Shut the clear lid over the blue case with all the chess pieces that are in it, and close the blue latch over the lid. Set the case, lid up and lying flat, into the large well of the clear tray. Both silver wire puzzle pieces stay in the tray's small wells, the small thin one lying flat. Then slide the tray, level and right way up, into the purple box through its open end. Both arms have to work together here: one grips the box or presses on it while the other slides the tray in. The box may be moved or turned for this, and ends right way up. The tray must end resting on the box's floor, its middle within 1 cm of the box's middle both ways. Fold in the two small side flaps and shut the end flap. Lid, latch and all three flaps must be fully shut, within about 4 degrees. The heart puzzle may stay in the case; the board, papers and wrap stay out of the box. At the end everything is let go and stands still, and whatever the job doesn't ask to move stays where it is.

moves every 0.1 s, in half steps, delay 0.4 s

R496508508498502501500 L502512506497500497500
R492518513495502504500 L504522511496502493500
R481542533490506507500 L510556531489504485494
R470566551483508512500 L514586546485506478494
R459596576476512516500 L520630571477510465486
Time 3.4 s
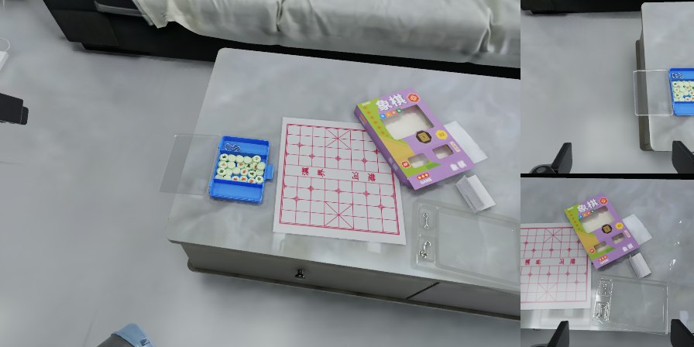C561 R595590300505588548599500489087 L413589321503587549599503489087

R448620594469514520500 L525666588470512457486
R442638608465518521500 L532694603465516448480
R436648616462518525500 L535712613461516443484
R432652619462520525500 L538720616460518439480
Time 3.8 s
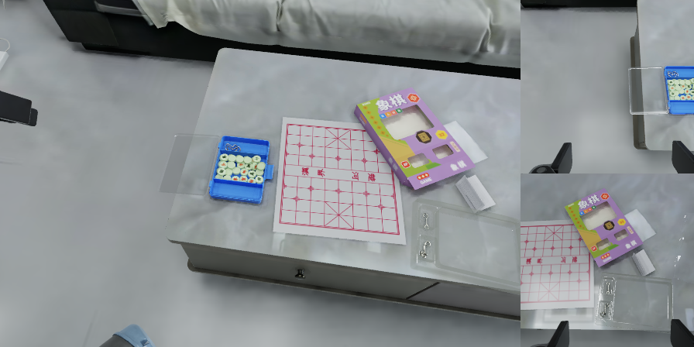C561 R593594303504590544599502487087 L414594324508589545599497488086

R431654622462520526500 L539726618458518440484
R431654622460520527495 L539728618458518438480
R431656622460520527495 L537728620458518440485
R437644614463518524495 L537724620458516440480
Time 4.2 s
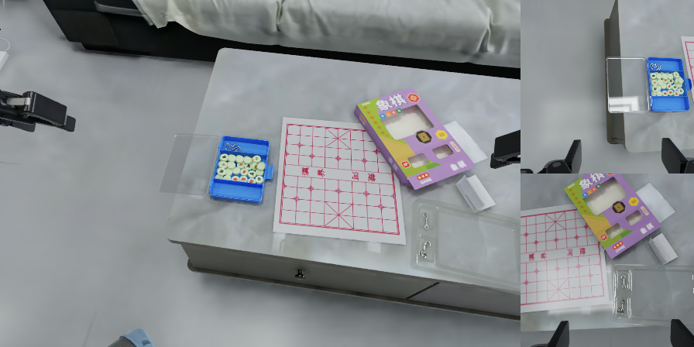C561 R587608314499594533598508481087 L416612334525591534596479485073

R442632604467518521490 L537724618458516440484
R455604583474514517500 L533702607462516445483
R465580563479510513500 L530684595466514450487
R480552542488508508500 L525642574474510462489
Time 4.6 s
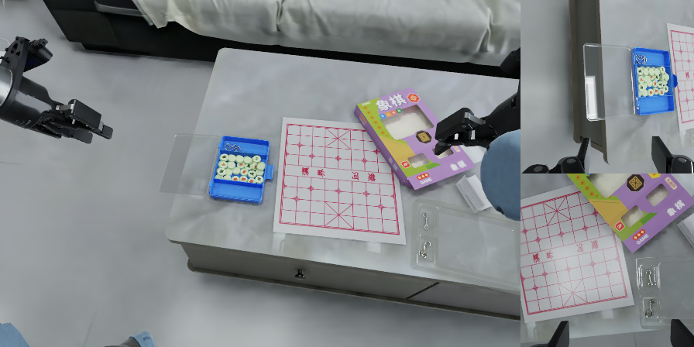C561 R578628330489598515594515470086 L421643350553584513585449484056

R489530524493504504500 L520608557480508471494
R494516514 L513570536488504481500
R498506507 L508542520493504490500
R499502504 L504522511496502495500
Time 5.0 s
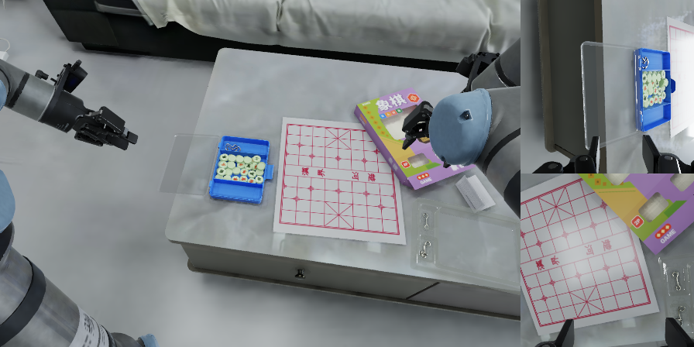C561 R572642340482598504591518462079 L425667364571570497569429489041

L502512506
L501506504
hold
hold
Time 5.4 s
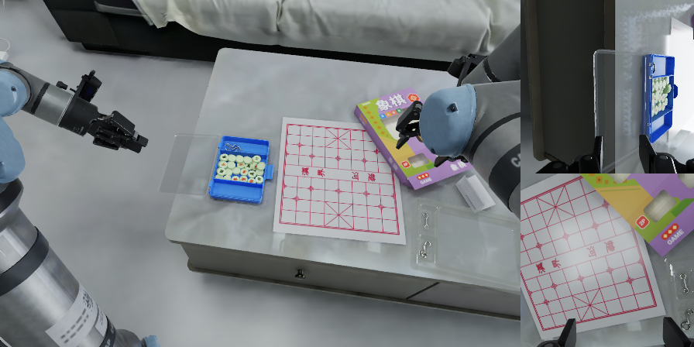C561 R571645342481598502590518461077 L427677369577563491562422492036

hold
hold
hold
hold
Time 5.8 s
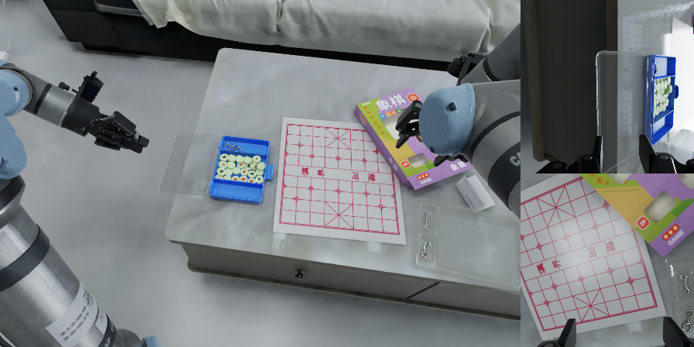C561 R571645343481598502590518461077 L427678369578562490561421492036

L506512498500500494500
L512524498498500486500
L526556496496500468500
L539586496493500452500
L555596495493500450500
L569596493493500452500
L575576491495500464500
L579556490497500476500
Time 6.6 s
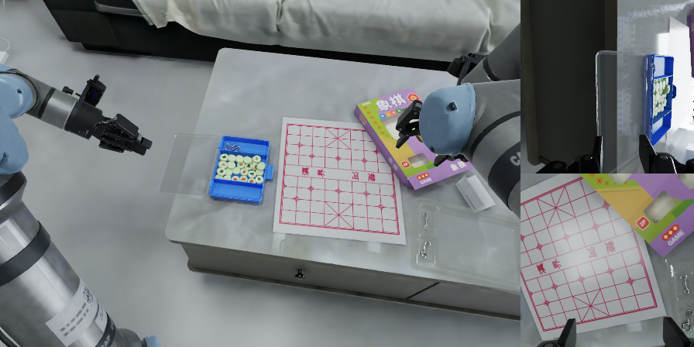C561 R571645343481598502590518461077 L429681369581557489556418493036

L556516493501500497500
L536484493502500514500
L517454495505500530500
L506430498506500540500
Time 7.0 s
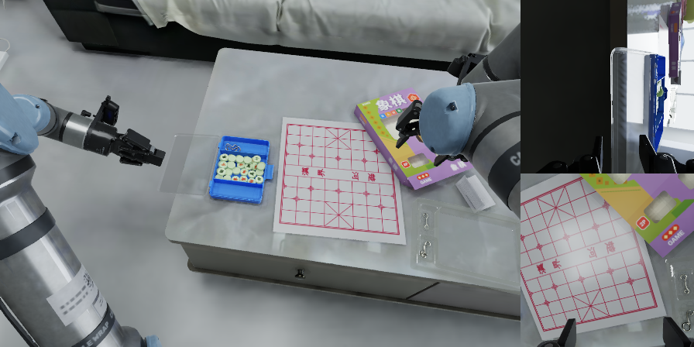C561 R571645343481598502590518461077 L436692369591540488539408495036

L504424499505500544500
L504424499505500544500
L516414497508500552500
L526404496508500560500
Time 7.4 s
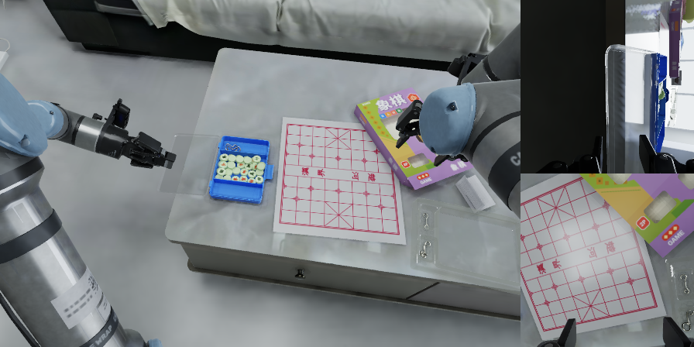C561 R571645343481598502590518461077 L442692368590542488542409494036

L532412494510500558500
L532422494508498552500
L544426493508498554500
L556426491510498558500
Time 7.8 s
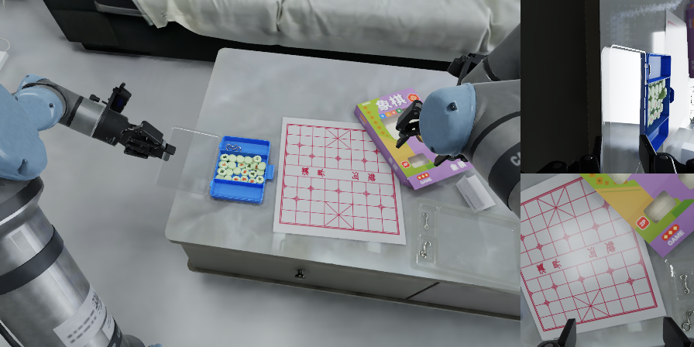C561 R571645343481598502590518461077 L442683368580559489558419492036

L564432491510498558500
L568438491510498558500
L568448491508498554500
L568456491508500552500
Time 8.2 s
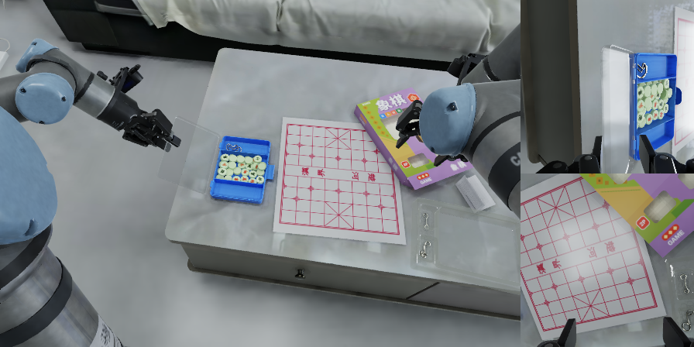C561 R571645343481598502590518461077 L447673367564576491576435490036

L581464490509500556500
L591468490511500562500
L587476490510500558500
L579482490509500550500
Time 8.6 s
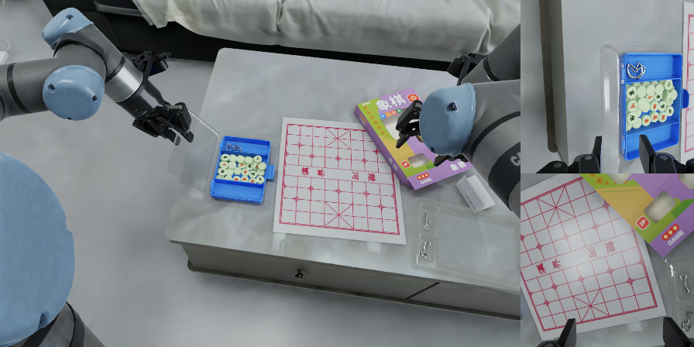C561 R571645343481598502590518461077 L455666366544590493589456488036

L583492491510500553500
L591502489510500558500
L589514489510500558500
L585520490509500556500
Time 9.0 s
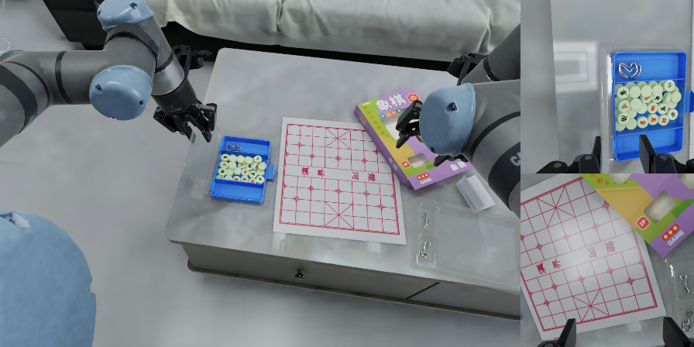C561 R571645343481598502590518461077 L465663364521598496597478487036

L579526490510500553500
L572530490509500550500
L563532493508500546500
L555532493506500540500
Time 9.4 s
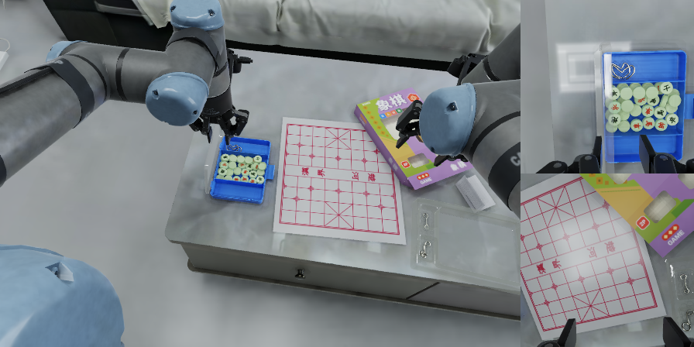C561 R571645343481598502590518461077 L474663363502600499599498486036

L556548493506500546500
L560562492508500554500
L556578493508500552500
L551588495509500550500
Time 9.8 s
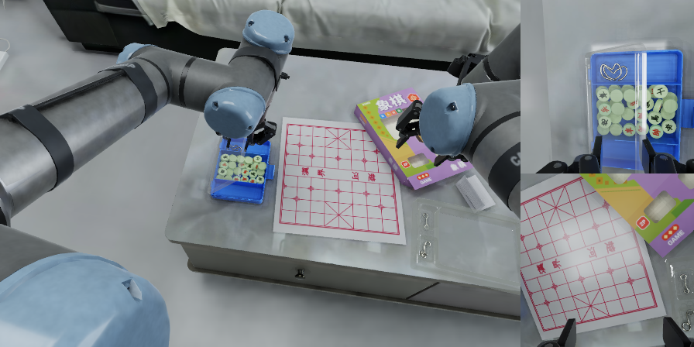C561 R571645343481598502590518461077 L484666362478597503596523486036

L544580495507500536500
L541568496505500524500
L536538495502500506500
L534512496499500490500
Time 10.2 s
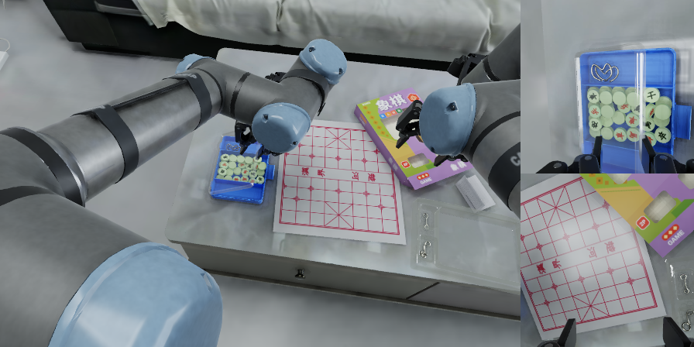C561 R571645343481598502590518461077 L491673361458591505590542487036

L528492495498500480500
L522480497495500472500
L513478500497500478500
L506484500499500484500
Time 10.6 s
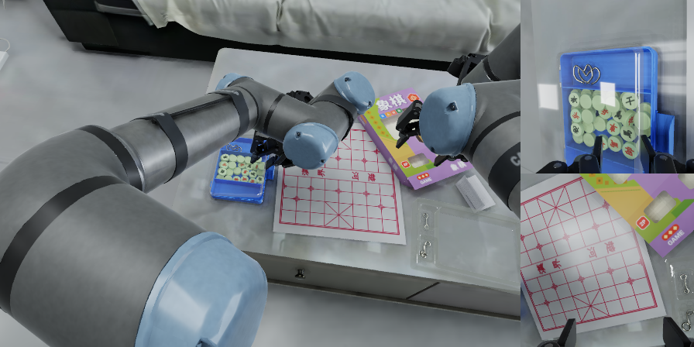C561 R571645343481598502590518461077 L495681360448585507585552488036

L503490501499500490500
L500494500
L498496501
L498496501
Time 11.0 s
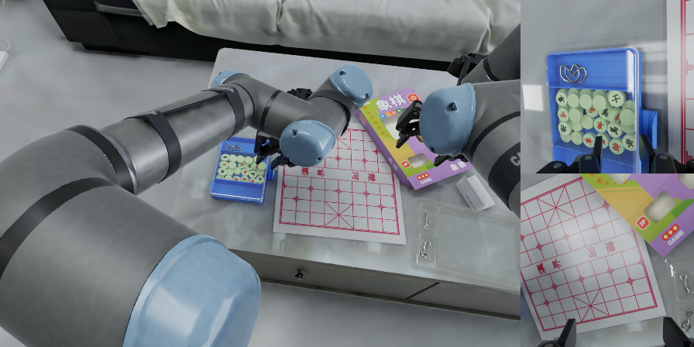C561 R571645343481598502590518461077 L499681360456590506589544487036

L498496501
hold
hold
hold
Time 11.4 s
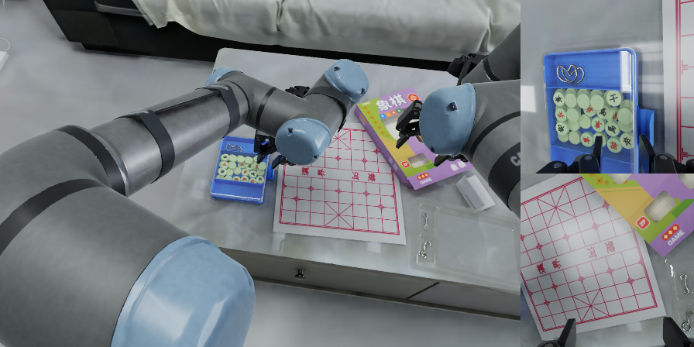C561 R571645343481598502590518461077 L500680360459591505590541487036

hold
hold
L488502502499498496500
L476504503499498490500
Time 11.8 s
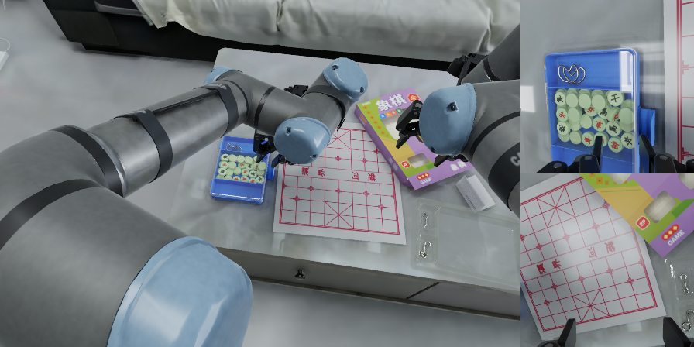C561 R571645343481598502590518461077 L499679360460591505591541487036

L444506509496498474500
L416508514496500459500
R489506504 L388512516493500445500
R478510505501498502500 L368512520492500435500
R447526512501494504500 L356514522492500433500
R418540519502492506500 L352514521494500433500
R385554527503488510500 L358516521496500447500
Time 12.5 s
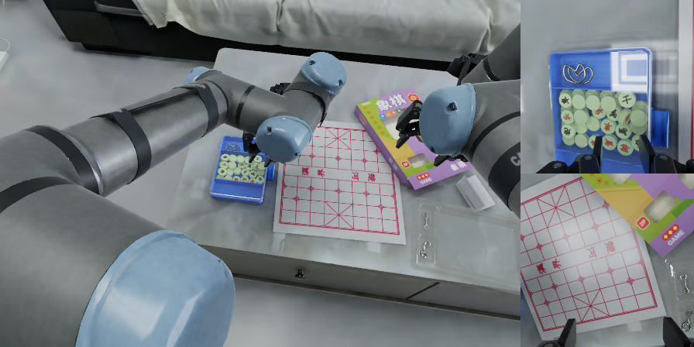C561 R571645343481598502590518461077 L493680361468595504594532487036

R361566533505486511500 L366518519498500461500
R346574536505484511500 L392516515499500475500
R337578536506482513500 L411516511500500485500
R332580538506482513500 L442512508500500492500
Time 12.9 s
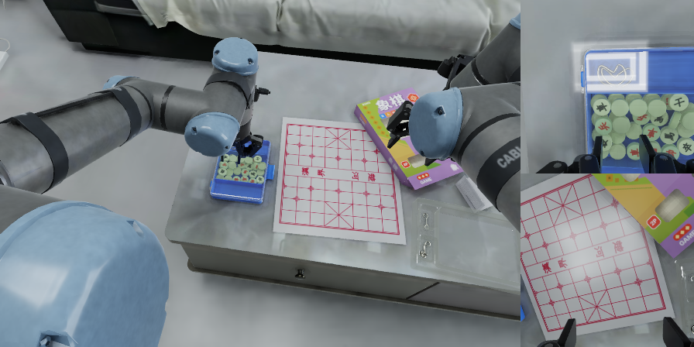C561 R566647344480598503591520463077 L477682363494600500599506487036

R330580538506482513500 L466508504
R328582539506482513500 L482504503
R327582537505482511500 L492502502
R328582539507482510500
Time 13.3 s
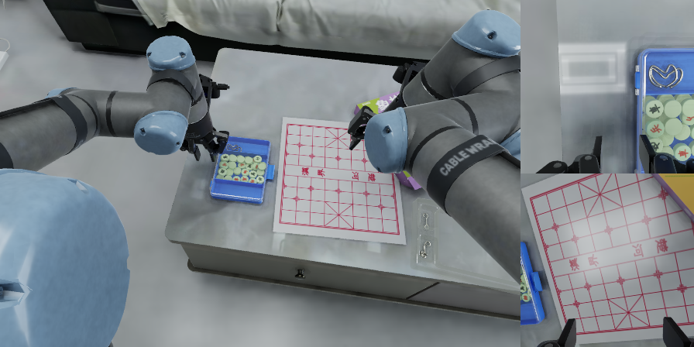C561 R549655349475597504592525469077 L463684365507600499599493487036

R328580539508482512500
R335576537507484510500
R345570534505484511500
R375558529505488509500
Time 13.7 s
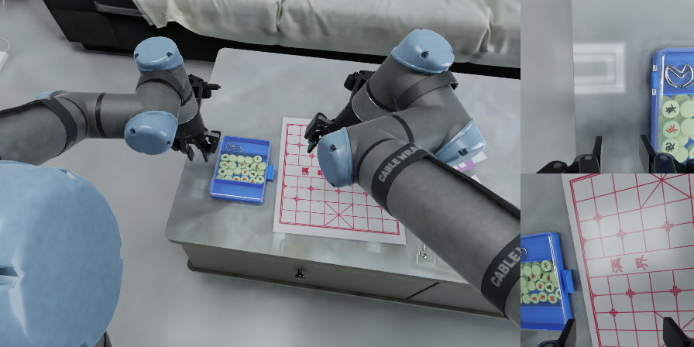C561 R531664353471596504592529476077 L459685366509600499599491487036

R402544522504490507500
R435530514502494506500
R461518508
R478510505
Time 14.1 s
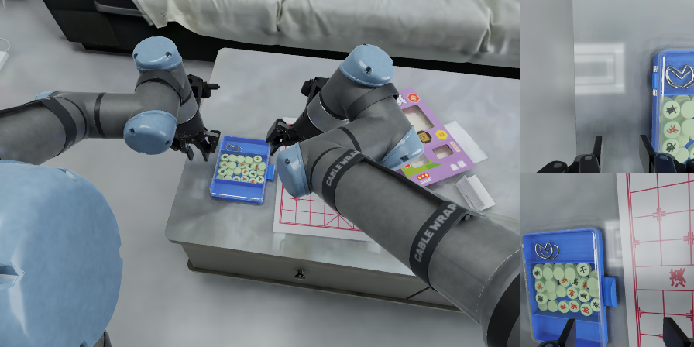C561 R509674358466594505592535484077 L459684366509600499599491487036

R488504502
R494502500
hold
hold
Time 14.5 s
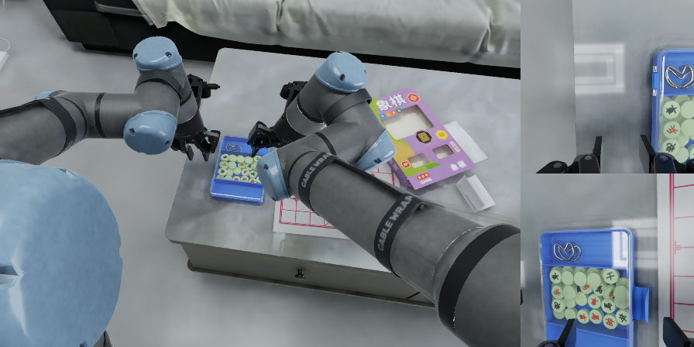C561 R500678360463593505592537487077 L459684366509600499599491487036

hold
hold
hold
R500510500 L504512499
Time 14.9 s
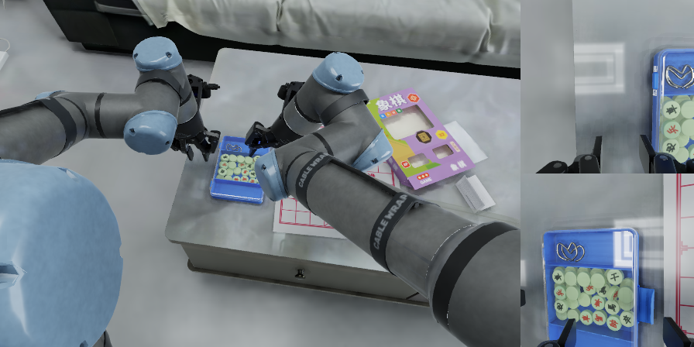C561 R499679361463593504592537488077 L459685366509600499599491487036

R498520501 L506526498
R494538500 L510544497
R492554500 L514556498
R491556499 L516548497
R492552500 L516536497
R494538500 L512522498
R496526499 L508512498
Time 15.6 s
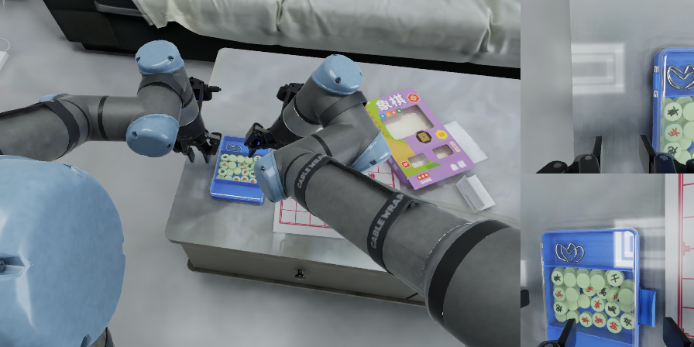C561 R498681361463593505592538488077 L460687366509600499599491487036

R497516499 L506506498
R500508500 L502504499
R502506499
R502504499
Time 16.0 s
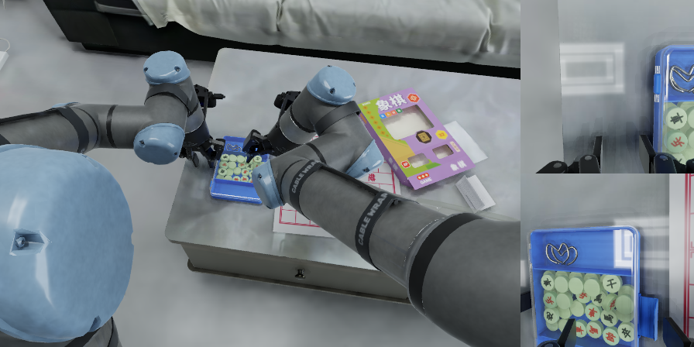C561 R497686361462593505592538488077 L462692365509600499599491487036

hold
hold
hold
hold
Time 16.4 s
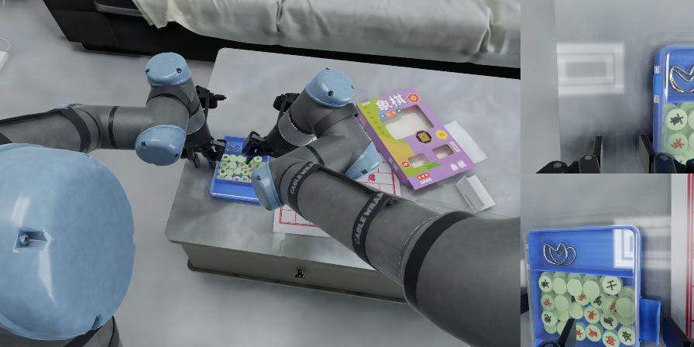C561 R497688361463593504592538488077 L462693365509600499599491487036

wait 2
R496498501
R492498500
R490498501
R486498502
R486494502
R486490502
R486488502
R484484503
R480484504
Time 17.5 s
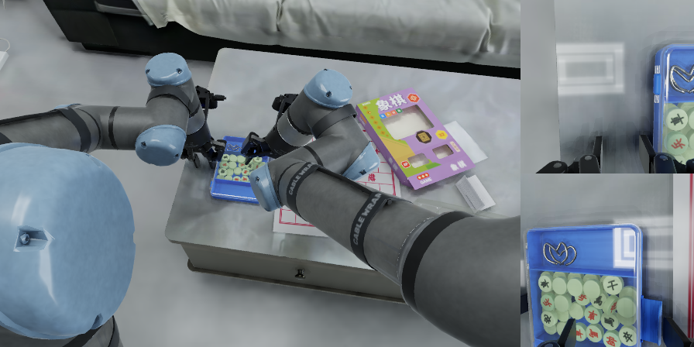C561 R496688361463593504592537488077 L462693365509600499599491487036

R476482503
R474484504
R472486505
R471490503 L504498499
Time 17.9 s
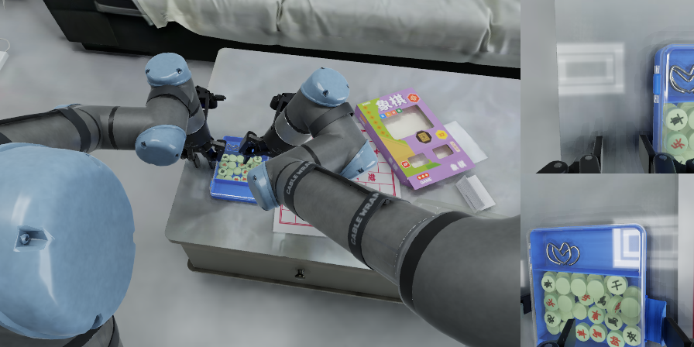C561 R495687361463593504592537487078 L462693365509600499599491487036

R471494503 L504498499
R473500502 L504498499
R475502501
R482504502
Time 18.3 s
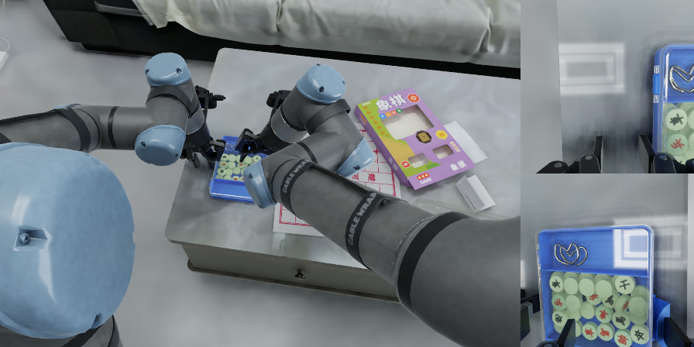C561 R493686361463593504592537487078 L462693365508600499599491487036

R487506500
R491506499
R495506497
R497506497
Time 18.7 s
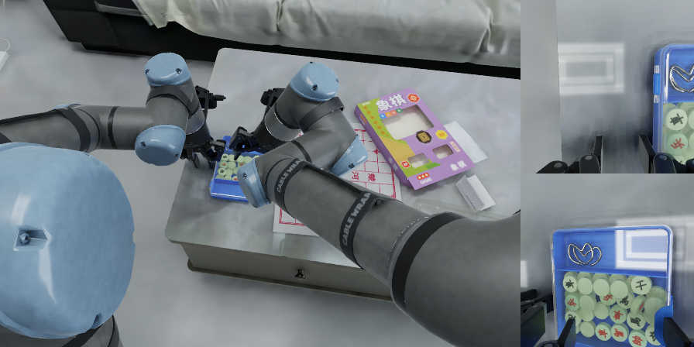C561 R489685362463593505592538488078 L462693365509600499599491487036

R497504497
R499504496
R499504496
R499504498
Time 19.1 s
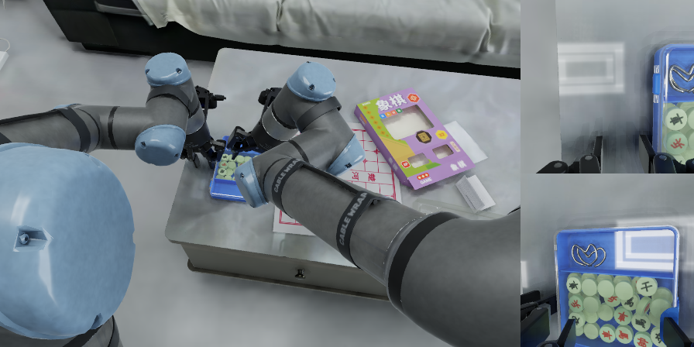C561 R488685362463593505592538488078 L462693365509600499599491487036

R499504498
R499504498
R499504498
R499504498
R499492498 L500486500
R499480498 L496474501
R503466501497504497500 L493450498502504499506
R505456509494512495500 L491428497503508501506
R514456525488528489500 L495432485506522500513
R522466537481542485500 L502440472511536501513
R532476549473558481500 L514454456515554500522
R539482557470568478500 L523468440519568500518
R544490562465574475500 L531474432521578500526
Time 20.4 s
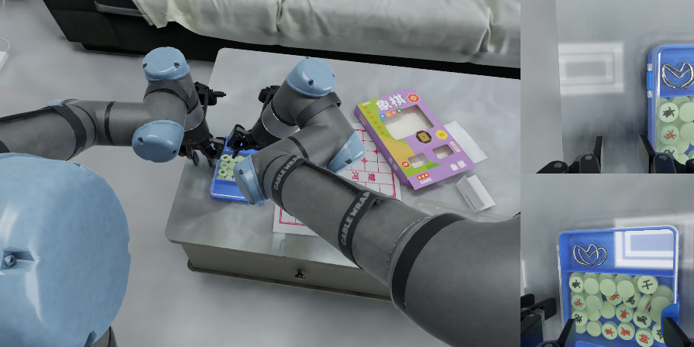C561 R489683362464593504592537486077 L462689365509600499599491486036

R545492564464576473500 L536478426523582499521
R545492564464576473506 L535478424523584499527
R544494562464576473506 L535480424523584499520
R537494551470564478506 L530484436519570500520
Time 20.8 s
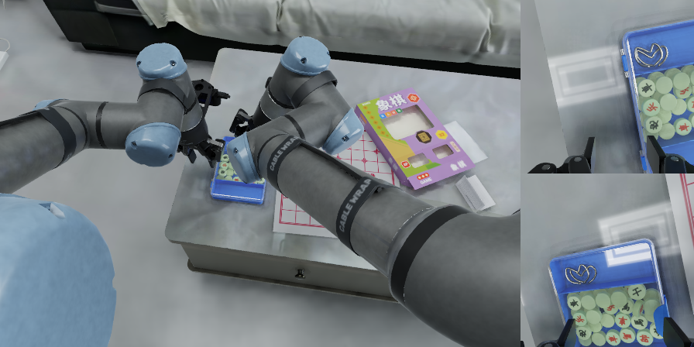C561 R492679367472596501589527463077 L463682360509600502594492466051

R532494542476552482506 L524486449515558500513
R522496529486534488500 L515492466511538501510
R514496519491520492500 L509494481506522500500
R507498510497512497500 L503496491504512501500
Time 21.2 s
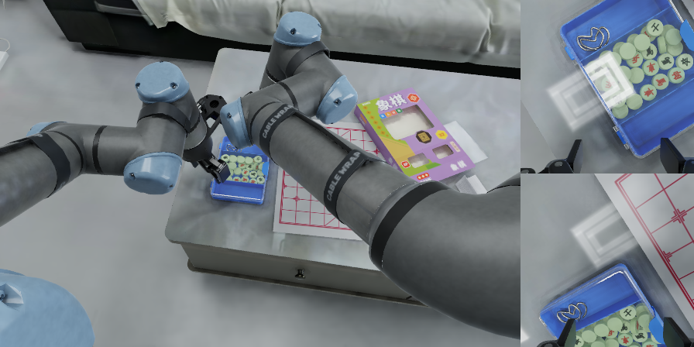C561 R497679375482598494574510434078 L468679351512599508576496435072

R504498505497506499500 L501498497
R503498503
hold
hold
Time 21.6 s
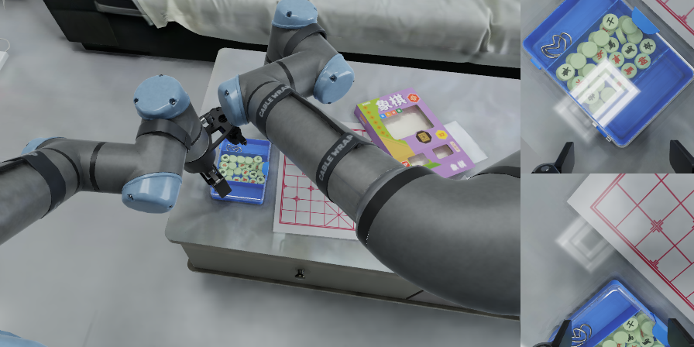C561 R500678378486598489563500422083 L470678346513599510563500422084

hold
hold
hold
hold
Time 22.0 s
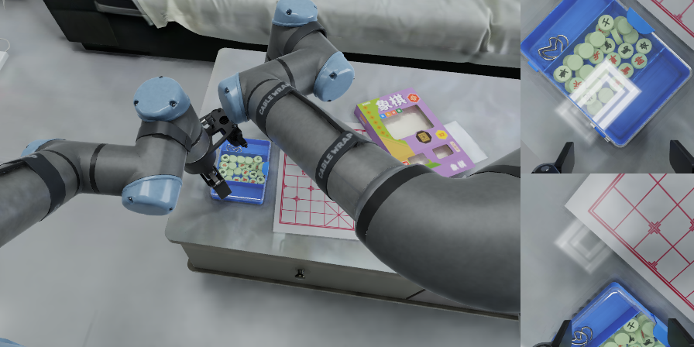C561 R500678379487598489561499421083 L470678345513598511561500421084

R498514501 L499512498
R498526501 L499524498
R497548503500500500493 L499548496499500498492
R496566501500498500493 L498568494497500499492
R498572501500498500490 L498574494497500499489
R498572501 L497574497
R499564498500500500492 L497564497500500500491
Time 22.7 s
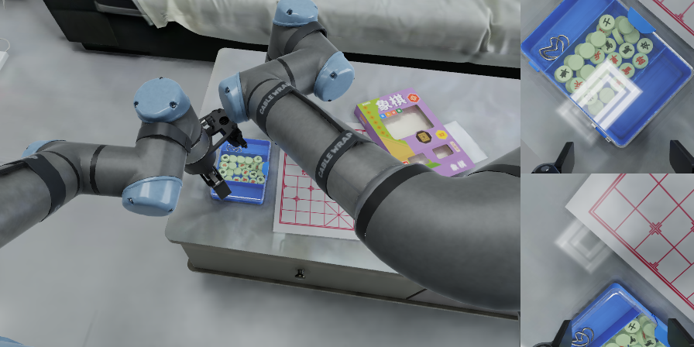C561 R500679379486598489561500421083 L470679345513598511561501421084

R499556498 L497556499
R499540498500500500479 L499540498500500500479
R499526498500500500481 L499528498500500500480
R499516498500500500481 L500516500500500500481
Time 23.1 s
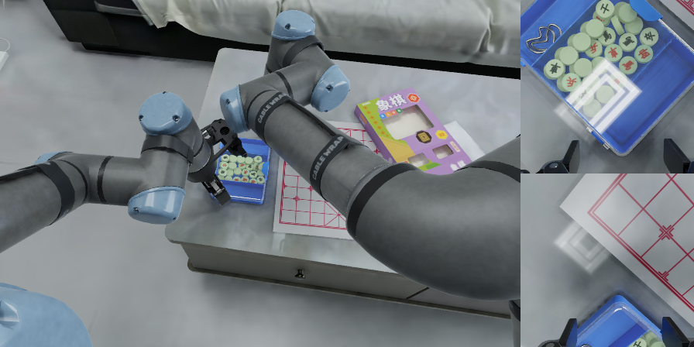C561 R500686380486598489561500421076 L470685345514598511561500421076

R499508498500500500481 L500510500500500500481
R499504498500500500489 L500506500500500500488
L499504498
hold
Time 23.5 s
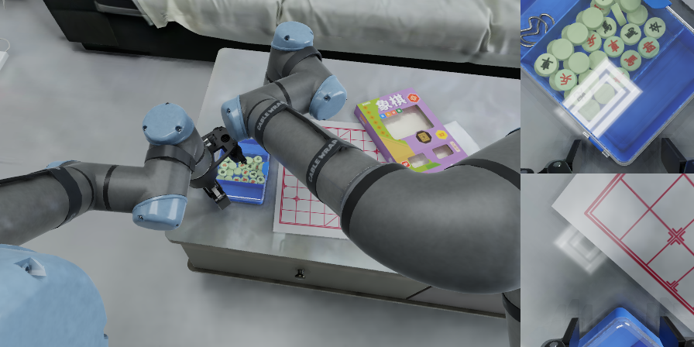C561 R500692380486598489561500421069 L470692345514598511561501421069

hold
hold
hold
hold
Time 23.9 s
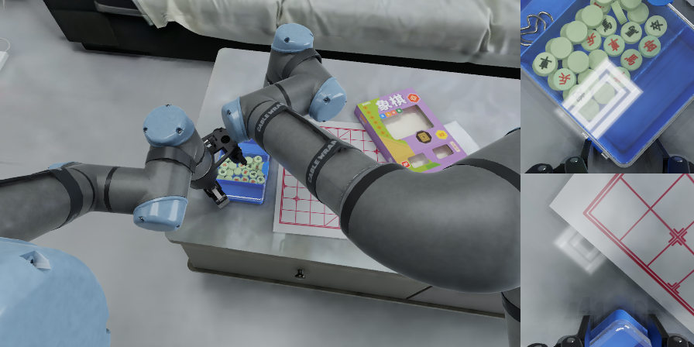C561 R500693380486598489561500421054 L470692345514598511561501421053

hold
R497500499 L501500504
R495500497 L503500503
R495500497 L506500505
R494500495 L506498506
R495498497 L506498506
R497498497 L506498505
R497498497 L506498505
R497498497 L504498505
R497498497 L504498505
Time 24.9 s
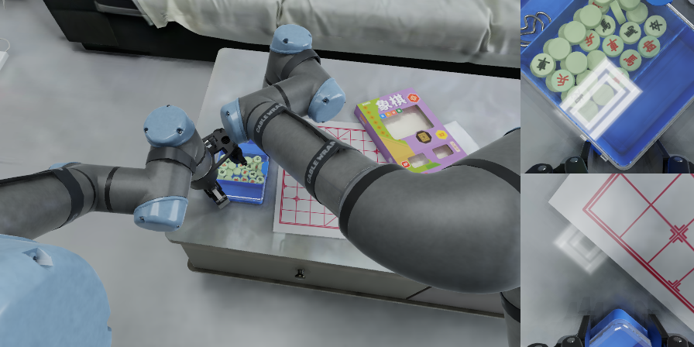C561 R499693379486598489561500421053 L470693345514598511561500421053

R497498497 L504498505
R497498497 L504498505
R497498497 L503496503
R497498497 L503496503
R497498497 L503496503
R497498497 L503496503
R497498497 L503496503
R497498497 L503496503
R497490497 L504488505
R497482497 L504480505
R497460497 L504458505
R495438497 L504436507
R505426494500502500500 L510424505
R512420490500504500500 L516416503502504499500
R535432479500512500500 L532428501502512499500
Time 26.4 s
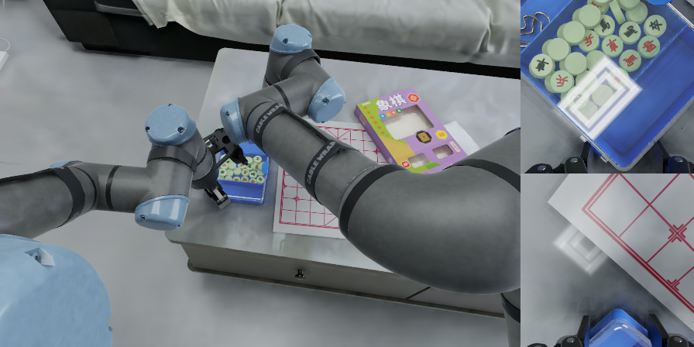C561 R499693379486598489561500421054 L470693345513599510561500421054

R558444470500518500500 L546440498502518499500
R596464451500530500500 L571458493502530499500
R625478436500538500500 L591472490502540499500
R651488421500548500500 L613482486501548497500
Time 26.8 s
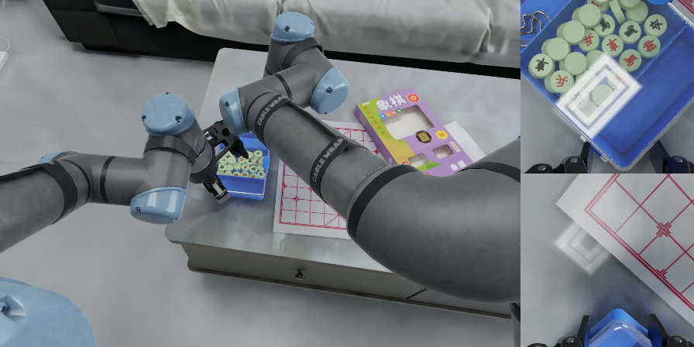C561 R500685379487599489560500420054 L471685345513599510561500421054

R669494412501554502500 L629488485501554497500
R680496404499556503500 L639492484501558497500
R684498399499558503500 L646492484501560497500
R683498395499560503500 L652494484501560497500
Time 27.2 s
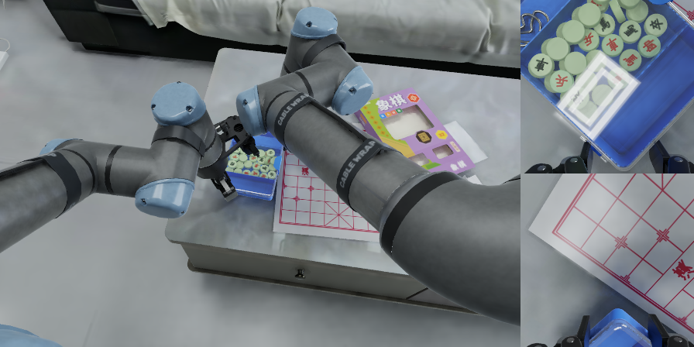C561 R510680374486599491551500414054 L478680343514599508552500414054

R682498393501560502500 L654494483501562497500
R678498392501560502500 L658494484501562497500
R675498391501560502500 L661494485501562497500
R674498391500560500500 L665496486501562497500
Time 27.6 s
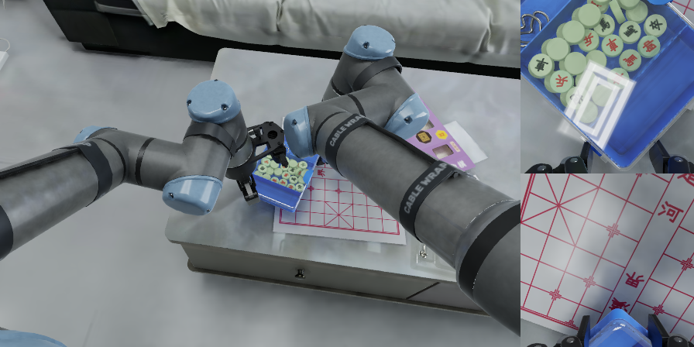C561 R532679363484599495530500405054 L493680341516599505531499405054

R671498390500560500500 L669496485501562497500
R669498391500562500500 L673496484501562497500
R667498389501562502500 L676496485501562497500
R663498391501562502500 L679494484501562497500
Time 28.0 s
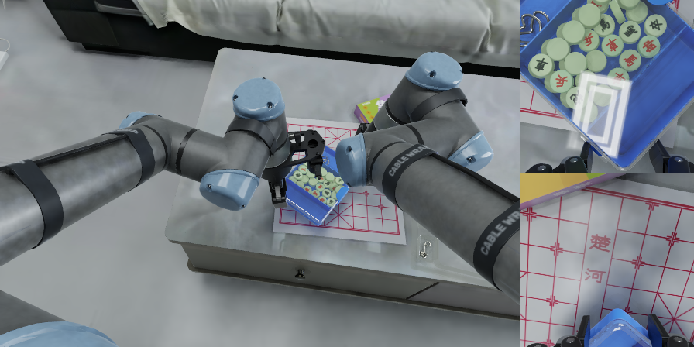C561 R554679351483599499505500400054 L511680339517599500506499400054

R659498392501560502500 L681494483501562497500
R657500391501560502500 L685496482501562497500
R653500392501560502500 L686496480501562497500
R651500392500560500500 L690496478501562497500
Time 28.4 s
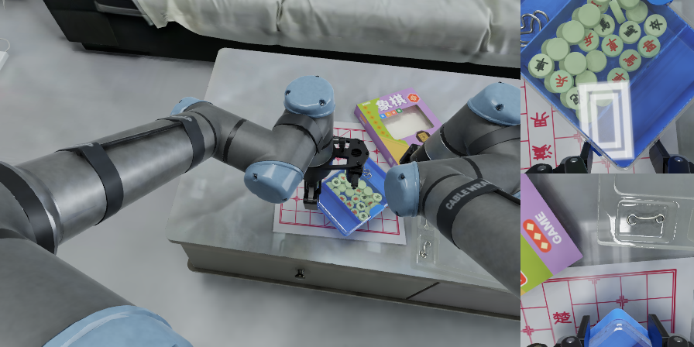C561 R575679338484599503480500402054 L530680338516599496480499402054

R648498395500560500500 L692496478499560498500
R646498396500560500500 L696496477499560498500
R644498397500562500500 L697496474499560498500
R639498400501560502500 L699496472499560498500
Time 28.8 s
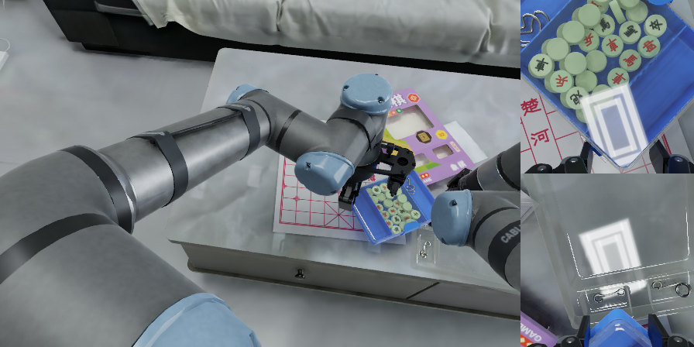C561 R594679325485599507456500410054 L551680336515599492456500410054

R635498403501560502500 L696496470499560498500
R618498415503554501500 L679496469499554498500
R605498426503548501500 L661498471499548498500
R578506442502536499500 L626504473499538498500
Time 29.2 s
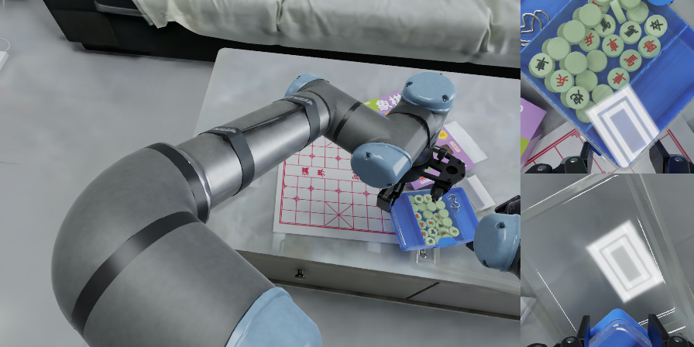C561 R610679314487599510437500422054 L570679335513599489437500422054

R558512457500526500500 L595512477499528498500
R536520474500516500500 L564520482500518500500
R521526485500510500500 L540526486500512500500
R510522493 L524520488500506500500
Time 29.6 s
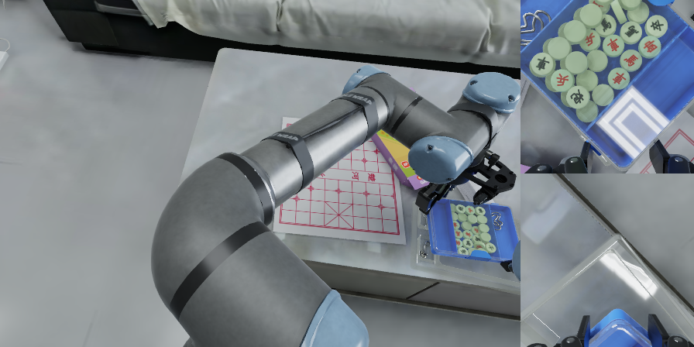C561 R627679302490599514419499442054 L594679332510599486419500441054

R505516496 L516514491
R502508499 L512508490
R500504500 L510502491
L508500493
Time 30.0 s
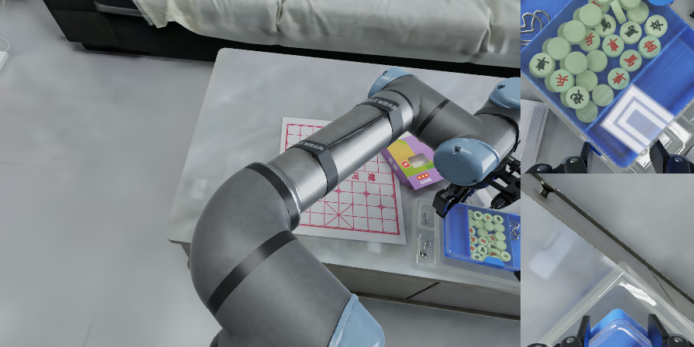C561 R633681298491599514414500449054 L603682331509599485414500448054

L508498493
L508498493
L508498493
L508498493
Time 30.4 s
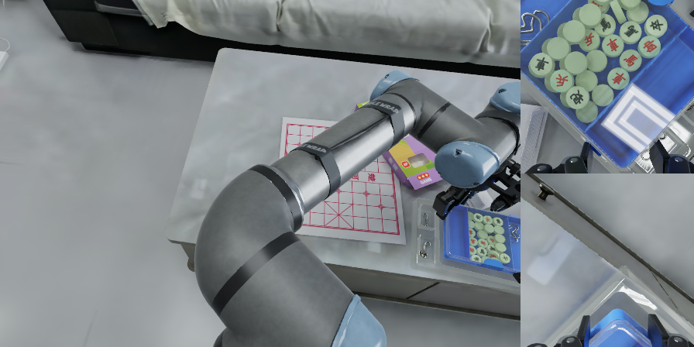C561 R633683297491599514414500450054 L603683330508599485414499449054

L508498493
L508498491
L508498491
L508498491
L508498491
R498508501 L506506492
R498516501 L503514491
R498522501 L503520491
R498526501 L503526491
R498522501501498502524 L504520492499500498524
R499516503501498502524 L506514492499500498524
R499508503503498501524 L506510492499500498524
R499504503503498501524 L506504492499500498524
R500502500500500500516 L503502495500500500517
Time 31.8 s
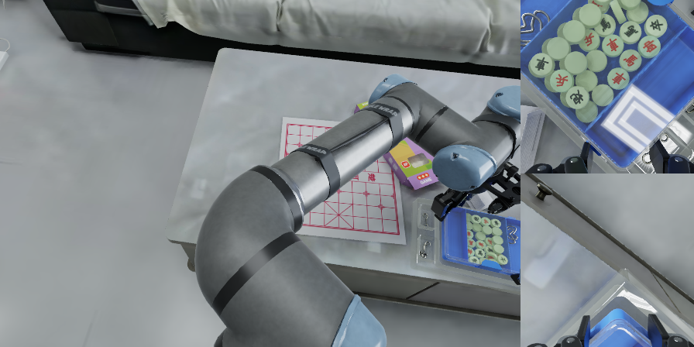C561 R633685297491599514414500450054 L603685330508599485414500449054

hold
hold
hold
hold
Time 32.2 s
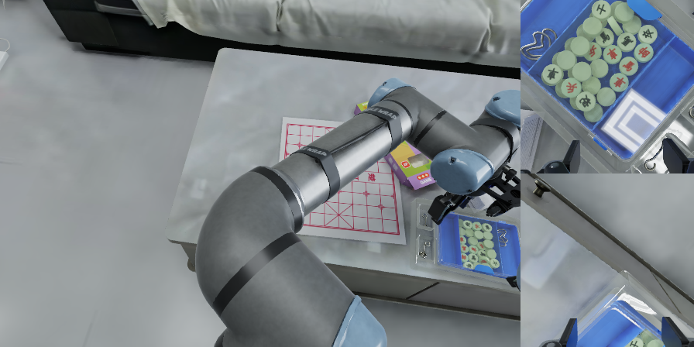C561 R633686297491598515414499449075 L604687330509598485414500449075

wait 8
R500486500 L500488500
R500472500 L500476500
R497444505502498499500 L497448503
R497420509502496499500 L495422506499498498500
R485422534501488497500 L479418519496492495500
R475432556499480498500 L461426535495488489500
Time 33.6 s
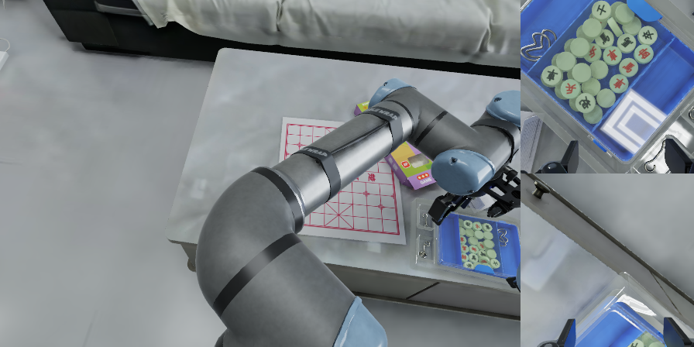C561 R633686297491599514414499449078 L604686329509598485414500449078

R456452600499464496500 L427446562488478483500
R442468635498450494500 L398466584485470478500
R426480672498438492500 L374480608480460471495
R414488694497430490500 L356486622477454467495
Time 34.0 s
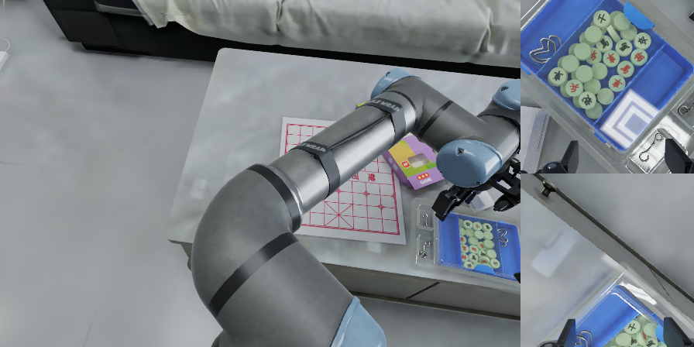C561 R633679299491598515415500448078 L603679330510598485415500448078

R407492711497424490500 L344490632474452464495
R403496719496422489500 L337492637474450462490
R402496723495420489500 L334492640474448462500
R400498724495420489500 L332492640474448462500
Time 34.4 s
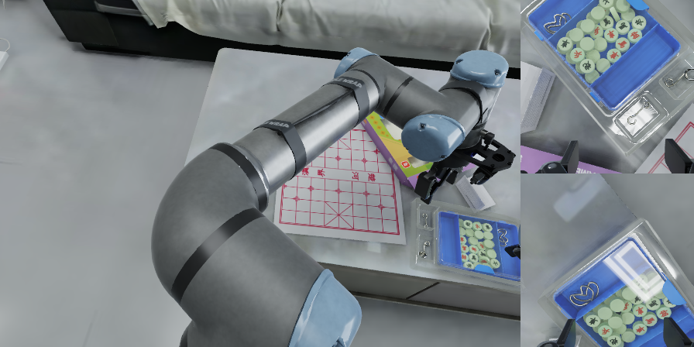C561 R627673313490599512426501433078 L592675339520596480421504439078

R400498724495418489500 L331492643474448462500
R400498724497418490500 L331492643474448462500
R400498724497418490506 L331492643474448462500
R400498724497418490506 L331492643474448462500
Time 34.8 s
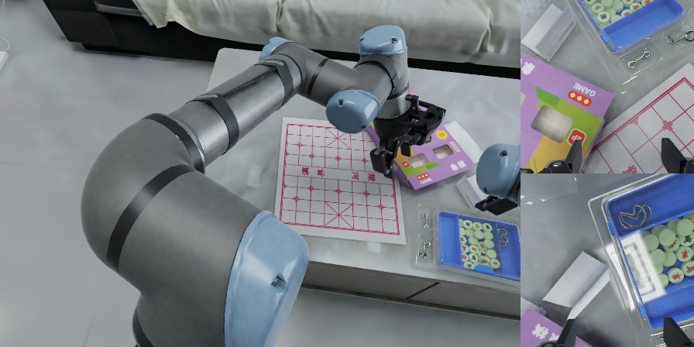C561 R617672336491599509447503415078 L576674353536590476434507425072

R400498724496418489507 L342492633476452463500
R400498724496420489507 L353492625479454467500
R407498707497426490505 L382496600483464472500
R415498690495432491500 L409500577485472479500
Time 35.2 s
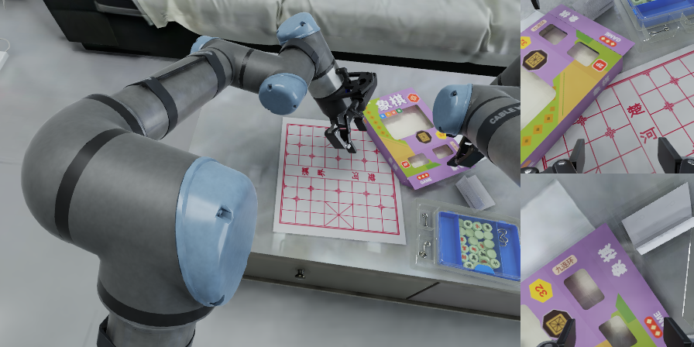C561 R604672367494600504483503402078 L553674373557579477456506411067

R431500649496446493500 L440500548490482487500
R447502613496458495500 L465500528493490492500
R466502571499472496500 L481502514497494497500
R480504542499484498500 L491502505
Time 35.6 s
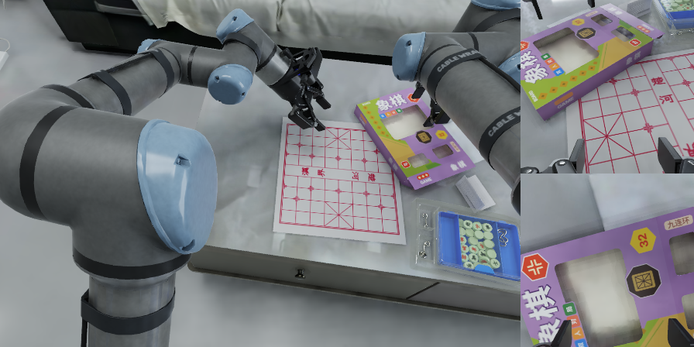C561 R594671391497600502512502401084 L538672387570569482472503404067

R488504521499490498500 L494502502
R493504511
R495504504
R496504501
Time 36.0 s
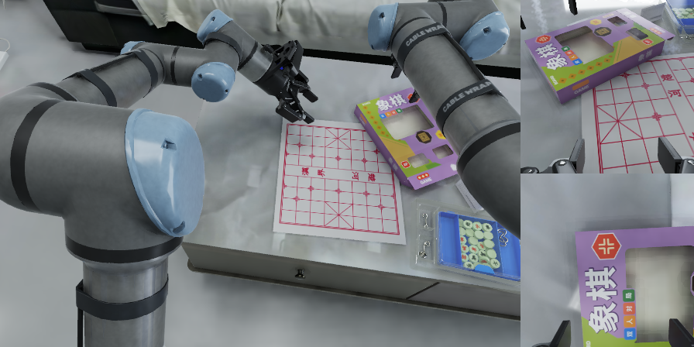C561 R586671409500600500534500406085 L531672393575565485479501402067

R498502501
hold
hold
hold
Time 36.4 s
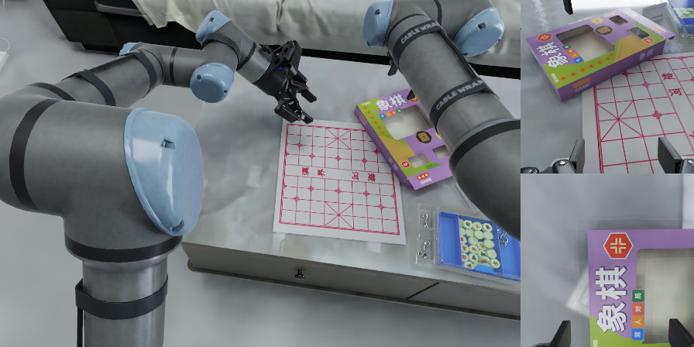C561 R585671411500600500537500407085 L530673393575565485480500402067

hold
R500516500
R500530500
R500562500
R499588498
R499596498
R499596498
R499582498500500500494
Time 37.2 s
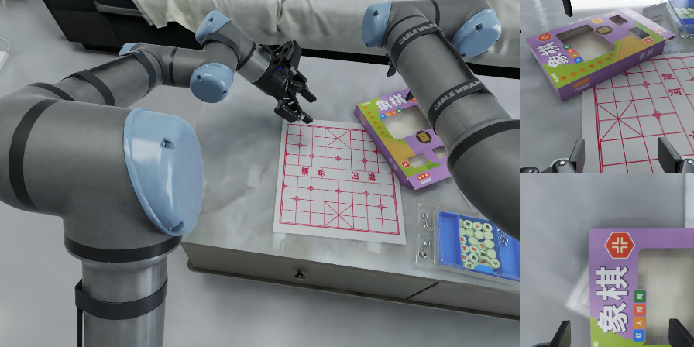C561 R585672411500600500538500407085 L530672393575565485480500402067

R499568498500500500494
R499546498500500500464
R500528500500500500464
R500514500500502500467
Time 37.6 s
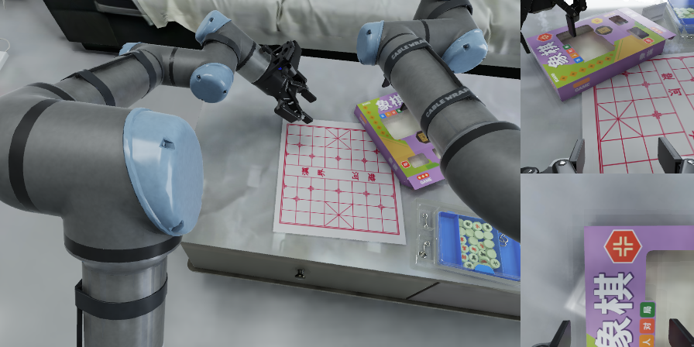C561 R585683411500600500538500407085 L530672393575565485480500402067

R500506500500502500471
R500502500500502500478
R500502500500500500486
R499502498500500500486
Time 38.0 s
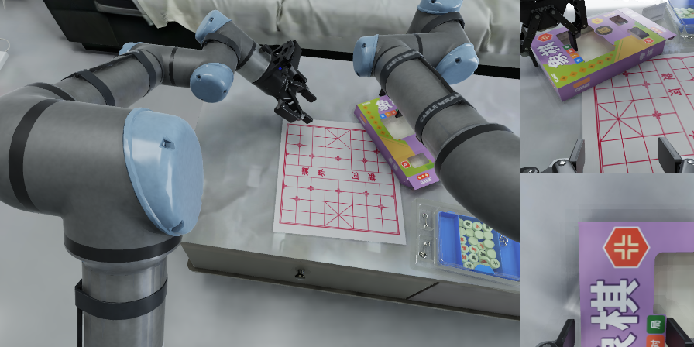C561 R585689411500600500538500407075 L530672393575565485480500402067

R499502498500500500486
R500492500
R499482498
R499456498
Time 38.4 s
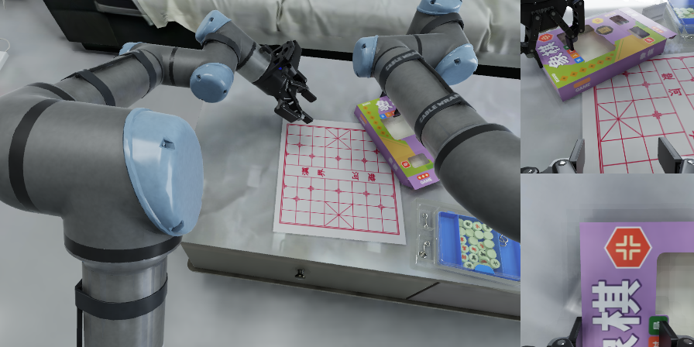C561 R585689411500600500537500407064 L530672393575565485480500402067

R499432498
R503420497501508502490
R506418494501516502490
R514436483501536502490
R521454473500554500490
R529470459502574499490
R535482449500590500490
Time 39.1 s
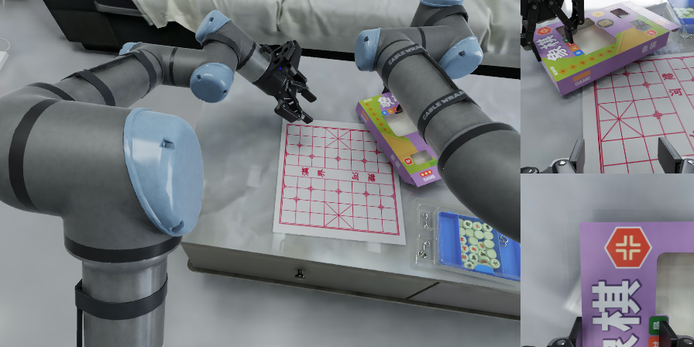C561 R585684410500600499536499407064 L530672393575565485480500402067

R539488444502602499490
R542490441502608499490
R544492438502610499490
R544492438500612500490
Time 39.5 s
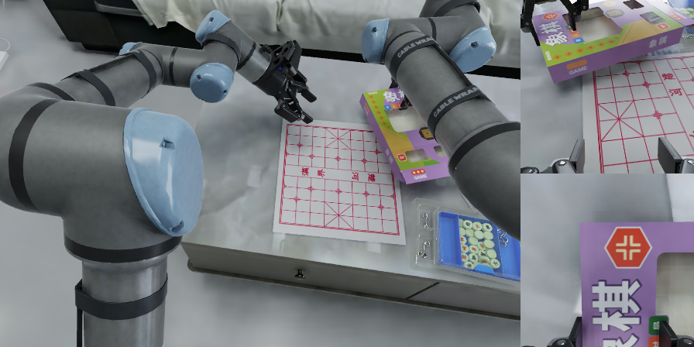C561 R587679407500600499517499401064 L530672393575565485480500402067

R544492438500612500490
R544492438500612500490
R544494438502614499490
R544494438502614499490
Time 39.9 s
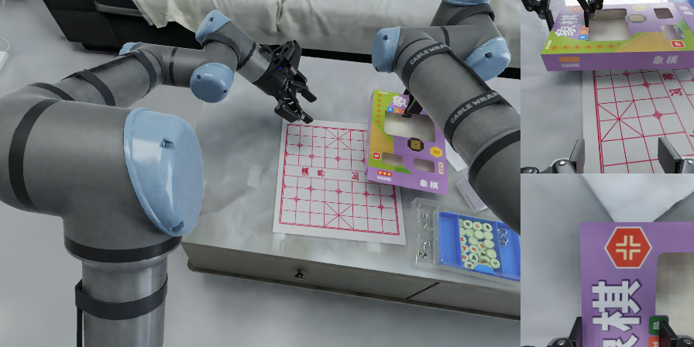C561 R591678401500600499474499404064 L530672393575565485480500402067

R544494438502614499490
R544494438502612499490
R544494438500612500490
R543492436500612500490
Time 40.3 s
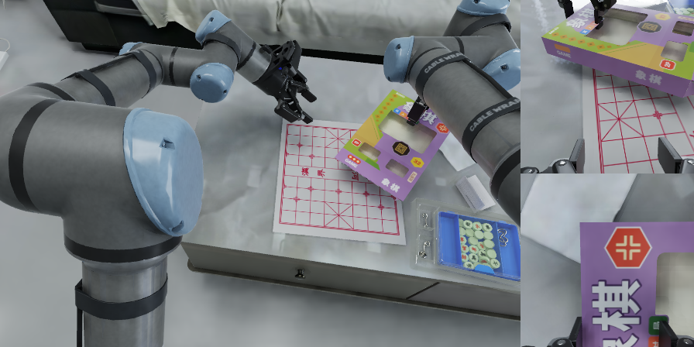C561 R596678393500600499433499426064 L530672393575565485480500402067

R542492441500608500490
R539492444502602499490
R532494454502582499490
R525494465502564499490
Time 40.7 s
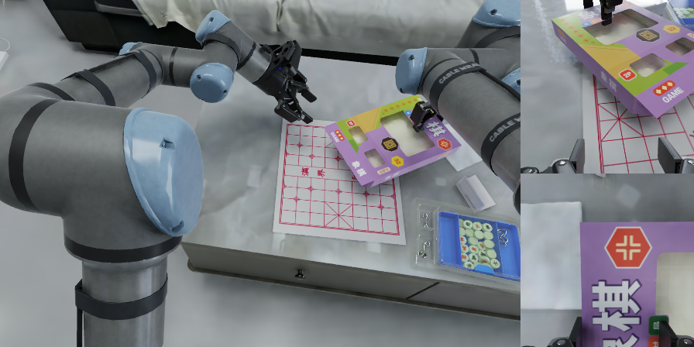C561 R601678386500600499406500465064 L530672393575565485480500402067

R518494476502542499490
R512494486500526500490
R508494493500514500490
R505494496500506500490
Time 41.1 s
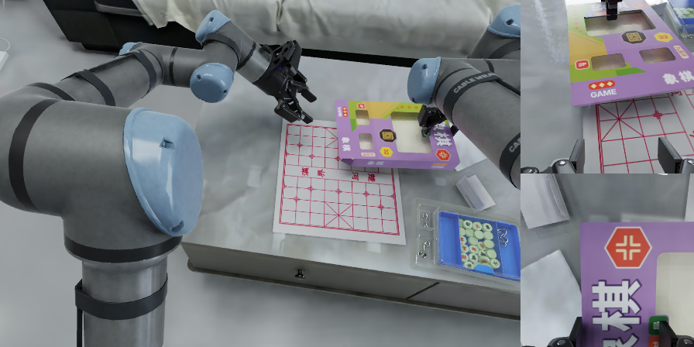C561 R605678379500600499400500506064 L530672393575565485480500402067

R504494499
R504494499
R502494499
R502494499
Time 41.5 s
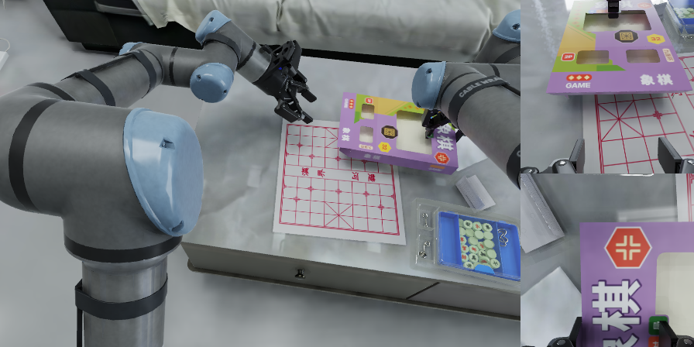C561 R607678377500600500402500519064 L530672393575565485480500402067

hold
hold
hold
hold
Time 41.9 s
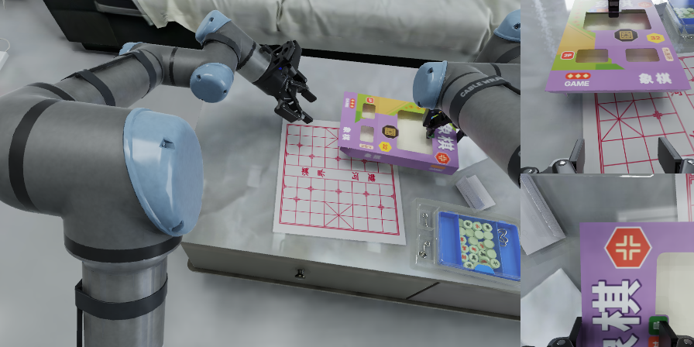C561 R607677377500600499402500520064 L530672393575565485480500402067

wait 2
L512508498
L522516495
L550536491
L573554486
L590558480
L600554479
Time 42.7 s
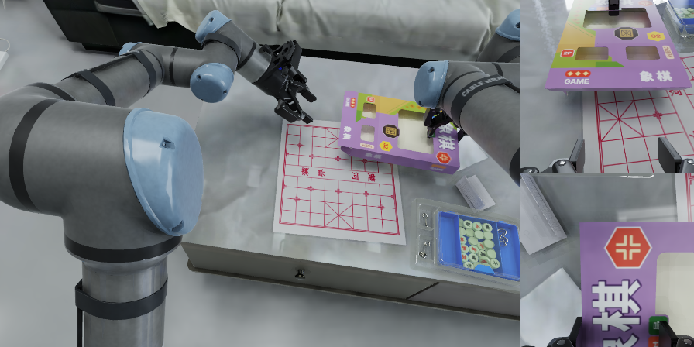C561 R607677377500600500402500520064 L530673393575565485480500402067

L591532482
L581510483
L555480489
L536456493
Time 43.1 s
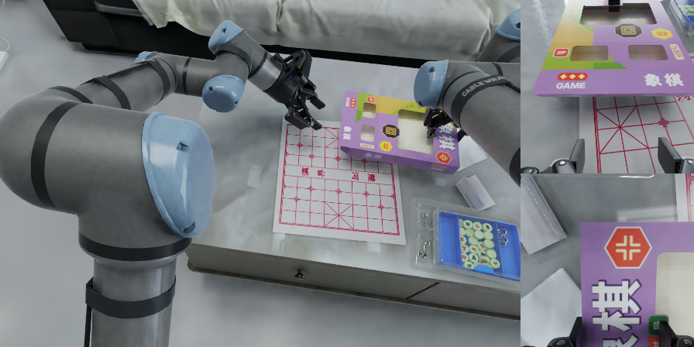C561 R607677377500600500402500520064 L536677391575565485480500402067

L526444496
L524436497
L530438495
L537444493
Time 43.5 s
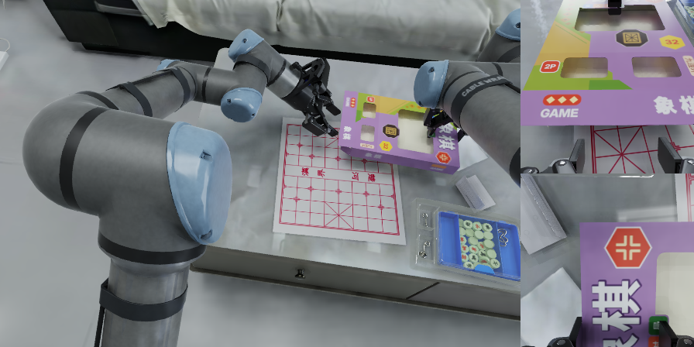C561 R607677377500600500402500520064 L547681389575565485480500402067

L539458492
L540468494
L530478495
L520484498
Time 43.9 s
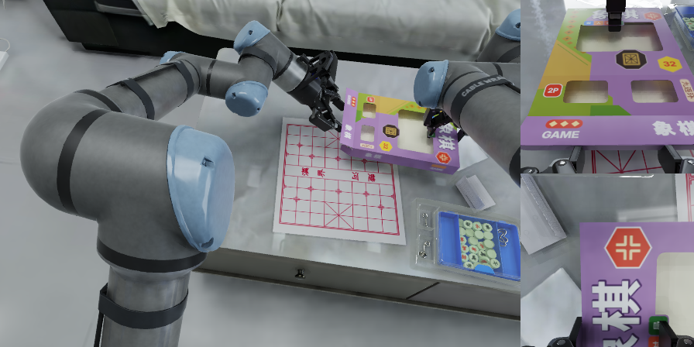C561 R607677377500600500402500520064 L550675388575564485480500402067

L501498502
L485510505
L478530511
L475546514
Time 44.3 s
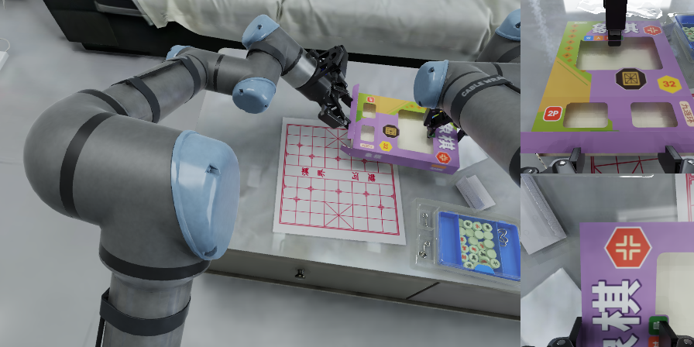C561 R607677377500600500402500520064 L554671387575564485480500402067

L487554519
L502558520
L509546522
L515532527
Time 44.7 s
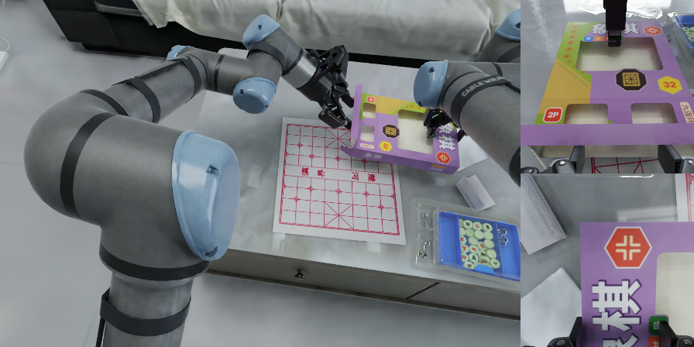C561 R607677377500600500402500520064 L554671388575565485480500402067

L512518532
L511510534
L504504539
L499502542
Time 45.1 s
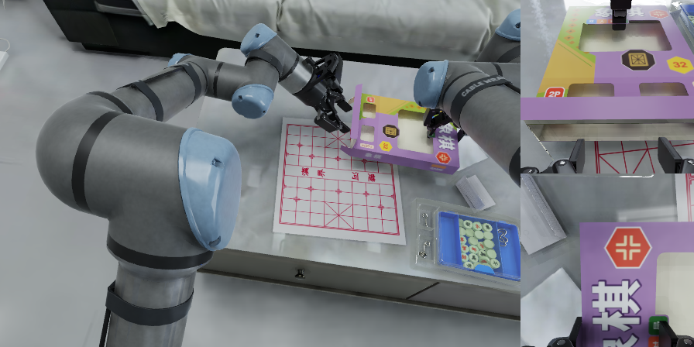C561 R607677377500600500402500520064 L553677389575565485480500402067

L492500549
L488500554
L489498552
L491498551
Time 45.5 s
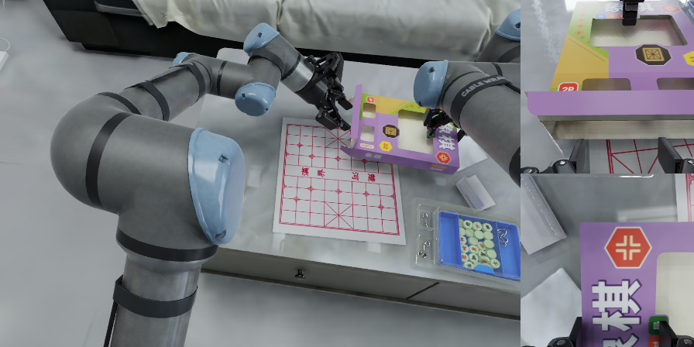C561 R607677377500600500402500520064 L555680394575565485480500402067

L493498525
L495498504
L495500456
L495500416
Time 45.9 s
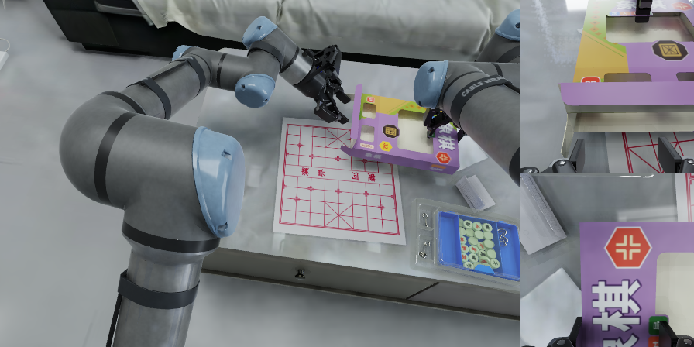C561 R607677377500600500402500520064 L554680399575565485480500402067

L493494389
L494492372
L488494387
L480494403
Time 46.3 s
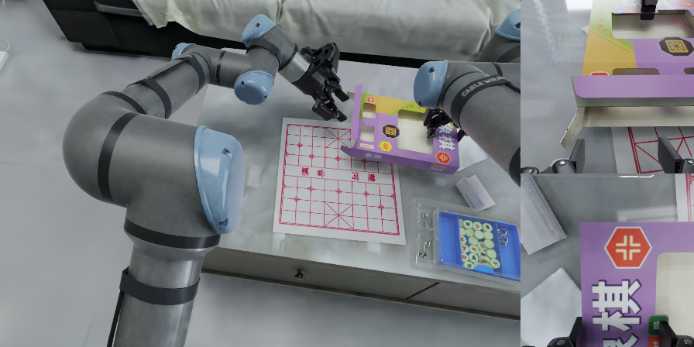C561 R607677377500600500402500520064 L553681400575565485480500402067

L474494424
L470494436
L471494448
L472496458
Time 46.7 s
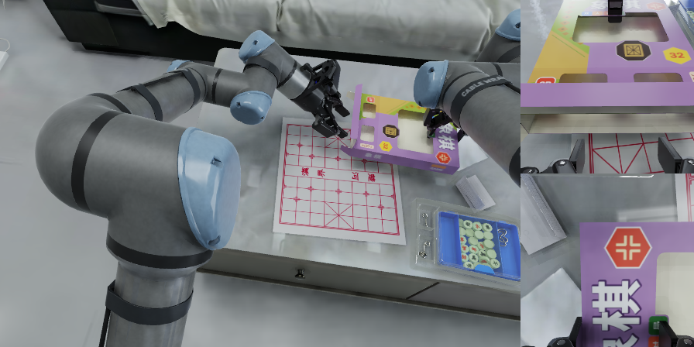C561 R607677377500600500402500520064 L552680386575564485480500402067

L473492479
L472490498
L458482526
L443476547
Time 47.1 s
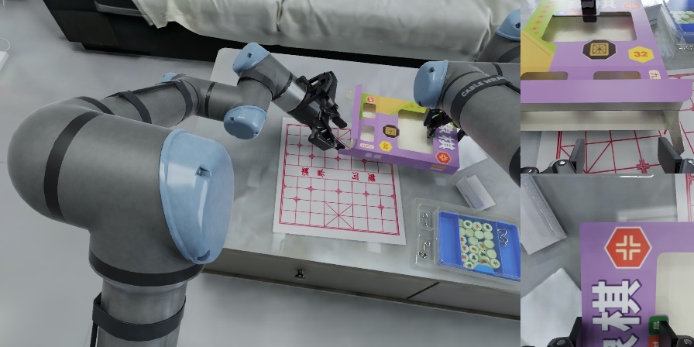C561 R607677377500600500402500520064 L549680378575565484480500402067

L443474551
L449474551
L463480537
L476484524
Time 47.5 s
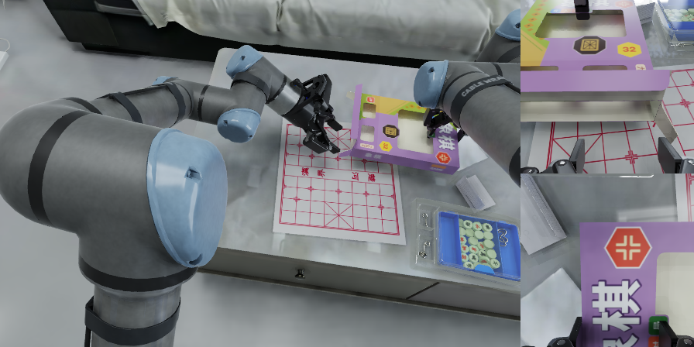C561 R607677377500600500402500520064 L546680376575565485480500402067

L486490515
L492492509
L495494506
L497494505
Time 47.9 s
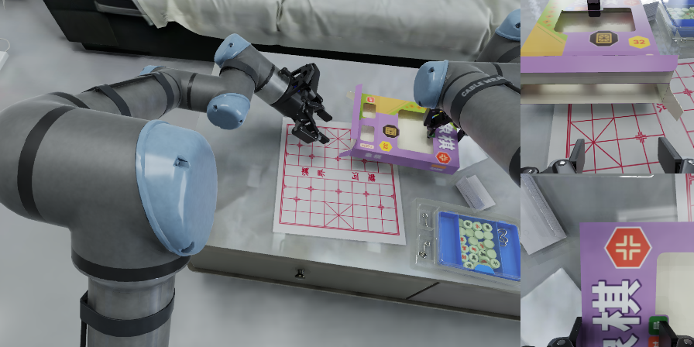C561 R607677377500600500402500520064 L540678382575565485480500402067

L499496504
L499496503
hold
hold
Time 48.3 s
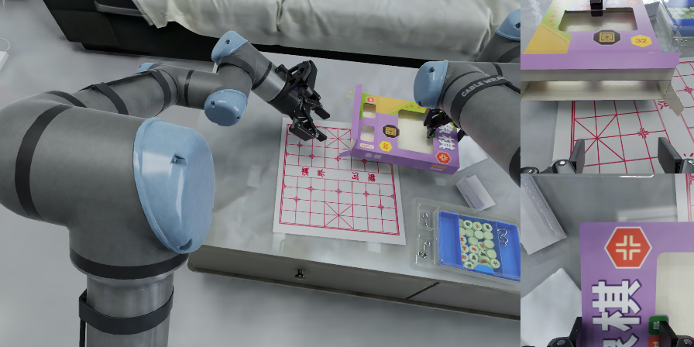C561 R607677377500600500402500520064 L538677383575565485480500402067

hold
hold
hold
hold
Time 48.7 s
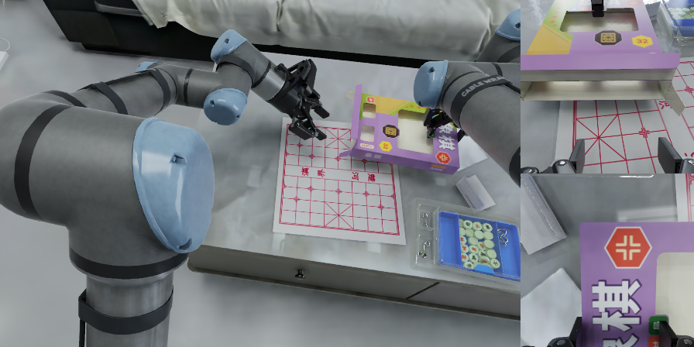C561 R607677377500600500402500520064 L538677383575565485480500402067

L498502486
L493500471
L483498432
L474496395
L461494353500500500492
L452494320500500500492
L460494309500500500488
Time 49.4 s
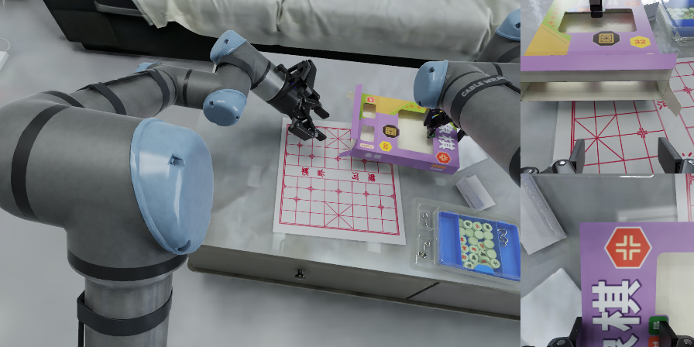C561 R607677377500600500402500520064 L538676382575565485480500402067

L468494309500500500488
L506496331500502500488
L539498350501502502493
L595502374499502504491
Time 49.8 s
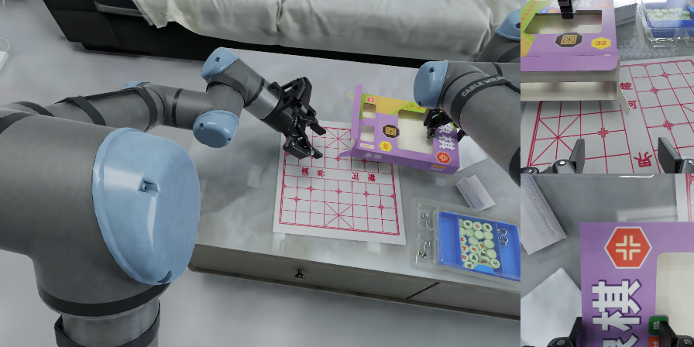C561 R607677377500600500402500520064 L535676369575565485480500402067

L639504394500502506493
L674506406500502508490
L697506413500502508492
L711508418502502508490
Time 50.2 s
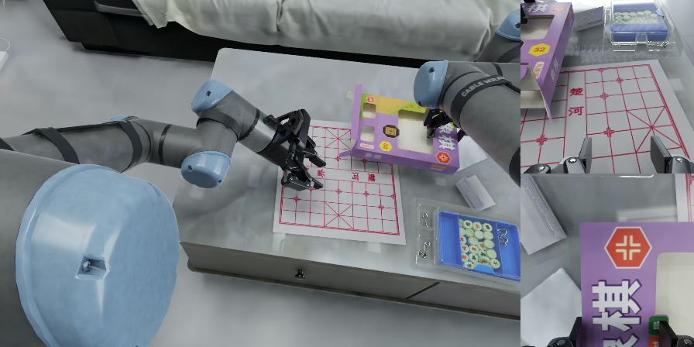C561 R607677377500600500402500520064 L533675346575565485480500402055

L717508418502502508492
L708508423502502508491
L695508427502502508494
L657506441500502506494
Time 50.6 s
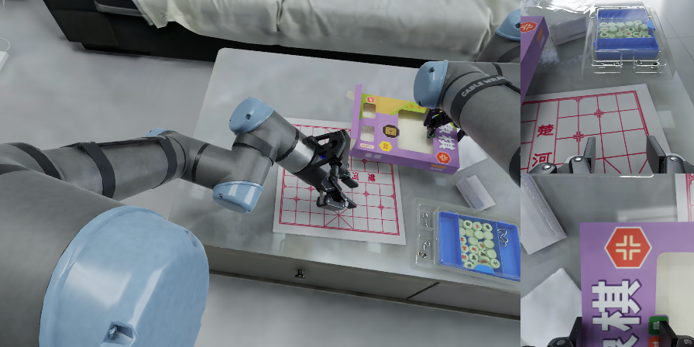C561 R607677377500600500402500520064 L552675334573567484479500402048

L622506454
L580506469
L548506481
L526506490
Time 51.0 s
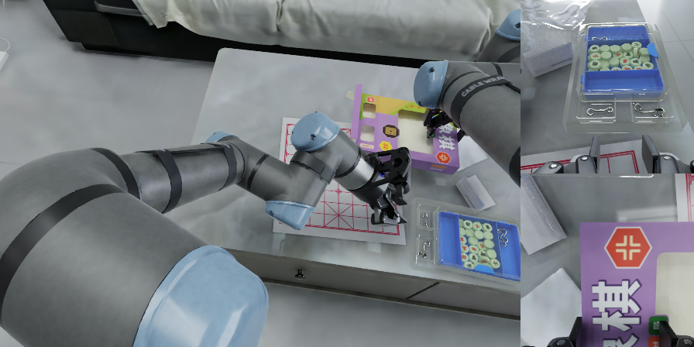C561 R607677377500600500402500520064 L577676325570569484478500402041

L513504494
L505504496
L503504497
hold
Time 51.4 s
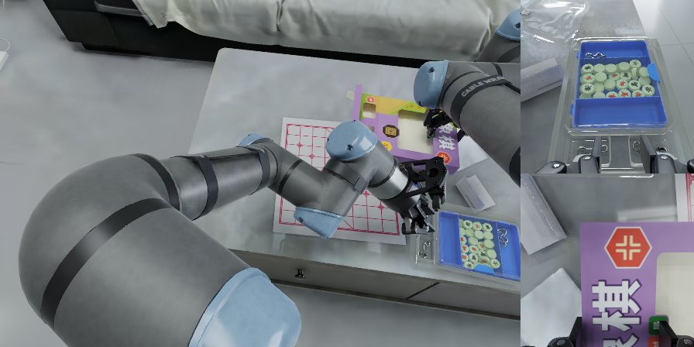C561 R607677377500600500402500520064 L588676321569570484477500403038

hold
hold
hold
hold
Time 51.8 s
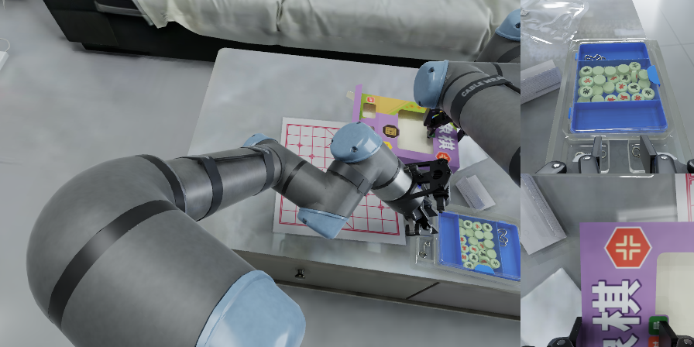C561 R607677377500600500402500520064 L590676320569570484477500403038

L503512501
L508526500
L518548497
L527566494
L529568493
L527566494
L514550498
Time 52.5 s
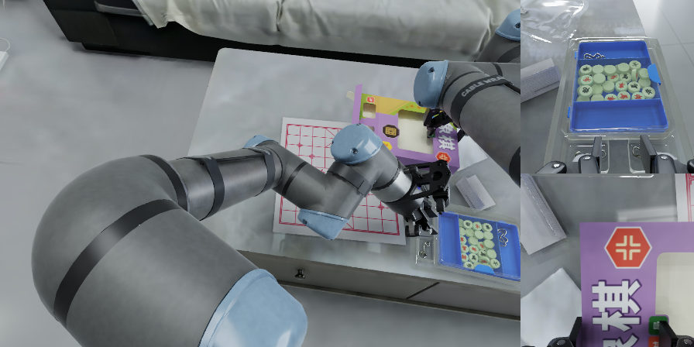C561 R607677377500600500402500520064 L590678320569570484477500403038

L500536500
L489522504
L482512503
L480508504500500500486
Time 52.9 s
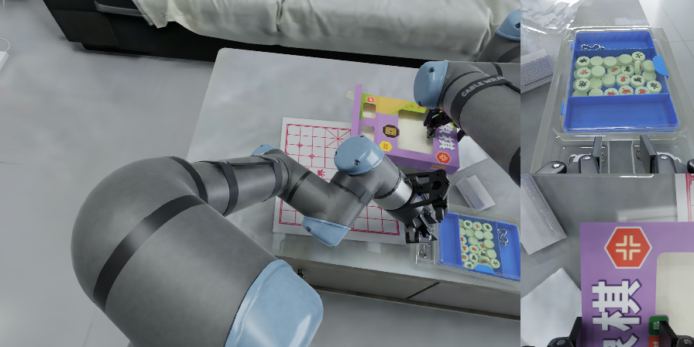C561 R607677377500600500402500520064 L593685319569570484477500403038

L481504506500500500486
L485500505500500500479
L487498504502500499479
L489496504500500500480
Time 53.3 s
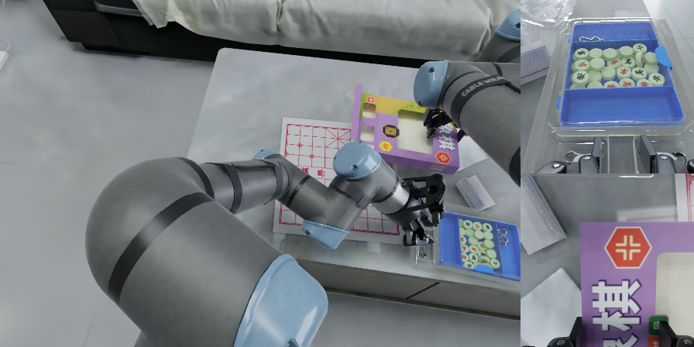C561 R607677377500600500402500520064 L593689319569570484477500403038

L490498503500500500488
L492496502500500500488
L494498502500500500488
L496498501
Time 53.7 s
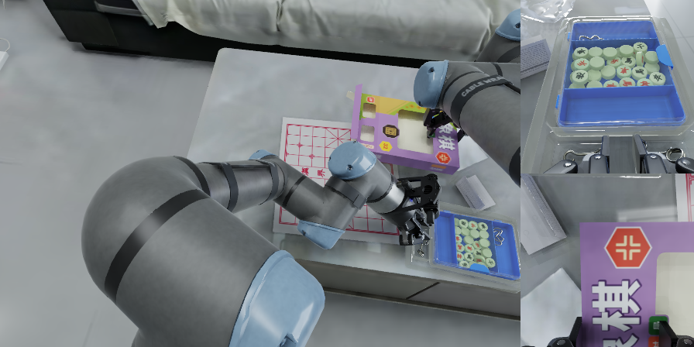C561 R607677377500600500402500520064 L591689320569571484477500403024

L497498503
L499498503
hold
hold
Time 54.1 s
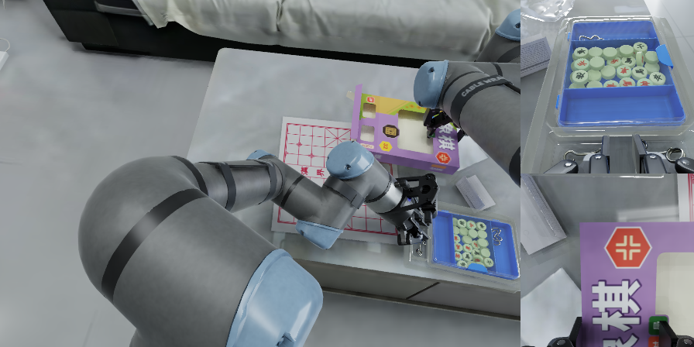C561 R607677377500600500402500520064 L590689320569571484477500403023

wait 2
L502492499
L504486499
L492482500499500496490
L480482502
L450480507497500490490
L424480511498500488490
L389478520498500486490
L363476526497500484490
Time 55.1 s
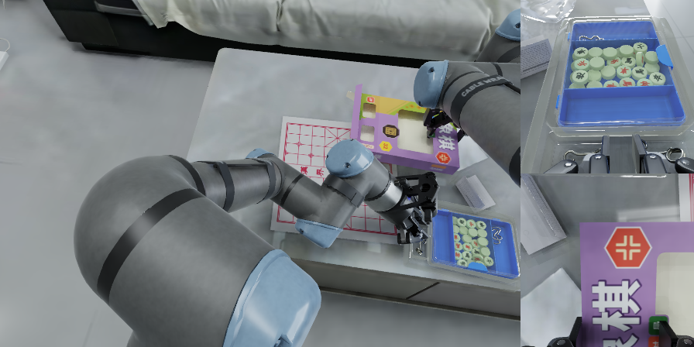C561 R607677377500600500402500520064 L589688320569570484477500403023

L341476533497500484490
L328478539497500484490
L321480543498500486490
L316484547498500488490
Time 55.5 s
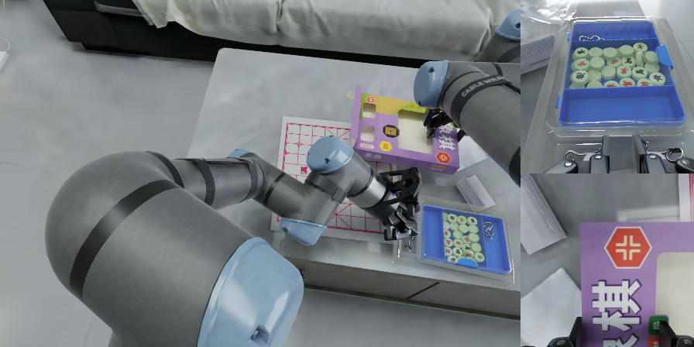C561 R607677377500600500402500520064 L581686322572567483477500403023

L315488551497498490490
L316490555498498492490
L317494557
L315494558
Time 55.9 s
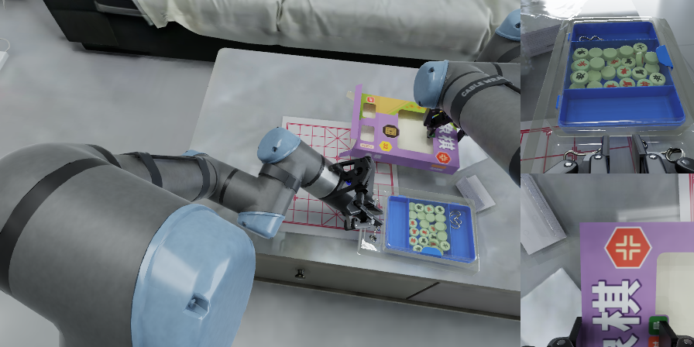C561 R607677377500600500402500520064 L561683327576562482477500403023

L315496558
L315496558499498496490
L315496558
L315496558
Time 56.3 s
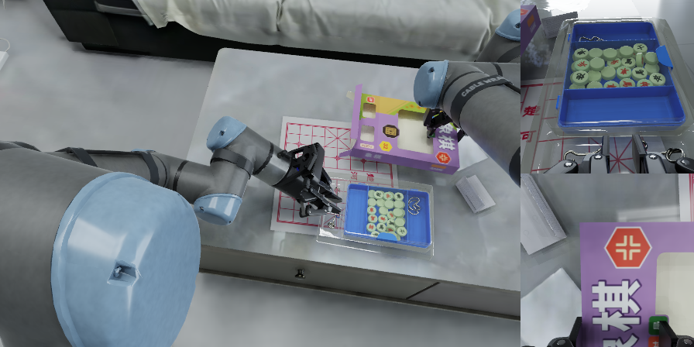C561 R607677377500600500402500520064 L541682333578560482478500403023

L319496558
L324494559501498497490
L342496551
L361496545
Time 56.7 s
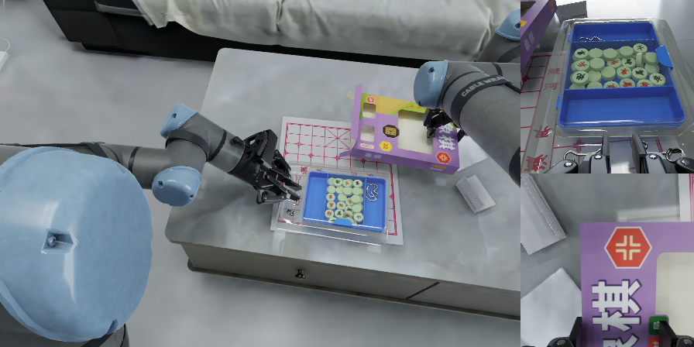C561 R607677377500600500402500520064 L516681341579559482478500402023

R498502488501500502490 L393496533
R494504475 L420498527
R487510439502500506490 L448498516
R482512409502500508490 L470500511
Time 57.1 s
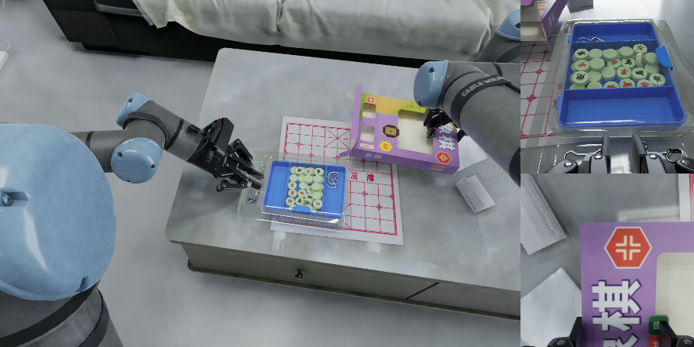C561 R607677377500600500402500520064 L495681348579558483479500402023

R477516377503500510490 L485502505
R474518355504500511490 L492502502
R472520341504500511490 L496502501
R469522334502500512490
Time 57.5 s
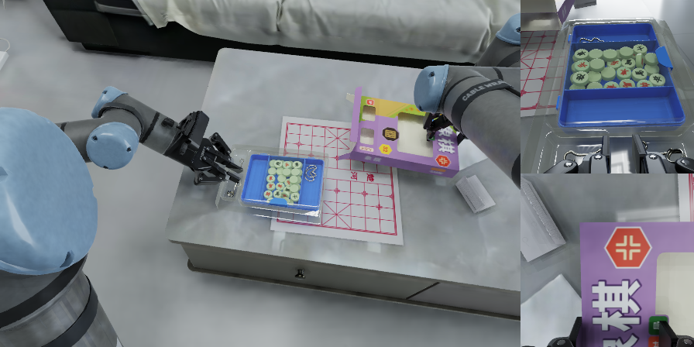C561 R607677375500600500402500520064 L485680351580558483479500402023

R469522332502500512490
R469522332502500512490
R464524352502500512490
R461524374503500510490
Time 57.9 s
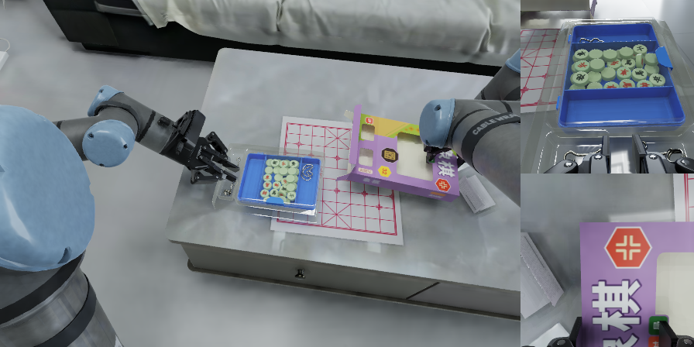C561 R603680358495600501402495520064 L483680352580558484479500402023

R452528412502500508490
R442532447
R440530475
R443528491
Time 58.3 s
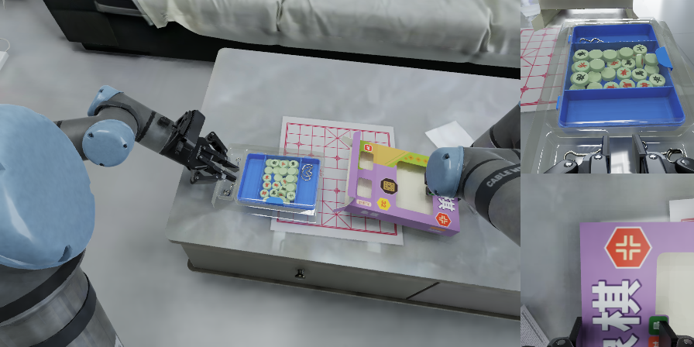C561 R599682338490599502403490520064 L483681352580558483479500402023

R458520499
R473514500
R485510500
R492506500
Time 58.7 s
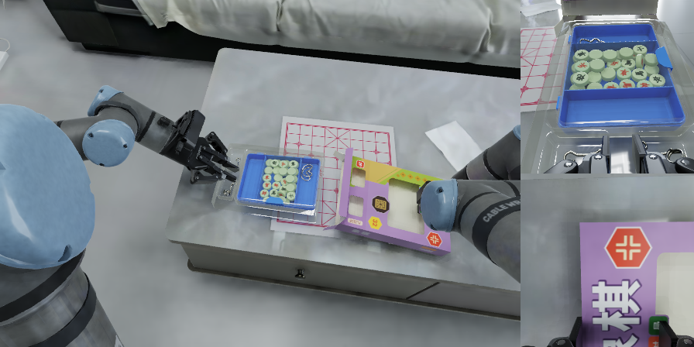C561 R593686330488599502403487520064 L483681352580558483479500402023

R496504499
hold
hold
hold
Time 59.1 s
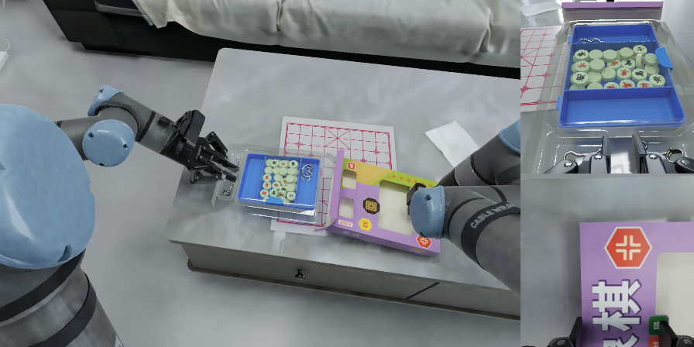C561 R589688330487599503403487520064 L483681352580558483479500402023

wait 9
L502506499
L506510500499500503490
L508512500499500504490
L508516500500500506490
L513514496
L517512495
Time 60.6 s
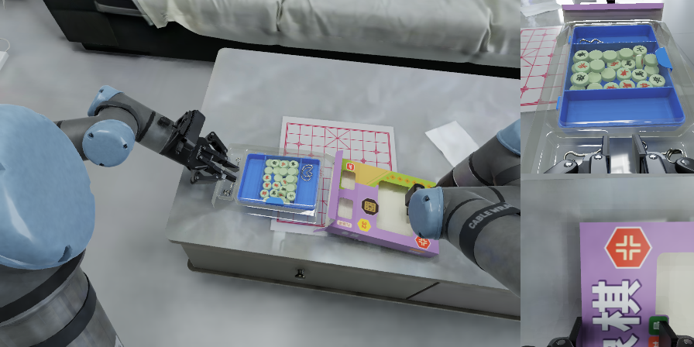C561 R589688330487599502403487520064 L483681352580558483479500402023

L524508495
L525506494
L525504494
L524504495
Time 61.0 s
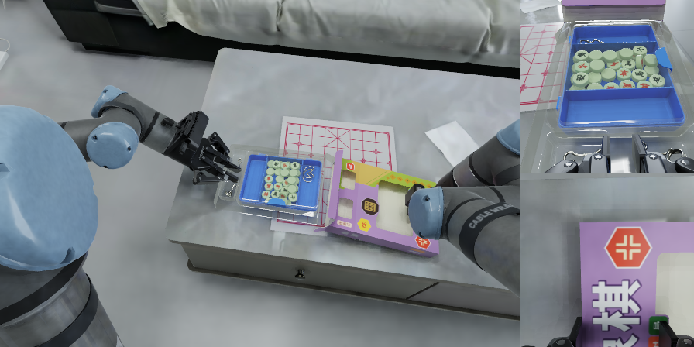C561 R589688330487599502403487520064 L484682352579560484479500402023

L518504497
L511504496501500502490
L508506498500500506490
L504508499500500508490
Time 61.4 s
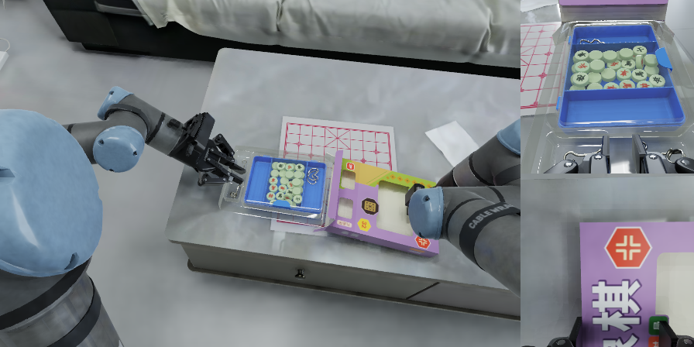C561 R589688330487599503403487520064 L487682351578560484479500402023

L502510499501500510490
L502510499503500510490
R500502500499500496490 L502514499502500508490
R502502499498500494490 L502516499502500508490
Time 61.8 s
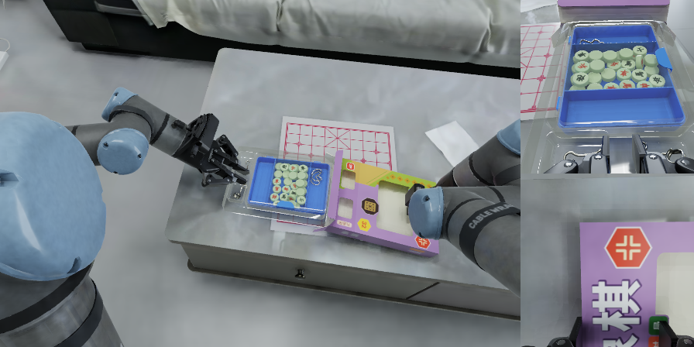C561 R589688330487599503403487520064 L489682351578561484479500402023

R500504500497500490490 L502520499500500508490
R502504499496500487490 L502524499500500508490
R500504500497500484490 L504524499500500508490
R500504500497500484490 L506526498501500510490
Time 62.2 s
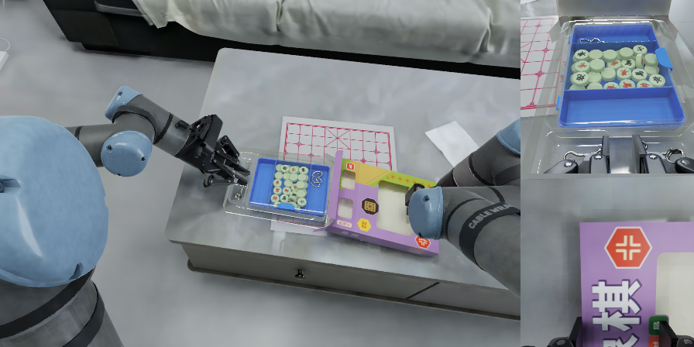C561 R589688330488599502403488520064 L489684351575564484479500402023

R500504500497500484490 L508522498501500510490
R500504500498500486490 L510518497501500510490
R500502500498500488490 L513514496500500508490
R500502500497500490490 L515512495
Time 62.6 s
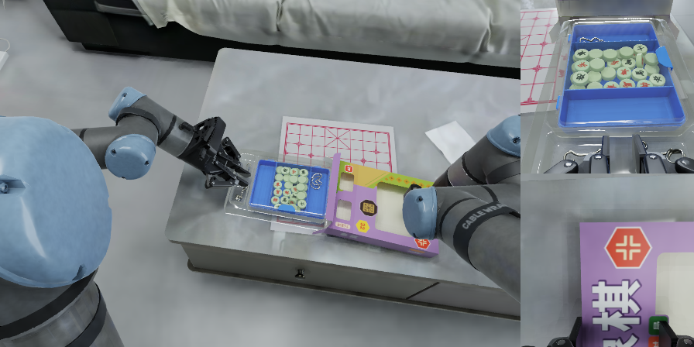C561 R589689330493600501402493520064 L489686351573566485479500402023

R500500500498500494490 L513508496
L510506497
L506506498
L502504499
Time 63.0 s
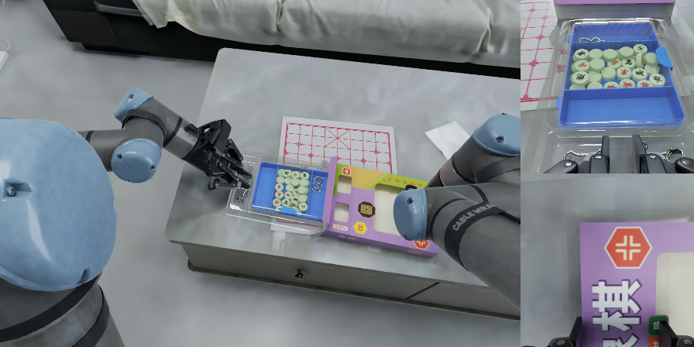C561 R589689330499600500402499520064 L490688350571569485479500402023

L499504498
L497504499
hold
hold
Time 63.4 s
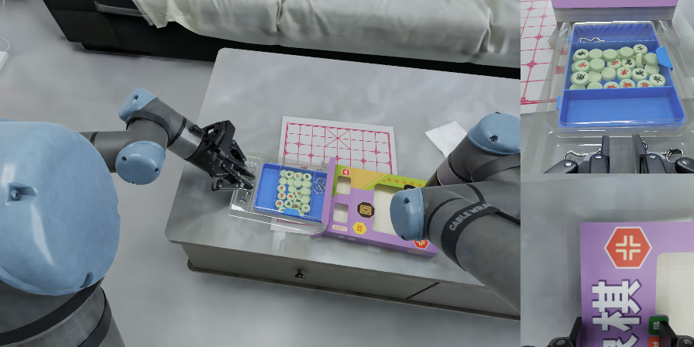C561 R589689330501600500402501520064 L492688350570570485479500402023

hold
hold
hold
L512498498
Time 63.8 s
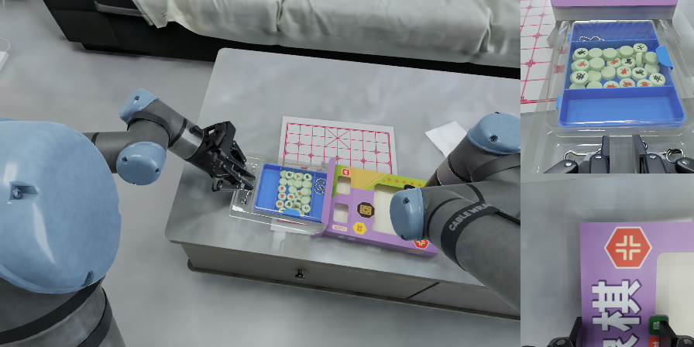C561 R589689330501600499402501520064 L492689350570570485479499402023

L528498495
L555498489
L579498484
L597498480
L607498479
L612498478501500497490
L614498477
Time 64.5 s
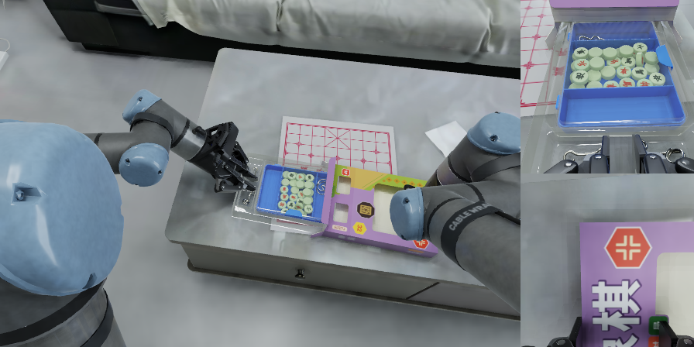C561 R589689330501600499402501520064 L493689349570570485480499402023

L616498476
L616498476
L602498479
L591498482
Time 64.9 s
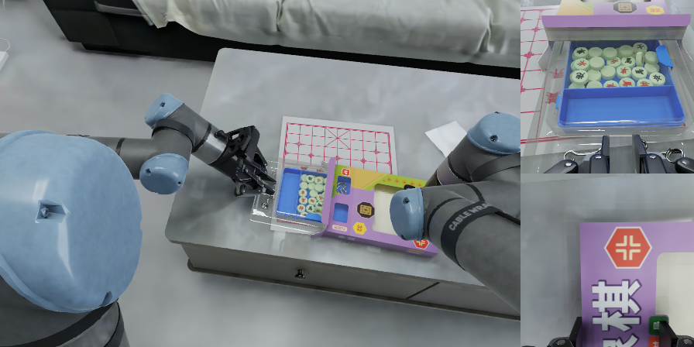C561 R589689330501600499402501520064 L506689347570570485480499402023

R500500500500500500514 L563498487499500498518
R500500500500500500514 L541498491499500498518
R500500500500500500514 L524498495499500498518
R500500500500500500514 L514498498499500498518
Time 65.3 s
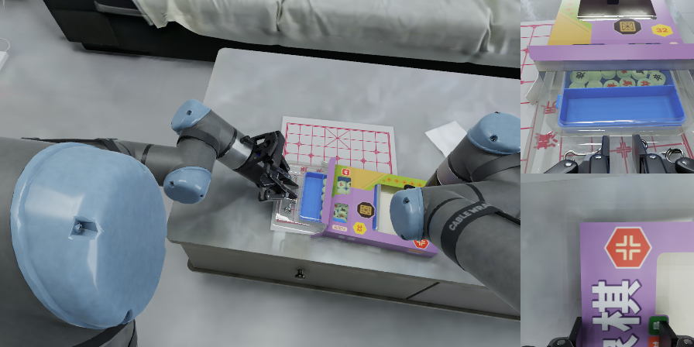C561 R589689330501600499402501520064 L519689344570570485480500402023

R500500500500500500513 L508498500500500500518
L506498500
hold
hold
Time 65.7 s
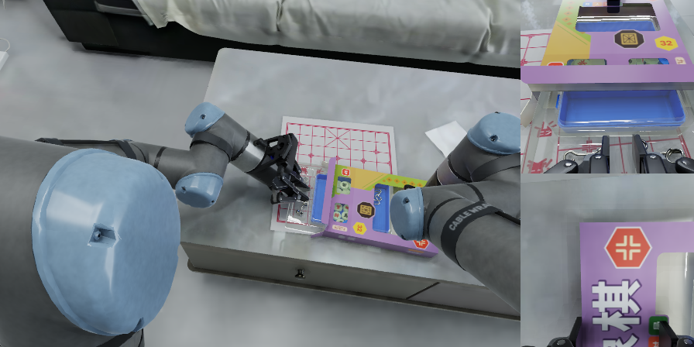C561 R589689330501600499402501520071 L525689343570569485480500402031

hold
hold
hold
hold
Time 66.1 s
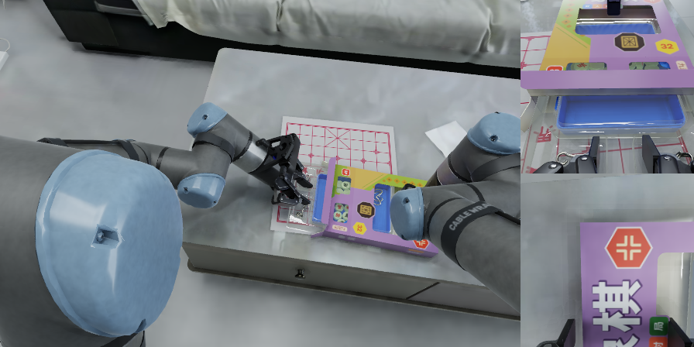C561 R589689330501600499402501520078 L526689343571569485480500402041

hold
R498500501502500506500 L490490503499500496500
R498498501504500511500 L484480503500500492500
R496496501505500522500 L468462506498500486505
R496494499506500527500 L454450508497500482505
R494490500506500534500 L441464512501500497521
R494490500507500537500 L429482514504500511521
R494490500508500539500 L435512514506500527526
R494490502508500539500 L443536512508500539523
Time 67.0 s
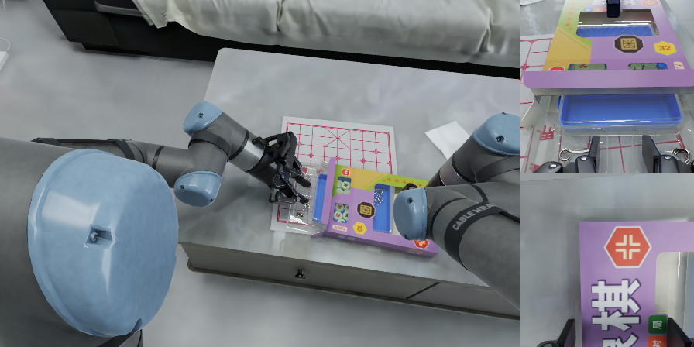C561 R589689330497600500402497520078 L524687343572567485479500402042

R496490501507500536500 L464550507508500539517
R496490501508500531500 L485556505507498537507
R496492501505502524500 L510542499506500527500
R499494503505502515500 L530532495503500518500
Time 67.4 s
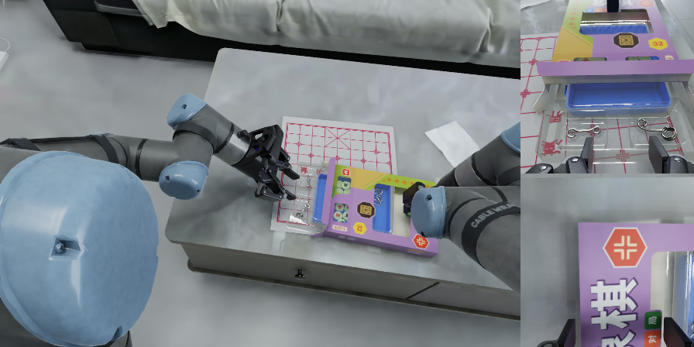C561 R588688330482598503404482520078 L517684345570570485479500402058

R499496503502502508500 L553520490503500510500
R500498500 L573510486
L584506482
L594502479
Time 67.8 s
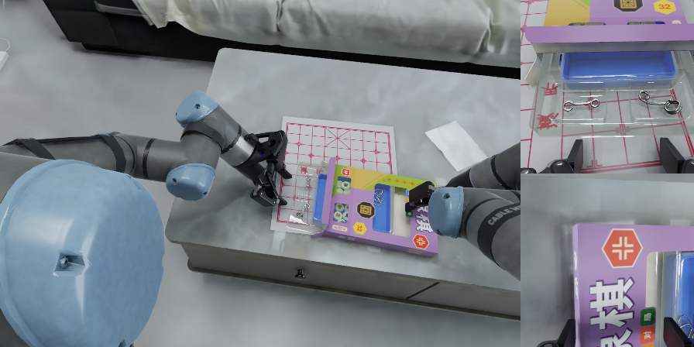C561 R587687330469595506407468519078 L514690345559580488480500402070

L592502480
L590502480
L576502483
L565502486
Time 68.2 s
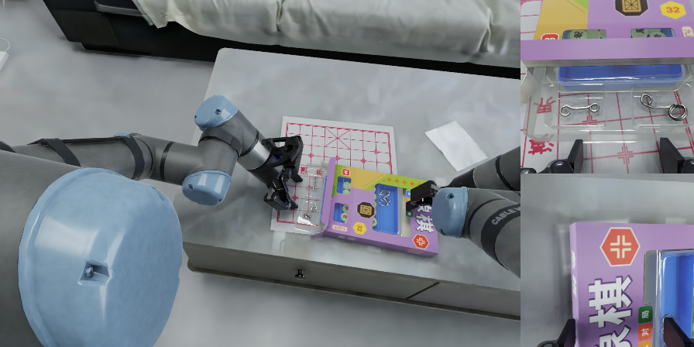C561 R587686330467594507408466519078 L520692344556582489479500402070

L549502489
L537502493
L525500494
L515500495
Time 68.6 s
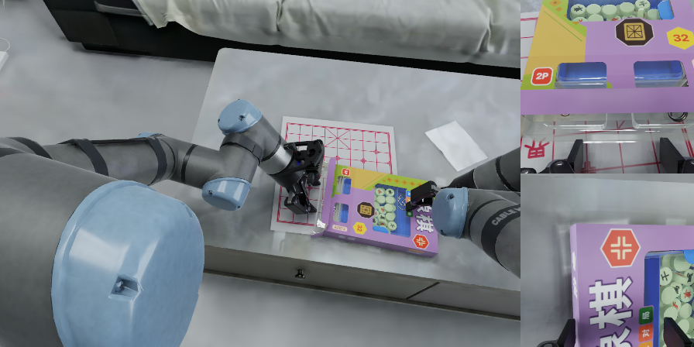C561 R587687330467594507408466520078 L532692342556582489479501402070

L510500497
L506502498
hold
hold
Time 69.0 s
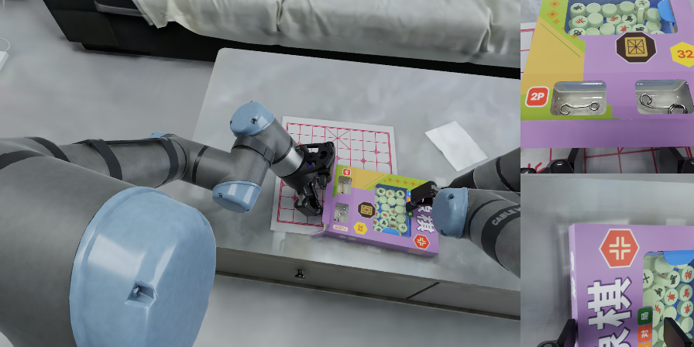C561 R587687330467594507408466520078 L537692341556582489479501402070

hold
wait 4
L490498509
L481498519
L461500542
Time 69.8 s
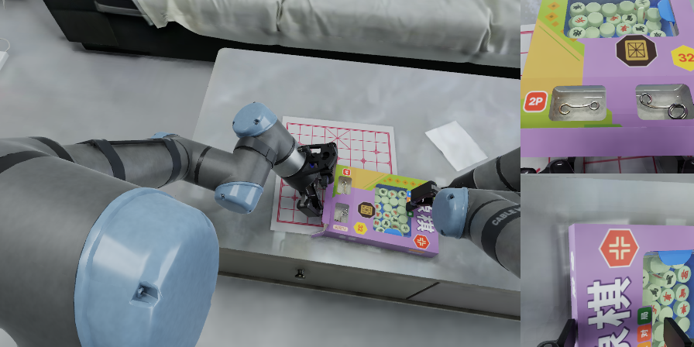C561 R587686330467594507408466520078 L538692340556582489479501402070

L442500562
L449500585
L462500600
L481500607
L495500606
L517500581
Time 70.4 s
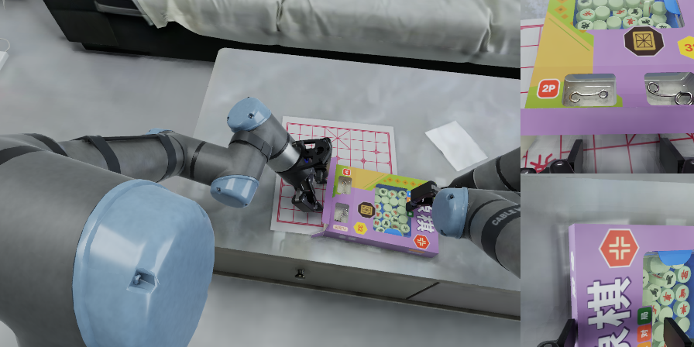C561 R587686330467594507408466520078 L534692344556582489479501402070

L531500553
L538500520
L538500494
L520500471
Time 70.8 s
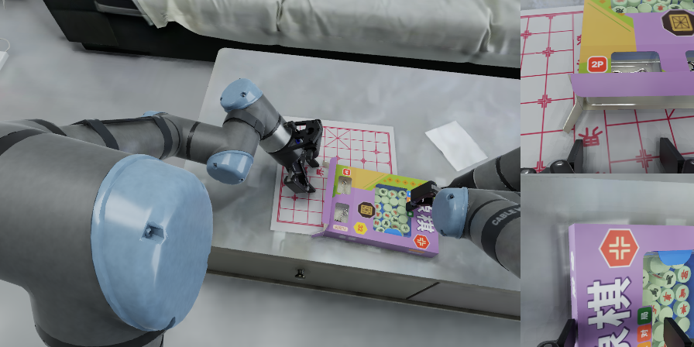C561 R587686330467594507408466520078 L531692356556582489479501402070

L503500455
L497502442
L496498439
L506498444
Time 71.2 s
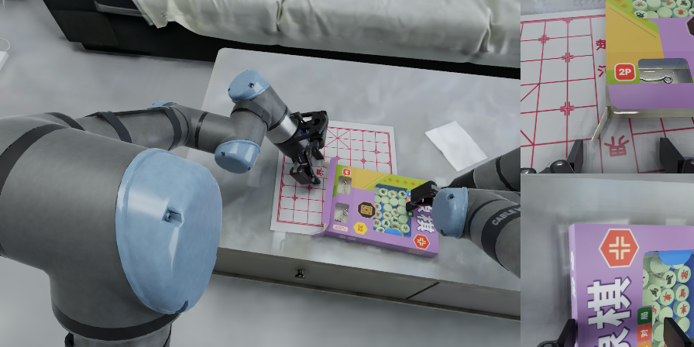C561 R587686330467594507408466520078 L535692360557582489479501402070

L516498451
L520496464
L524496476
L516496485
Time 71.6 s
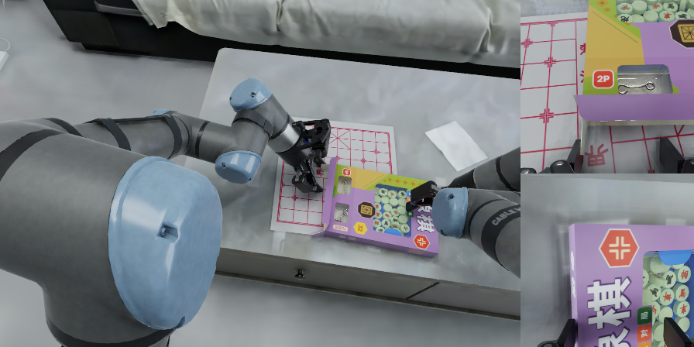C561 R587686330467594507408466520078 L536692354557582488479500402070

L512498492
L498498486
L488498476
L463498455
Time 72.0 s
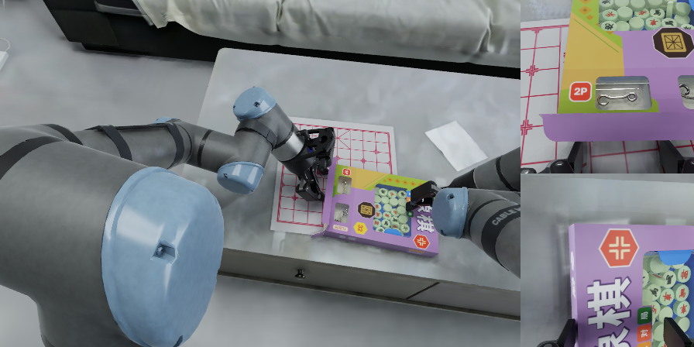C561 R587686330467594507408466520078 L538692350556582488480500402070

L441496437
L424496419
L416496405
L426498391
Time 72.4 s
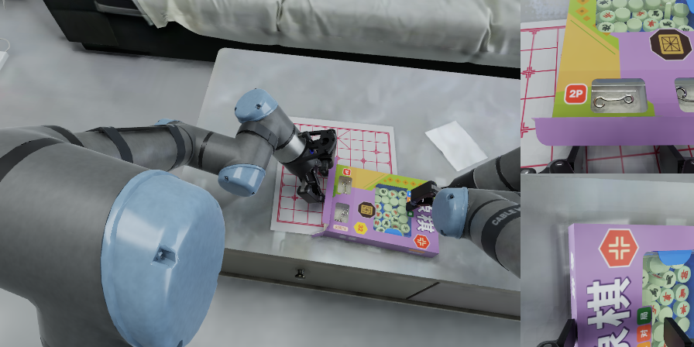C561 R587686330467594507408466520078 L538692348556582489480500402070

L438498383
L464498398
L486498416
L511498448
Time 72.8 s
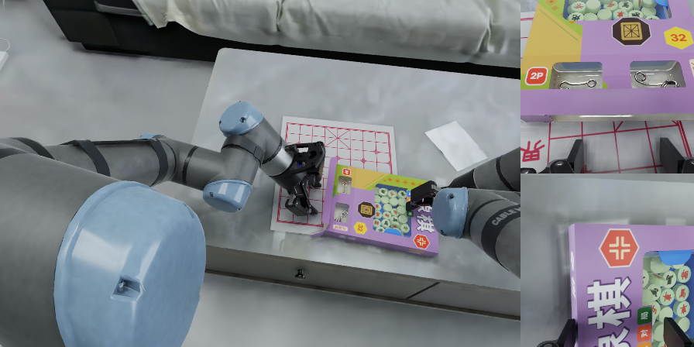C561 R587686330467594507408466520078 L531692341556582488479500402070

L531498472
L533498504
L528498531
L527500546
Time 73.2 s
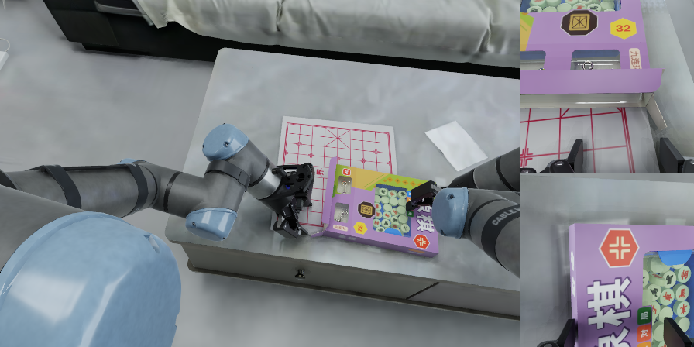C561 R587686330467594507408466520078 L525692328556582488479500402070

L527500552
L531500545
L534500535
L534500521
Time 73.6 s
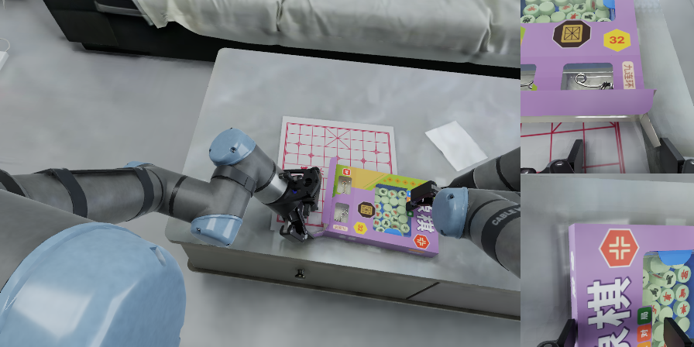C561 R587686330467594507408466520078 L529692326557582489479501402070

L531500511
L522500504
L513500502
L499498504499500504500
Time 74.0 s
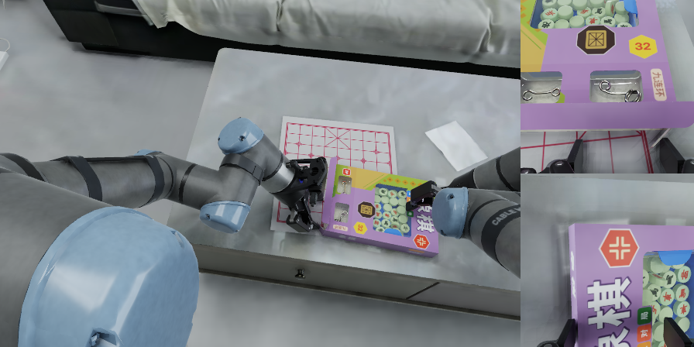C561 R587686330467594507408466520078 L532692332557582489479501402070

L490494507500500506500
L469488514502500514500
L450482522504500520500
L445482525505500522500
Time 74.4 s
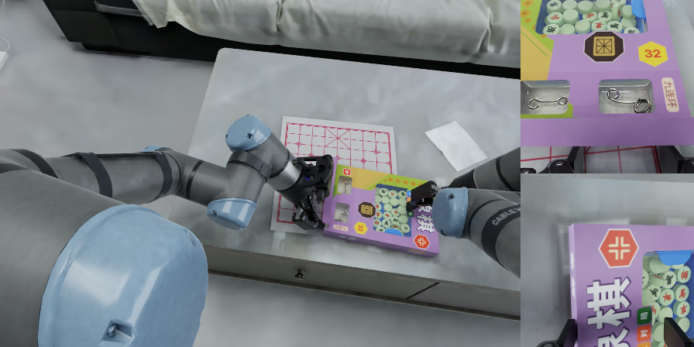C561 R587686330467594507408466520078 L535692333556582489480500402070

L447482525506500519500
L462486518504500513500
L474490512503500510500
L483492507
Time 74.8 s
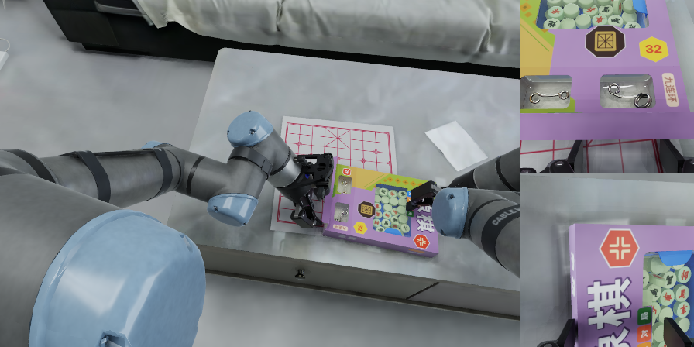C561 R587686330467594507408466520078 L532691334552585489479500402070

L491494505
L495496504
L497496503
L497496503
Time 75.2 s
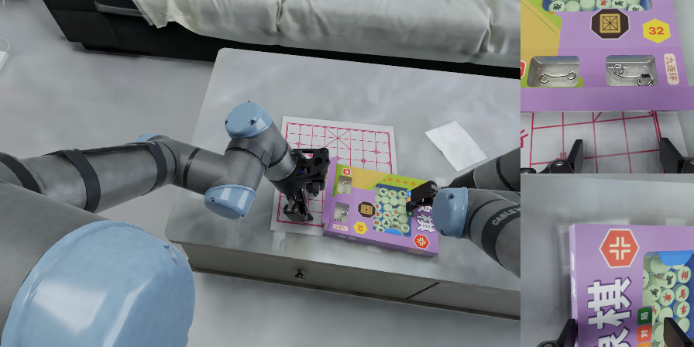C561 R587686330467594507408466520078 L528690336547588490479500402070

hold
hold
hold
hold
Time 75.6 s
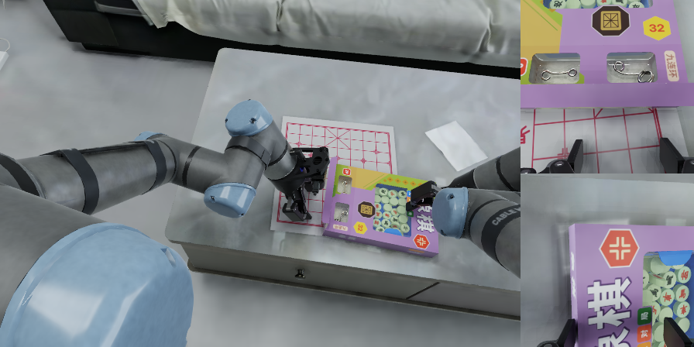C561 R587686330467594507408466520078 L527690336546588490479500402070

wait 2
L501490504502500506500
L503478510502500512500
L505446522505500530500
L508418531510500545500
L516408533512500551500
L524408530512500551500
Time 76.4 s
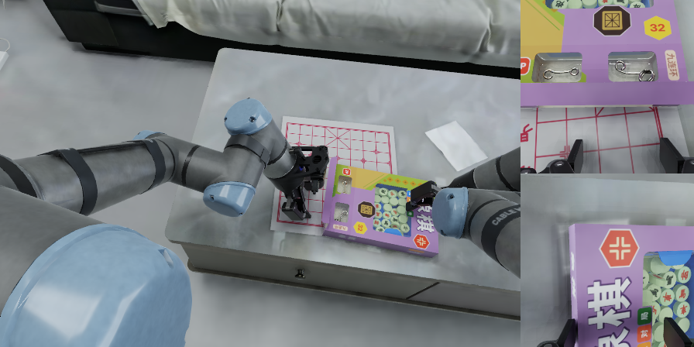C561 R587686330467594507408466520078 L526689337546589491479500402070

L553430515508500539500
L580452500506500525500
L591480490503500516500
L595502483500500508500
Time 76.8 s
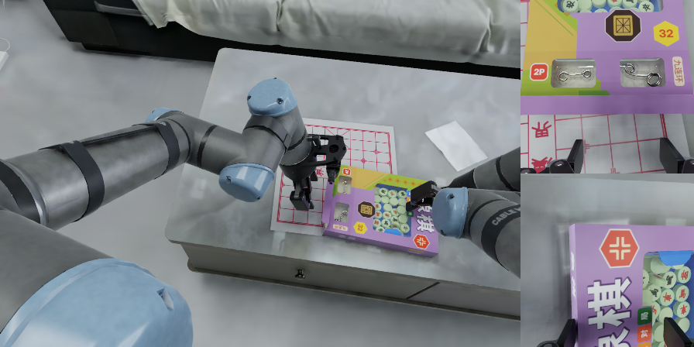C561 R587686330467594507408466520078 L527681340531595493480500402070

L575526485
L551546488
L513546496
L484540503
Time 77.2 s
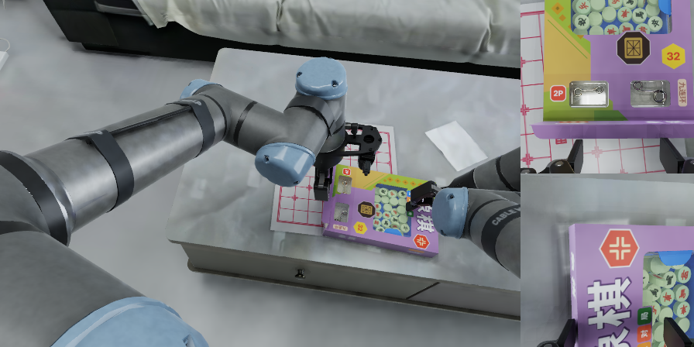C561 R587686330467594507408466520078 L533674342519598496480500402070

L458534507
L440532510
L435534512
L435536512
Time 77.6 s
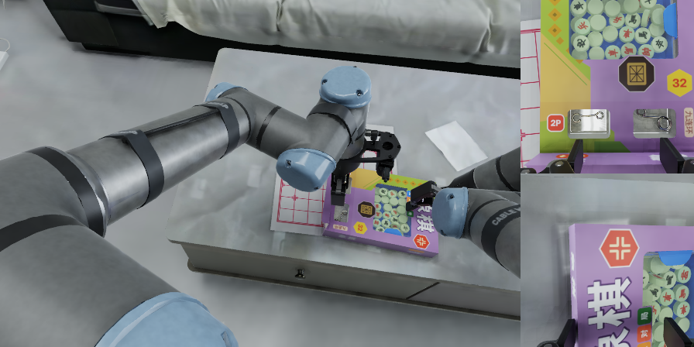C561 R587686330467594507408466520078 L542678340517598496480500402070

L449544510
L462552506
L484552501
L503556497
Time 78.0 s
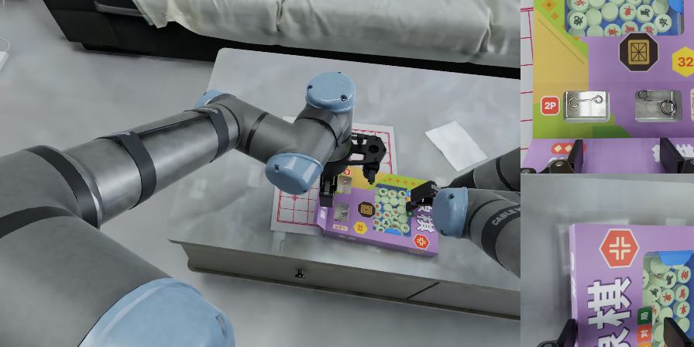C561 R587686330467594507408466520078 L536682342517598496480500402070

L517548495
L527538492
L529528491
L527516492
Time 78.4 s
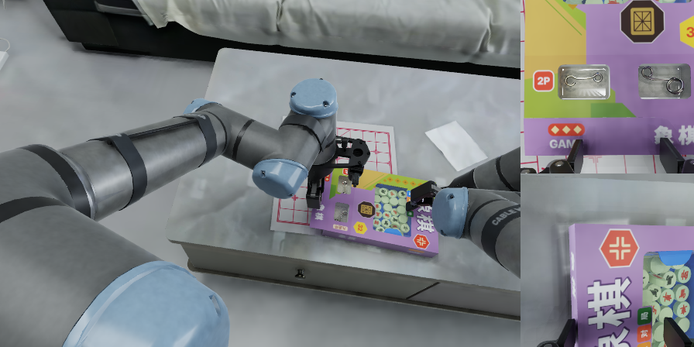C561 R587686330467594507408466520078 L531687343517598497480500402070

L521510493
L513506496
L510506497
L508504498
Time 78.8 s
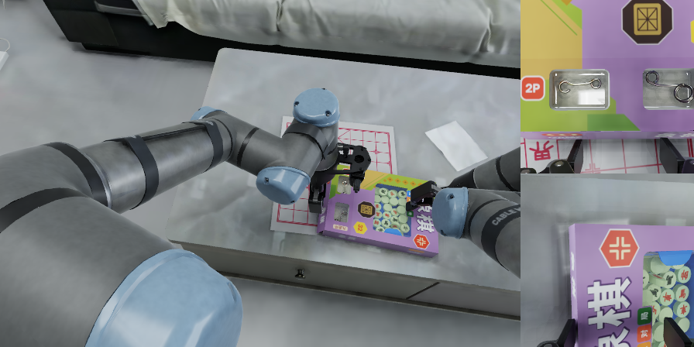C561 R587686330467594507408466520078 L533691342517598496480500402070

L505504496
L505504496
L505504496
L505504496
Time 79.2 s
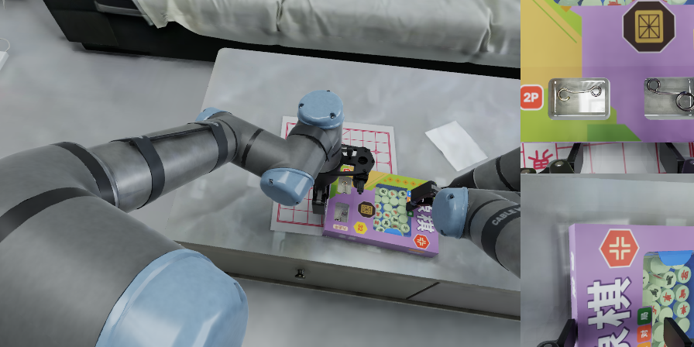C561 R587686330467594507408466520078 L535692342517599497480500402070

L505504496
L505504496
L505504496
L505504496
L505502496
R510492499 L495500497
R520484496 L485496500
R532454494 L468480504499502498500
R540424494 L449466510499502496500
R546392492 L443434512498500488500
R550368491 L442410510496500480500
R543378491 L446392508494500475500
R537394493 L452384507494500473500
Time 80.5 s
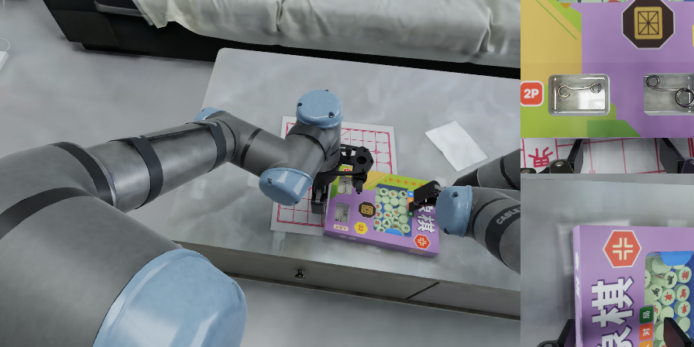C561 R589685330467594507408466520078 L533691342517598496479500402070

R525428494 L462400506495500476500
R516454497 L470420503496500480500
R510474499 L480446502498500486500
R506486498 L487468500498500492500
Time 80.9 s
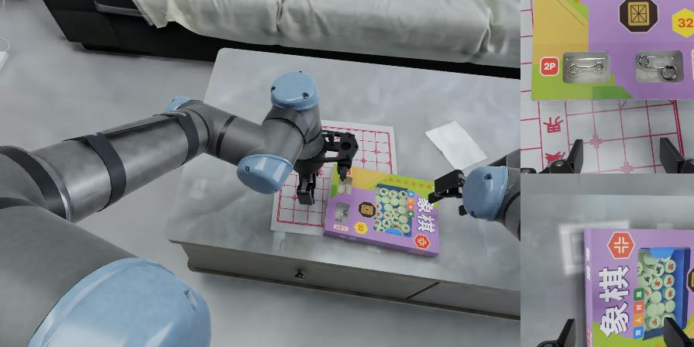C561 R594671329467594507408466520078 L527681344524597495479500402070

R504492499 L494484500
R502494499 L497494499
R501496502
R501496502
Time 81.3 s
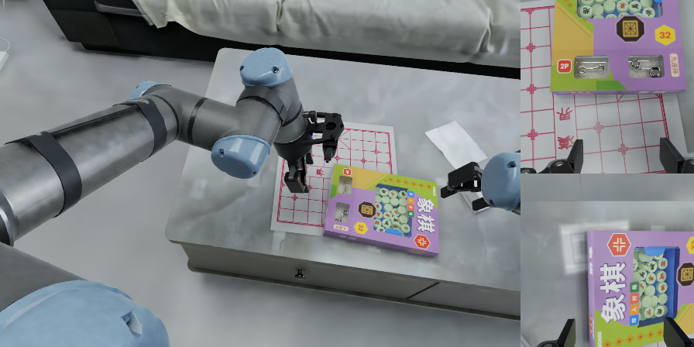C561 R597665328467594507408466520078 L523671345532594493479500402070

hold
hold
hold
hold
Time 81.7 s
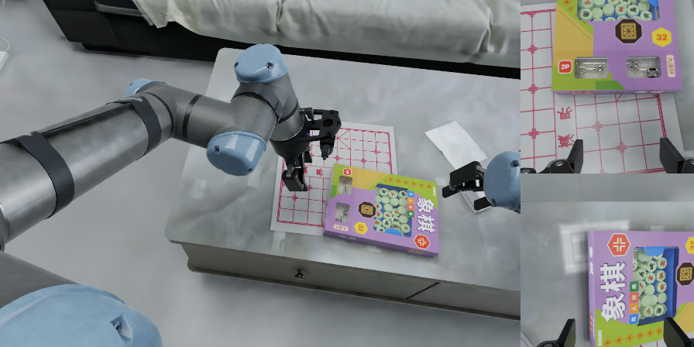C561 R597664328467594507408466520078 L522670344533594493479500402070

hold
hold
hold
hold
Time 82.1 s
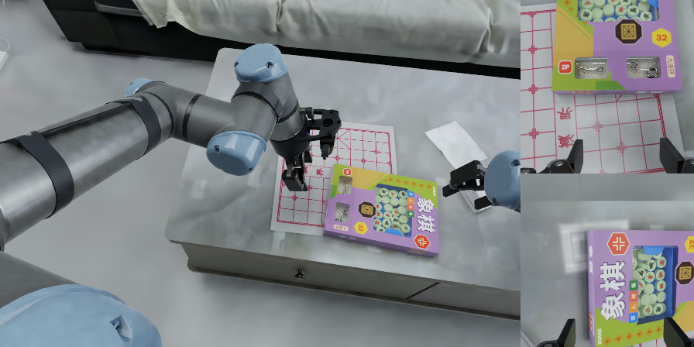C561 R597664328467594507408466520078 L522670344533594493479500402070

hold
hold
hold
hold
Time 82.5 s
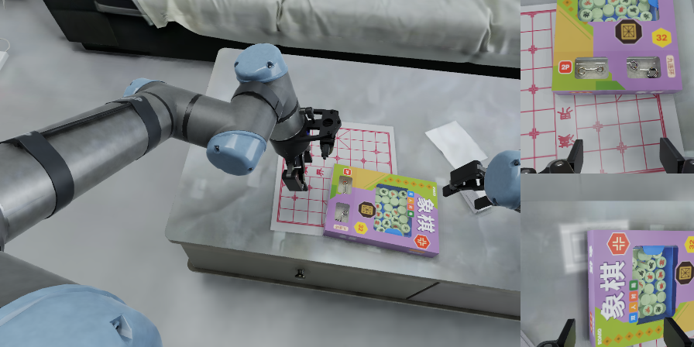C561 R597664328467594507408466520078 L522670344533594493479500402070

hold
hold
hold
hold
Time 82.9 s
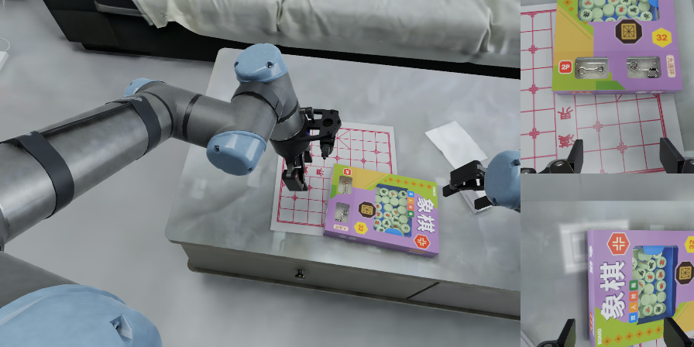C561 R597664328467594507408466519078 L522670344533594493479500402070

done
